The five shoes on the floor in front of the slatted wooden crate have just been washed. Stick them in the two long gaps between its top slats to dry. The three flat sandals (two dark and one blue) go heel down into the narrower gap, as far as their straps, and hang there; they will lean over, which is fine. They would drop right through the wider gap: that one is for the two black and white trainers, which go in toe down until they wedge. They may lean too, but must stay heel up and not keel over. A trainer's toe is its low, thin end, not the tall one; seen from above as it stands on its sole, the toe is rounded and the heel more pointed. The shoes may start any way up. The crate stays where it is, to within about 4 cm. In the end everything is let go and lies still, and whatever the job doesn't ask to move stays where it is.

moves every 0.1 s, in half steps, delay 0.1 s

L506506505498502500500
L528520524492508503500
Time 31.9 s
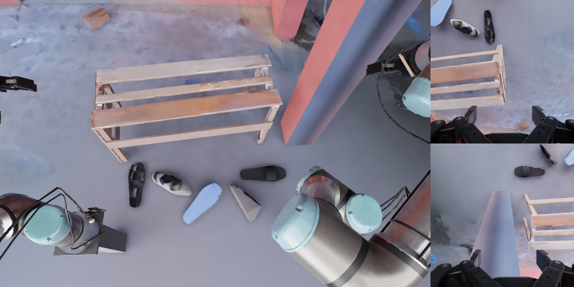C563 R624653388499586552400503494087 L349657375499588548400501497088

L562544549485518507500
L607574577473528512500
L655606597463540517500
L702642607456550524500
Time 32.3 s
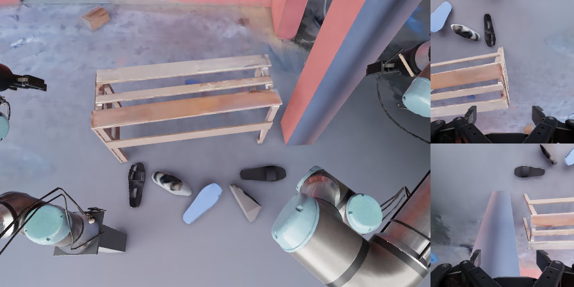C563 R624653388499586552400503494087 L355662380500591542400498504088

L668620584463542519500
L699648577458548524500
L730678561454554530500
L688648544462544523500
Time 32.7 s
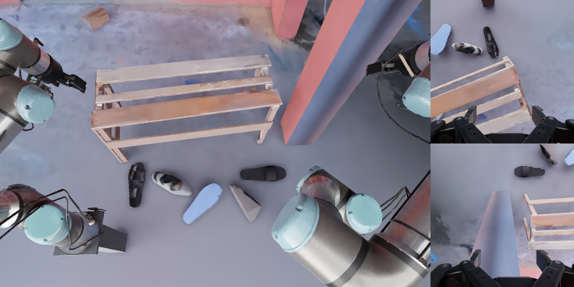C563 R624653388499586552400503494087 L377678392498596526403492523088

L721684525458552530500
L664638512470540523500
L698676491464548529500
L650634489474538522500
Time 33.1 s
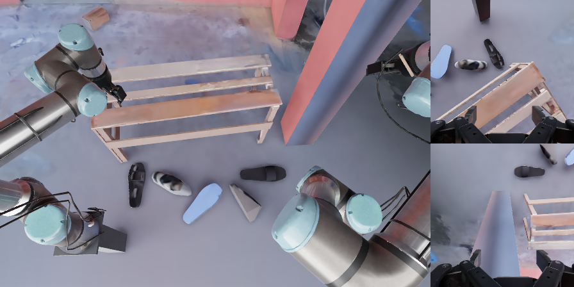C563 R624653388499586552400503494087 L402698396491599511411487544088

L682676466467546531500
L700710441463554537500
L664676444471544533500
L670700419467548537500
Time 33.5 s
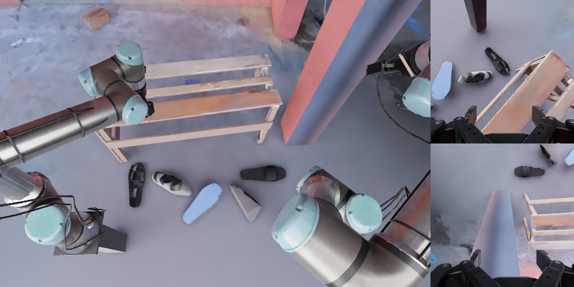C563 R624653388499586552400503494087 L423718393480598500423484562088

L619646436476536528500
L621666417475540532500
L616676404475542534500
L609682394475542534500
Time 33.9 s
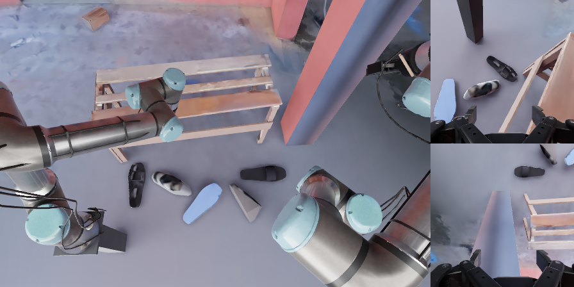C563 R624653388499586552400503494087 L440739384466594494438482576088

L592668398479538532500
L567630416484530525500
L541586442489520517500
L525550466495512510500
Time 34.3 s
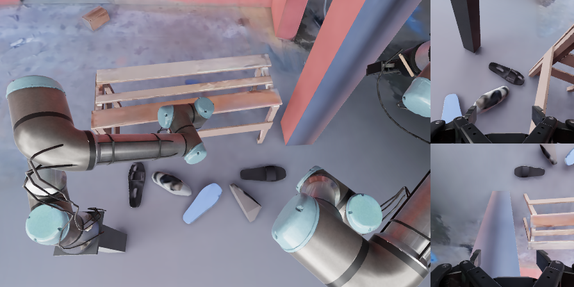C563 R624653388499586552400503494087 L452759373452588492453483587088

L513526483496506504500
L507512491
L504506498
L502504498
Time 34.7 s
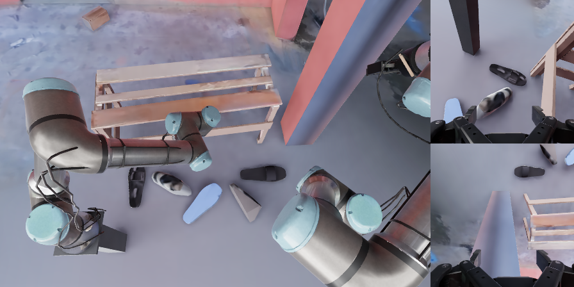C563 R624653388499586552400503494087 L454763370450586492457483589088

hold
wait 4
L512504503500504500500
L547520506500514500500
L599546510496532500500
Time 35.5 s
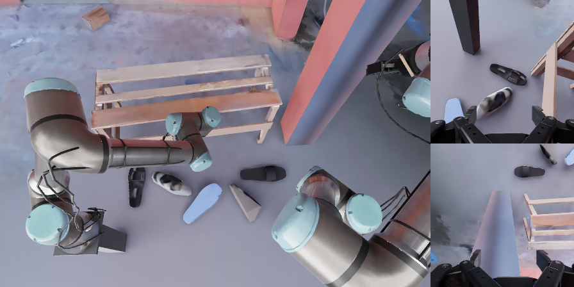C563 R624653388499586552400503494087 L454764369450586492457483589088

L661580508494552501500
L721620499492570501500
L686604496492560501500
L719634481490572501500
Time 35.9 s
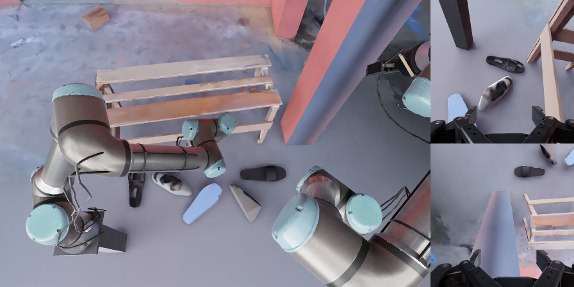C563 R624653388499586552400503494087 L471772370449586499475486596088

L741668459488584503500
L695640461492568503500
L717676437490580505500
L658634448494560504500
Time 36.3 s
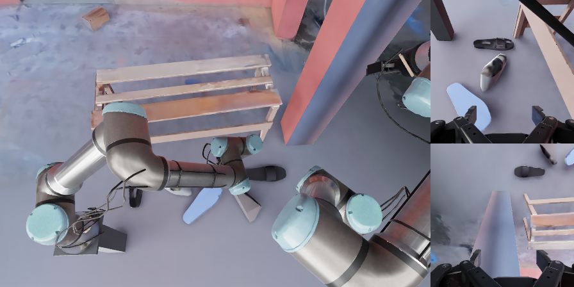C563 R624653388499586552400503494087 L498789367450586511505490599088

L678668425493572507500
L688700400491582509500
L649666413493568509500
L650686395493574511500
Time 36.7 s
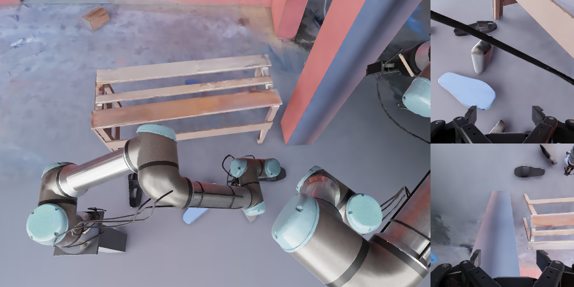C563 R624653388499586552400503494087 L520809359453585523535494594088

L635692384493576511500
L600652407495560508500
L590652404495558508500
L571634414497550508500
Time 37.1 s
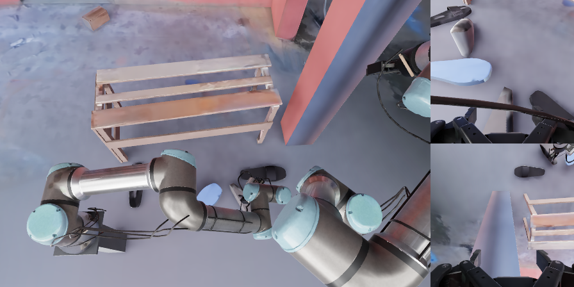C563 R624653388499586552400503494087 L536831346458584534561498579088

L554610429499542508500
L536578449499528506500
L520546470500518504500
L511524485500510502500
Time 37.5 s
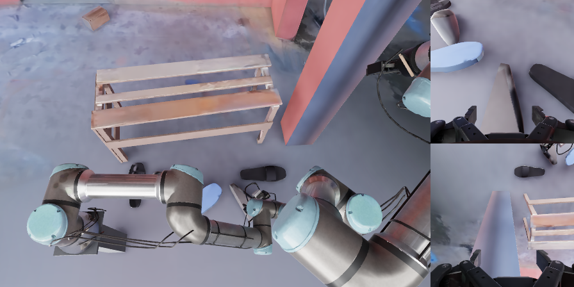C563 R624653388499586552400503494087 L543844337462584540574501567088

L503512494
L502506498
hold
hold
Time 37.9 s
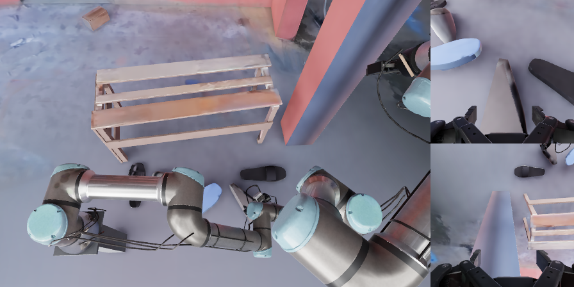C563 R624653388499586552400503494087 L544847336463583541576502565088

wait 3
L497504506498500498500
L493510511494500497500
L489520517494500497500
L486526521492500497500
L490522519494500499500
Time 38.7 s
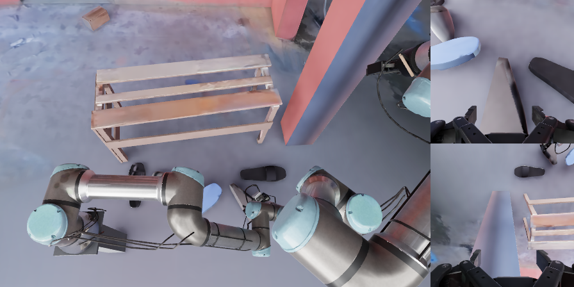C563 R624653388499586552400503494087 L543849337464584540576502565088

L488526519
L483532517
L485528515
L485530513
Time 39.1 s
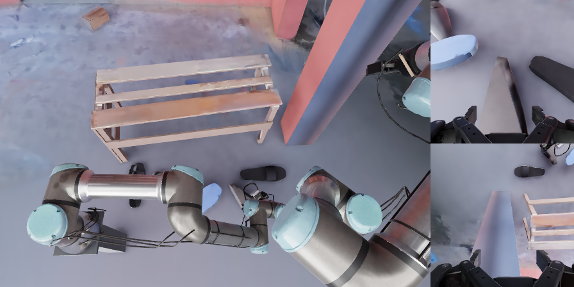C563 R624653388499586552400503494087 L542851339465585539576503564088

L485528513
L489526513
L489526513
L489524513
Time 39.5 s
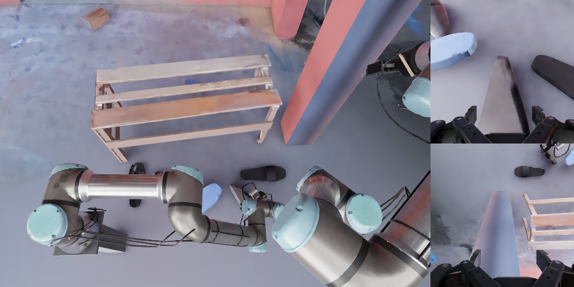C563 R624653388499586552400503494087 L540855340464585538576503564088

L489524513
L491518511
L493516509
L493516509
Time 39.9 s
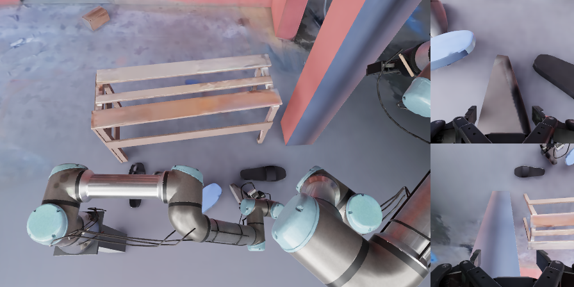C563 R624653388499586552400503494087 L539858342464585538576503564088

L493516509
L493516509
L493514509
L495512508
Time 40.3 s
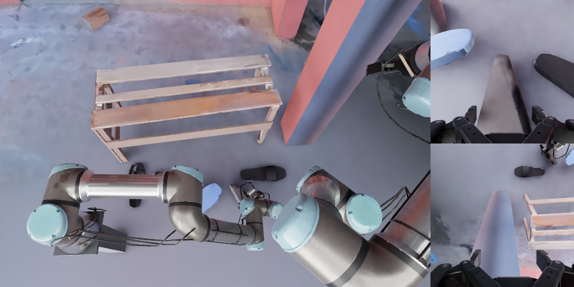C563 R624653388499586552400503494087 L539859342464585538576503564088

L495512508
L495512506
L495510506
L495510506
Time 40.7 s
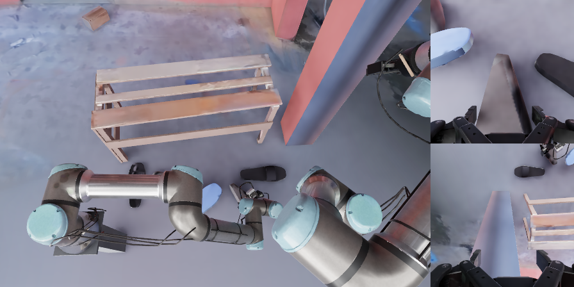C563 R624653388499586552400503494087 L538861343464585538576503564088

L495508506
L497508506
L496508504
L496508504
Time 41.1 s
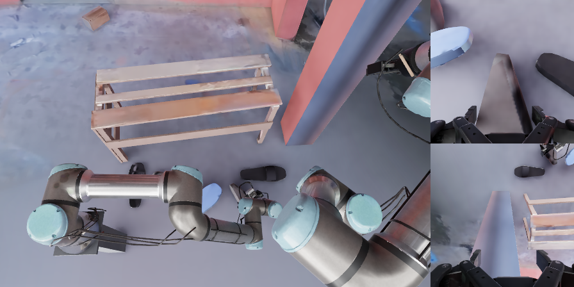C563 R624653388499586552400503494087 L537862344464585538576503564088

L496508504
L496508504
L497506506
L497506506
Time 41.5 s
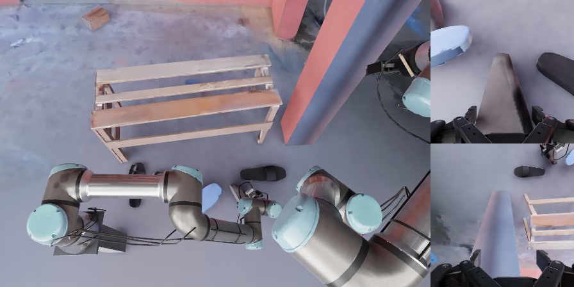C563 R624653388499586552400503494087 L537863344464585538576503564088

L496506504
L496506504
L496506504
L496504504
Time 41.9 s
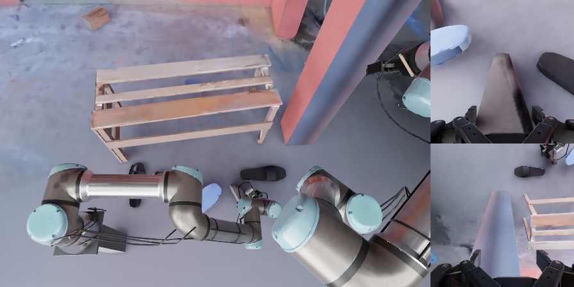C563 R624653388499586552400503494087 L537864344464585538576503564088

L498502504
L498502502500500500460
L498500502500500500460
L500500500500500500460
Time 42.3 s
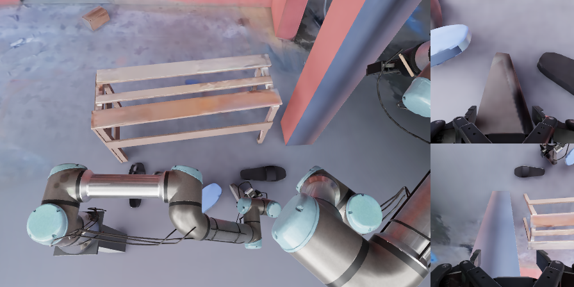C563 R624653388499586552400503494087 L537864345464585538576503564088

hold
L498500498500500500460
L498500498500500500460
L498500500500500500460
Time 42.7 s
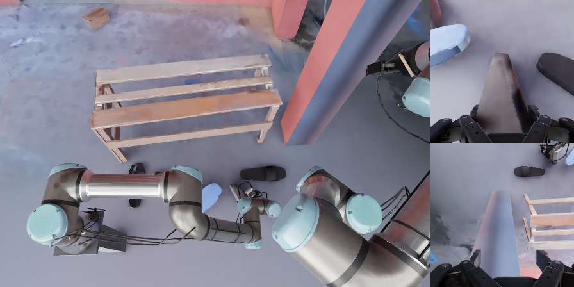C563 R624653388499586552400503494087 L537864345465585538577503564077

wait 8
L498484498
L498466498
L494434503498498500490
L494404504496496496490
L485378511492490495490
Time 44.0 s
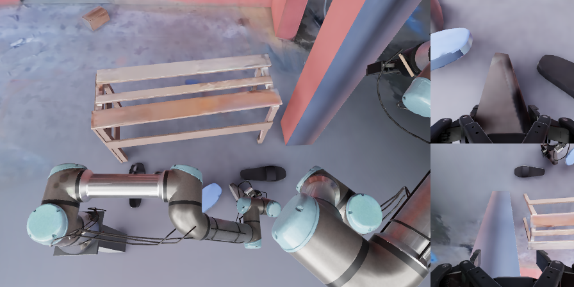C563 R624653388499586552400503494087 L536861345464585538576503564078

L473362518489488491490
L462350525485482489490
L454340530483480487490
L443334537479476484490
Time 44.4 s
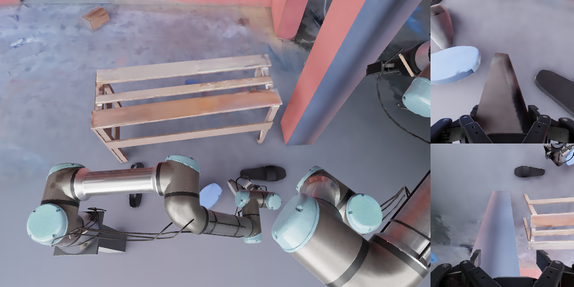C563 R624653388499586552400503494087 L533846347465588533573504568078

L454370528483480487490
L449366532481478486490
L445362535479476484490
L437346541476474482490
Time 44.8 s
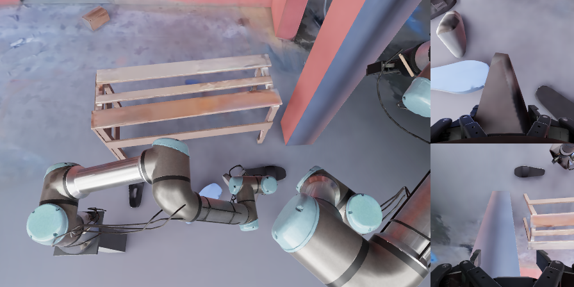C563 R624653388499586552400503494087 L527829351468592523567505574078

L449376532481478486490
L445368537479478484490
L441362537479476484490
L435346542474474482490
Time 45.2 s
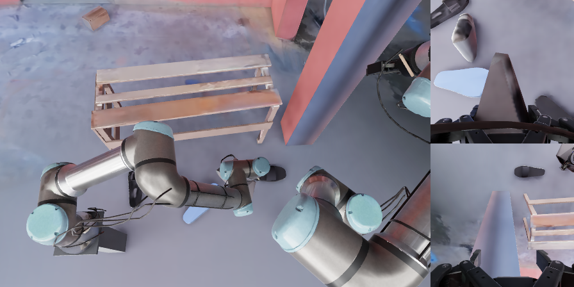C563 R624653388499586552400503494087 L520813356472595511560508580078

L449374534481478486490
L445368537479476484490
L439362539478476482490
L432348548476472480490
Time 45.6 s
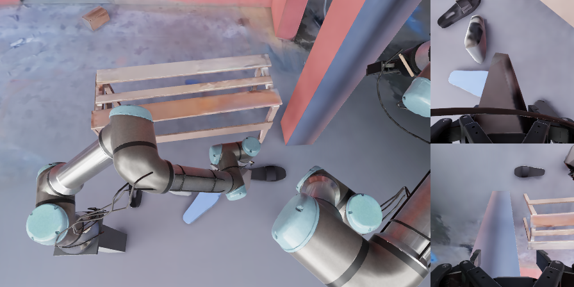C563 R624653388499586552400503494087 L513797361478598500552512584078

L445378539483478483490
L442374545482478481490
L438370551482476477490
L429360564484474473490
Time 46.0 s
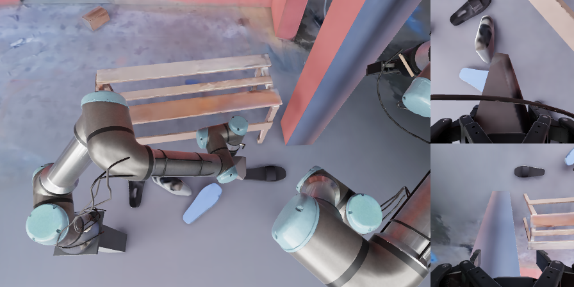C563 R624653388499586552400503494087 L506781366486599490544515588078

L422350575483472469490
L439382559488478475490
L438382568489478471490
L434382574491476469490
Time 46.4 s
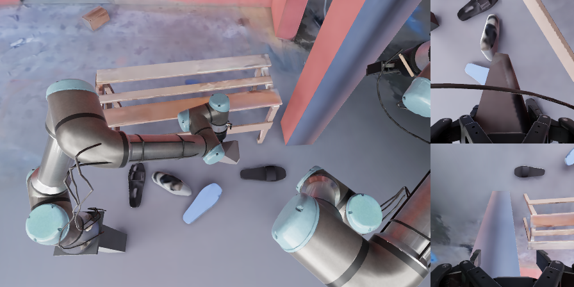C563 R624653388499586552400503494087 L498765374499598483537517592078

L427372586491474465490
L420362597491472461490
L436392576493478468490
L435390580493478466490
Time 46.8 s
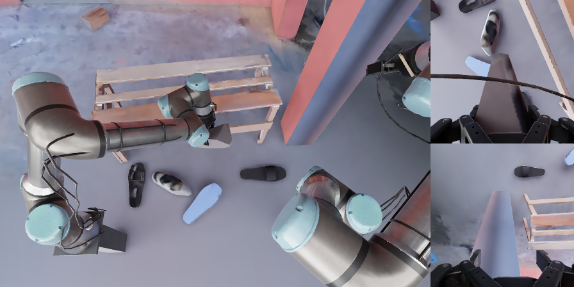C563 R624653388499586552400503494087 L490751384514597480529516594077

L433386582495476466490
L426374593493474462490
L418364599492472458490
L436392578495478468490
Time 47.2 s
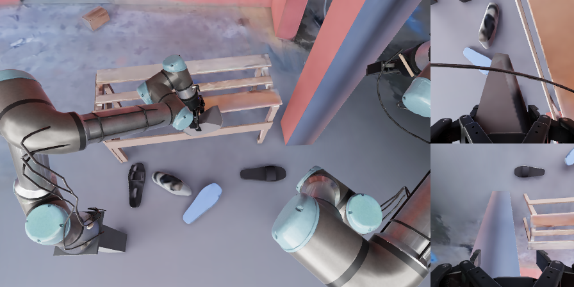C563 R624653388499586552400503494087 L482737394530593479522515597077

L435388580495478466490
L431384584495476466490
L435388582495478466490
L438392578495478468490
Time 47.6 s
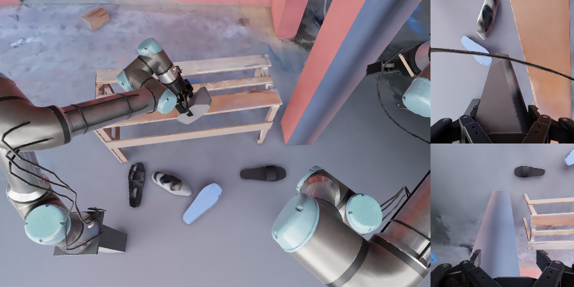C563 R624653388499586552400503494087 L473724405545587481514515598077

L457420556496484476490
L471444537497490484490
L486466519499494490490
L493480509
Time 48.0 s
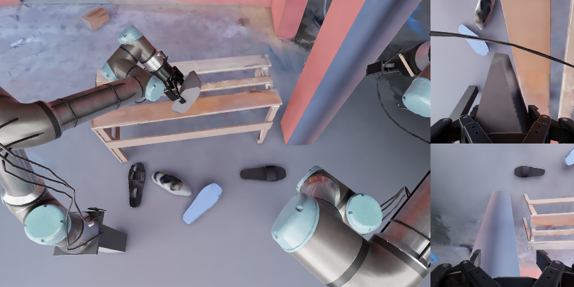C563 R624653388499586552400503494087 L467715412555582483508515598077

L496488502
L500490500
L500494500
hold
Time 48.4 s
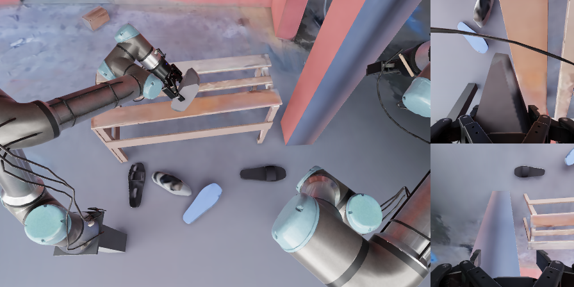C563 R624653388499586552400503494087 L467713413557581483508515599077

hold
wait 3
L485504513
L444508549499496492490
L382514598502490482490
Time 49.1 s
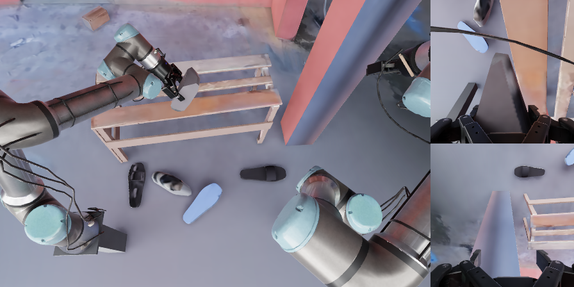C563 R624653388499586552400503494087 L466712414557581483507515599077

L306520649505482469490
L328516631506484473490
L270518650511478465490
L321514610510482473490
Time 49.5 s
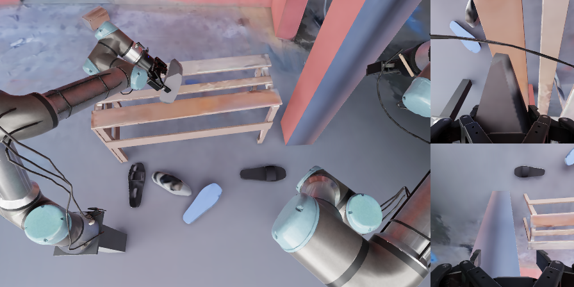C563 R624653388499586552400503494087 L449714427565575488503513599077

L264516624515478467490
L315512592514482475490
L260512601520478470490
L229512595523474468490
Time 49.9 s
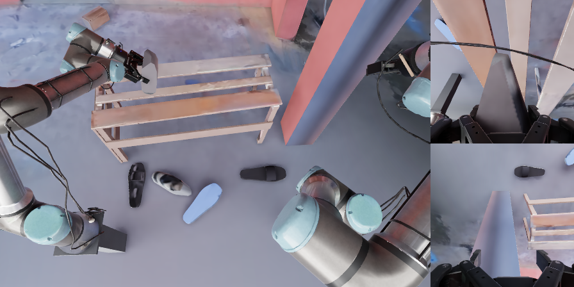C563 R624653388499586552400503494087 L424716441575567497496508600077

L275508573520478474490
L276508561522478476490
L321506541519482482490
L374504527513488487490
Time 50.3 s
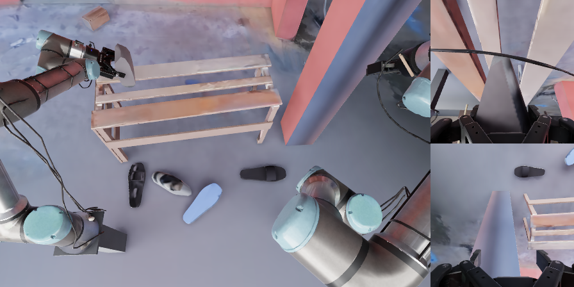C563 R624653388499586552400503494087 L395717451581557510487501599077

L419504517507492493490
L457502510504496496490
L478502506
L490502503
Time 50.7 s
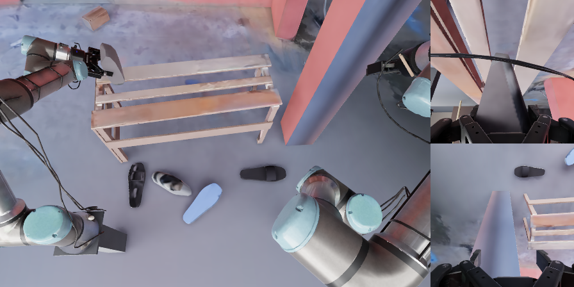C563 R624653388499586552400503494087 L383717453583554516483497599077

L494502503
hold
hold
hold
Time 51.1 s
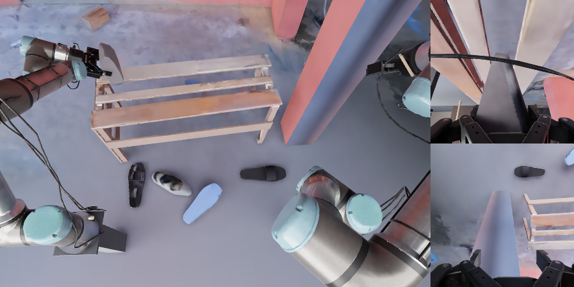C563 R624653388499586552400503494087 L382718454583553516483497598077

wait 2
L504506500
L506514499502502498490
L506518499
L506524499
L506528497
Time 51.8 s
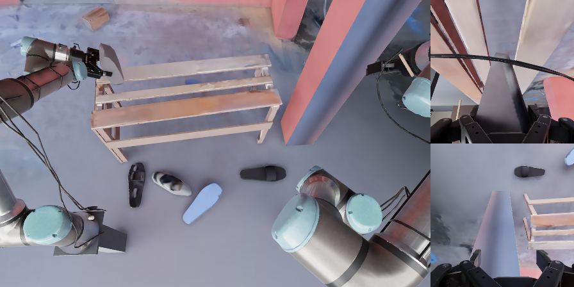C563 R624653388499586552400503494087 L382719454584553516483497599077

L504530500502502498490
L504532500
L504528500
L502530500
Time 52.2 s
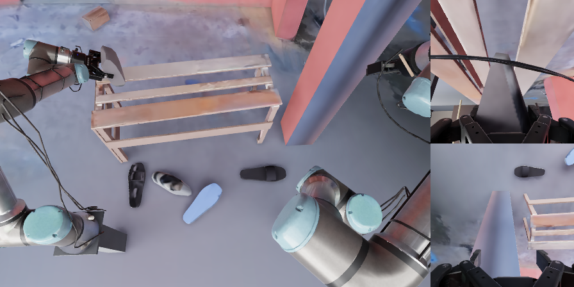C563 R624653388499586552400503494087 L383722454584552516484496599077

L502530498
L502532498
L500534498
L500530498
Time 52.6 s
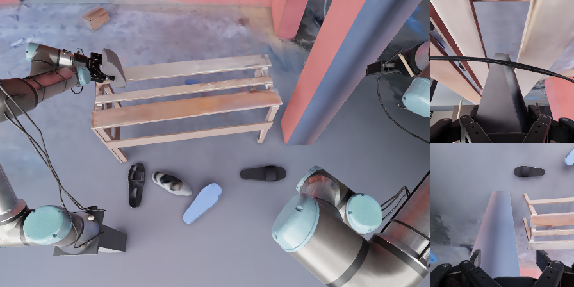C563 R624653388499586552400503494087 L383725454584552516484496599077

L500530500
L500530500
L500532500
L500532500
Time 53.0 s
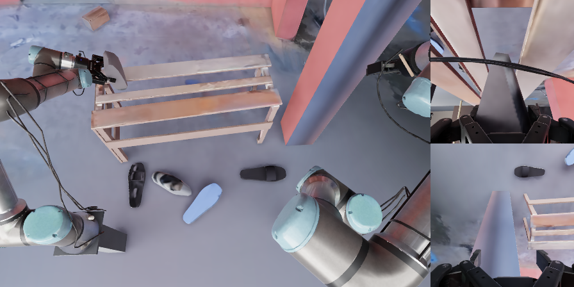C563 R624653388499586552400503494087 L383729454584552516484496599077

L500528500
L498530498
L498530498
L498532498
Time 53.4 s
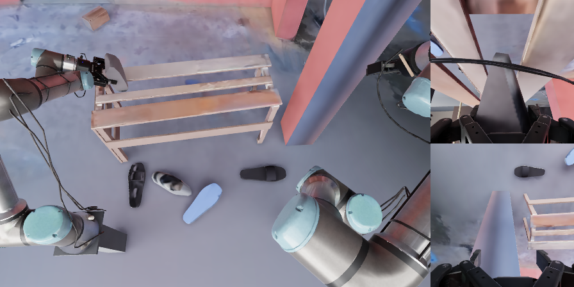C563 R624653388499586552400503494087 L383733454584552516484496599077

L498532500
L498528500
L498530500
L498530500
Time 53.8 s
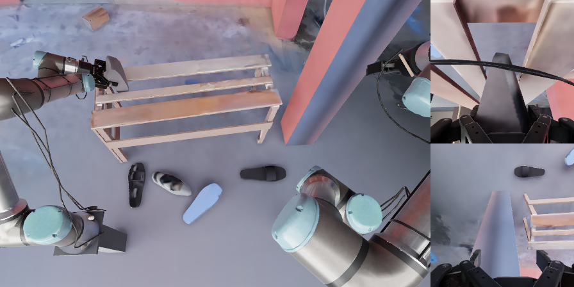C563 R624653388499586552400503494087 L383736455584552515484496599077

L498532500
L500532498
L500530498
L500528498
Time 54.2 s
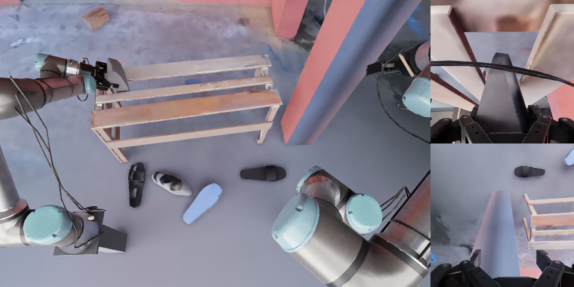C563 R624653388499586552400503494087 L383740455584552516484496599077

L500524498
L498522500
L498522500
L498520500
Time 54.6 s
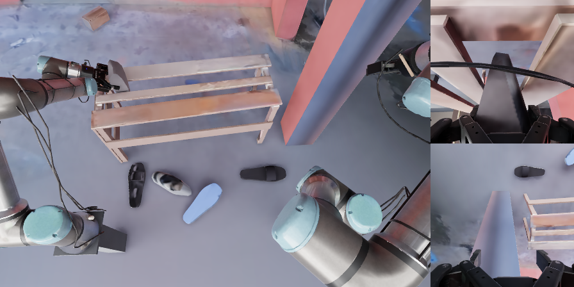C563 R624653388499586552400503494087 L383743455584552515484496599077

L498518500
L500516500
L500514500
L500512500
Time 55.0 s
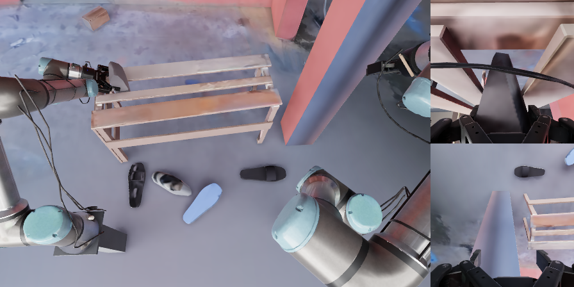C563 R624653388499586552400503494087 L382745455584552515484496599077

L500508500
L500508500
L500508500
L500508500
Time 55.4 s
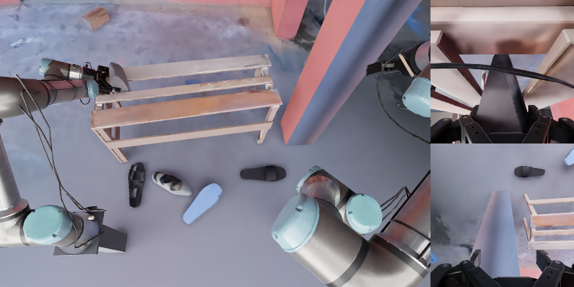C563 R624653388499586552400503494087 L382746455584552515484496599077

L500508500
L500508500
L500508500
L500508500
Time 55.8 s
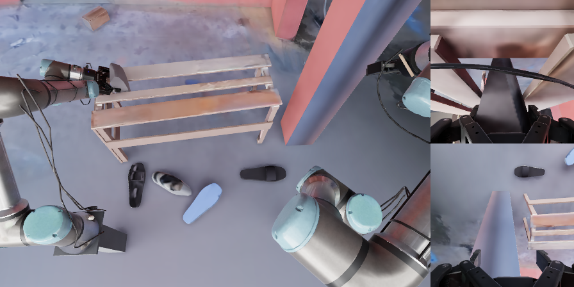C563 R624653388499586552400503494087 L382747455584552515484496599077

L500508500
L500506500
L500506500
L500506500
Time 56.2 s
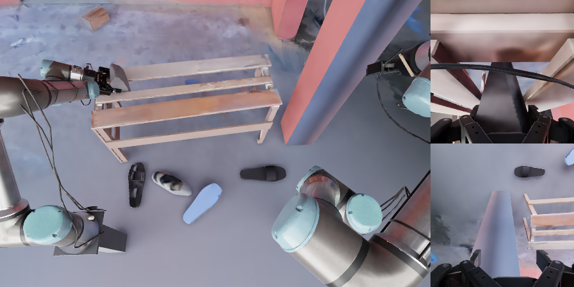C563 R624653388499586552400503494087 L382748455584552515484496599077

L500506500
L500504500
hold
hold
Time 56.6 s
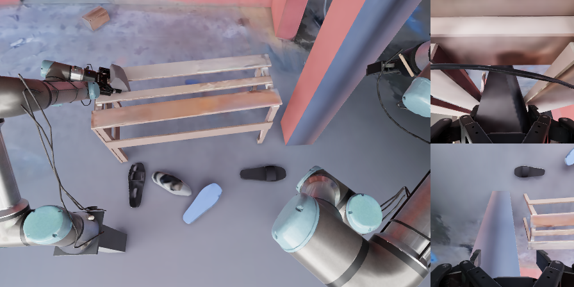C563 R624653388499586552400503494087 L382749455584552515484496599077

hold
hold
L500500500500502500514
L500500500500502500510
L500500500500502500510
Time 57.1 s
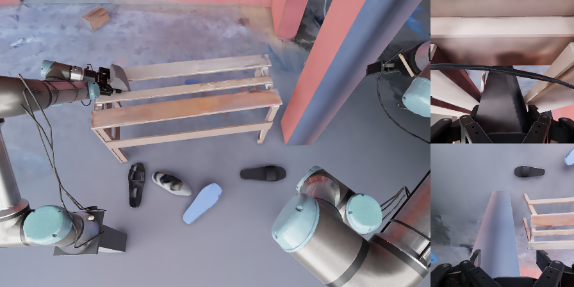C563 R624653388499586552400503494087 L382749455584552515484496599077

L500500500500500500510
L500500500500500500509
hold
hold
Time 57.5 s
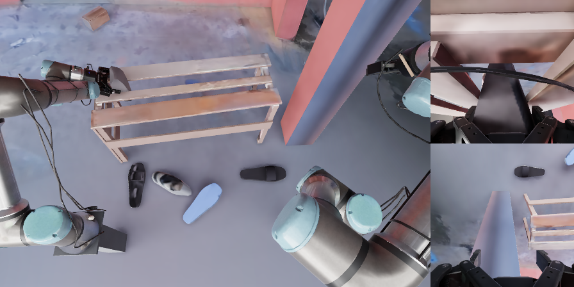C563 R624653388499586552400503494087 L382749455584551515485496599087

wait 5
L488494497
L478488496
L459476489
L445462487
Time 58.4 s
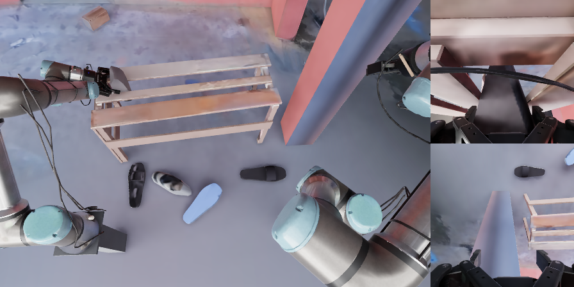C563 R624653388499586552400503494087 L381749454584552515485496599087

L435446469498494498500
L428436454494488499500
L424422428488476495500
L422412406484468495500
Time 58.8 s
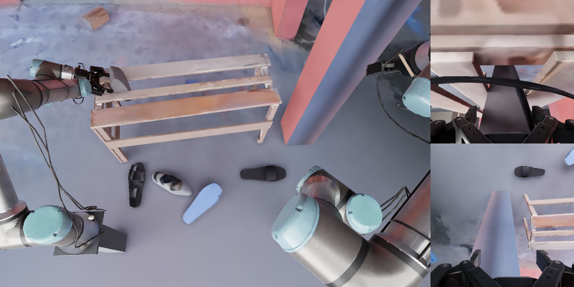C563 R624653388499586552400503494087 L374744451584552516483497598087

L420402388479462494500
L421398376479458492500
L440420403483466493500
L449432414486470495500
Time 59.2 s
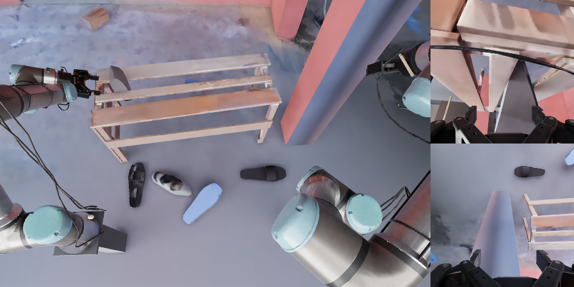C563 R624653388499586552400503494087 L364733439582551524468506595087

L456440426488474495500
L467456447492482497500
L479468464494488499500
L488482479496494498500
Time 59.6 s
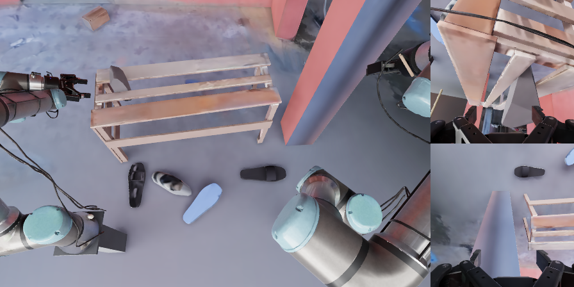C563 R624653388499586552400503494087 L359726430580551531458512590087

L493490491
L497494494
L498496498
L500496498
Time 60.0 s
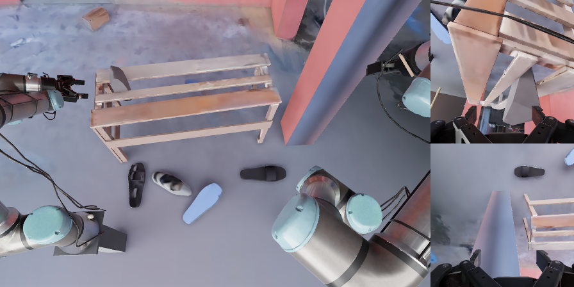C563 R624653388499586552400503494087 L358724428580551532457513589087

hold
hold
hold
hold
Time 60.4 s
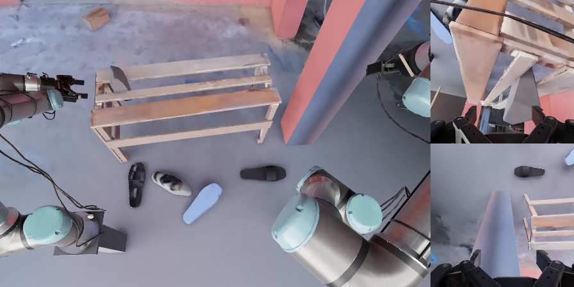C563 R624653388499586552400503494087 L358724428580551531457513589087

hold
L521508490500504502500
L576526455494512503500
L650554401488526505500
L720580331481542508500
L692570347482538506500
L717584289479548508500
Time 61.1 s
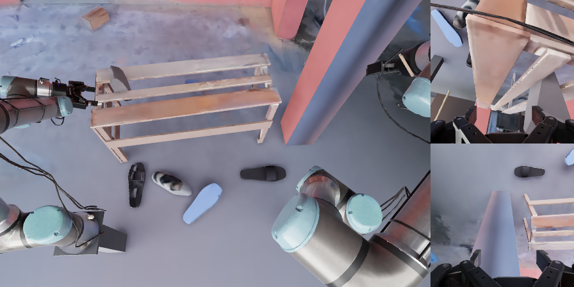C563 R624653388499586552400503494087 L373729418582553522465516592087

L656564334483536508500
L670576277481546510500
L622558325485536509500
L625568273483544511500
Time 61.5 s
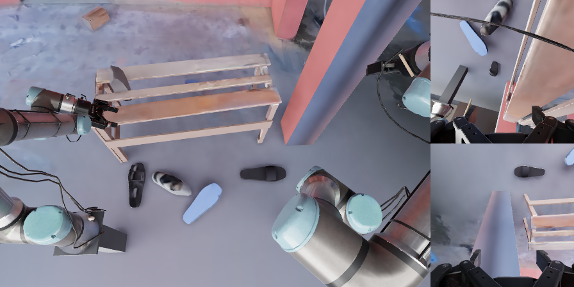C563 R624653388499586552400503494087 L395738395582557503481523595087

L589550324487534509500
L584556288485540511500
L568554283485540513500
L550548307487534511500
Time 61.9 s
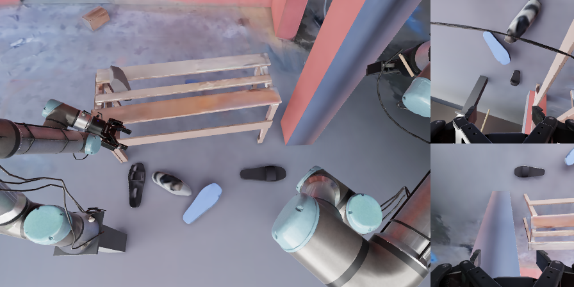C563 R624653388499586552400503494087 L408745371579560486495529596087

L532534359491526509500
L517522412495516506500
L506512453498508504500
L502506478
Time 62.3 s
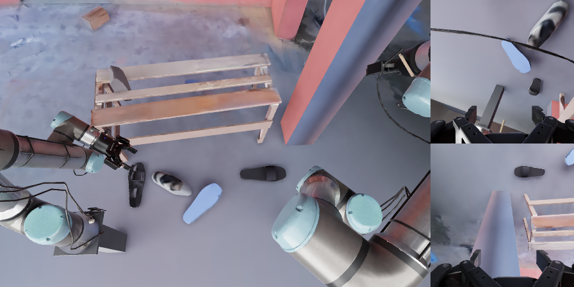C563 R624653388499586552400503494087 L413749352574562474506533594087

L501504490
L502502496
hold
hold
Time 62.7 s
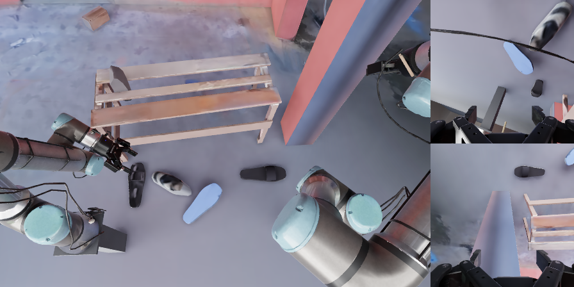C563 R624653388499586552400503494087 L413750350573563473506533594087

hold
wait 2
L497510506
L493536517501500510500
L485580533504502520500
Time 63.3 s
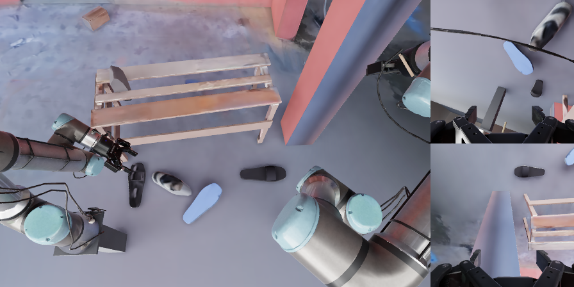C563 R624653388499586552400503494087 L413750350573563473506533594087

L474630552509502533500
L462682569512504547500
L447726583517504559500
L429762590520502569500
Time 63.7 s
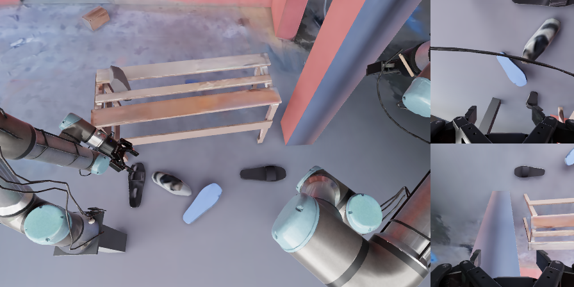C563 R624653388499586552400503494087 L411764356564572474503531595087

L440710571517502555500
L428724570521502558500
L413732566523502560500
L397748565528502566500
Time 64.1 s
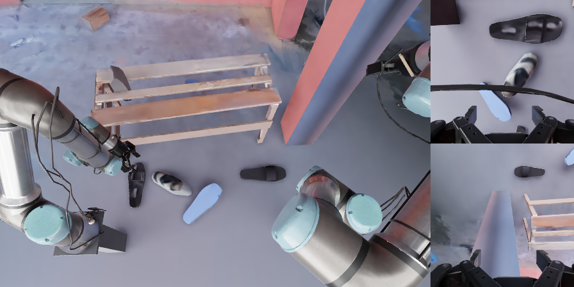C563 R624653388499586552400503494087 L403792365543588480497524597087

L414696549523500552500
L407690542523500552500
L403676534522500550500
L400668529524500548500
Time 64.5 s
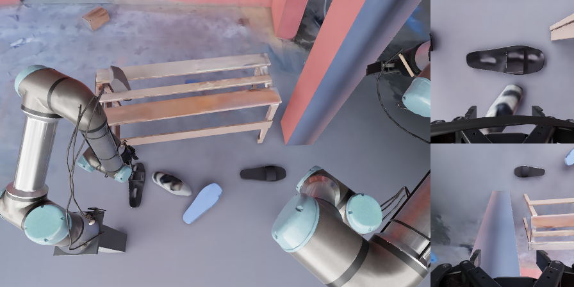C563 R624653388499586552400503494087 L392818372521597489493512599087

L408648522522500544500
L425612514517500535500
L450572506512500523500
L470542503507500513500
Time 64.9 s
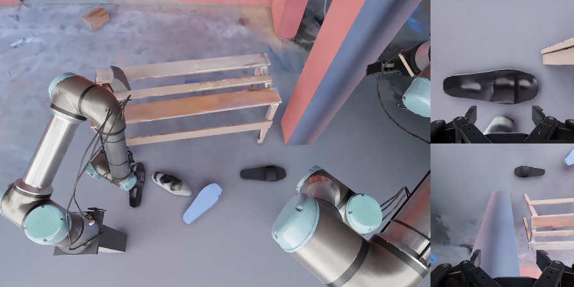C563 R624653388499586552400503494087 L381836375502600498492502600087

L484522501504500506500
L492510501
L498506500
hold
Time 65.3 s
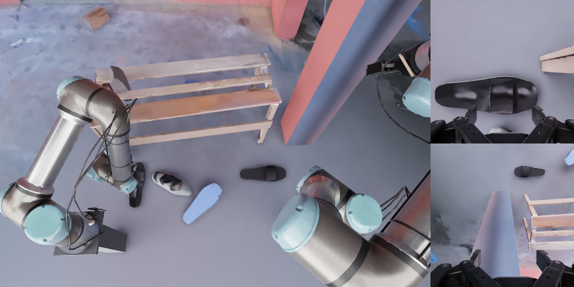C563 R624653388499586552400503494087 L378840375499600501491499600087

hold
hold
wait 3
L502508500498500500492
L504518498498500500492
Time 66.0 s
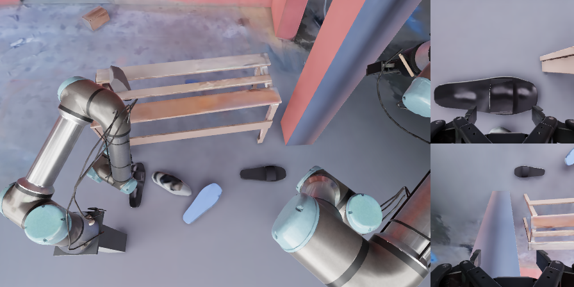C563 R624653388499586552400503494087 L378841375499600501491499600087

L506530497498500500492
L506538496
L506536497
L504538498
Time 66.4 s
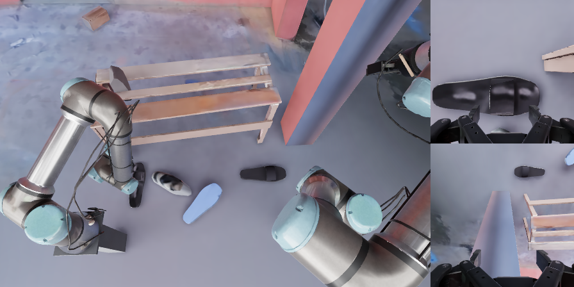C563 R624653388499586552400503494087 L379843375498600500492500600080

L502540500
L500534500
L500534500
L500534500
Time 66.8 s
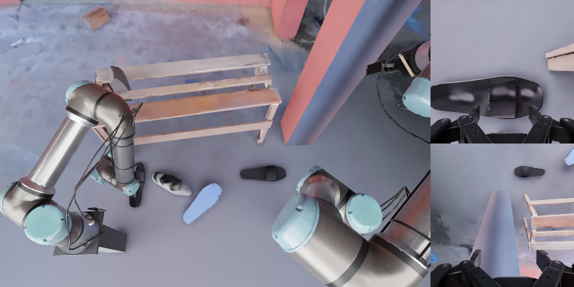C563 R624653388499586552400503494087 L379848375498600500492500600080

L500530500
L500530500
L500528500
L500528500
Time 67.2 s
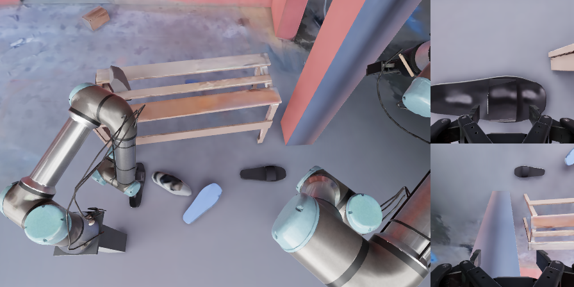C563 R624653388499586552400503494087 L379852375498600500492500600080

L500522500
L500520498
L500520498
L500520500
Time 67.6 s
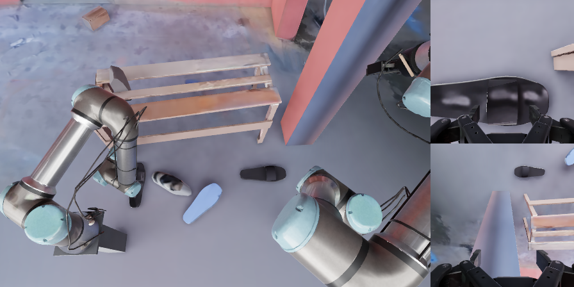C563 R624653388499586552400503494087 L379855375498600500492500600080

L500518500
L500516500
L500514500
L500514500
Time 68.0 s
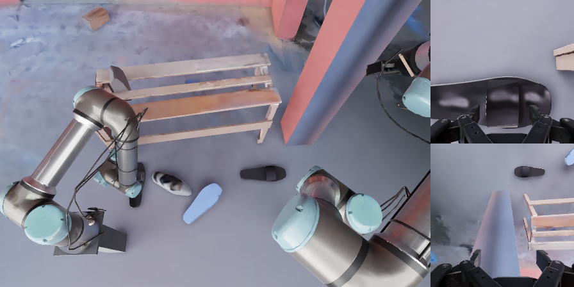C563 R624653388499586552400503494087 L379857375498600500492500600080

L500514500
L500512500
L500512500
L498510500
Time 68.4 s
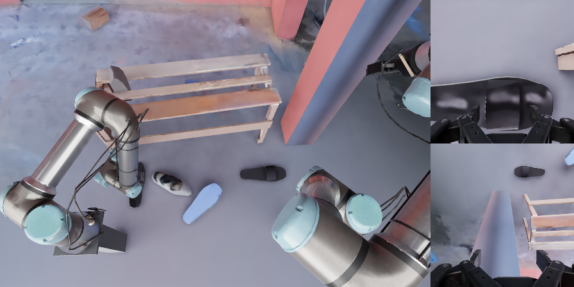C563 R624653388499586552400503494087 L379859375498600500492500600080

L498510500
L498508500
L500508500
L500508500
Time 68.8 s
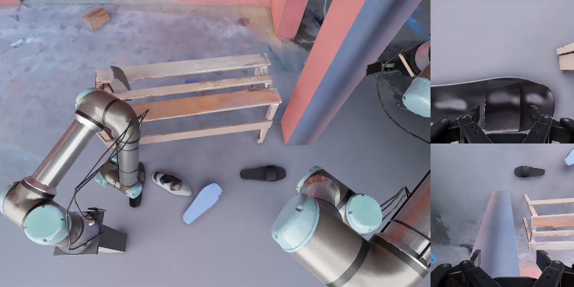C563 R624653388499586552400503494087 L379860375498600500492500600080

L500508500
L500508500
L500508500
L500508500
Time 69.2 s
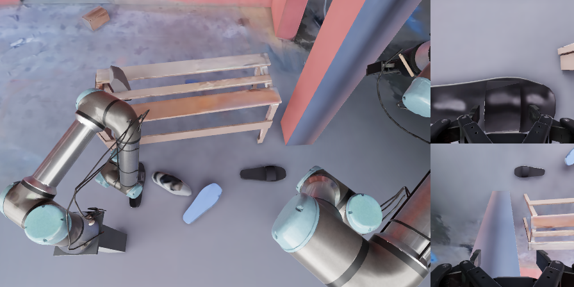C563 R624653388499586552400503494087 L379861375498600500492500600080

L500508500
L500508500
L500506500500500500460
L500504500500500500460
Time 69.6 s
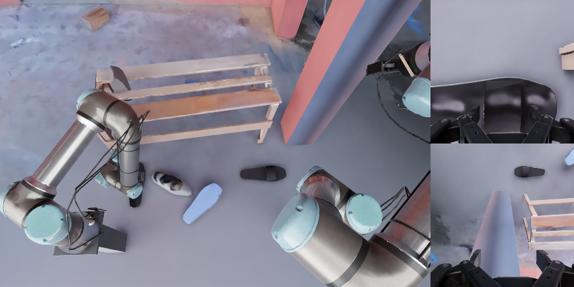C563 R624653388499586552400503494087 L379862375498600500492500600080

L500502500500500500460
hold
L498500500500500500460
L498500500500500500460
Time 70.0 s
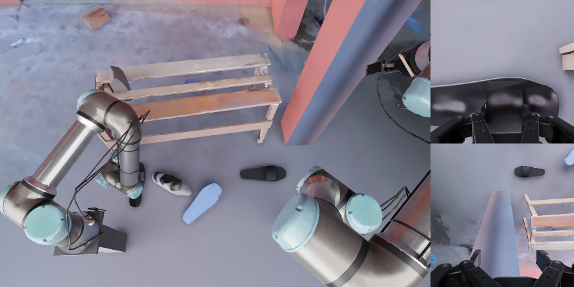C563 R624653388499586552400503494087 L379862375498600500492500600054

L498500500500500500460
L498500500500500500460
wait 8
L502484496
L501468494
L509436491
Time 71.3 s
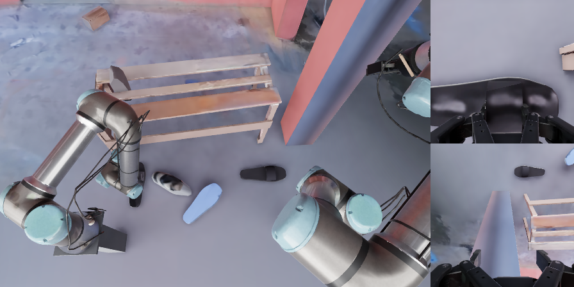C563 R624653388499586552400503494087 L379862375498600500492500600054

L517408491
L531382487504502500490
L541366484506502501490
L555354481508504501490
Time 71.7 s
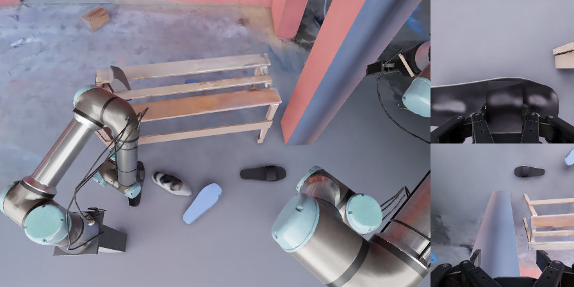C563 R624653388499586552400503494087 L381852374498600501492499600054

L565346480510504501490
L577338479514506503490
L561376483510504501490
L567372482512504503490
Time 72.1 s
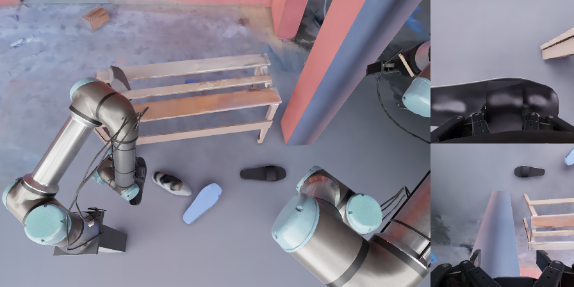C563 R624653388499586552400503494087 L388834372498600505493495600054

L573366482512506503490
L585352481514506503490
L592338478516506503490
L573374482512506503490
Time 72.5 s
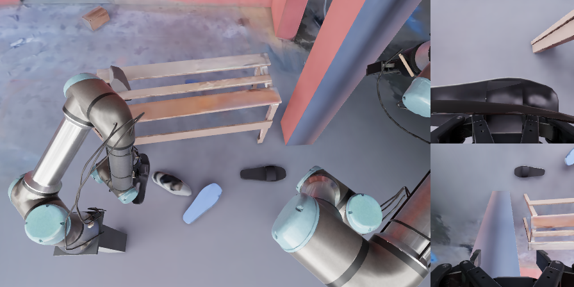C563 R624653388499586552400503494087 L397818370497599510496490599054

L573370482514506503490
L575366482514506503490
L585352481514506503490
L591340480516506503490
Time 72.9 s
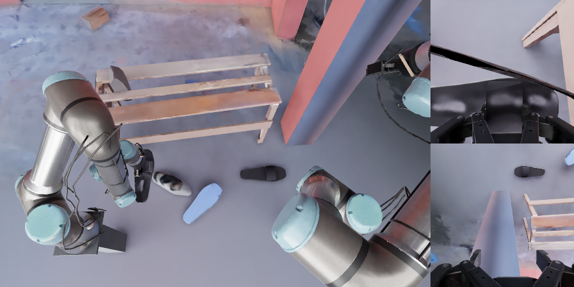C563 R624653388499586552400503494087 L407802368496599516498484599054

L571374482512504503490
L571370484514504503490
L568368492514506503490
L570356502516506505490
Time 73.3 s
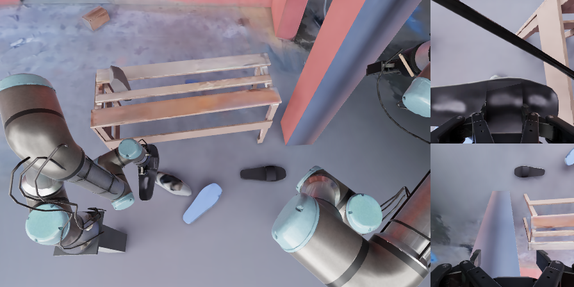C563 R624653388499586552400503494087 L416785366495597522500478598054

L568346520520506504490
L561342537522506504490
L549342560524506504490
L539344579526506504490
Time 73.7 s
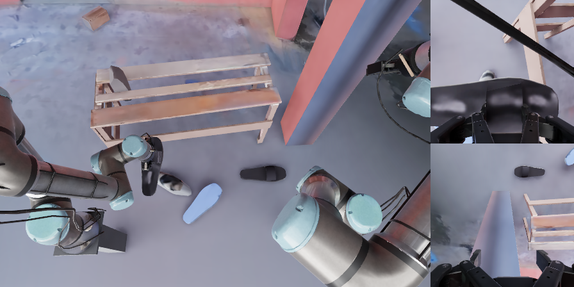C563 R624653388499586552400503494087 L424767368494595530503470595054

L527348602528506504490
L515386583522506502490
L506388596524506502490
L501388606524506504490
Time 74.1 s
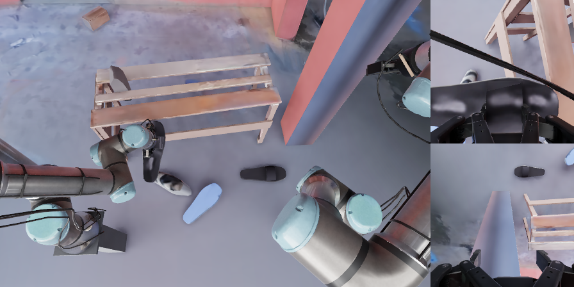C563 R624653388499586552400503494087 L428750379493591540506460592054

L499378625528506504490
L498368637531504505490
L497396609524504504490
L497394611524504504490
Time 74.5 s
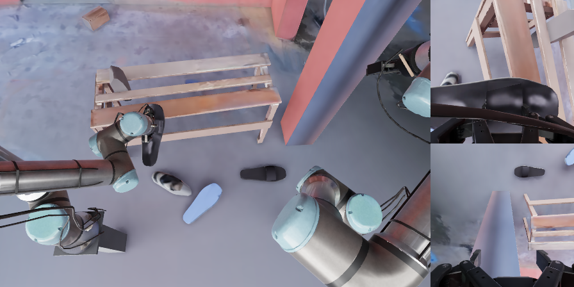C563 R624653388499586552400503494087 L429736392493586550509451586054

L495394611526502504490
L496388621530502503490
L494388623538500501490
L494390623542498500490
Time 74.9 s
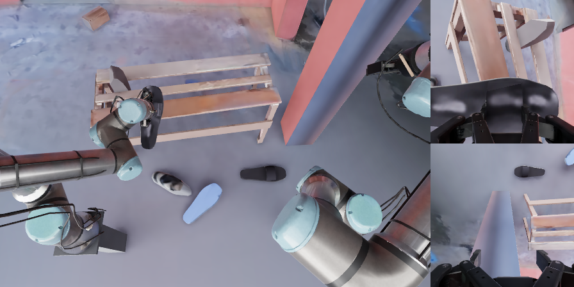C563 R624653388499586552400503494087 L428724406493580559511441580054

L492398617548496500490
L489406609552494500490
L488416599556490497490
L486424592560488497490
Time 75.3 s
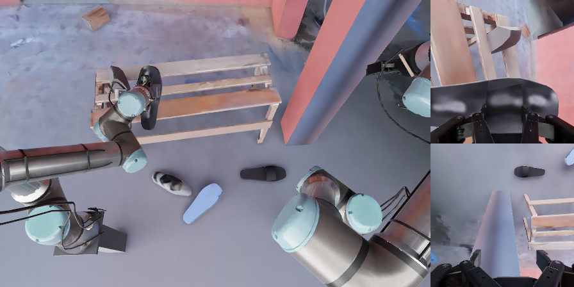C563 R624653388499586552400503494087 L428712421492567574510427568054

L485430586564486495490
L483436580566484494490
L481440578566484494490
L480440574566484492490
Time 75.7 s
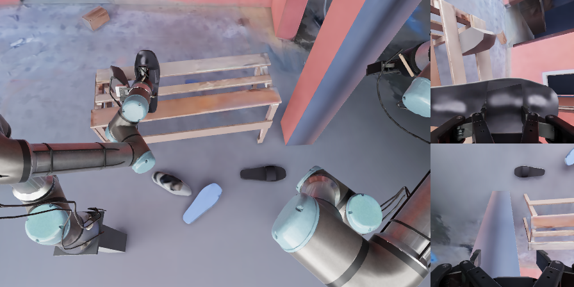C563 R624653388499586552400503494087 L426703432489546588506412547054

L482448566560484493490
L483456556552486494490
L487470537536490497490
L490482523524492498490
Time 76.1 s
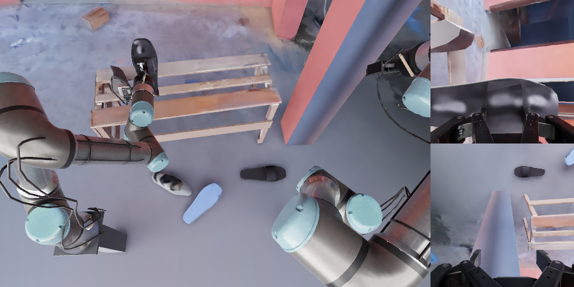C563 R624653388499586552400503494087 L425696440484523596501403523054

L493492511512496499490
L496496504506498499490
hold
hold
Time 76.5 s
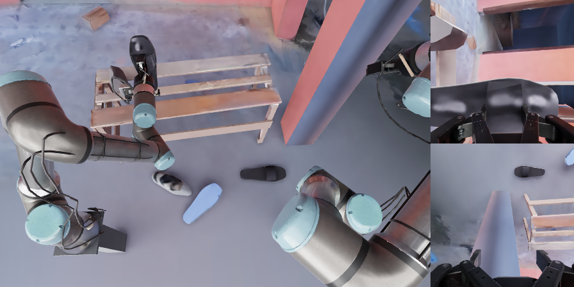C563 R624653388499586552400503494087 L424695442482516597500401516054

hold
hold
hold
L500506500
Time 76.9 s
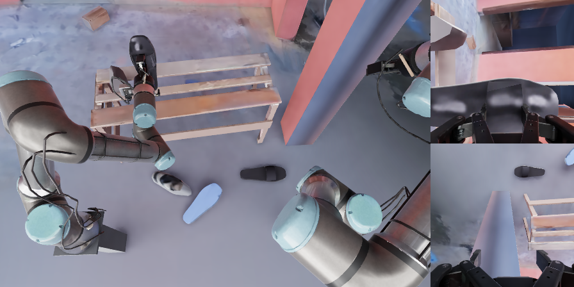C563 R624653388499586552400503494087 L424695442482515597500401516054

L500512500
L500524498
L500534496
L500542496
L499548494500498500490
L499550494
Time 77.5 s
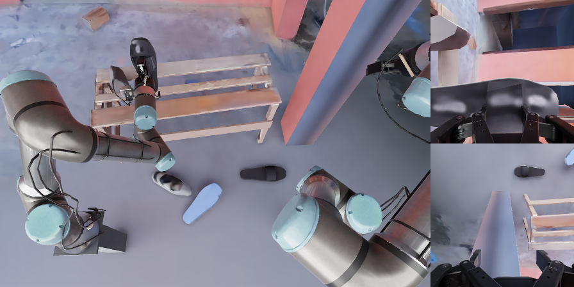C563 R624653388499586552400503494087 L423698442482515597500401516054

L499552494
L499552494
L501550494
L501550492
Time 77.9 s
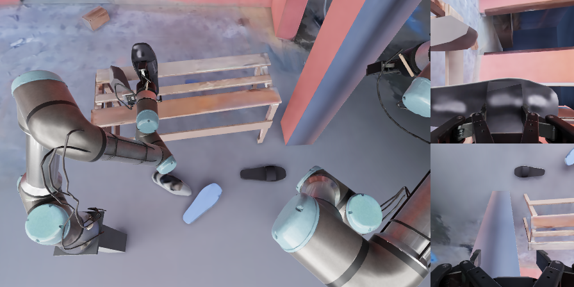C563 R624653388499586552400503494087 L423704442481515597500401515054

L501550492
L501550490
L501550490
L501550492498500500490
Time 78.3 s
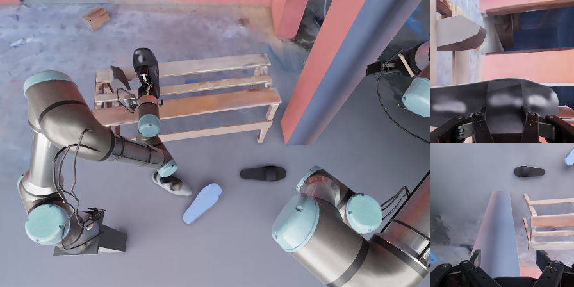C563 R624653388499586552400503494087 L423710441481515597500401515054

L499550494496500500490
L500550500492500501490
L498550504488500499490
L499552506486500499490
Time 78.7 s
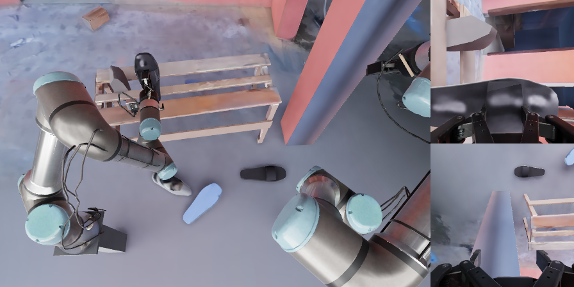C563 R624653388499586552400503494087 L423715440481516597500401517054

L497552508484500497490
L497554508482500498490
L497554506482500498490
L496552504482500498490
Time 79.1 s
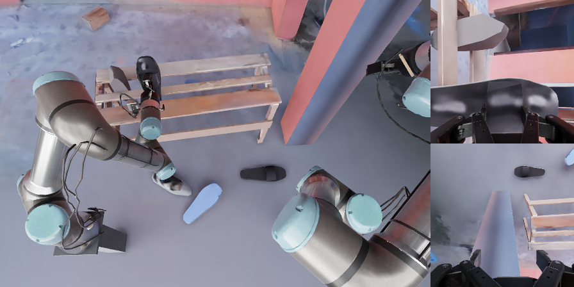C563 R624653388499586552400503494087 L423722441481523596499403523054

L496550504482500498490
L496548502482500498490
L498546500482498498490
L498538500486498497490
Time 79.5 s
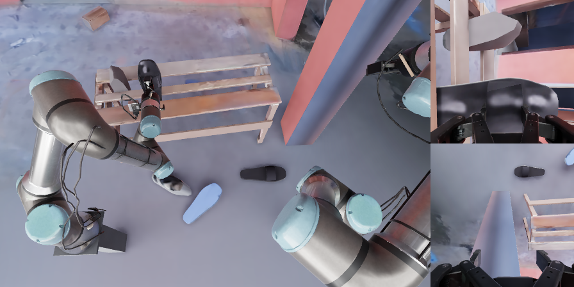C563 R624653388499586552400503494087 L423728442481530594498405530054

L498536498486498497490
L498534496488500497490
L498532496488500497490
L500524496490500499490
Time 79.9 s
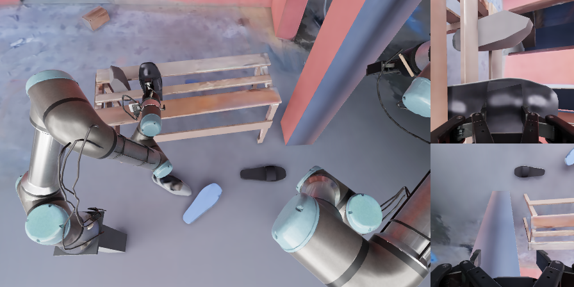C563 R624653388499586552400503494087 L423732442481536591497407536054

L500522496490500499490
L500522496492500499490
L500522496492500499490
L500520496492500499490
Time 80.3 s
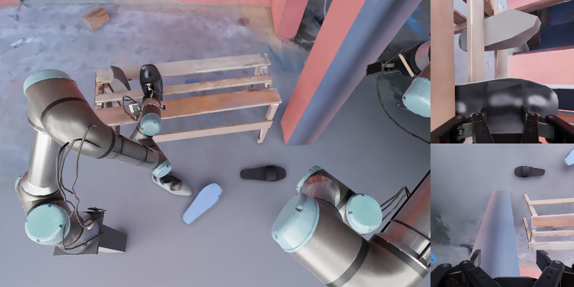C563 R624653388499586552400503494087 L423735442481539590496408539054

L500518496492500499490
L500516496494500499490
L499516494494500499490
L499514494494500499490
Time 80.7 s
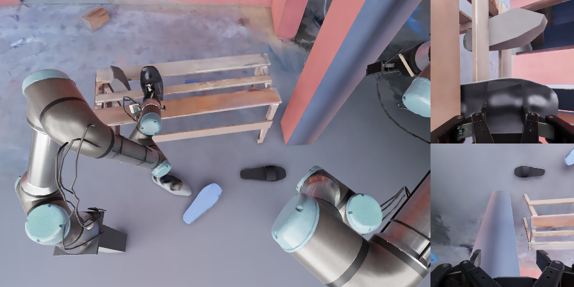C563 R624653388499586552400503494087 L423738441481542589496409542054

L499514494
L500512496
L500512496496500498490
L500510496
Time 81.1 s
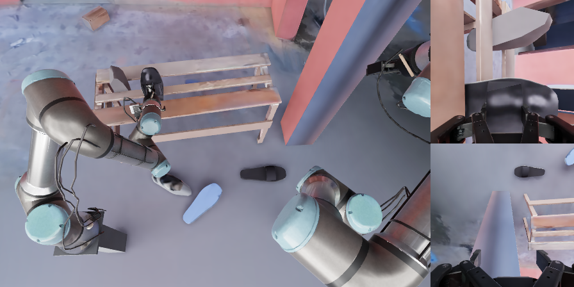C563 R624653388499586552400503494087 L423739441481544588495410544054

L498510496494500499490
L498510496
L498508496
L500506496
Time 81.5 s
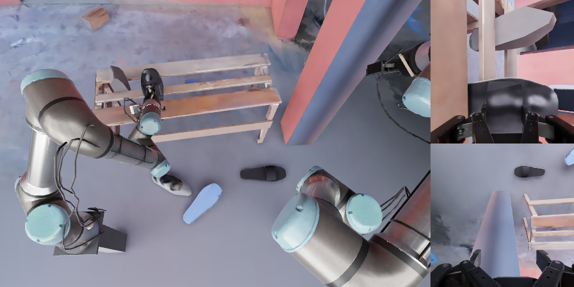C563 R624653388499586552400503494087 L423740441482546587495411545054

L500508496
L500508496496500500490
L500508496
L500510496
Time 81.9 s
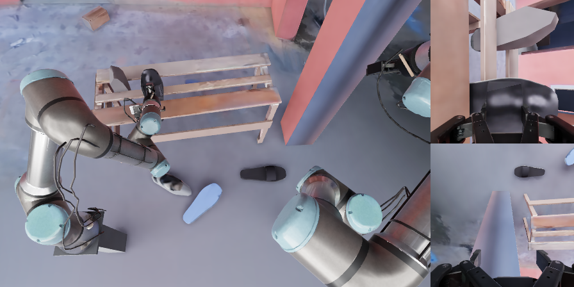C563 R624653388499586552400503494087 L423741440482546587494412546054

L500508496496500500490
L500508498
L500506498
hold
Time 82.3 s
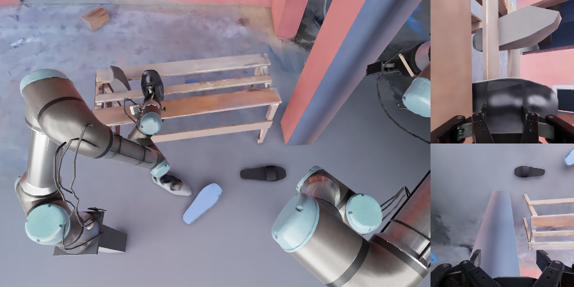C563 R624653388499586552400503494087 L423742440482548586495412547054

hold
hold
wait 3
L500498498500500500515
L500500500500500500515
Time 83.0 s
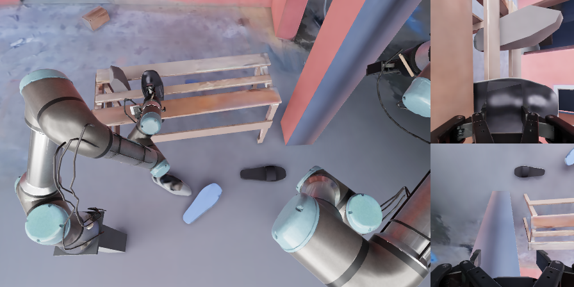C563 R624653388499586552400503494087 L423743440482548586495412548054

L500500500500500500515
L500500500500500500515
L500500500500500500512
hold
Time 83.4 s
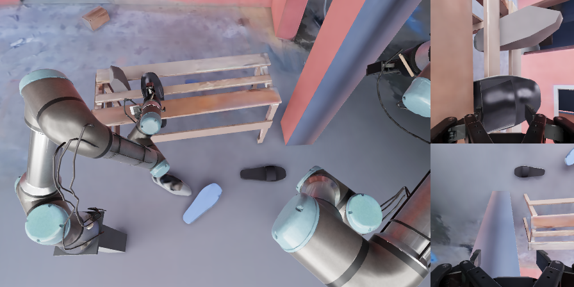C563 R624653388499586552400503494087 L423743440482548586494412548069

hold
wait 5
L501502494492500499500
L503502490486500497500
L504504480475500494500
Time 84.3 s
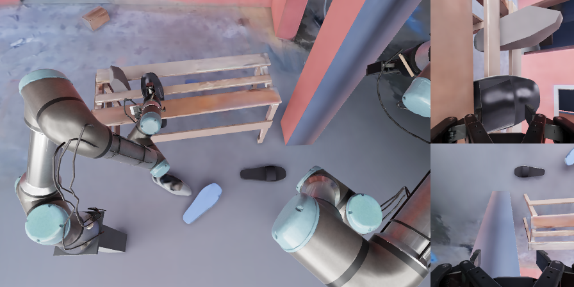C563 R624653388499586552400503494087 L423743440482549585494413549069

L506506473465498493500
L505502465463498493500
L507496459465498495500
L507494465472498496500
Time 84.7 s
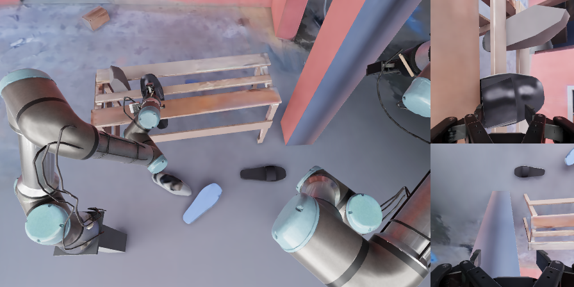C563 R624653388499586552400503494087 L423743437483559579492420559069

L512474449482502498519
L518456432490504501519
L528434403498508504519
L536418379507512507519
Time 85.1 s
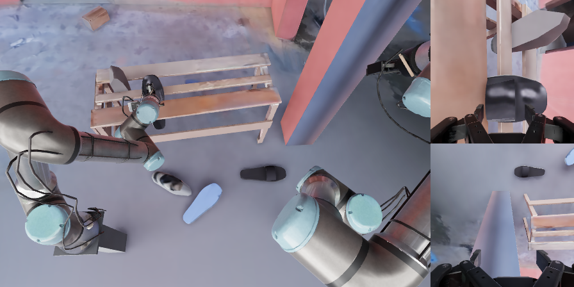C563 R624653388499586552400503494087 L425740431484567573492425566075

L542406362511514509506
L546398352513516511500
L534422385511514509500
L530432399511512507500
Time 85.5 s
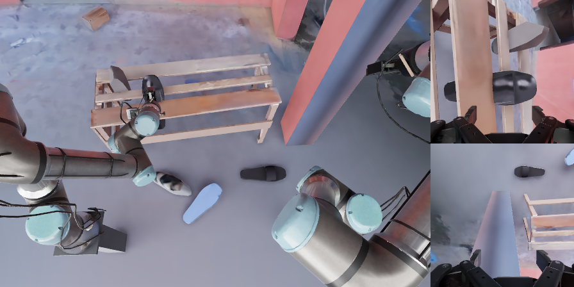C563 R624653388499586552400503494087 L430730415485564576498423564087

L527442411509510507500
L519458436506508505500
L512472457504506504500
L508484475
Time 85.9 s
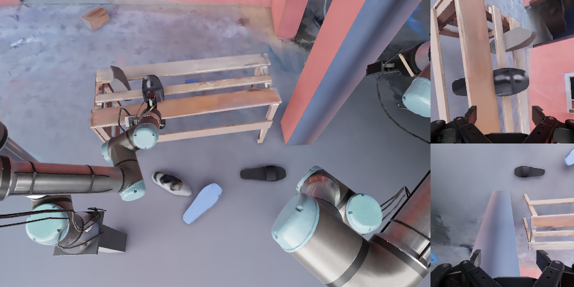C563 R624653388499586552400503494087 L433722404487560579503421561087

L503492488
L501496494
hold
hold
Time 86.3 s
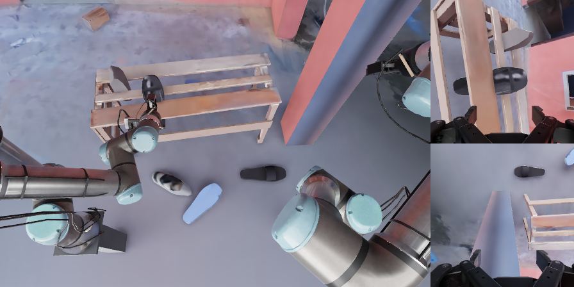C563 R624653388499586552400503494087 L434721402488560579504420560088

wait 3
L506510499
L520538496492502505500
L541584488483506509500
L564636478471512516500
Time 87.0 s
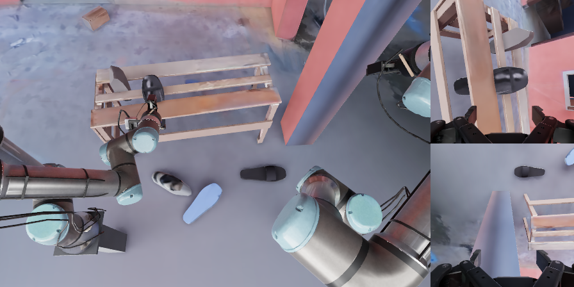C563 R624653388499586552400503494087 L434722402487560579505421561088

L583692465460518521500
L592746448448522527500
L572704454458518522500
L567738438452518522500
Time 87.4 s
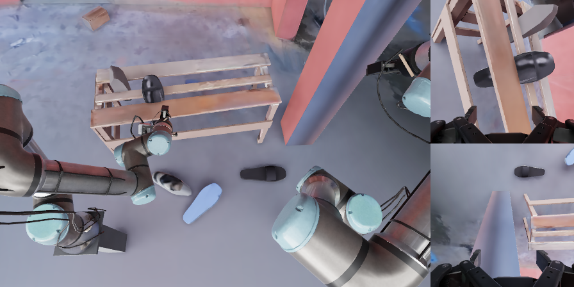C563 R624653388499586552400503494087 L443743398487570570515432571088

L557768421446520525500
L543718434456516520500
L533752415448518523500
L517776398444518525500
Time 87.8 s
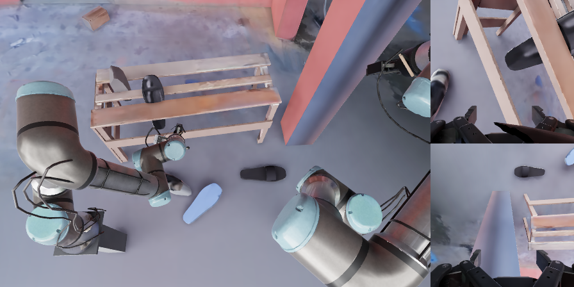C563 R624653388499586552400503494087 L450772390484582555527450582088

L511722415454514520500
L495744398450514520500
L478748387448512521500
L478696408459510516500
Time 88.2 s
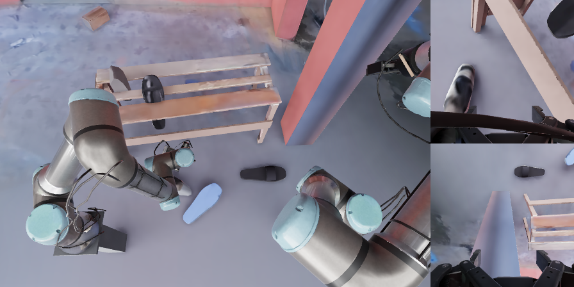C563 R624653388499586552400503494087 L452801379479590538536471588088

L467698400459510516500
L460684403461508513500
L458668407463506513500
L461634423471506511500
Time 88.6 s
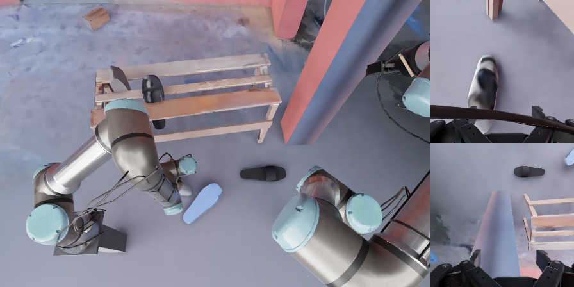C563 R624653388499586552400503494087 L448825367474594523542490590088

L473592446479504508500
L483554467488502503500
L492530483494500501500
L497514492
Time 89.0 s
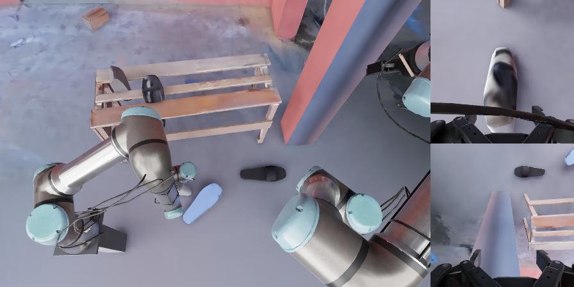C563 R624653388499586552400503494087 L444838360470595514543500590088

L500508496
L502504500
hold
hold
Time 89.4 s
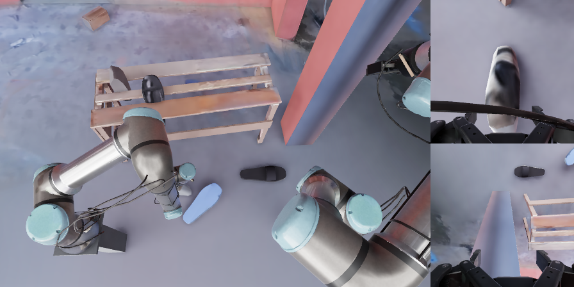C563 R624653388499586552400503494087 L444840359471595513543501590088

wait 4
L504496496500502502500
L509492491500504502500
L509502491
L509510491502506500500
L502524496
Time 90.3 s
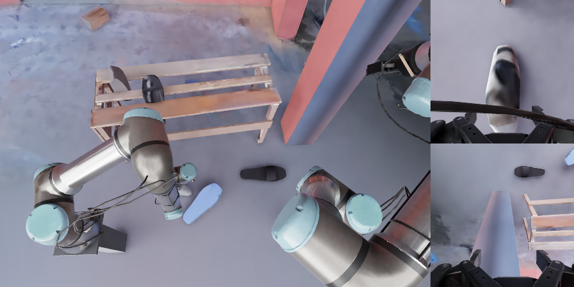C563 R624653388499586552400503494087 L445840359470595513544501590088

L494534501
L492534503
L490536503
L490538505
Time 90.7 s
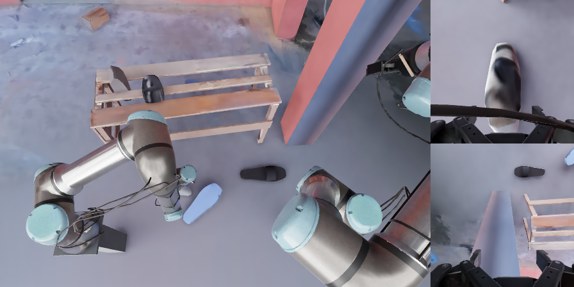C563 R624653388499586552400503494087 L444843358471595514545500589088

L490534505
L490534505
L490532505
L490530505
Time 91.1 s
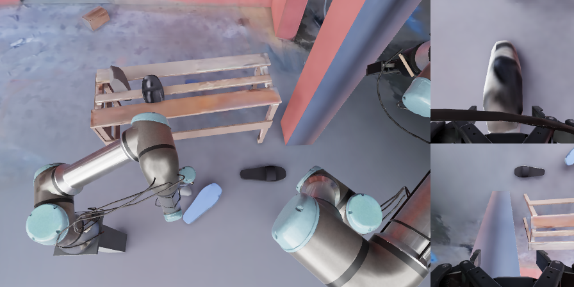C563 R624653388499586552400503494087 L443847359471595514545500589088

L492524505
L492522503
L492520503
L492520503
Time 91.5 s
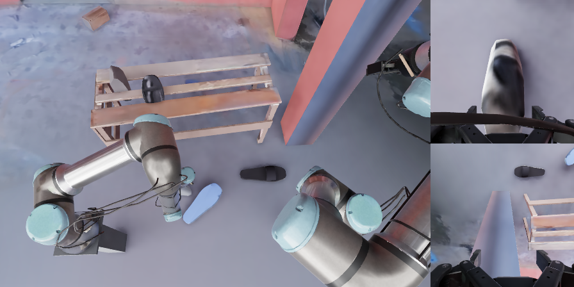C563 R624653388499586552400503494087 L442850359471595514545500589088

L492520503
L494518503
L494516503
L496516502
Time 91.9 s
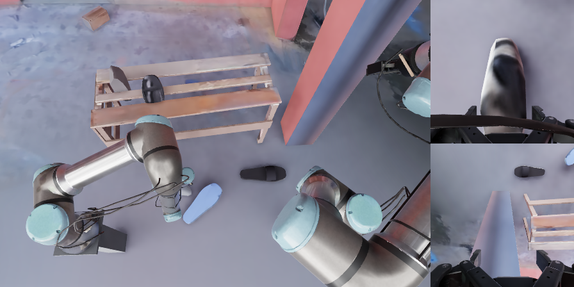C563 R624653388499586552400503494087 L441852360471595514545500589088

L496514502
L496514502
L496512502
L496512502
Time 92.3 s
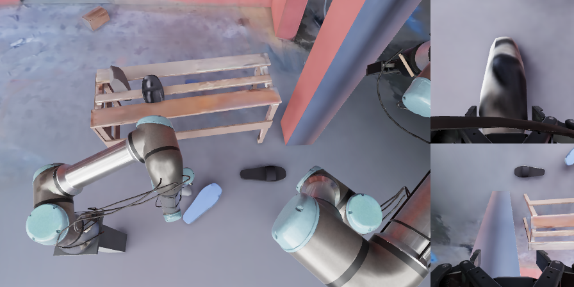C563 R624653388499586552400503494087 L441854360471595514545500589088

L496510502
L496510502
L496508502
L496506502
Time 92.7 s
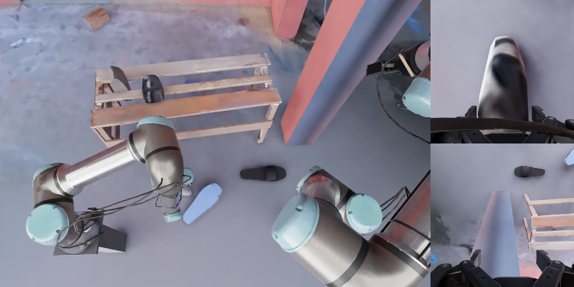C563 R624653388499586552400503494087 L441855360471595514545500589088

L498506500
L498506500
L498508500
L498508500
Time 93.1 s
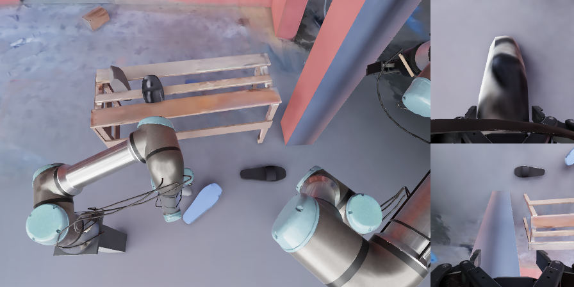C563 R624653388499586552400503494087 L440856360471595515545500589088

L498508502
L498506502
L498506502
L498506500
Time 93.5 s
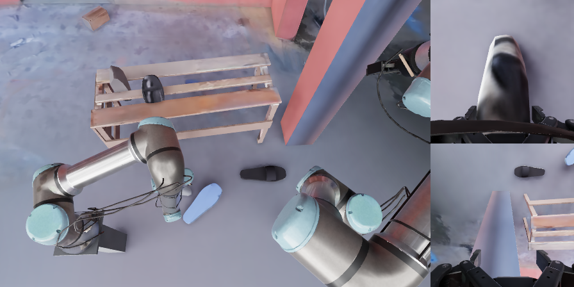C563 R624653388499586552400503494087 L440857360471595515545500589088

L498504500
hold
hold
L500500500500500500460
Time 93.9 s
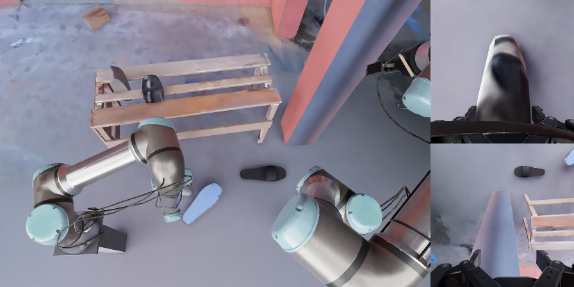C563 R624653388499586552400503494087 L440858361471595515545500589088

L500500500500500500460
L500500500500500500460
hold
L500500500500500500460
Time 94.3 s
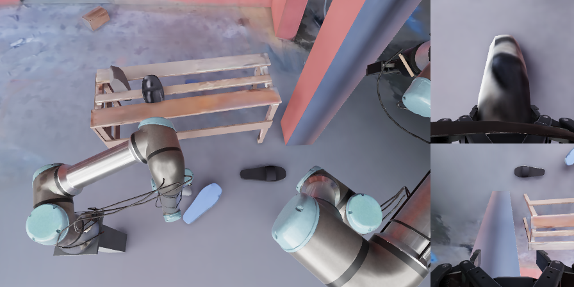C563 R624653388499586552400503494087 L440858361471595515545500589078

L500500500500500500460
L500500500500500500460
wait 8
L500484500
L502468500
L506434503502498500490
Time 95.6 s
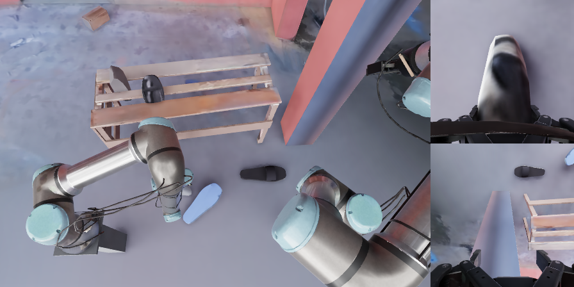C563 R624653388499586552400503494087 L440858361471595515545500589079

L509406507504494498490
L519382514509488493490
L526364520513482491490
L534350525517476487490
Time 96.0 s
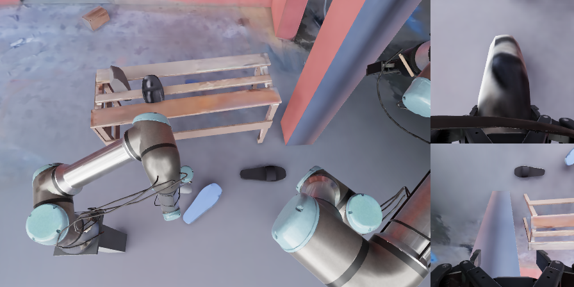C563 R624653388499586552400503494087 L441848362472595516543498590079

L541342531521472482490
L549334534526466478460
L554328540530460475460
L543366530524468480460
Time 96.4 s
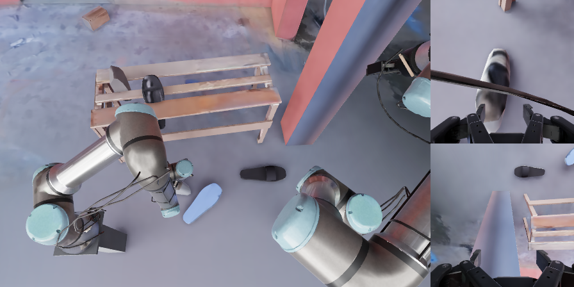C563 R624653388499586552400503494087 L446830365476595521532488594061

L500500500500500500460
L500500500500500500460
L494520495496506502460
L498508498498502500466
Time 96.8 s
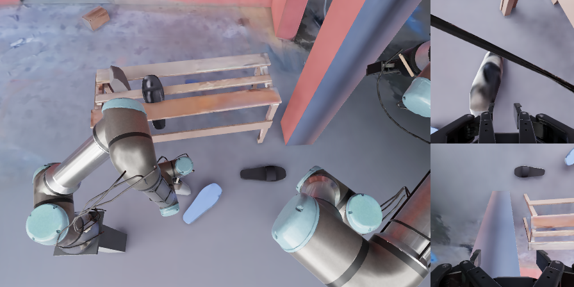C563 R624653388499586552400503494087 L448822367479595524525481595027

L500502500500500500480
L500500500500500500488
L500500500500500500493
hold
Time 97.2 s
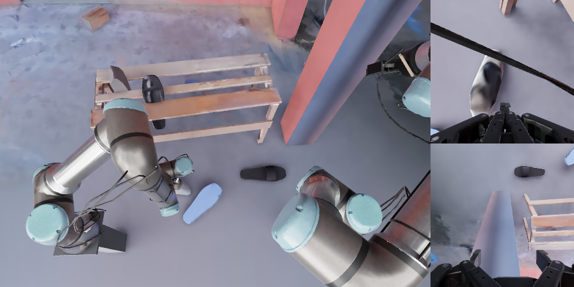C563 R624653388499586552400503494087 L448822367479595524526482595000

hold
hold
L494510497496504500540
L488518495494506501540
L481528494490510501540
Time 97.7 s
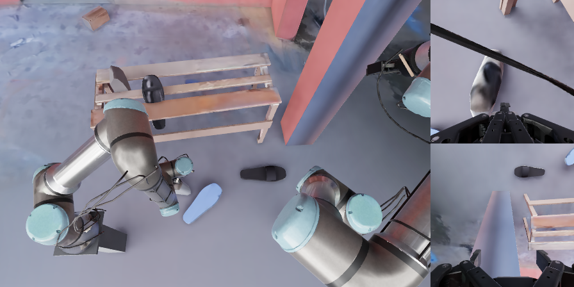C563 R624653388499586552400503494087 L448822367479595524526482595000

L477534492490512501540
L473538490488514501540
L475534492490514501540
L475534492490514501540
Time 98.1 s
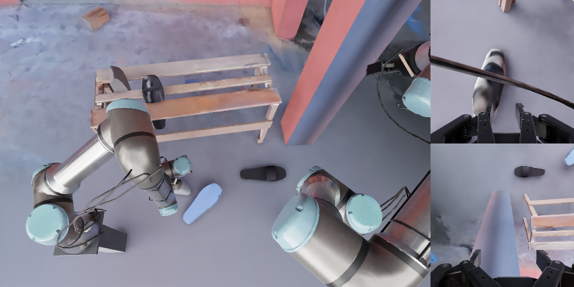C563 R624653388499586552400503494087 L446826366480596521531486594040

L477532492490512501540
L477532492490512501536
L479530492490512501522
L481528492490510501509
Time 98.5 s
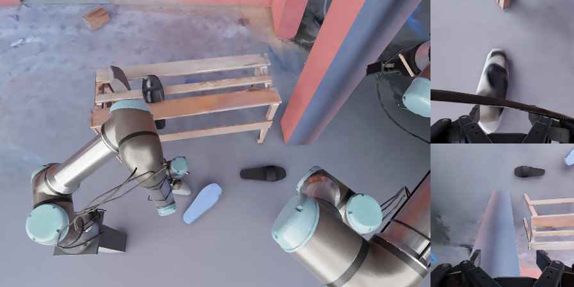C563 R624653388499586552400503494087 L443830366480596518536490593079

L483524493492510501507
L483522493492508501500
L486520495494508501500
L488520495494506501500
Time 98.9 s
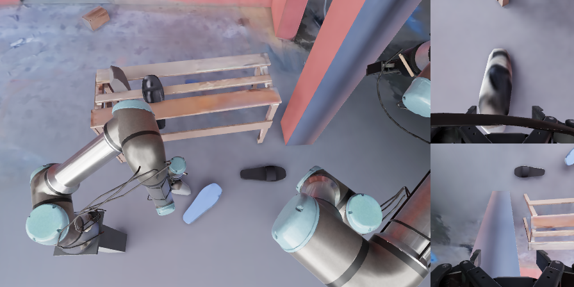C563 R624653388499586552400503494087 L441833365481597515540493591088

L490518495494506501500
L490516497494506501500
L492514497496506500500
L492514497496506500500
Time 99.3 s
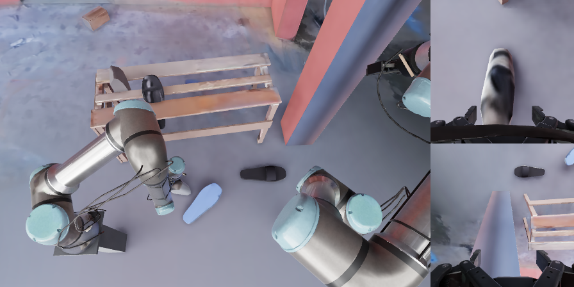C563 R624653388499586552400503494087 L440835364481597514542496591088

L494512497
L494510497
L496510498496504500500
L496508498
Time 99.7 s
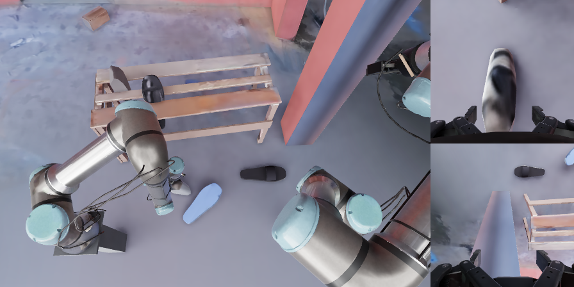C563 R624653388499586552400503494087 L439837364481597513544497590088

L496508498
L496508498
L496508498498502500500
L496506498
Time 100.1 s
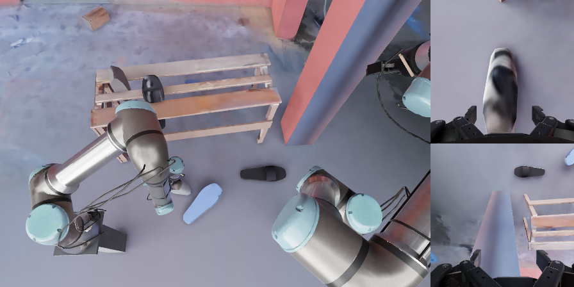C563 R624653388499586552400503494087 L438838364481597512545498589088

L496506498498504498500
L496506498
L496508498
L494508497496504500500
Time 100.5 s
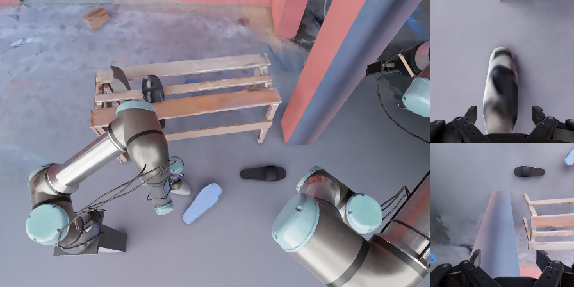C563 R624653388499586552400503494087 L438838364481598511546498589088

L494508497
L494506499
L496504498
hold
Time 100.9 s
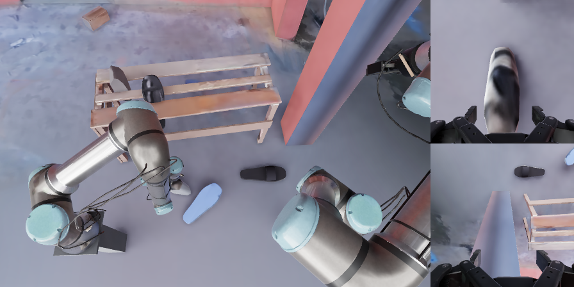C563 R624653388499586552400503494087 L437839363481598511547500588088

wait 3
L498510500
L498518500
L496528502498500502500
L494536504
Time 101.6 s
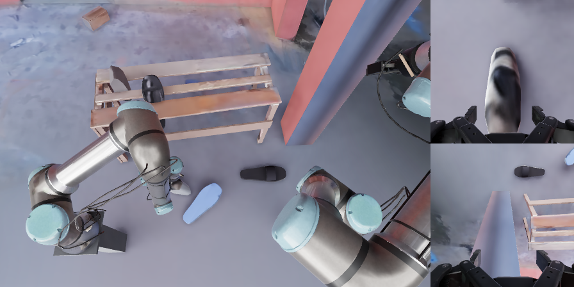C563 R624653388499586552400503494087 L436841363481598510548500588088

L496532504
L494536504
L494538504
L494530503
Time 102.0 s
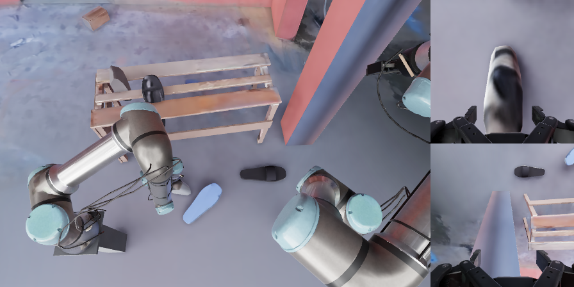C563 R624653388499586552400503494087 L436845364480598509548501588088

L494532503
L494532503
L496528504
L496528504
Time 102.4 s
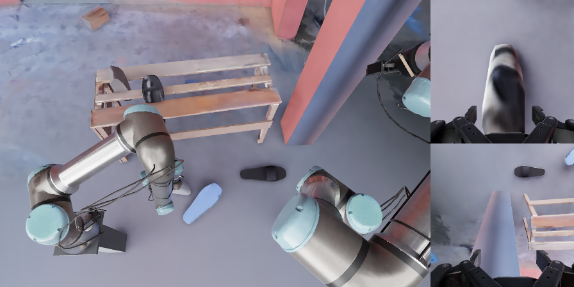C563 R624653388499586552400503494087 L435849364480598509548502588088

L496526504
L496526504
L496520502
L498518502
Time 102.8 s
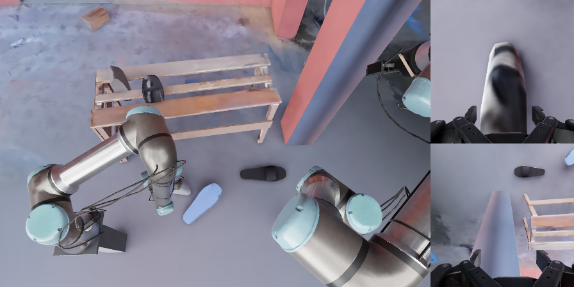C563 R624653388499586552400503494087 L434852364480598509548502588088

L498518502
L498518504
L498518504
L498516504
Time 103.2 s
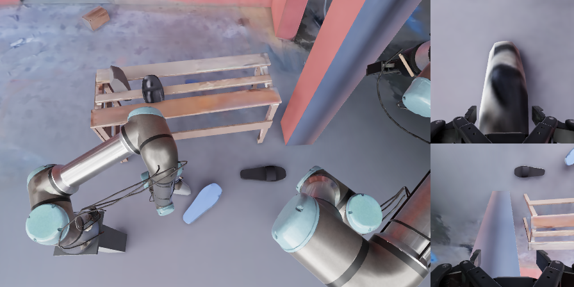C563 R624653388499586552400503494087 L434854364480598509548502588088

L498514502
L498512502
L498512502
L498510502
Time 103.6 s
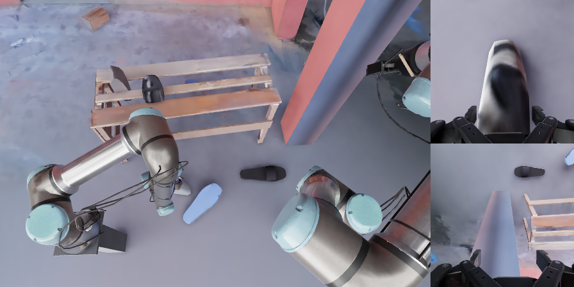C563 R624653388499586552400503494087 L434856364480598509548502588088

L498510502
L498508502
L500508502
L500508504
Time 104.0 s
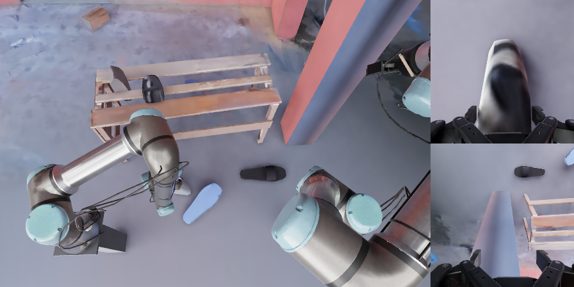C563 R624653388499586552400503494087 L433858364480598509548502588088

L500508504
L500508504
L498508502
L498508502
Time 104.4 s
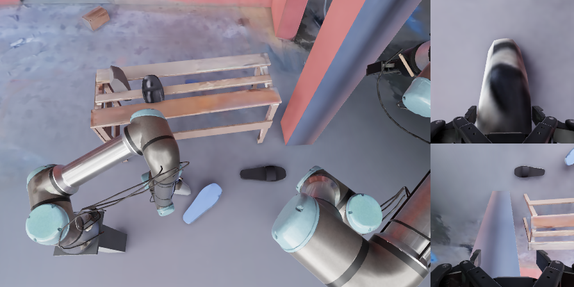C563 R624653388499586552400503494087 L433859365480598509548502588088

L498508502
L500506502
L500506502
L500504502
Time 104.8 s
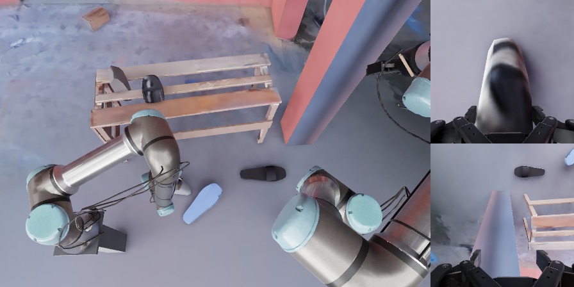C563 R624653388499586552400503494087 L433860365480598509548502588088

L500504502
hold
L500502502500502500460
L502500502500502500460
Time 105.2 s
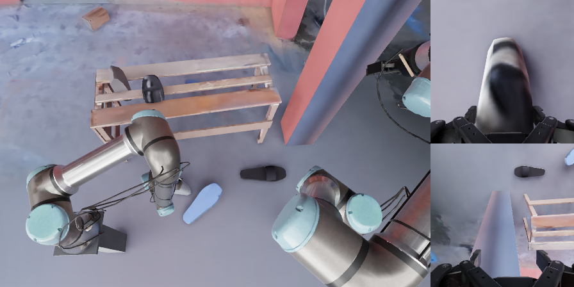C563 R624653388499586552400503494087 L433860365480598509548502588088

L502500502500500500460
hold
L500500502502500500460
L500498500502500500460
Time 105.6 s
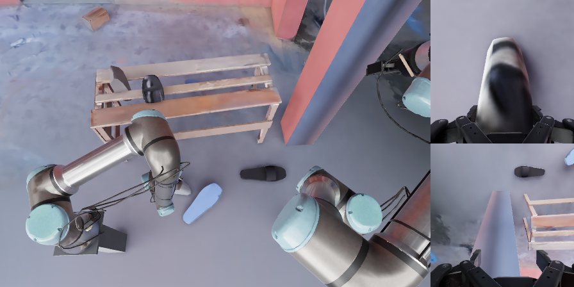C563 R624653388499586552400503494087 L433860365480598509548502588083

L500498500502500500460
hold
hold
hold
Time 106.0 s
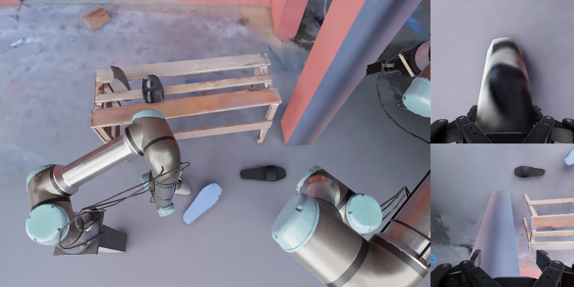C563 R624653388499586552400503494087 L433860365480598510548501588083

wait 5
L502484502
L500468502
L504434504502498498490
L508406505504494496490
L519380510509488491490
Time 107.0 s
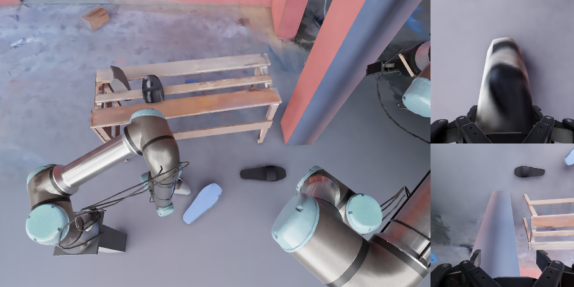C563 R624653388499586552400503494087 L433856365480598510548501588083

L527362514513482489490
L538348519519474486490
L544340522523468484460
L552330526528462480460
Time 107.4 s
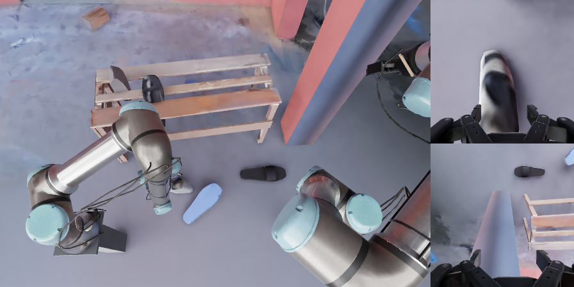C563 R624653388499586552400503494087 L436841367484598514541494591072

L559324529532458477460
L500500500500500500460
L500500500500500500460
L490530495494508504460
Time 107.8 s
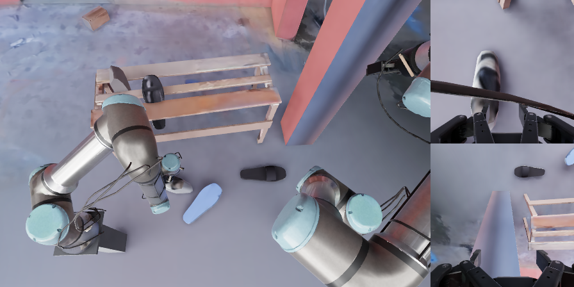C563 R624653388499586552400503494087 L441825369488597521529483594048

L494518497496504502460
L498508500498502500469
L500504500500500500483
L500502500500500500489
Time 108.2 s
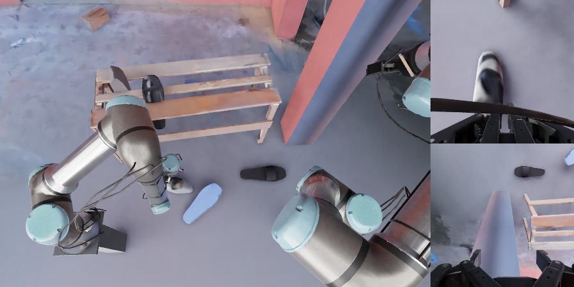C563 R624653388499586552400503494087 L440828368487597520532486594009

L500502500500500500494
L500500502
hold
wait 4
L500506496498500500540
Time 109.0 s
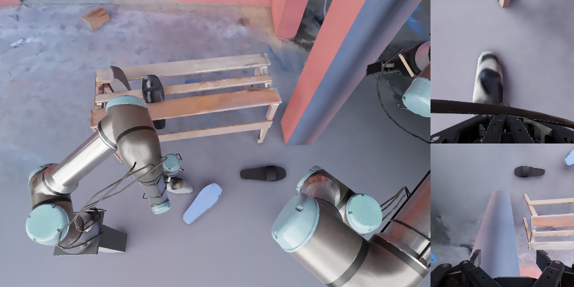C563 R624653388499586552400503494087 L440828369487597520532486594000

L499514492496500502540
L499522488492498503540
L497528486492498505540
L497530484490498505540
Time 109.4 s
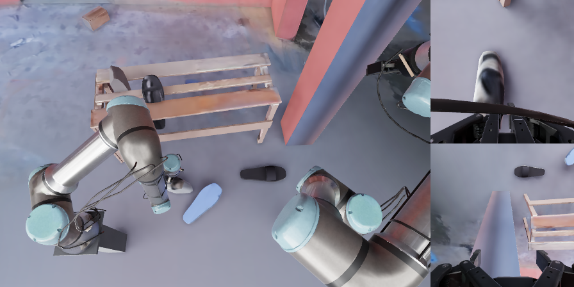C563 R624653388499586552400503494087 L440829368486597518532487594021

L497524488492498505540
L497522488492498505540
L497522490492498503540
L497522490494500503536
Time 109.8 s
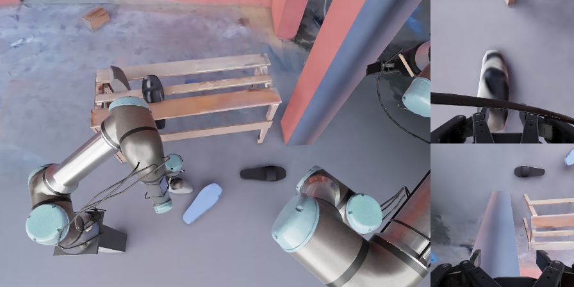C563 R624653388499586552400503494087 L439832367484598515532491594059

L497522490494500503521
L497520490494500503509
L497518490494500503507
L497516490494500503500
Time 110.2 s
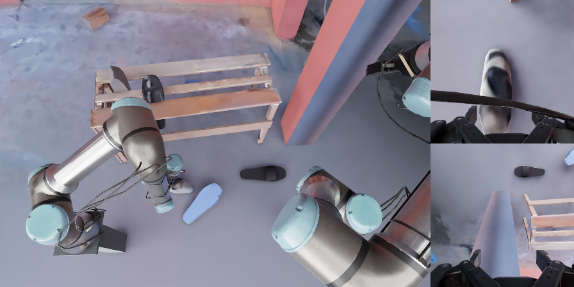C563 R624653388499586552400503494087 L439835366483598512531494595087

L497514492
L497514492496498502500
L497512494
L499512494496498502500
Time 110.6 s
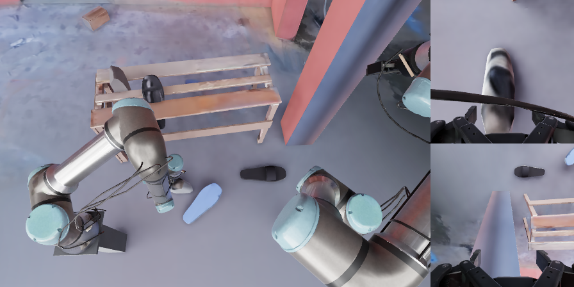C563 R624653388499586552400503494087 L439837365482598510531496595088

L499510494
L499510494
L499510494
L498508496498500502500
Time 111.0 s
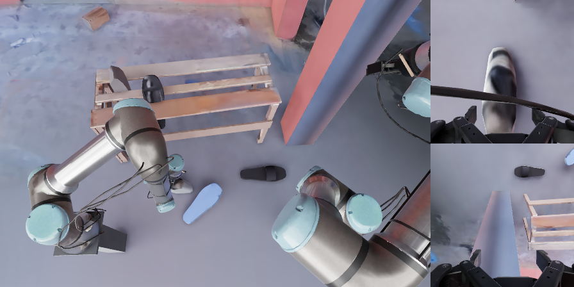C563 R624653388499586552400503494087 L439838364481598509531497595088

L498508496
L500508496
L499508494496500502500
L499508494
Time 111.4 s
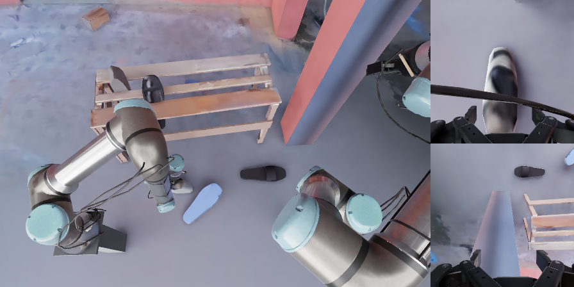C563 R624653388499586552400503494087 L439839364481598508531498595088

L499508494
L499508494
L498508496
L498508496
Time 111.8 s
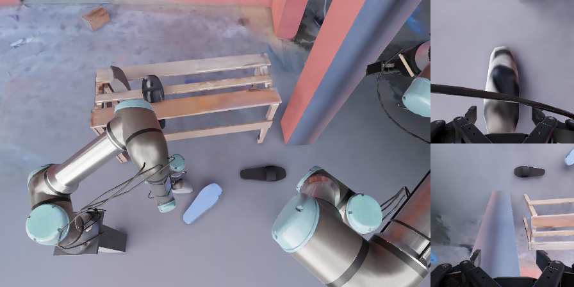C563 R624653388499586552400503494087 L439840363480598507531499595088

L500506496
L500504498
hold
hold
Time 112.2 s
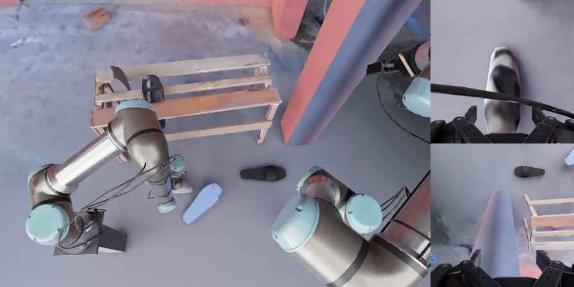C563 R624653388499586552400503494087 L438840363480598507531500595088

hold
L500510498498500500500
L500518498498502502500
L496530500
L494538501
L494534501
L492536503
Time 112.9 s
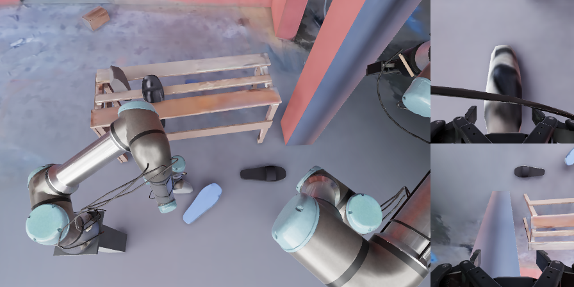C563 R624653388499586552400503494087 L438843363479598506531500595088

L492538503
L492530503
L492532503
L492530503
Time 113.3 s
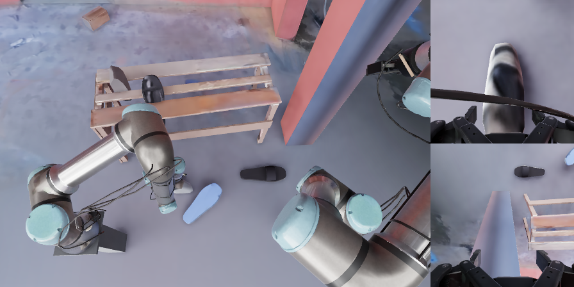C563 R624653388499586552400503494087 L437848363479598506532501595088

L492528503
L492528505
L492526505
L492526505
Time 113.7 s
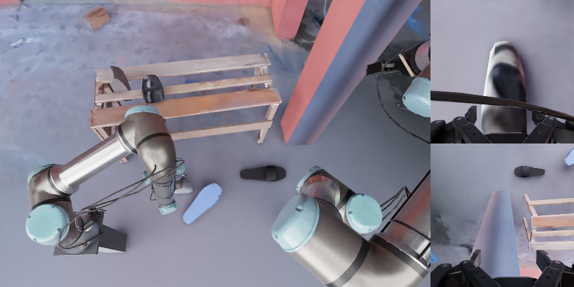C563 R624653388499586552400503494087 L437851363479598506532501595088

L494520503
L494520503
L496518502
L496518502
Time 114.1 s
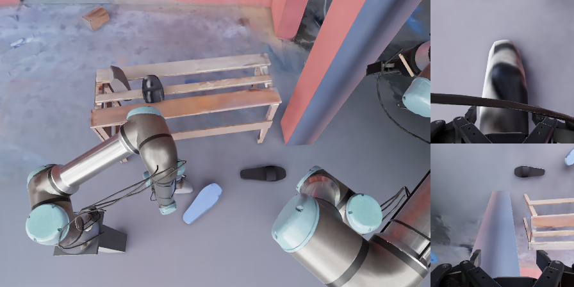C563 R624653388499586552400503494087 L436854363479598506532501595088

L496518502
L496516502
L496514502
L496512502
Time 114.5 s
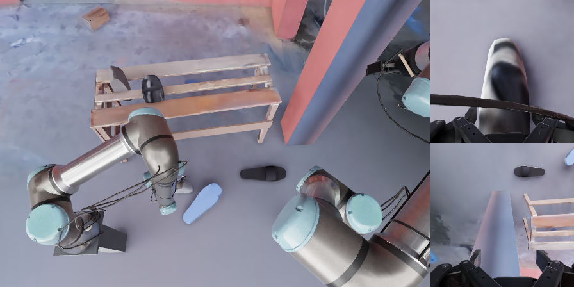C563 R624653388499586552400503494087 L436856363479598506532501595088

L496512502
L496512502
L496510502
L496510502
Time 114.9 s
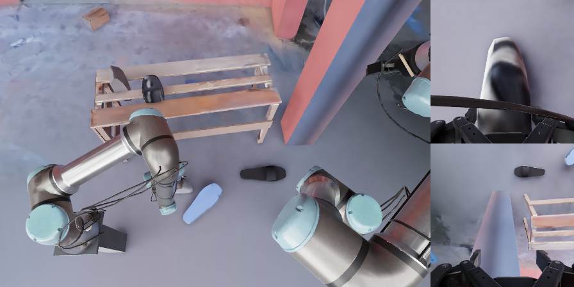C563 R624653388499586552400503494087 L435858363479598506532501595088

L496508502
L496508502
L496508502
L496508502
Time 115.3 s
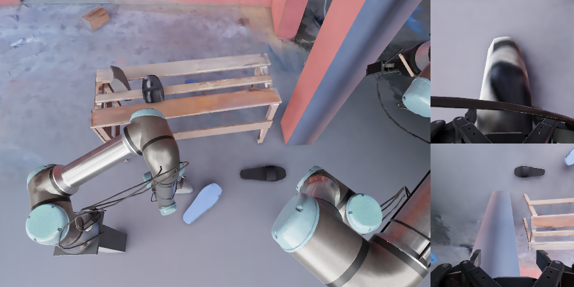C563 R624653388499586552400503494087 L435859364479598506532501595088

L496508502
L498508502
L498508502
L498506502
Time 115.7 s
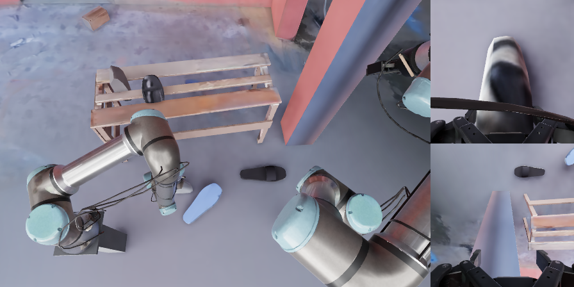C563 R624653388499586552400503494087 L435860364479598506532501595088

L498506502
L496506502
L498504502
hold
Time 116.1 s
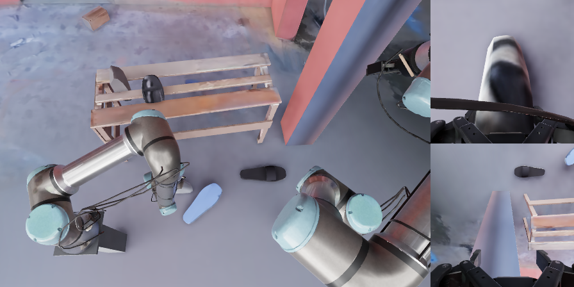C563 R624653388499586552400503494087 L435861364479598506532501595088

L498502502500500500460
L498500500500500500460
L498500500500500500460
hold
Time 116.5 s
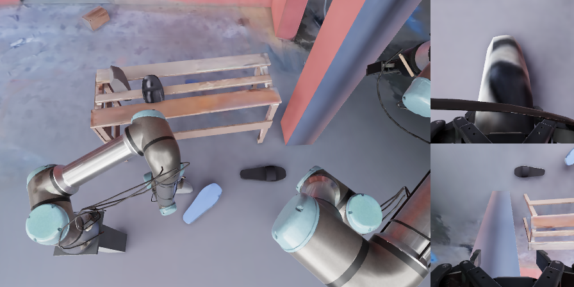C563 R624653388499586552400503494087 L435861364479598506532501595085

L498500500500500500460
L498500500500500500460
L498500500500500500460
hold
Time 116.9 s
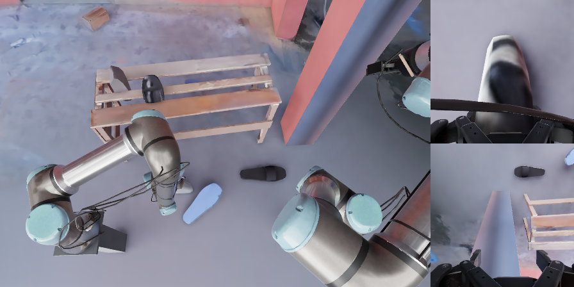C563 R624653388499586552400503494087 L434861364479598506532501595084

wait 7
L498496500
L500494500
L500488500
L500482500
L500480500
L500480500
L500484500
L500490500
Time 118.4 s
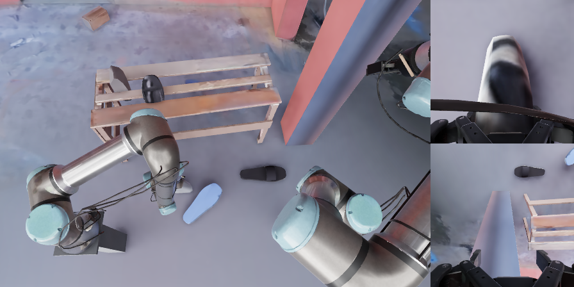C563 R624653388499586552400503494087 L434859364479598506532501595084

L500492500
L500496500
hold
hold
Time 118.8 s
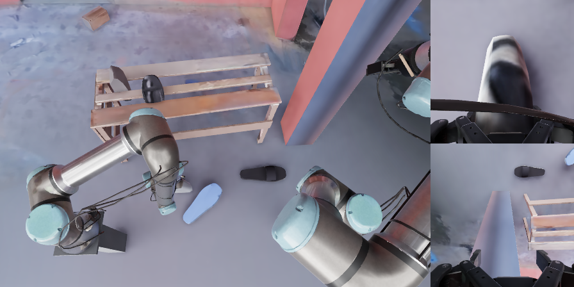C563 R624653388499586552400503494087 L434858364479598506532501595084

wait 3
L500484500
L502468498
L506436497502498500490
L512410499504496498490
L524384500510488495490
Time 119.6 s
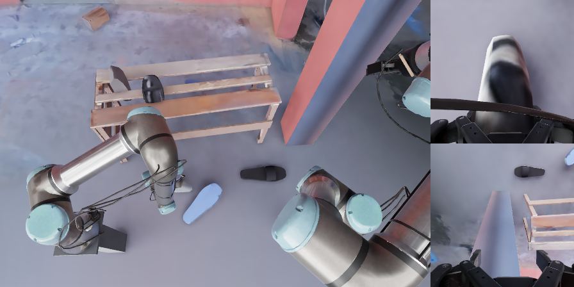C563 R624653388499586552400503494087 L435854364479598506531500595084

L532368501515484491490
L545354504521476488490
L553346506527470484490
L563340507531464481490
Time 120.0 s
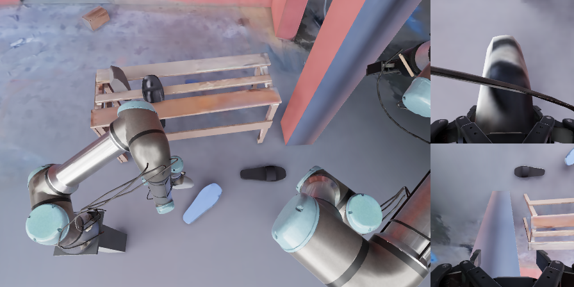C563 R624653388499586552400503494087 L438839364482598511525494597084

L571334508536460479490
L573330514538458477490
L557370511531466481490
L556368515530466479490
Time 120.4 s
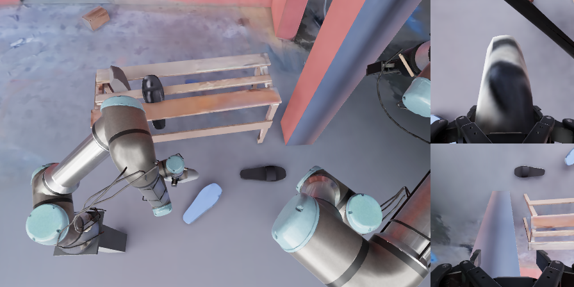C563 R624653388499586552400503494087 L446819366487597522508479597084

L552364524530464479490
L553348532532460475490
L550336544536458473490
L547328552536456471490
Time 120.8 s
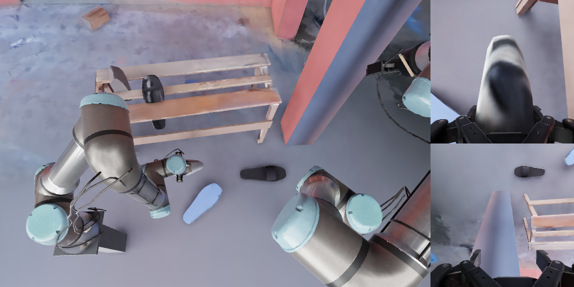C563 R624653388499586552400503494087 L453803368491594533491466594084

L532366543528466476490
L527364552526466476490
L521360560526466474490
L520346571530462471490
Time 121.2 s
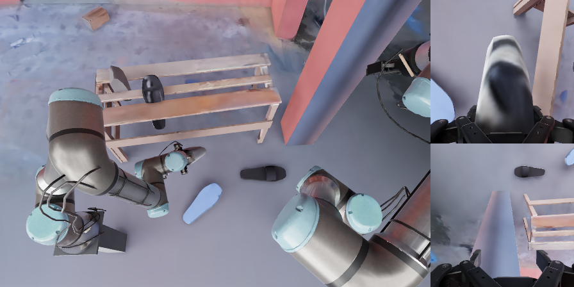C563 R624653388499586552400503494087 L457784374495590544473456586084

L519332581531458467490
L516368565524468474490
L514364569526466474490
L514360571526466472490
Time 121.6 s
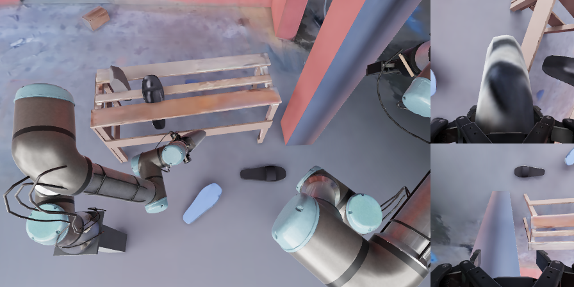C563 R624653388499586552400503494087 L460766383498584554454451574084

L515344579530462469490
L515332587531460467490
L512366567524468474490
L512362569526468474490
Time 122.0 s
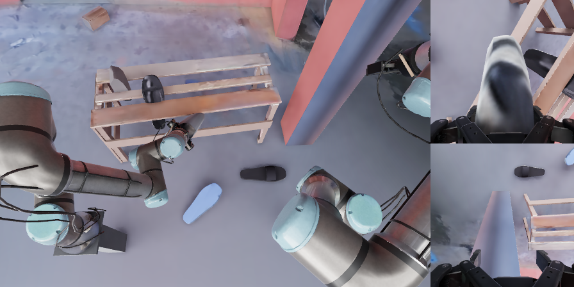C563 R624653388499586552400503494087 L461749392499578563438450561084

L512358571526466472490
L515344579530462469490
L515330585531458467490
L512366567524468474490
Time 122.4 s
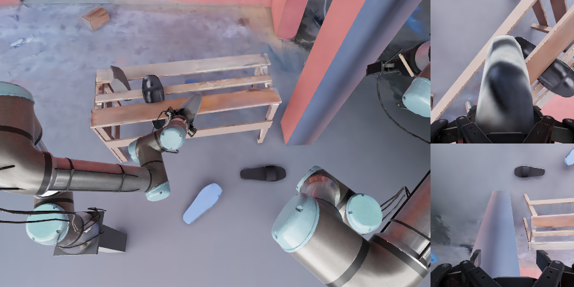C563 R624653388499586552400503494087 L463732400497571571425452545084

L511382559522472476490
L510398551518476480490
L507426538513482485490
L506448526509488489490
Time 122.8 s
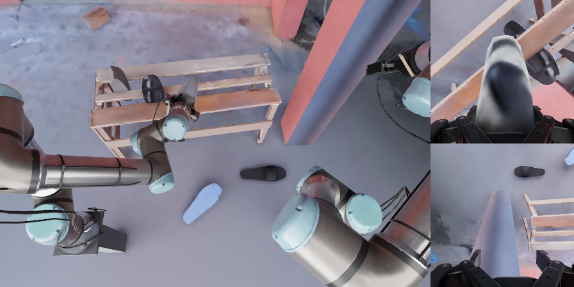C563 R624653388499586552400503494087 L464717408495564577415456531084

L503470514505494494490
L503484508
L502492504
L502494504
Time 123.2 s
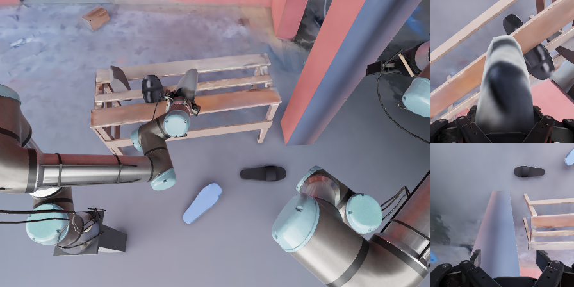C563 R624653388499586552400503494087 L464712410494562578413458526084

L502496502
hold
hold
hold
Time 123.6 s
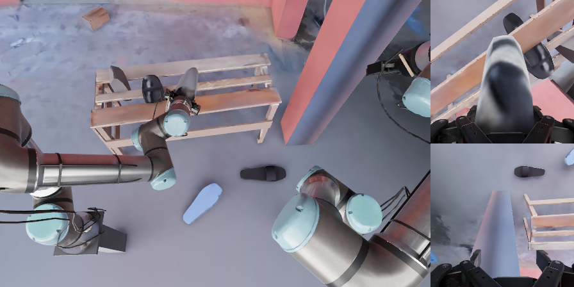C563 R624653388499586552400503494087 L465712411494561579413459526084

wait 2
L505498516502496498490
L517492559507488487490
L526484622516478475490
L528480692525466460490
L515480752534456449490
L506486710528464457490
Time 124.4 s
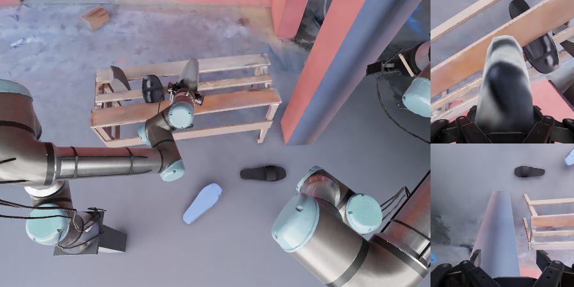C563 R624653388499586552400503494087 L468710423493557582407466516084

L479496731534460455490
L455506729536460457490
L437512722537460459490
L435516684531466465490
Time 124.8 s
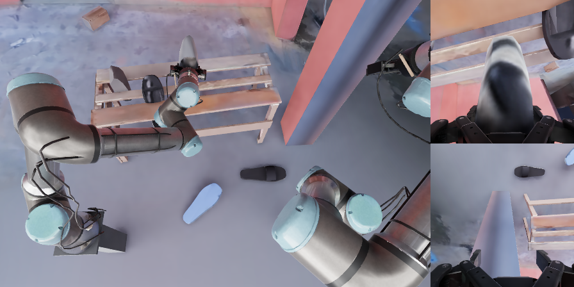C563 R624653388499586552400503494087 L467708451489547588401484497084

L449514627522476476490
L464512575513486487490
L479508538507492493490
L489506517
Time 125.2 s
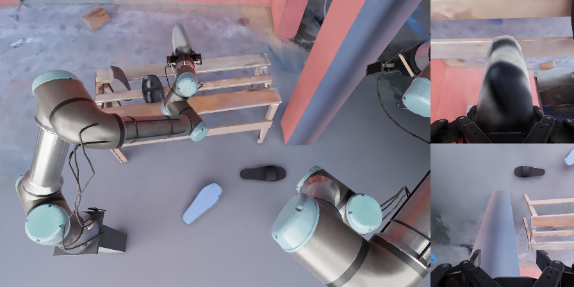C563 R624653388499586552400503494087 L460709469484539591401496484084

L495504508
L498504504
L500504502
hold
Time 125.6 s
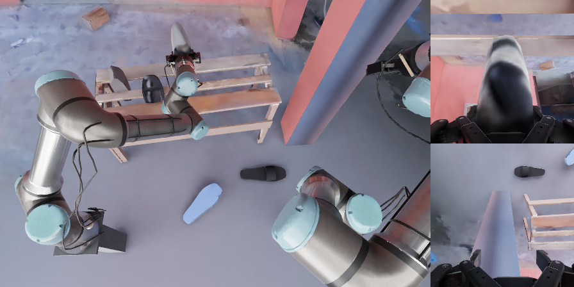C563 R624653388499586552400503494087 L459710471483538591401498483084

hold
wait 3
L502508500
L502516500
L502520502
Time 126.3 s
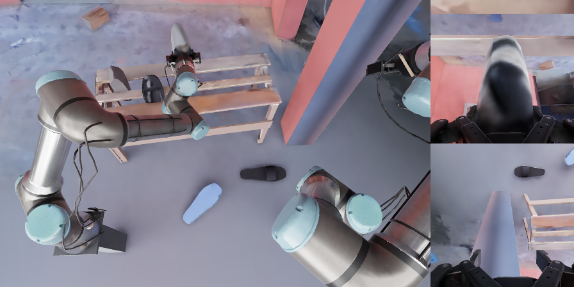C563 R624653388499586552400503494087 L459710471483538591402497483084

L502526502
L502528502
L500530502
L500532502
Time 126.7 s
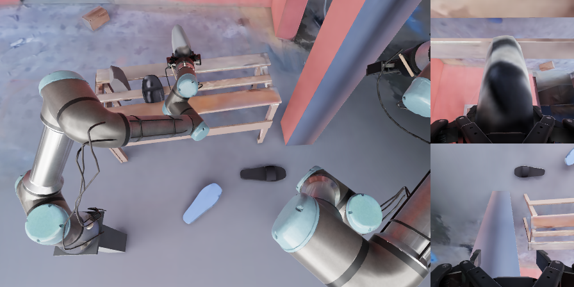C563 R624653388499586552400503494087 L460713471483538591402497483084

L500532502
L500534502
L498534502
L498534500
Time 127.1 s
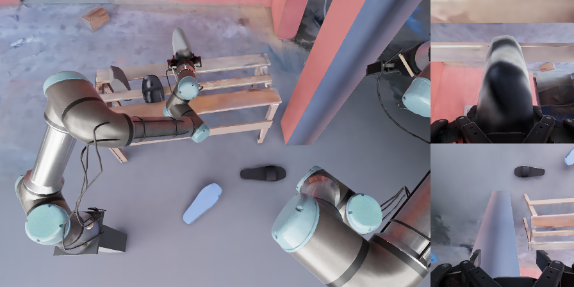C563 R624653388499586552400503494087 L460717471483538591401497483084

L498534500
L498534500
L496536500
L496536500
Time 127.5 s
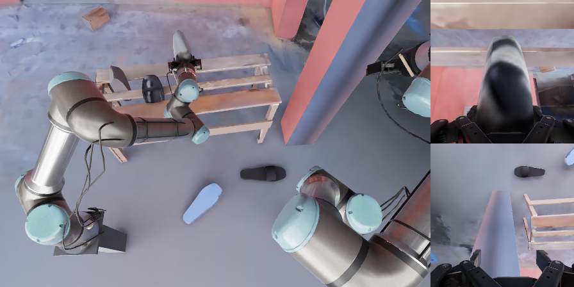C563 R624653388499586552400503494087 L460721471483538591401497483084

L496536500
L498536500
L498534500
L498534500
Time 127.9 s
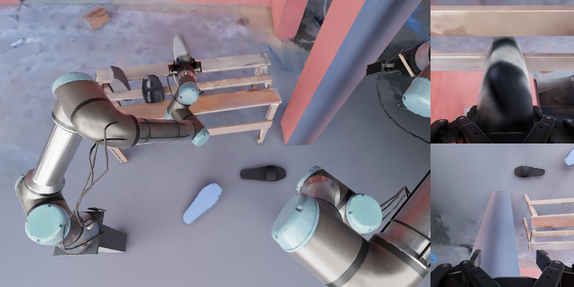C563 R624653388499586552400503494087 L460725471483538591401497483084

L498534500
L498534500
L496536502
L496534502
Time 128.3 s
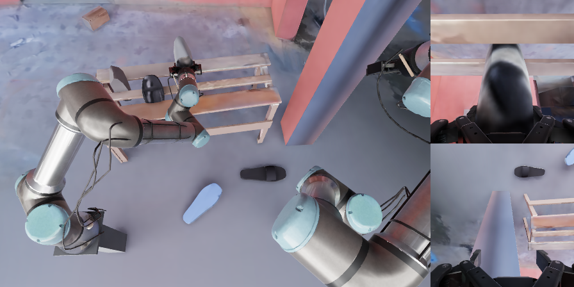C563 R624653388499586552400503494087 L460729471483538591401497483084

L496534502
L498534502
L498534500
L500534500
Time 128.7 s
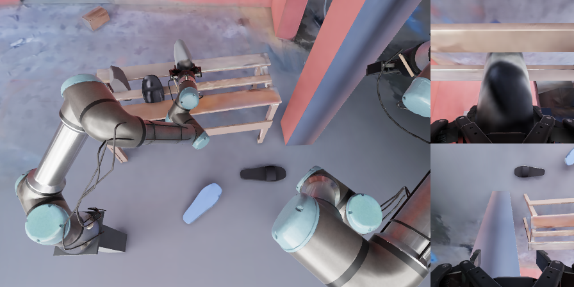C563 R624653388499586552400503494087 L459733471483538591402497483084

L498532500
L498532502
L498532502
L498532502
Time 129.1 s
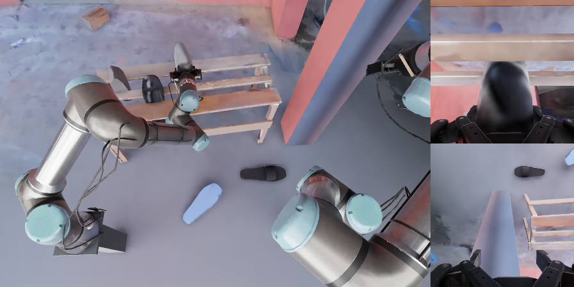C563 R624653388499586552400503494087 L459737471483538591402497483084

L498530502
L500528502
L500526502
L500524500
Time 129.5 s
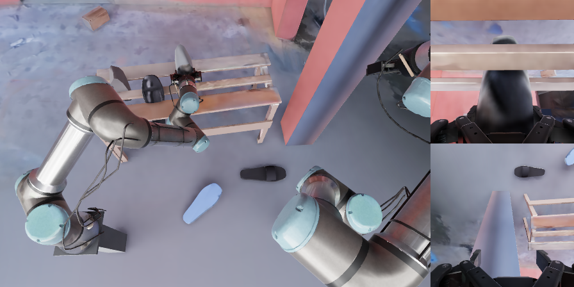C563 R624653388499586552400503494087 L459740471483538591402497483084

L500518500
L500516500
L500514500
L500514500
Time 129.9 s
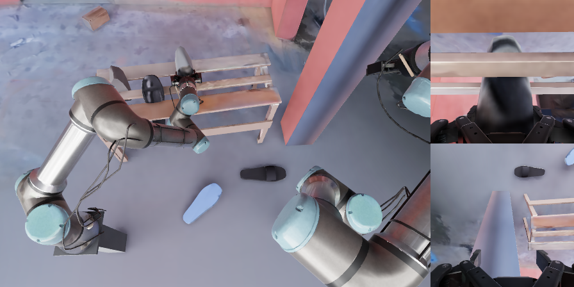C563 R624653388499586552400503494087 L459743471483538591402497483084

L500514500
L500512502
L500510502
L500510502
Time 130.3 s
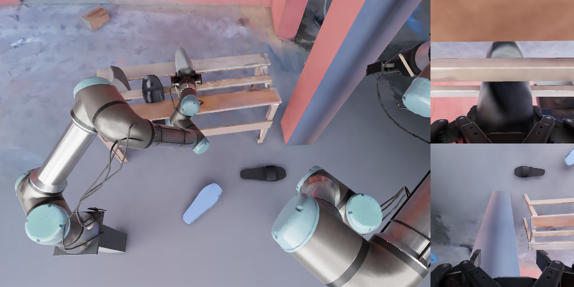C563 R624653388499586552400503494087 L459745471483538591402497483084

L500510500
L500508500
L500508500
L500508500
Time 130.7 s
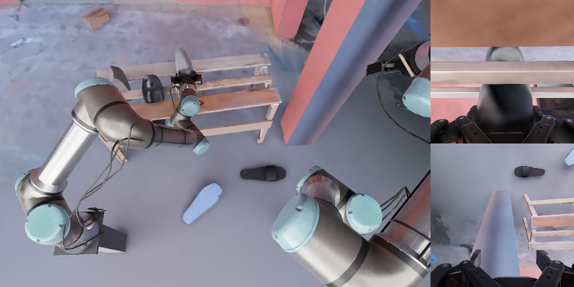C563 R624653388499586552400503494087 L459745471483538591401497483084

L500510500
L500510500
L500512500
L500500500
hold
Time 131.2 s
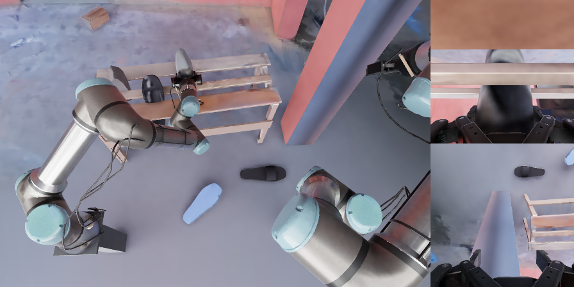C563 R624653388499586552400503494087 L459746472483538591402498483084

hold
hold
hold
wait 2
L500500500500500500514
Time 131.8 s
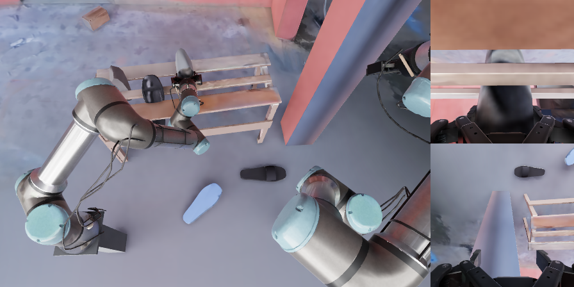C563 R624653388499586552400503494087 L459746472483538591402497483083

hold
hold
hold
hold
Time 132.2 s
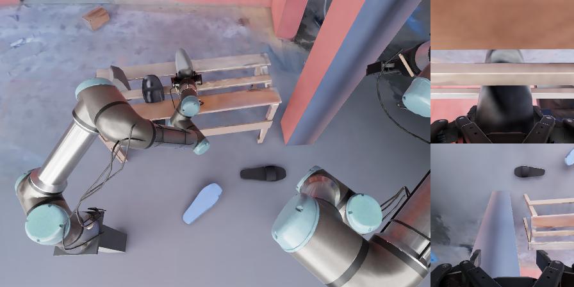C563 R624653388499586552400503494087 L459746472483538591402497483086

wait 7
L501492490
L504486480
L507472461
L511462445
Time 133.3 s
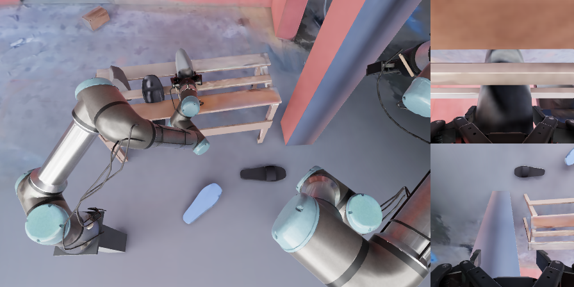C563 R624653388499586552400503494087 L459745471483538591402497483088

L512454433
L514450427
L512440425
L512432425
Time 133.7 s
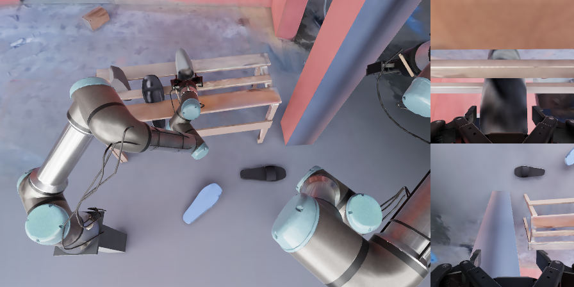C563 R624653388499586552400503494087 L461740463483538591402498483088

L506408431
L503384438
L497356446
L494336452
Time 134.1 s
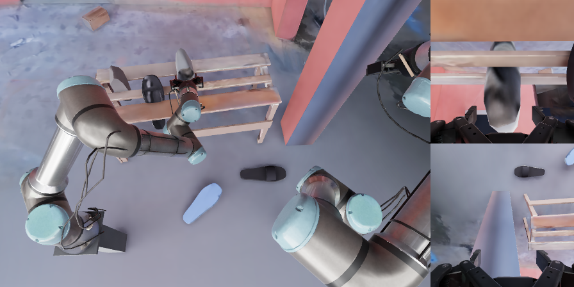C563 R624653388499586552400503494087 L462730455483538591402498483088

L490322457
L491360469
L491356469
L492374473
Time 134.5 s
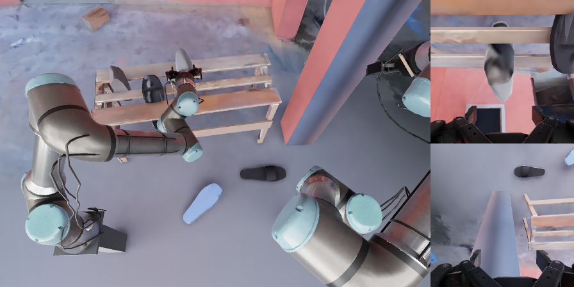C563 R624653388499586552400503494087 L461710450483538591402498483088

L492378473
L494410480
L495440486
L497466492
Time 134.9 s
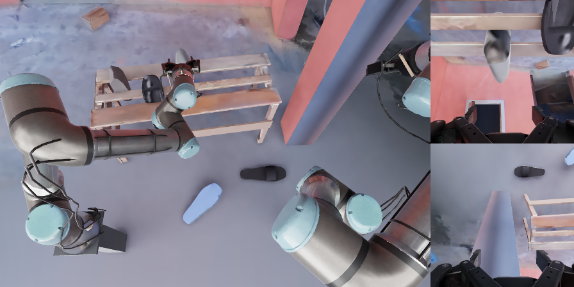C563 R624653388499586552400503494087 L460696447483538591402497483088

L500482496
L500490498
L502494498
hold
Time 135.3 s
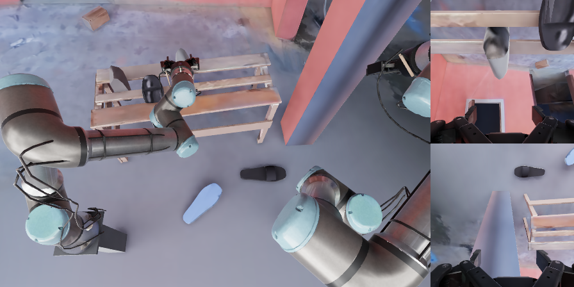C563 R624653388499586552400503494087 L460693447483538591402497483088

hold
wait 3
R503512508498500500500
R506548528490498503500
R509606555480494506500
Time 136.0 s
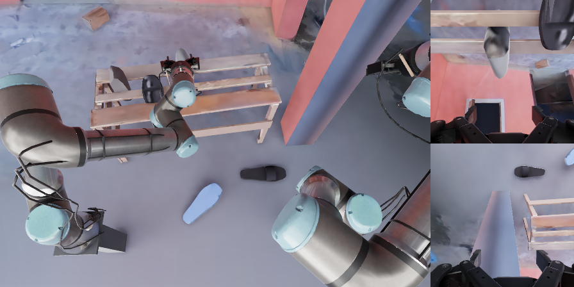C563 R625653389499586551400503494087 L460693446483538591402497483088

R503676582469490509500
R484748600459486510500
R483712582464488507500
R456756576458486504500
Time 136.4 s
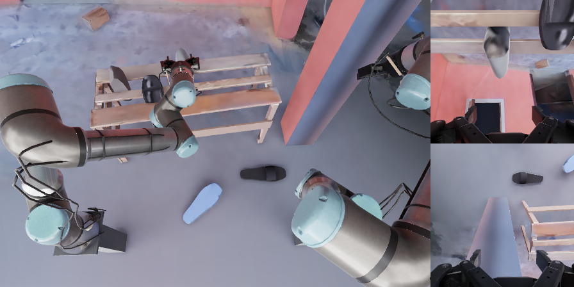C563 R625671397494591542400498490087 L460693446483538591402498483088

R460692552470488503500
R435740542462486499500
R412778524457484496500
R423730513465486495500
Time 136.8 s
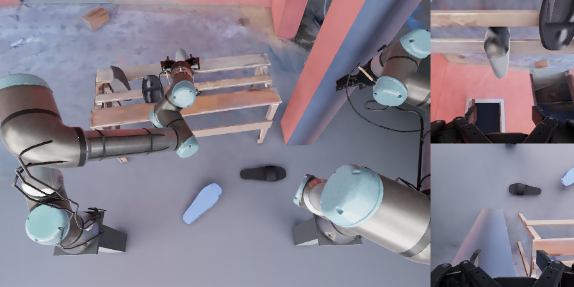C563 R620698405491596527401495485087 L460693446483538591402498483088

R407750492461484491500
R403744470463484489500
R423690470471486490500
R428674460473488490500
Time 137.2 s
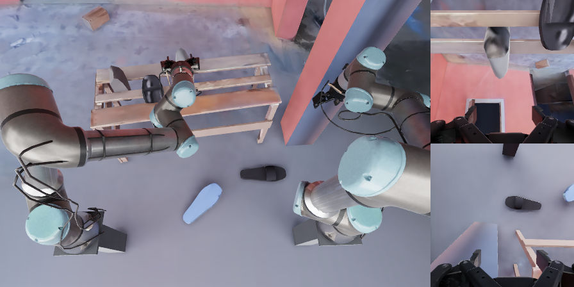C563 R610728406493599511402495480087 L460693446483538591402497483088

R445632463479490492500
R461592471486494495500
R476556480492496497500
R487530489
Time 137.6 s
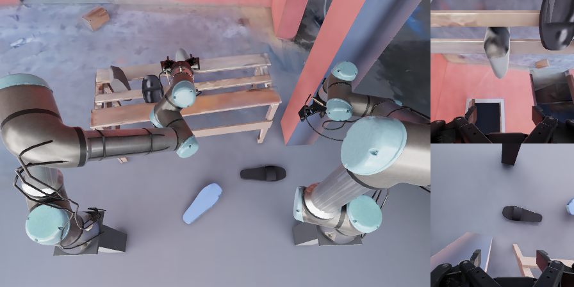C563 R603745401496600501403496476087 L460693446483538591402497483088

R494516495
R496508498
R498504498
hold
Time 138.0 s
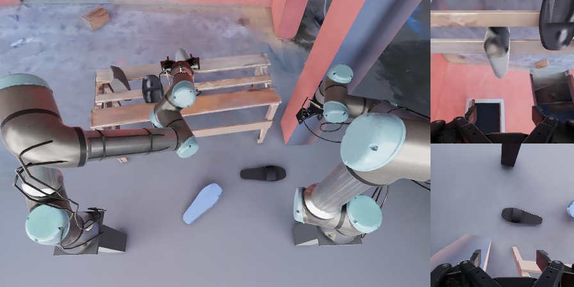C563 R601748401497600500403497475087 L460693446483538591402497483088

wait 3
R500506504
R497524512
R492554523500504500500
R487592535
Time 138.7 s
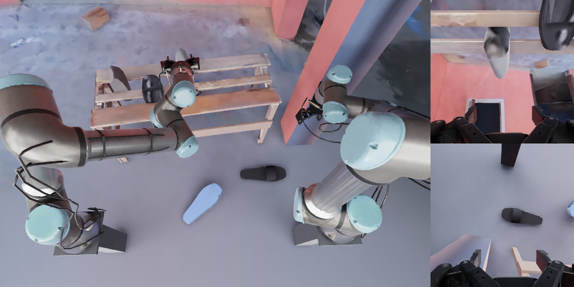C563 R601749401497600500403497475087 L460693446483538591402497483088

R480630544500508500500
R470668547500510500500
R461702541500512500500
R454732528500514500500
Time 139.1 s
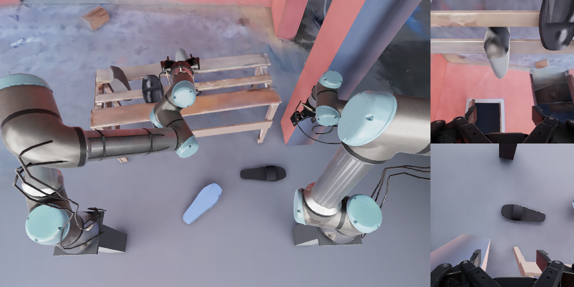C563 R599764406497600500403497478087 L460693446483538591402497483088

R447752511500516500500
R458698500500512500500
R454706482500512500500
R450712460500512500500
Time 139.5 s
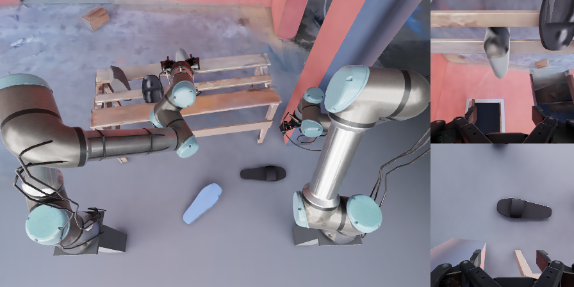C563 R593791408497600500401497484087 L460693446483538591402497483088

R447726438500514500500
R445732418500514500500
R448722402500514500500
R453700394500514500500
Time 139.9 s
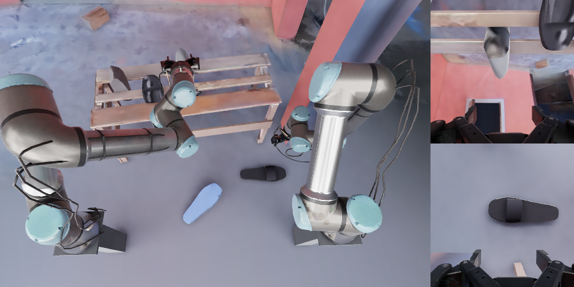C563 R587817402497600500401497489087 L460693446483538591402497483088

R459670393500512500500
R468636404500510500500
R478598426500506500500
R486562451
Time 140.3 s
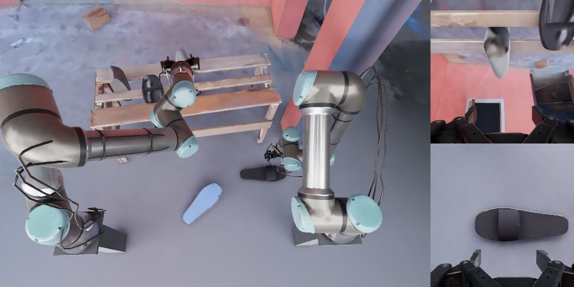C563 R582839389497600500400497494087 L460693446483538591402497483088

R492534473
R495518486
R497508494
R500504498
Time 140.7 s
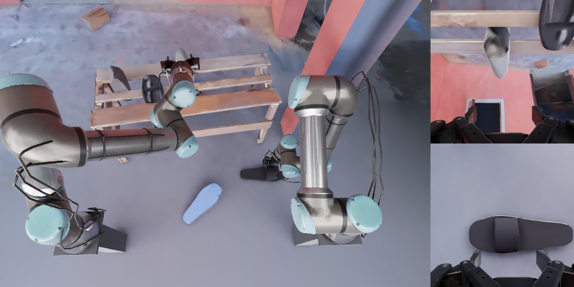C563 R581845385497600500400497495087 L460693446483538591402497483088

hold
hold
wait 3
R500508496500502498492
R499516492500502498492
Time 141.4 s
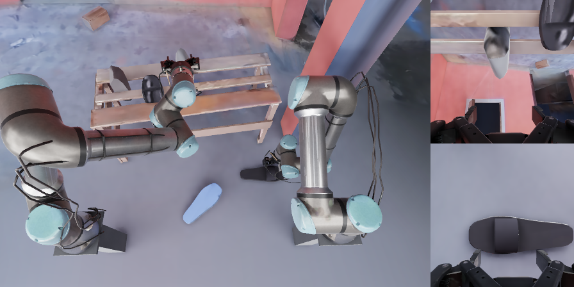C563 R581845385497600500400497495087 L460693446483538591402497483088

R499528490500502498492
R497536488
R497534490
R497536492
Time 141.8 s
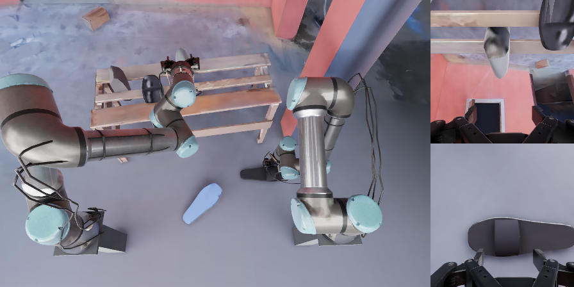C563 R581848384497600500400497496079 L460693446483538591402497483088

R497538494
R500532496
R500534498
R498534498
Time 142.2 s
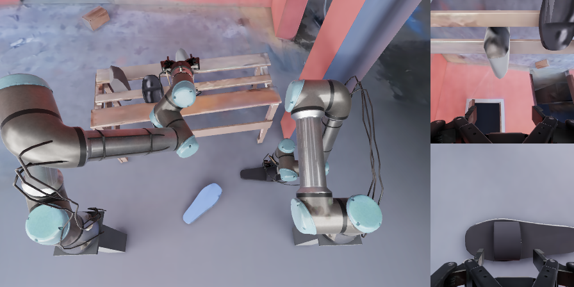C563 R580852383498600500400498496079 L460693446483538591402497483088

R498530500
R498530500
R498528500
R498528498
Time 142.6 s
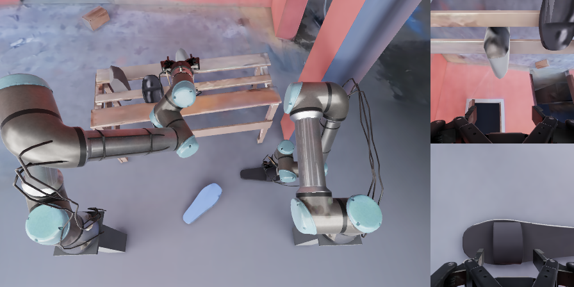C563 R580856383498600500400498496079 L460693446483538591402497483088

R500522498
R500520498
R500520498
R498520500
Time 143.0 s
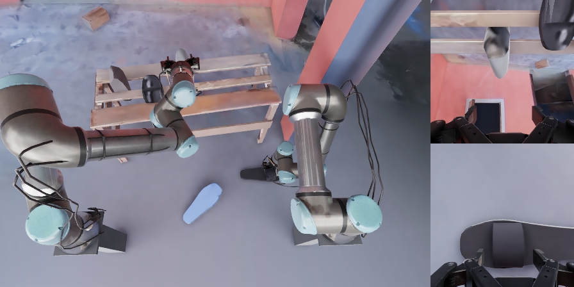C563 R580859383498600500400498496079 L460693446483538591402497483088

R498518500
R498516500
R498514500
R500514500
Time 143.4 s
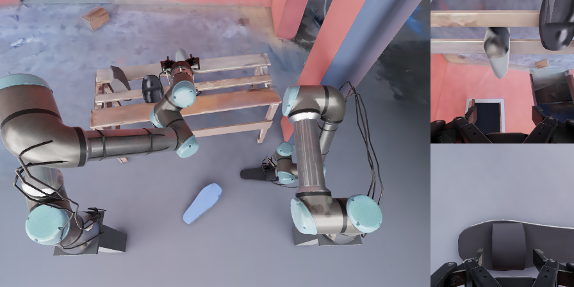C563 R580861383498600500400498496079 L460693446483538591402497483088

R500514498
R500512498
R500512498
R500510500
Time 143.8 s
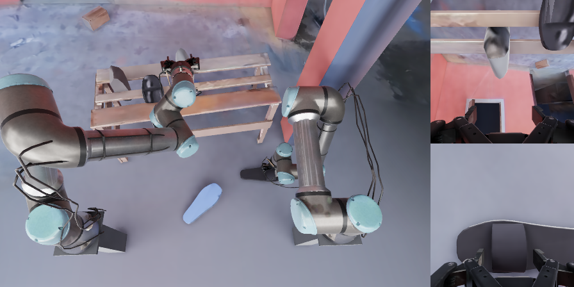C563 R580863383498600500400498496079 L460693446483538591402497483088

R498510500
R498508500
R498508500
R498508498
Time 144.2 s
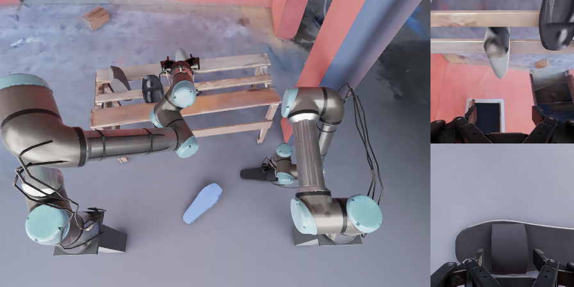C563 R580864383498600500400498496079 L460693446483538591402497483088

R500508498
R500508498
R500508500
R500508500
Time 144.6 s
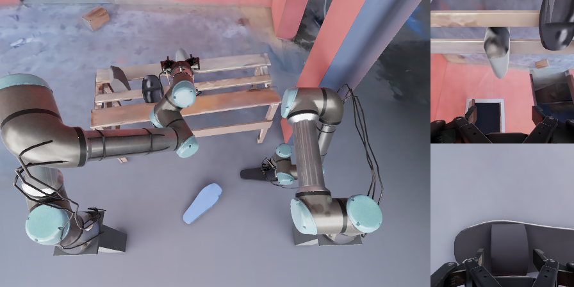C563 R580865383498600500400498496079 L460693446483538591402497483088

R500508500
R500508500
R500506500500500498460
R500504500500500498460
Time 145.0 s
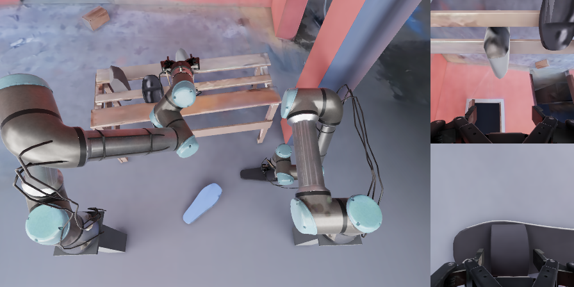C563 R580866383498600500400498496079 L460693446483538591402497483088

R500502500500500500460
hold
R498500498498500500460
R498500498500500500460
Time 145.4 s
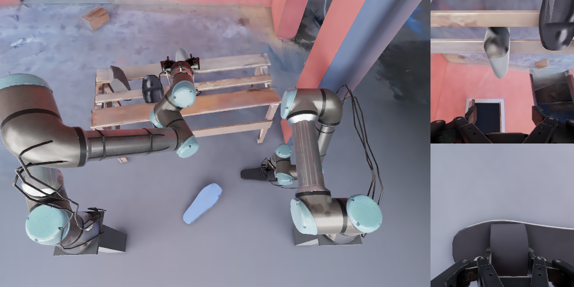C563 R580866383498600500400498496055 L460693446483538591402497483088

R498500498500500500460
R498500498500500500460
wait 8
R500484498
R500468500
R498434500
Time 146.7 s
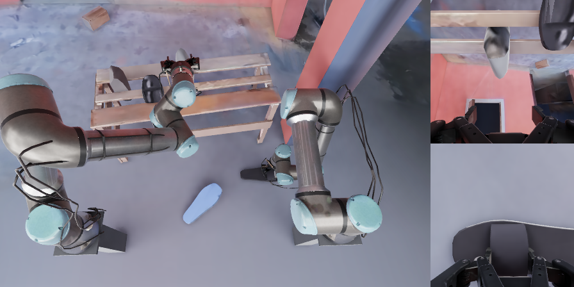C563 R580866383498600500400498496055 L460693446483538591402497483088

R496406502502498500490
R492378503504496500490
R488358501506492499490
R482344500510488499490
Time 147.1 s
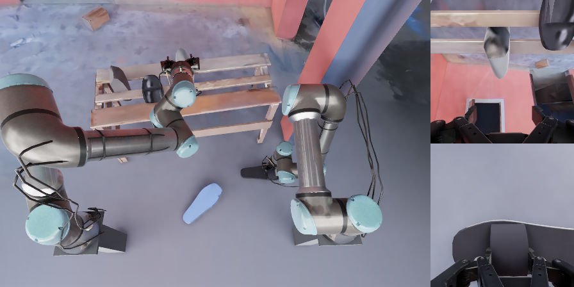C563 R580856383498600500400498496055 L460693446483538591402497483088

R478334500512486499490
R472324498514484499490
R468316499516482497490
R476356498514484497490
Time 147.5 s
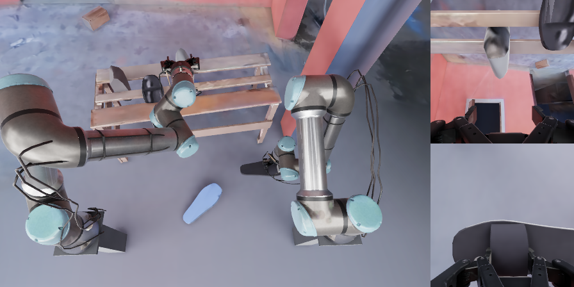C563 R577837383498600505400499490055 L460693446483538591402497483088

R474354500516482497490
R472350504518480496490
R469336515520476494490
R468324523524474494490
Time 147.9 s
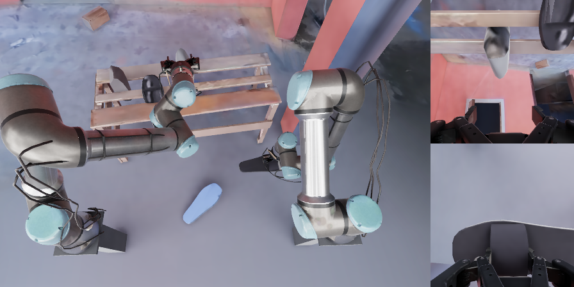C563 R574818383499599511402501483055 L460693446483538591402497483088

R476362520520478494490
R476360530521476492490
R477356538523474490490
R476342552529468487490
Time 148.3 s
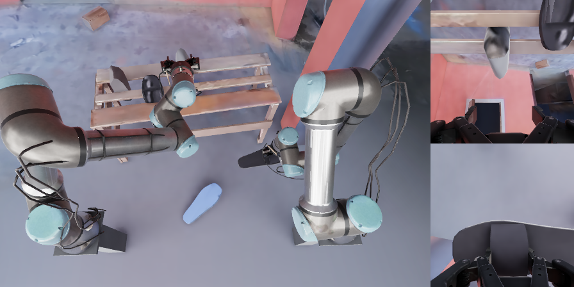C563 R570800386500598519404505473055 L460693446483538591402497483088

R475330564533464485490
R480366554527470488490
R481364560529468487490
R482360566531468485490
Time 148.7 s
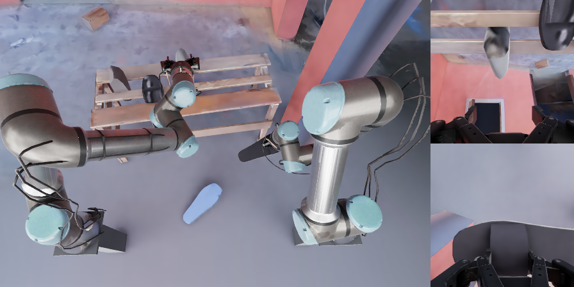C563 R567782392502595531409514462055 L460693446483538591402497483088

R479346578535464485490
R477332584539460483490
R482368566531468487490
R482364568531468485490
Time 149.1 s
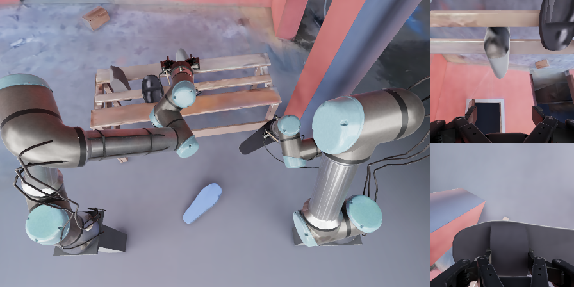C563 R565765401502590544416525451055 L460693446483538591402497483088

R480358570531466485490
R479344578535464483490
R475334586538460481490
R482368568531468485490
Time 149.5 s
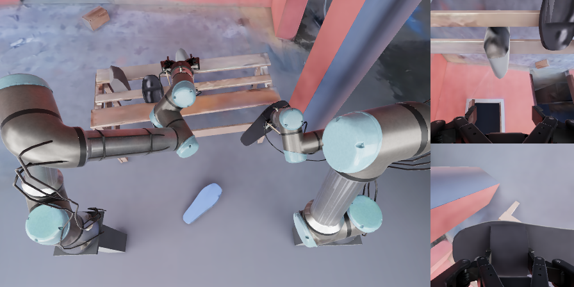C563 R562748410500583555426537444055 L460693446483538591402497483088

R480372570531468483490
R478372574533468483490
R475370584538468479490
R472368593542466476490
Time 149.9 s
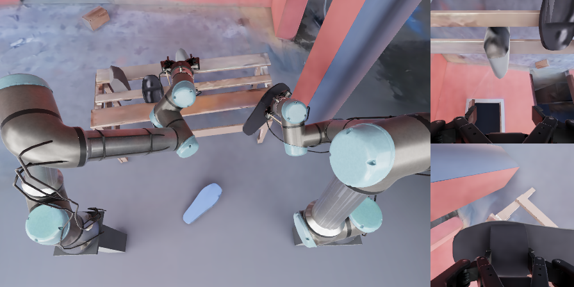C563 R560732418497575566437550440055 L460693446483538591402497483088

R468374597546466472490
R464382601548468470490
R463394604547470466490
R459404606549470464490
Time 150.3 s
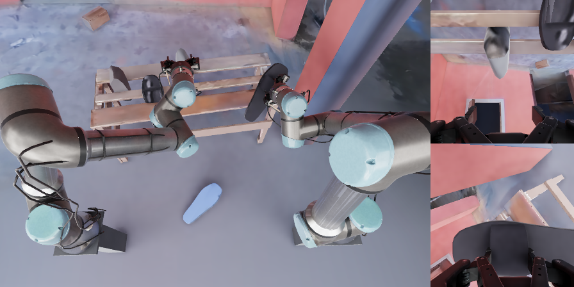C563 R556717430494563578452566443055 L460693446483538591402497483088

R459410606549472464490
R457414608551472464490
R457416608551474464490
R457418608551474464490
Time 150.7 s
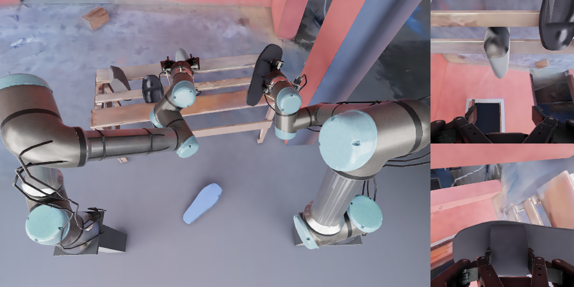C563 R551706443492547588470583453055 L460693446483538591402497483088

R457418606551474464490
R457420606551474464490
R462428596547476466490
R469436583542480470490
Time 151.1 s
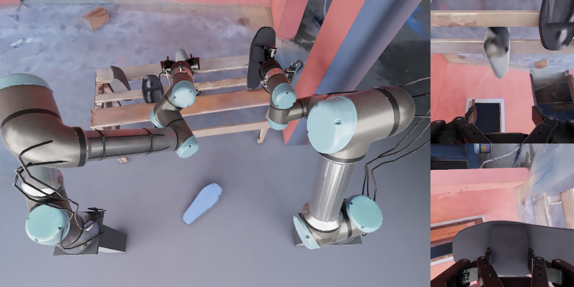C563 R545697456487529595488595470055 L460693446483538591402497483088

R479456558530486479490
R487470537519490486490
R494484521511496493490
R499490510506498496490
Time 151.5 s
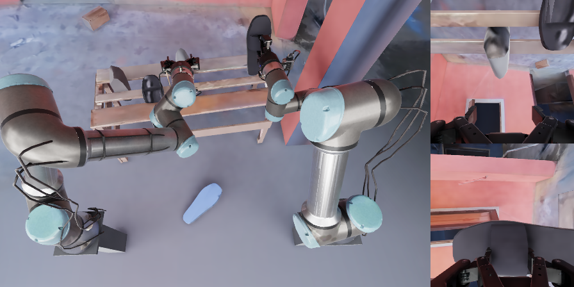C563 R542691464482517597499598483055 L460693446483538591402497483088

R501494506
R502496504
R502498502
hold
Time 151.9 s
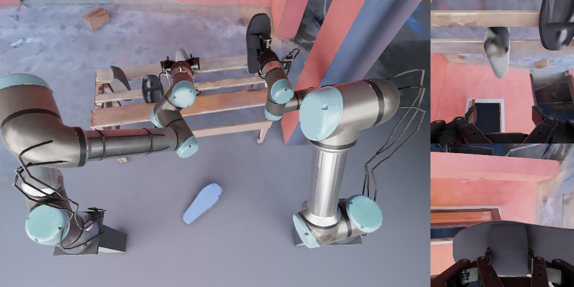C563 R542690465482515597500599484055 L460693446483538591402497483088

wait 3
R500506498
R500512498
R500524496
R497536494
R497542492
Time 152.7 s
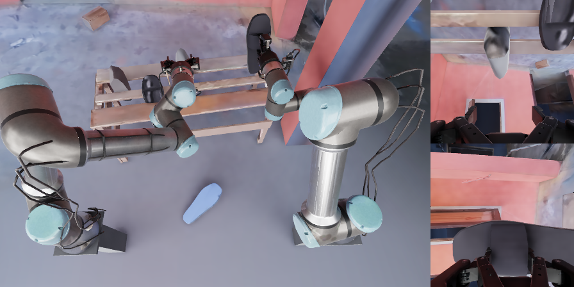C563 R542691465482515597500599485055 L460693446483538591402497483088

R497548492
R495550490
R495550490
R495550490
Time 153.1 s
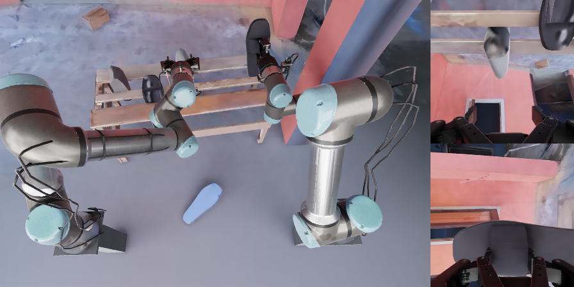C563 R542696464482515597500599485055 L460693446483538591402497483088

R495550490
R495550490
R495550490
R495550492
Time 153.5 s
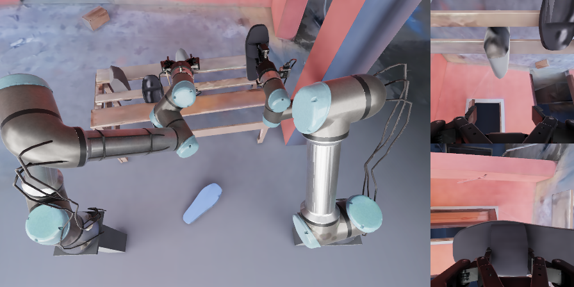C563 R541702463482515597500599485055 L460693446483538591402497483088

R497550492
R497550490
R497552490
R497552490
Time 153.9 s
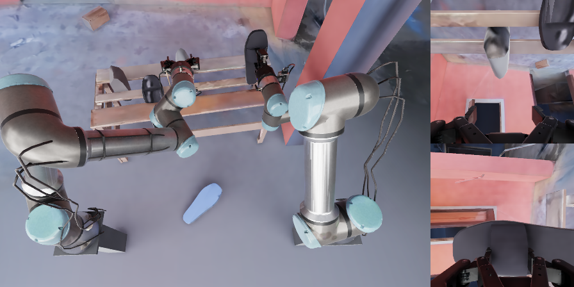C563 R541708462482515597500599485055 L460693446483538591402497483088

R497552490
R497550490
R497550490
R497550492
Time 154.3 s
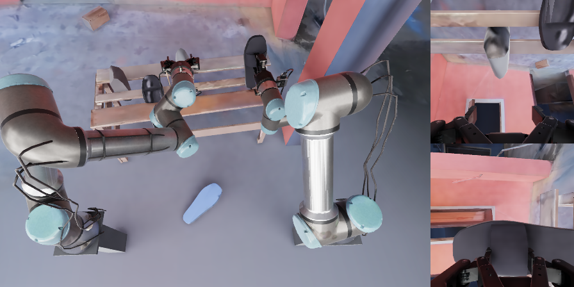C563 R541714461482515597500599485055 L460693446483538591402497483088

R497550494496500500490
R496550498492500499490
R496550504488500499490
R495550506486500497490
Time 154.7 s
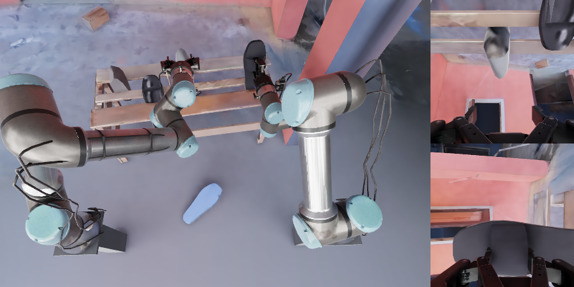C563 R541720461482516597500599483055 L460693446483538591402497483088

R495550508484500497490
R495550508484500497490
R495552506482500498490
R494552504482500498490
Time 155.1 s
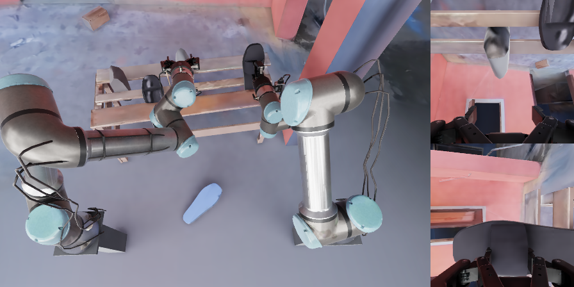C563 R541726462483523596502597477055 L460693446483538591402497483088

R494552503482500498490
R494550501482498498490
R496548500484498497490
R496540500486498497490
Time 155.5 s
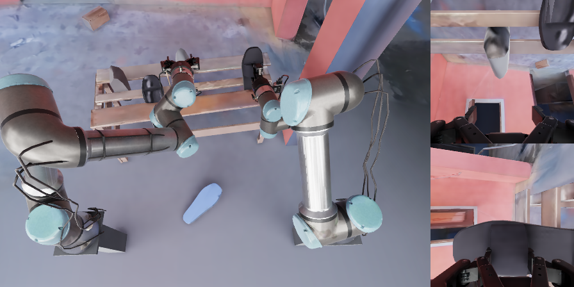C563 R540732462483530594503595470055 L460693446483538591402497483088

R498538498488500497490
R500534498488500497490
R500534496488500497490
R500526496490500499490
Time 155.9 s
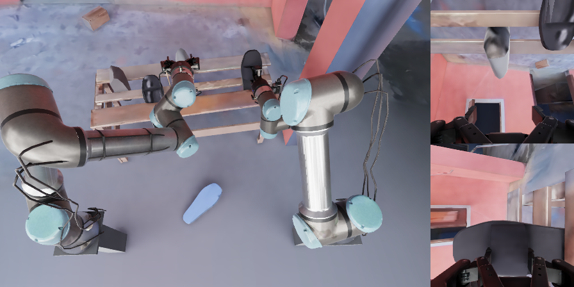C563 R540736462483535592504594465055 L460693446483538591402497483088

R500526496490500499490
R498524496492500499490
R498522496492500499490
R500522496492500499490
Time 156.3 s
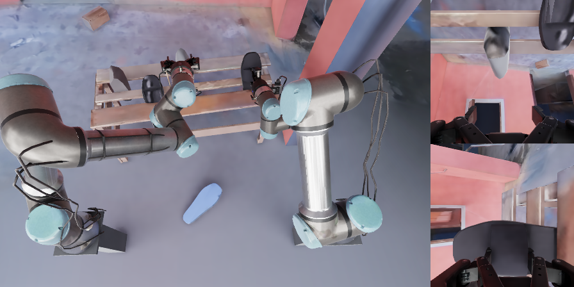C563 R540739462483539591505592461055 L460693446483538591402497483088

R499520494492500499490
R499518494494500499490
R499518494494498499490
R497514494
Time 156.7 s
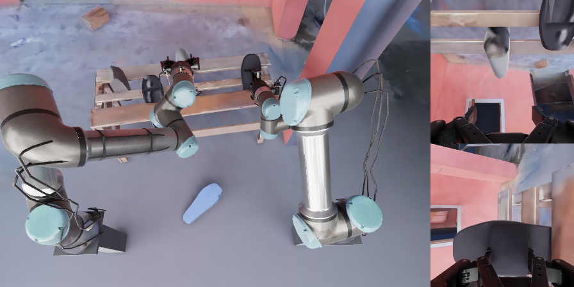C563 R540742462484542589505591458055 L460693446483538591402497483088

R497514494494498499490
R500514496
R500512496
R500510496496500500490
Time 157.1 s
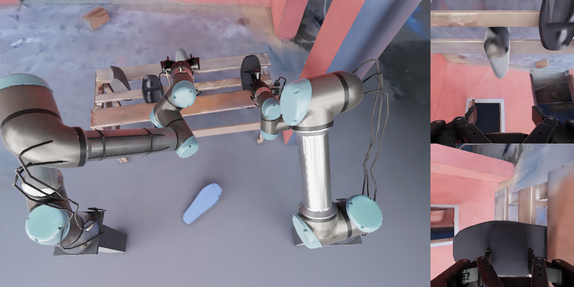C563 R540743461483544588506590457055 L460693446483538591402497483088

R500510496
R500510496496500500490
R500508498
R500508498
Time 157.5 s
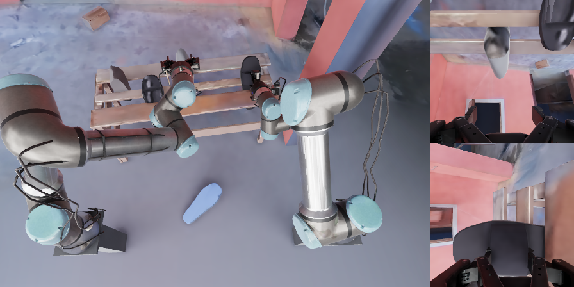C563 R540744461483545588506589456055 L460693446483538591402497483088

R500508498496500498490
R500508496
R500510496
R500508496496500498490
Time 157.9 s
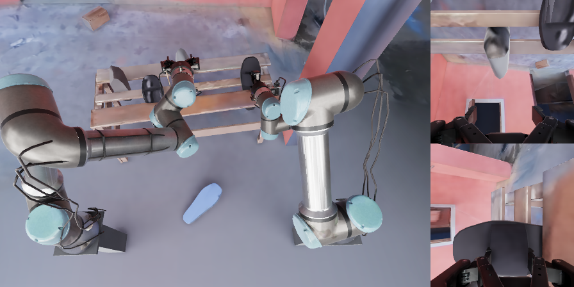C563 R540745461483546587506589454055 L460693446483538591402497483088

R500508496
R500508496
R498504496
hold
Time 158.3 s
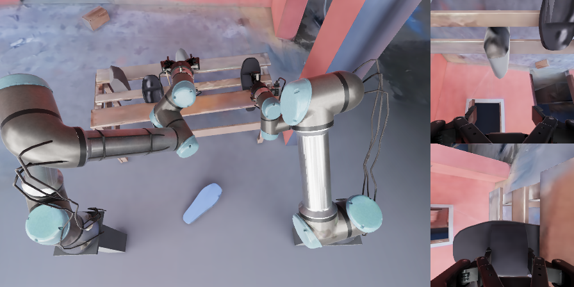C563 R540746460484547587506588453055 L460693446483538591402497483088

hold
hold
R498500498498500500514
R498500498498500500514
R500500500498500500514
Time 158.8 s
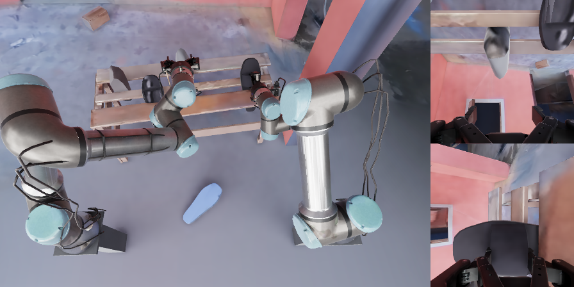C563 R540747460484548586507588453055 L460693446483538591402497483088

R500498500500500500514
R500498500500500500514
hold
hold
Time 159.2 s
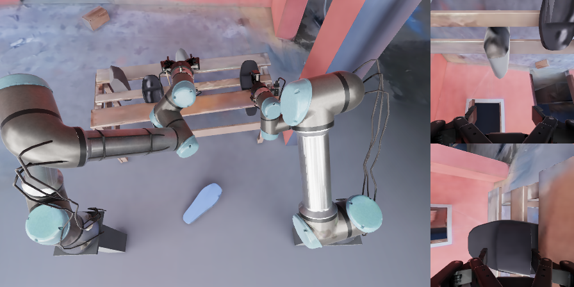C563 R540747460484548586507588452069 L460693446483538591402497483088

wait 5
R502502496494500501500
R501504490488500499500
R504506482476500496500
R506508473467500495500
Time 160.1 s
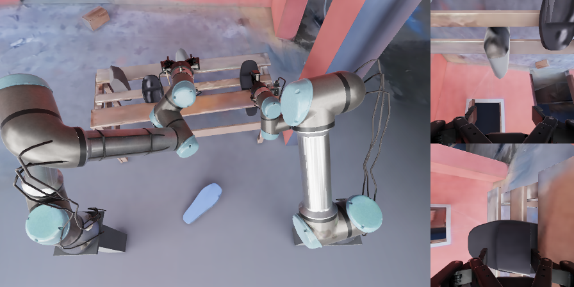C563 R540747459484550585507587451069 L460693446483538591402497483088

R507502467463498495500
R509498461463498495500
R507496467472500496500
R502480454480500498518
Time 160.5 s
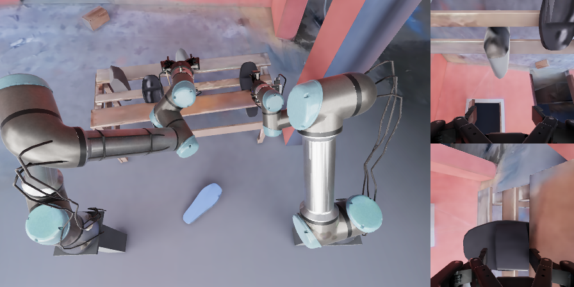C563 R541747456484562577509579439069 L460693446483538591402497483088

R497464440486500499518
R481442413494500504518
R467424392499500506518
R453412376503500510507
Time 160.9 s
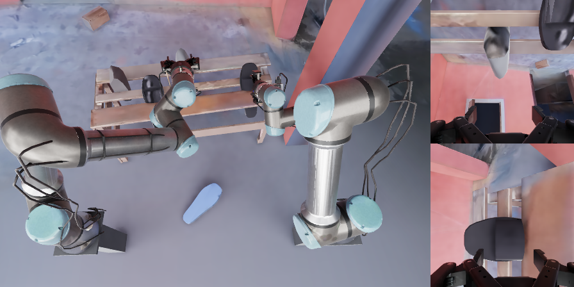C563 R540743449484567573509575434084 L460693446483538591402497483088

R446404364503500512500
R442400356505502514500
R454424389503502510500
R454422387505502510500
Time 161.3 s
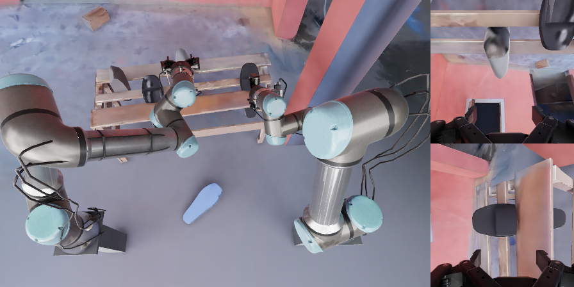C563 R534732434482565574506576435087 L460693446483538591402497483088

R452420386505500510500
R445412374505500512500
R440404363505500514500
R438400357505502514500
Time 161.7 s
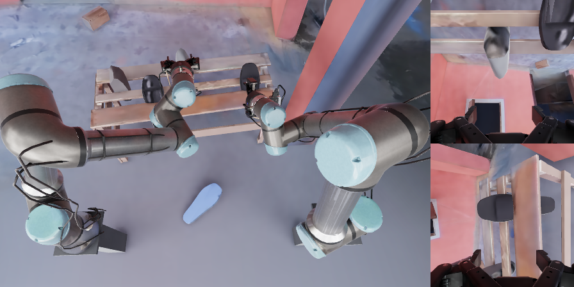C563 R528722420479562575502577437087 L460693446483538591402497483088

R452424390503502510500
R460434403503502510500
R467442417503500508500
R477458440
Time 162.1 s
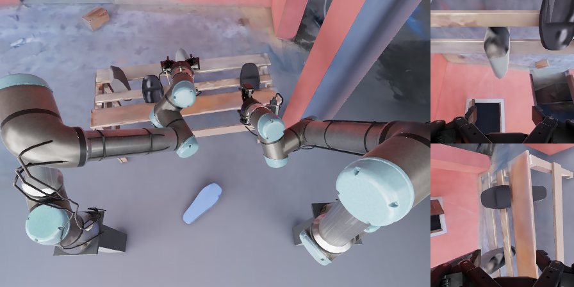C563 R521711405477560577498579438087 L460693446483538591402497483088

R484472459
R492486477
R495494488
R498498496
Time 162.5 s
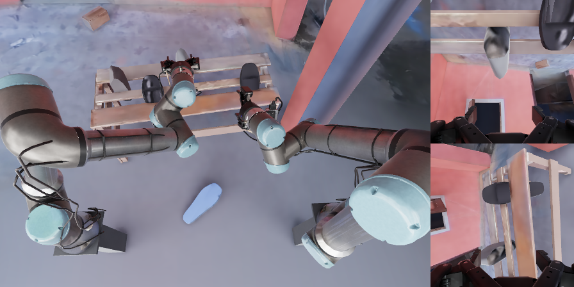C563 R519707399475559577496579439087 L460693446483538591402497483088

R500502500
R502504504
R502504504
R502504504
R502504504
R500502504
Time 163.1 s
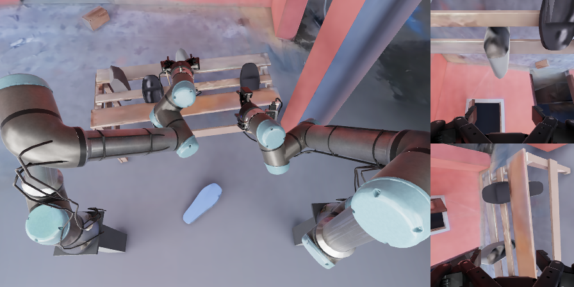C563 R519707398475559577496579439087 L460693446483538591402497483088

hold
hold
hold
hold
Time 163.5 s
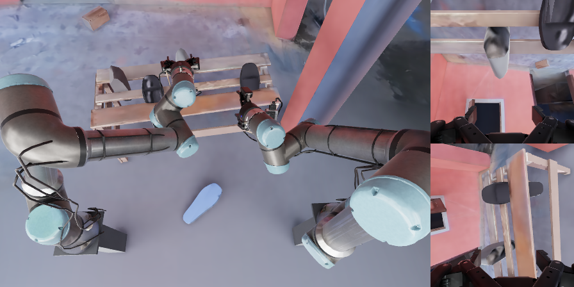C563 R519707399475559577496579439087 L460693446483538591402497483088

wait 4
R498510500498500500500
R490536505490500503500
R479578512479500508500
R467630519465502515500
R460684523450504522500
R454736520434508528500
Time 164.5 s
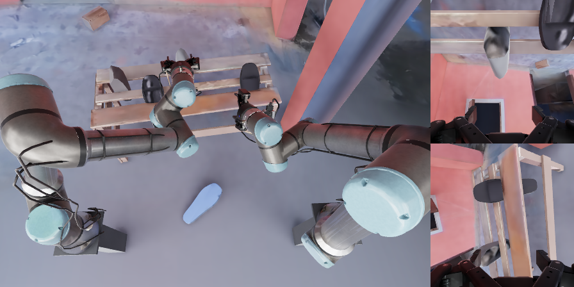C563 R516715400473564572494574433087 L460693446483538591402497483088

R455780510419512535500
R466726503434512528500
R471748488422518533500
R477768470413524538500
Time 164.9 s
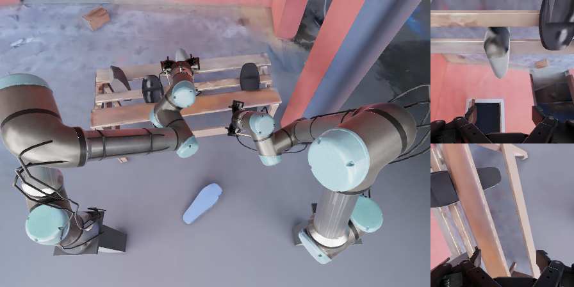C563 R511744402467578553484551415087 L460693446483538591402497483088

R484716471428522530500
R488740451415528535500
R492752428403536540500
R497702438421530533500
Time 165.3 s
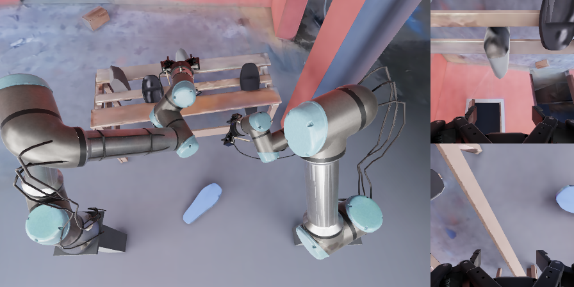C563 R508773398459586529470517406087 L460693446483538591402497483088

R499714418407540538500
R501714400397548543500
R504718379383558546500
R507710365374564551500
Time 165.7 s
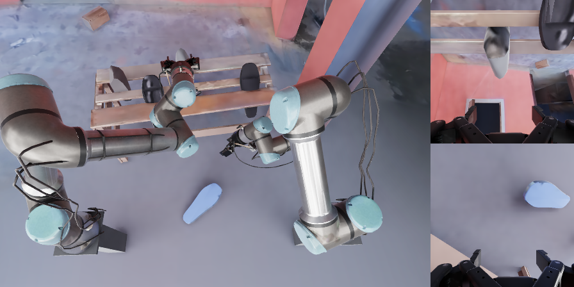C563 R508800389447585502456475414087 L460693446483538591402497483088

R508686361372568551500
R509656365376566549500
R508626377383564544500
R509598391395558541500
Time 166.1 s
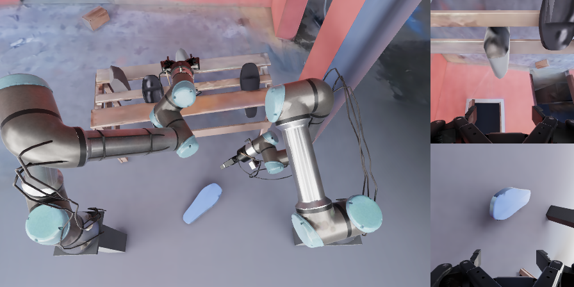C563 R508824373428566479448429453087 L460693446483538591402497483088

R508574409409552536500
R508552429426542528500
R506534449446532521500
R503520468465520513500
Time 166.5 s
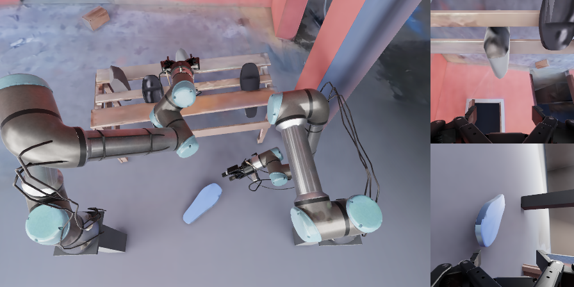C563 R509834361414545474455411496087 L460693446483538591402497483088

R502512482481512508500
R501506490490506505500
R502504496494504503500
hold
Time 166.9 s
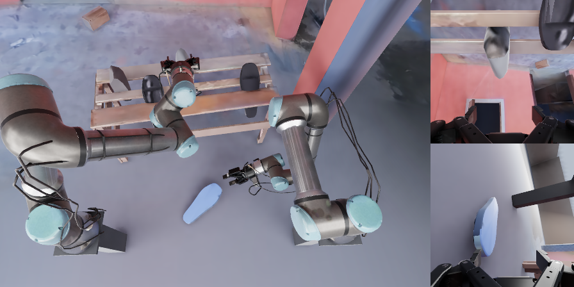C563 R509835358411538475459409509087 L460693446483538591402497483088

hold
hold
hold
hold
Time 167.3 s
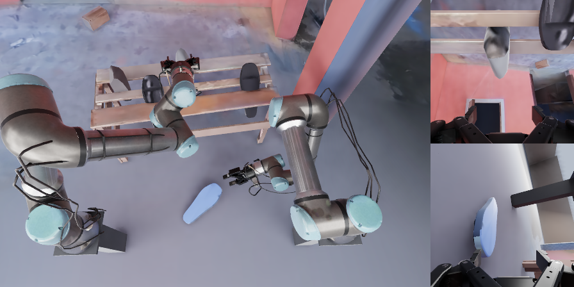C563 R509836358410537476459409511087 L460693446483538591402497483088

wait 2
R505504494506504501500
R511508487510510505500
R512516481513516507500
R510524477515520509500
R500530480511516507500
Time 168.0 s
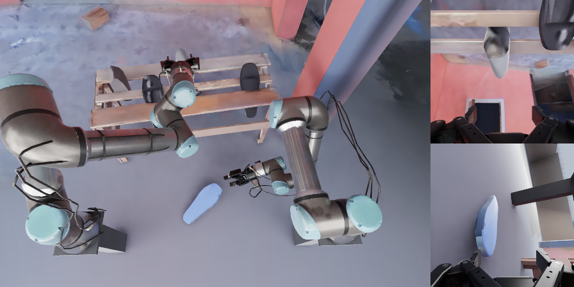C563 R510837357409537480461408509087 L460693446483538591402497483088

R491534483508512503500
R489528489504506502500
R483530491
R479532492
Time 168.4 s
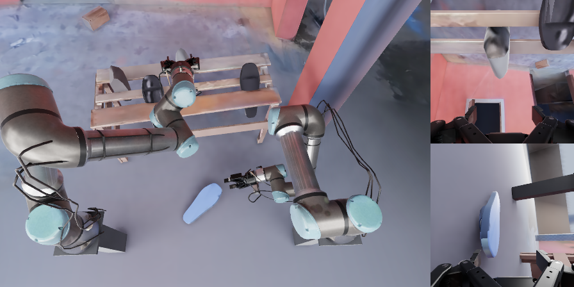C563 R510841355407535487463407508087 L460693446483538591402497483088

R482526496
R478528496
R478530496
R480526496
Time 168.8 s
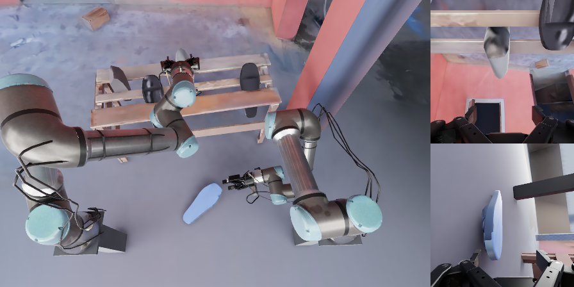C563 R508844355407535487463407508087 L460693446483538591402497483088

R478530496
R478532496
R480526496
R478526496
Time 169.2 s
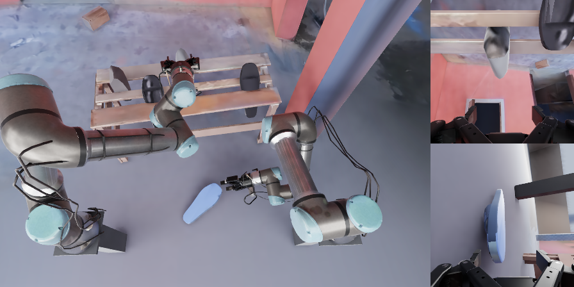C563 R505847354407535487464407508087 L460693446483538591402497483088

R475524494
R478520496
R475518494
R475516494
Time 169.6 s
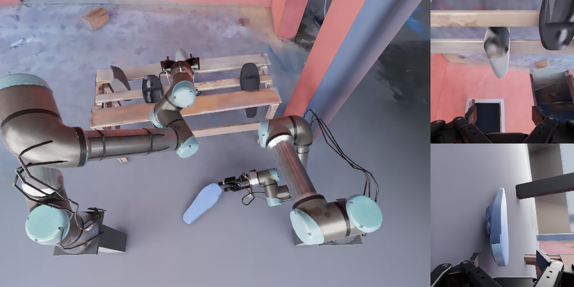C563 R503850354407535487464407508087 L460693446483538591402497483088

R475514494
R480510496
R482508496
R482508498
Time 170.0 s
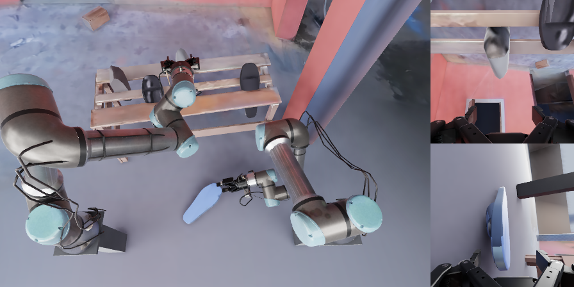C563 R500852353407535487464407508087 L460693446483538591402497483088

R482508498
R482508498
R484506497
R484506495
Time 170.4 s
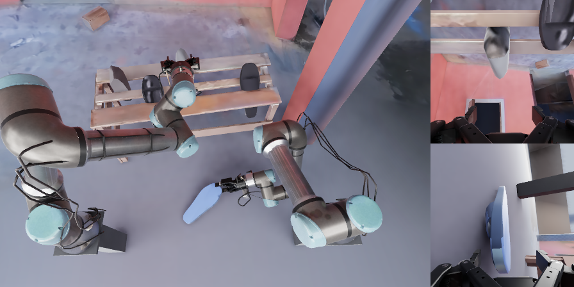C563 R498853353407535487464407508087 L460693446483538591402497483088

R486506495
R486506497
R488506497
R488504497
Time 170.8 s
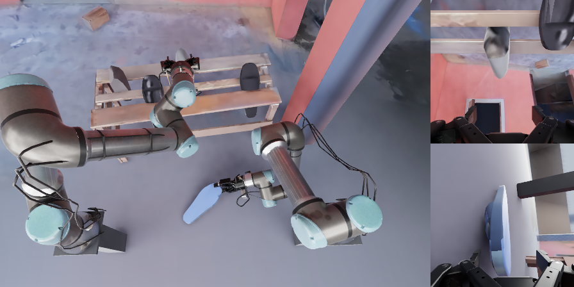C563 R496853353407535487464407508087 L460693446483538591402497483088

R490504497
R490504497
R492504497
R494504499
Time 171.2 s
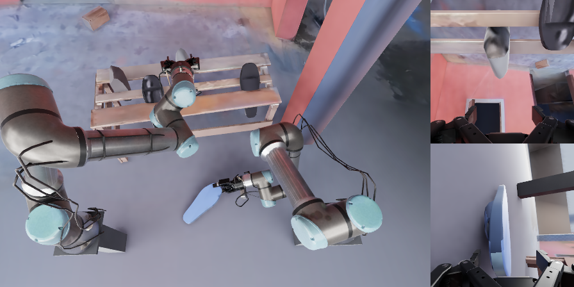C563 R495854353407535487464407508087 L460693446483538591402497483088

R494504499
R494504499
R492504499
R492502499
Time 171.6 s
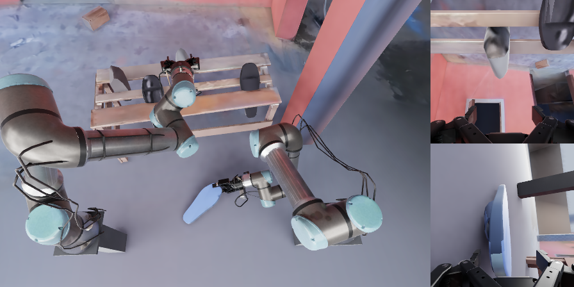C563 R494854353407535487464407508087 L460693446483538591402497483088

R492502497
R492502497
R492504497
R492504499
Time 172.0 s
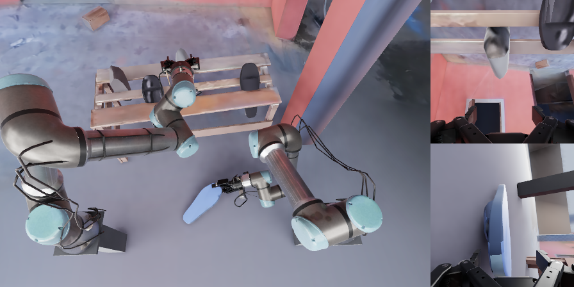C563 R493854353407535487464407508087 L460693446483538591402497483088

R494504499
R496502498500500500460
R498502498500500500460
R498500498500500500460
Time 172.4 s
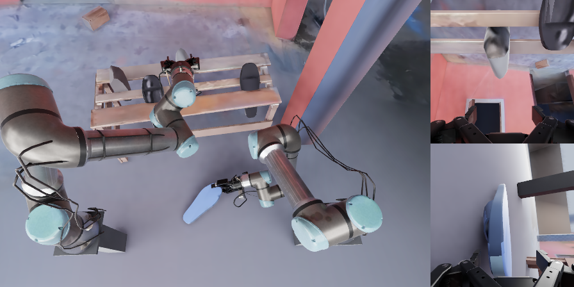C563 R493855353407535487464407508087 L460693446483538591402497483088

hold
R498500500500500500460
R500500500500500500460
R500500500500500500460
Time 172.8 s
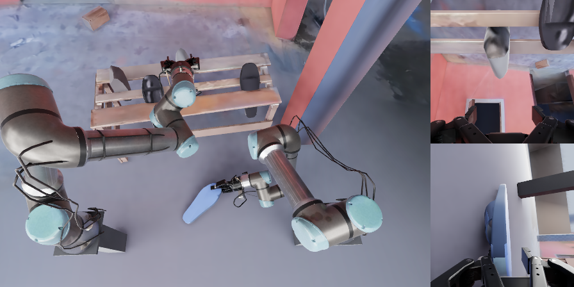C563 R492855352407535487464407508047 L460693446483538591402497483088

R500500500500500500460
R500500500500500500461
R500500500500500500475
R500500500500500500481
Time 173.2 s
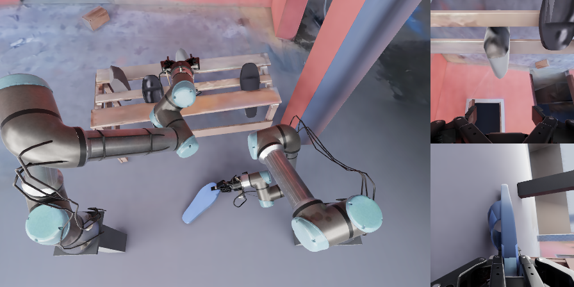C563 R492855352407535487464407508019 L460693446483538591402497483088

R500500500500500500481
R500500500500500500481
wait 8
R500484500
R500468502
R497438512
R494414525
R494394543504498500490
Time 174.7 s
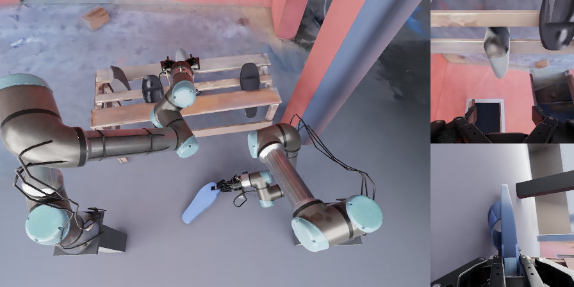C563 R492852352407535487464407508019 L460693446483538591402497483088

R493382557506498499490
R496370569510494499490
R498362576516492497490
R503352582522488496490
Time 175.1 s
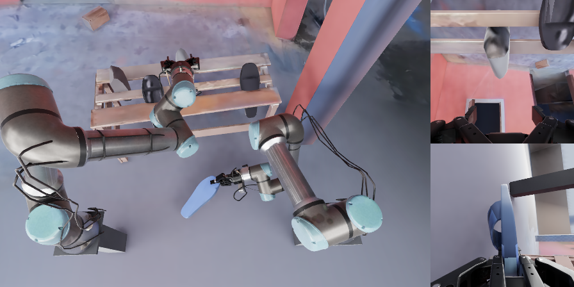C563 R491838358408536487463407505019 L460693446483538591402497483088

R507344586528484496490
R515334583536480493490
R513372561530484495490
R519364557534482493490
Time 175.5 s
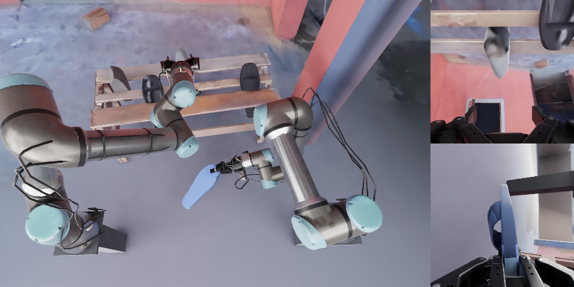C563 R492820369409539485461408493019 L460693446483538591402497483088

R523358552538480493490
R527340556544476492490
R529324558549472492490
R524362542538478495490
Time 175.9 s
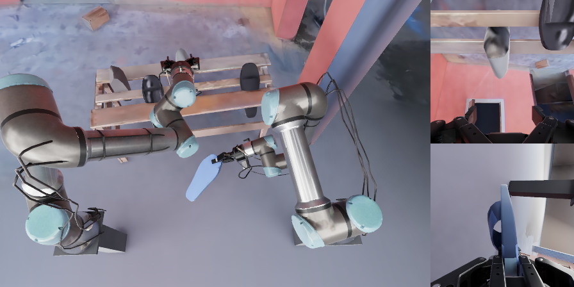C563 R494803376412544484460412476019 L460693446483538591402497483088

R526358542540478493490
R526352544542476492490
R528336550545474492490
R523368540538480493490
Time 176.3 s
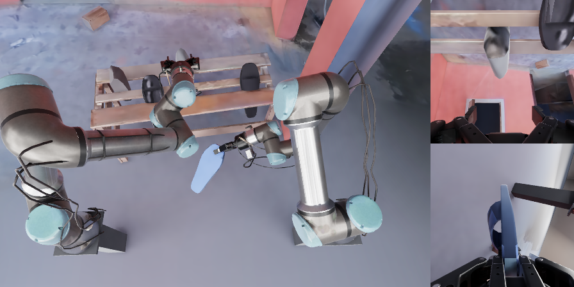C563 R497785381415550483461419457019 L460693446483538591402497483088

R526360542540478493490
R526354544542478492490
R528338550545474492490
R531324556549472492490
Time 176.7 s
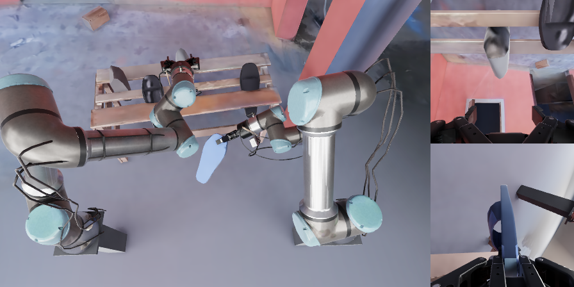C563 R500768387418555484463429440019 L460693446483538591402497483088

R524360544540478495490
R526356546542478494490
R526350546542476492490
R528336552547474492490
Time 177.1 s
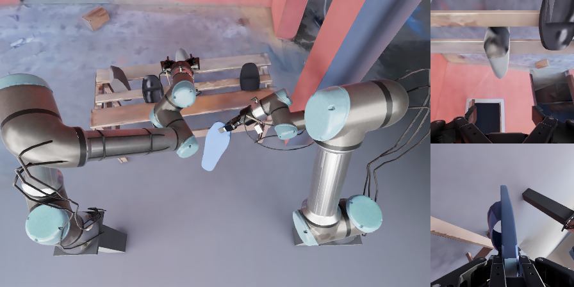C563 R503750393421560487469442425019 L460693446483538591402497483088

R524368542538480493490
R524358544540478493490
R526352546542478492490
R528336552545474492490
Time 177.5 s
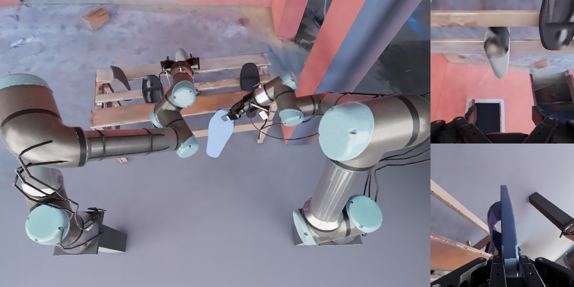C563 R506733398424565490475457413019 L460693446483538591402497483088

R524368542538480495490
R524358544540478495490
R526352546542478492490
R528334552545474492490
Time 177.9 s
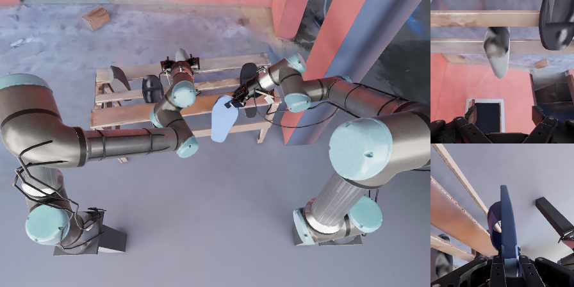C563 R509716404427568494483473405019 L460693446483538591402497483088

R524366542538480493490
R524358544540478493490
R521372540536480493490
R521376538536482495490
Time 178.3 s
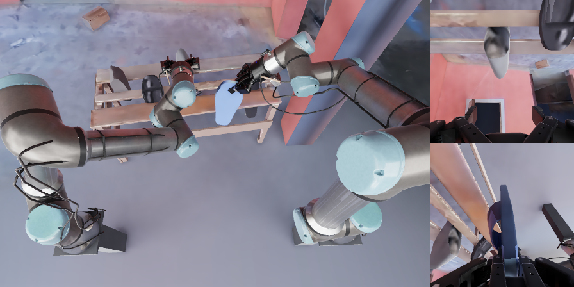C563 R512698409429571499491490401019 L460693446483538591402497483088

R516406529526486496490
R512436519518490496490
R507462511510494499490
R504480506506498499490
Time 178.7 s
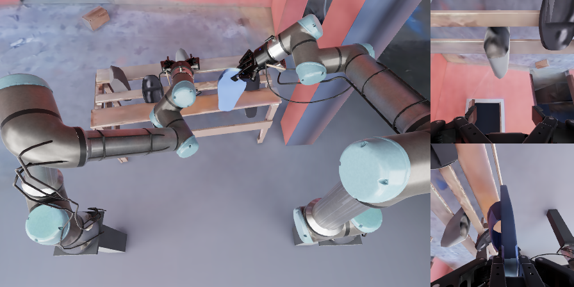C563 R514687413431572503498501400019 L460693446483538591402497483088

R502488504
R502492502
R502496502
hold
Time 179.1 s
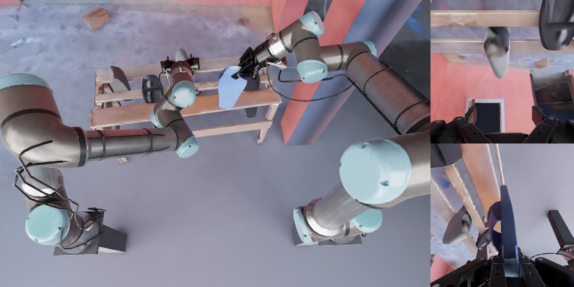C563 R514685414431572503498503400019 L460693446483538591402497483088

hold
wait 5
R495502514502496498490
R485506556510488495490
R471514607519480490490
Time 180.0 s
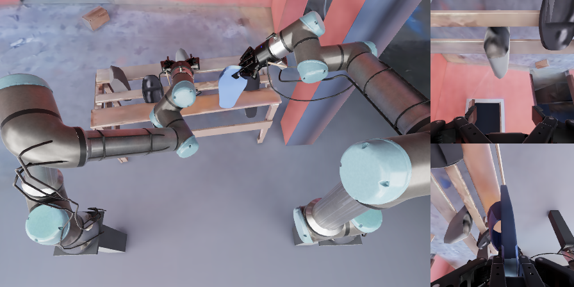C563 R514685414431572504498504400019 L460693446483538591402497483088

R458526648527470488490
R452536665531468485490
R456538646527470488490
R467530605519478490490
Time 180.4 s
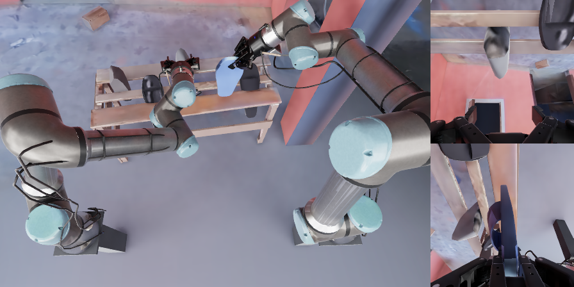C563 R510687430434575504509513401019 L460693446483538591402497483088

R477520564512486495490
R487512533506492497490
R491506517
R495502506
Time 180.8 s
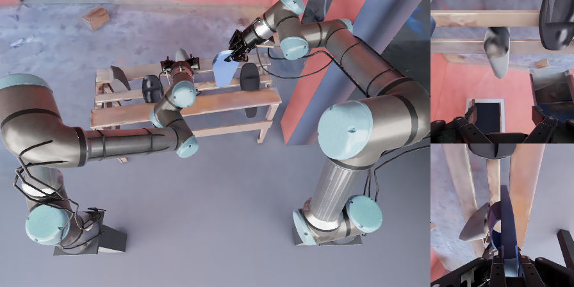C563 R507690439436577504516519403019 L460693446483538591402497483088

R496500504
hold
hold
hold
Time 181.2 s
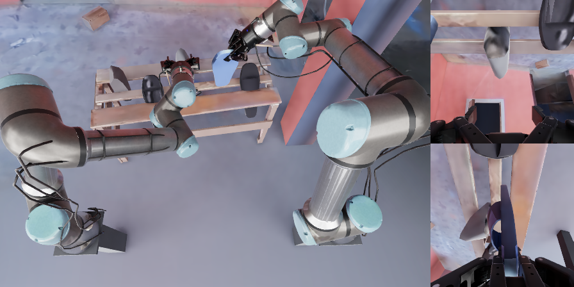C563 R507690440436577504517519403019 L460693446483538591402497483088

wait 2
R500506498
R498512498
R494524499496502500490
R490534499
R490542501494504503490
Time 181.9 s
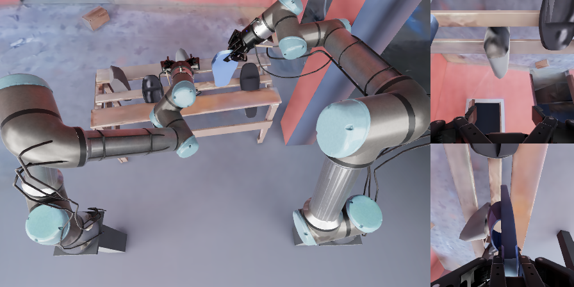C563 R506691440436577504517519403019 L460693446483538591402497483088

R490546503
R492548505
R495550506
R495550506
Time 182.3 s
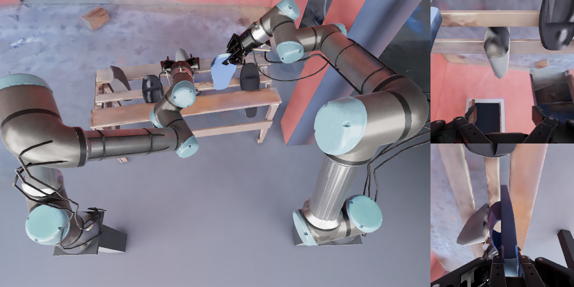C563 R505697441435576503516518403019 L460693446483538591402497483088

R495550508
R497550506
R497550506
R498550500504500500490
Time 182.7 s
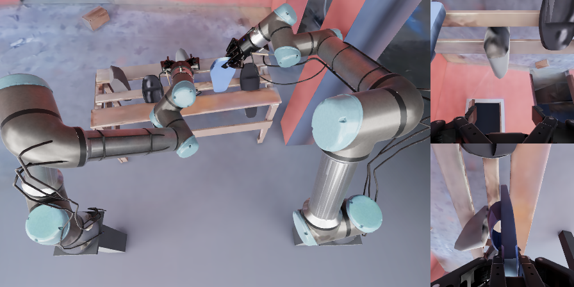C563 R505702442435576503516517403019 L460693446483538591402497483088

R500550496508500501490
R499550492510500501490
R501550488512500501490
R501550488512500503490
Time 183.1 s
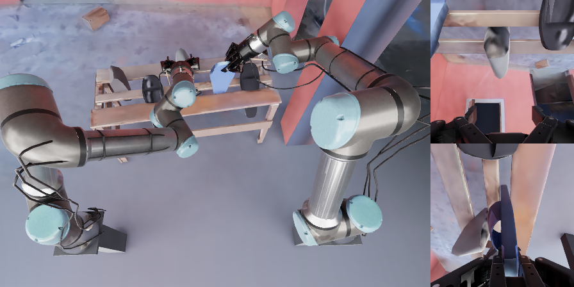C563 R504708442435576505516520403019 L460693446483538591402497483088

R501550488512500503490
R501548490512500503490
R501550490512502503490
R499550492512502503490
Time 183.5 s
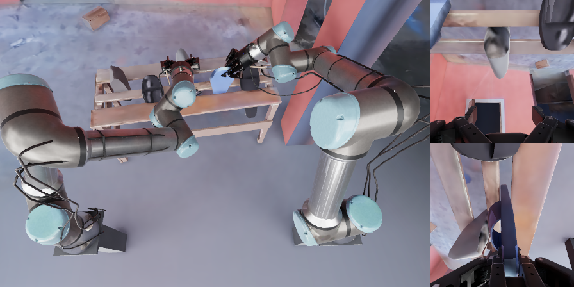C563 R504714440434575509515525404019 L460693446483538591402497483088

R499550492512502503490
R499550494514500503490
R499550494514500503490
R500550496514500503490
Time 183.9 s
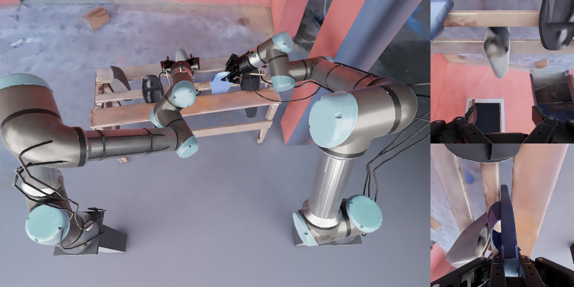C563 R504720440433573514514531406019 L460693446483538591402497483088

R500550496514500503490
R500550498514500501490
R498548500512500501490
R498538500510500501490
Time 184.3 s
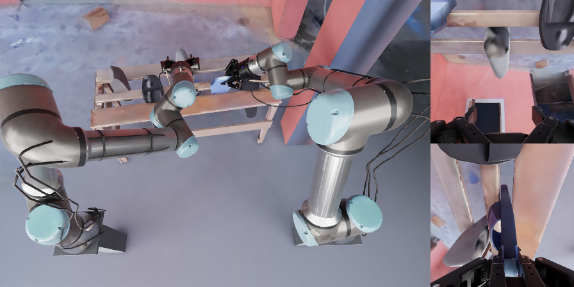C563 R504726439433572518514537408019 L460693446483538591402497483088

R498536500510500501490
R500532502508500501490
R500532502508502501490
R500526502506502501490
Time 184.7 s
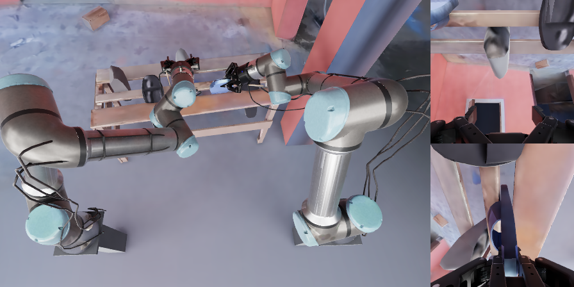C563 R504730440432570521514541410019 L460693446483538591402497483088

R500524502506502501490
R500522502506500501490
R498522502506500501490
R498522502506500501490
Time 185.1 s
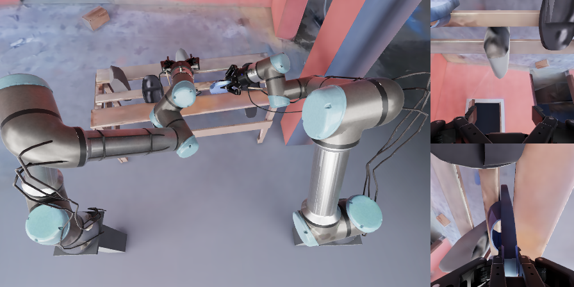C563 R504733440432569523513543411019 L460693446483538591402497483088

R498520502
R500518502
R500516502504500502490
R500516502
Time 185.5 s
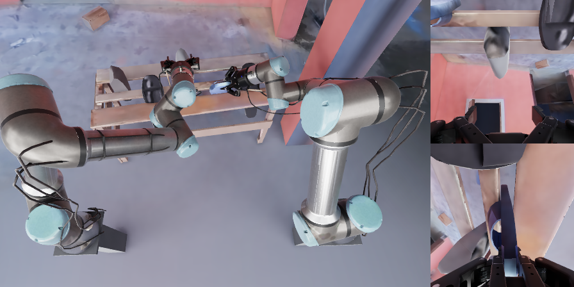C563 R504735440432569525513545412019 L460693446483538591402497483088

R500514502504500502490
R500514502
R500512500
R500512500504500500490
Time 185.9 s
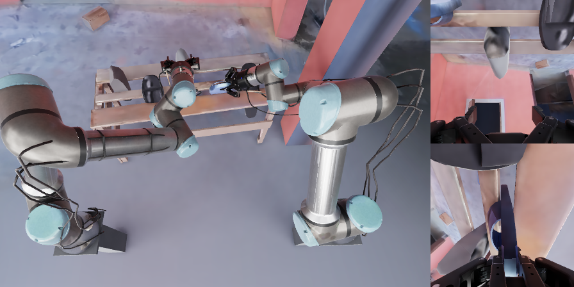C563 R504737441431568526513547412019 L460693446483538591402497483088

R500510500
R500510502
R500508500
R500508500
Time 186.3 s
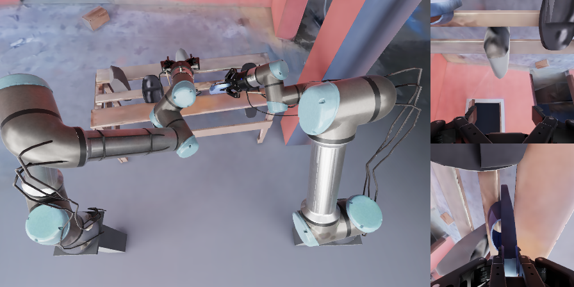C563 R504738441431567527513548413019 L460693446483538591402497483088

R500508500502500500490
R500508500
R500510500504500502490
R500510502
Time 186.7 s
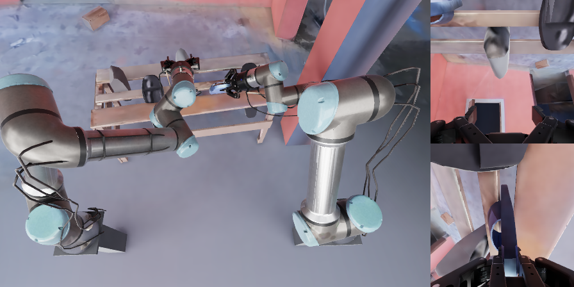C563 R503739441431567527513548413019 L460693446483538591402497483088

R500510502
R500508500
R500506500
R502504500
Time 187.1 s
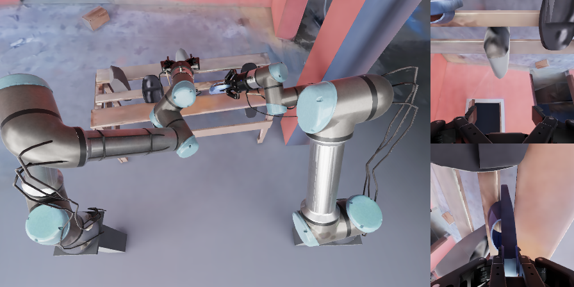C563 R503740441431567528513550414019 L460693446483538591402497483088

hold
hold
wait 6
R498500500500500500530
R498500500500500500530
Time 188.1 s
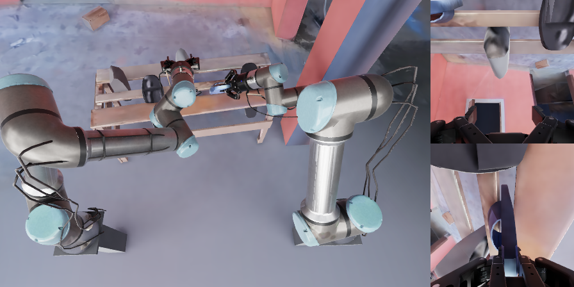C563 R504740441431566528513550414019 L460693446483538591402497483088

R498500500500500500530
R498500500500500500530
R498500500500500500524
R498500500500500500509
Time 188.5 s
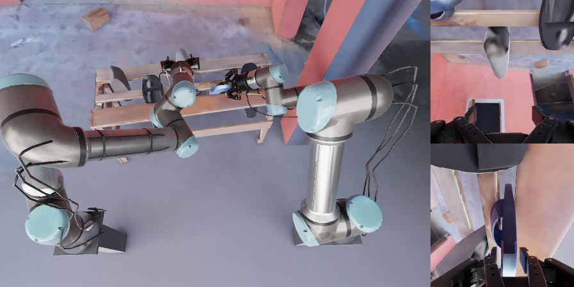C563 R504740441431566528513550414044 L460693446483538591402497483088

hold
hold
hold
hold
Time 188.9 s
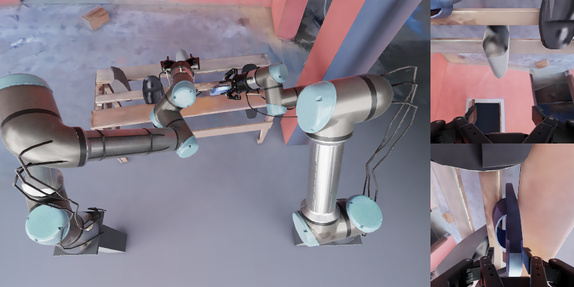C563 R503740441431566528513550414048 L460693446483538591402497483088

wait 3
R510492495
R519482492
R535466485
R548450480
R548426474500500500539
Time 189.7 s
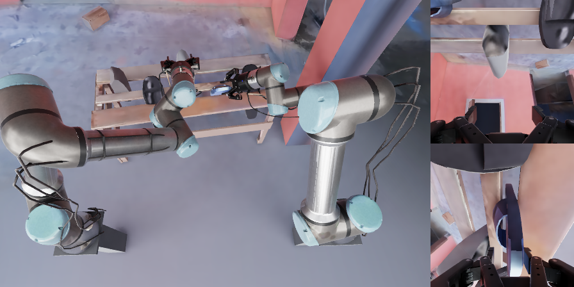C563 R505738440431567528513550414048 L460693446483538591402497483088

R546406470500500500539
R529374465500500500539
R517350460500500500539
R504330457500500500527
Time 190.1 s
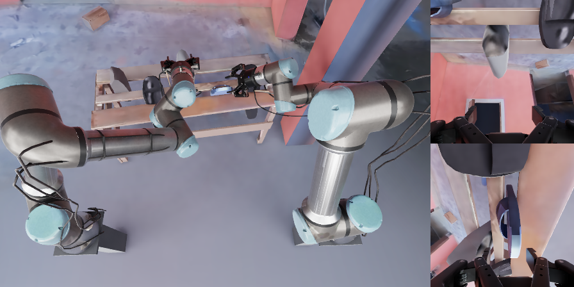C563 R510728437431567528513550414068 L460693446483538591402497483088

R499364466500500500512
R495356464
R491368469
R491374469
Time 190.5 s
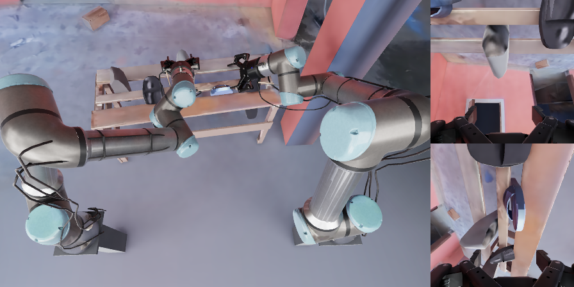C563 R510710433431567528513549414087 L460693446483538591402497483088

R494404476
R497436484
R497462490
R499480494
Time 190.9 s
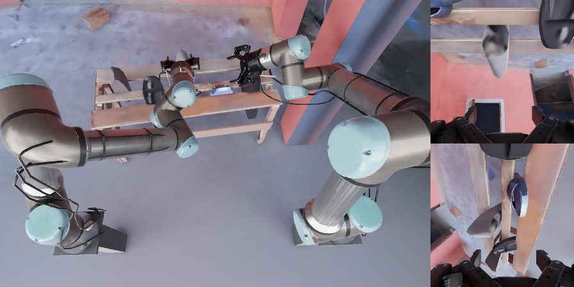C563 R510698430431567528513549414087 L460693446483538591402497483088

R500488496
R500494498
hold
hold
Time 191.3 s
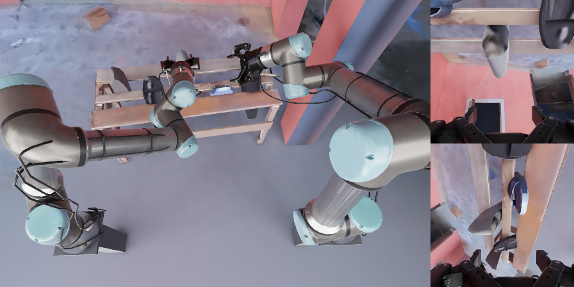C563 R510696429431567528513549414087 L460693446483538591402497483088

hold
hold
hold
hold
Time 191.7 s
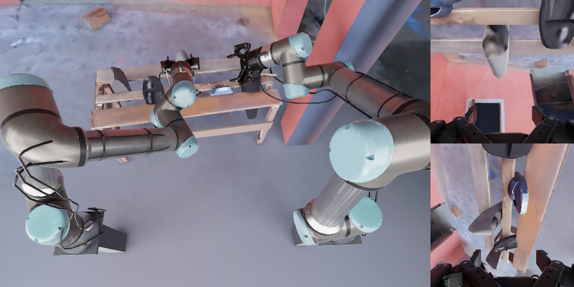C563 R510696429431567528513550414087 L460693446483538591402497483088

hold
hold
hold
hold
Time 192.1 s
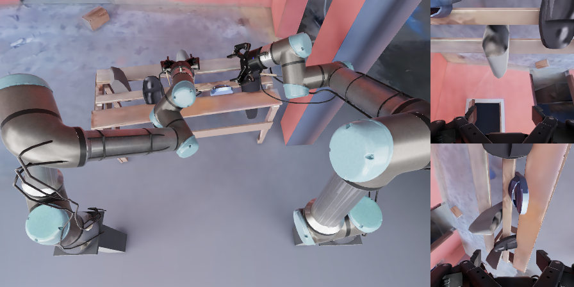C563 R510696430431567528513550414087 L460693446483538591402497483088

hold
hold
hold
hold
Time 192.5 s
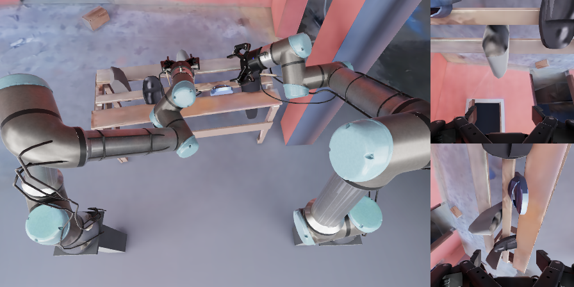C563 R510696430431567528513550414087 L460693446483538591402497483088

done
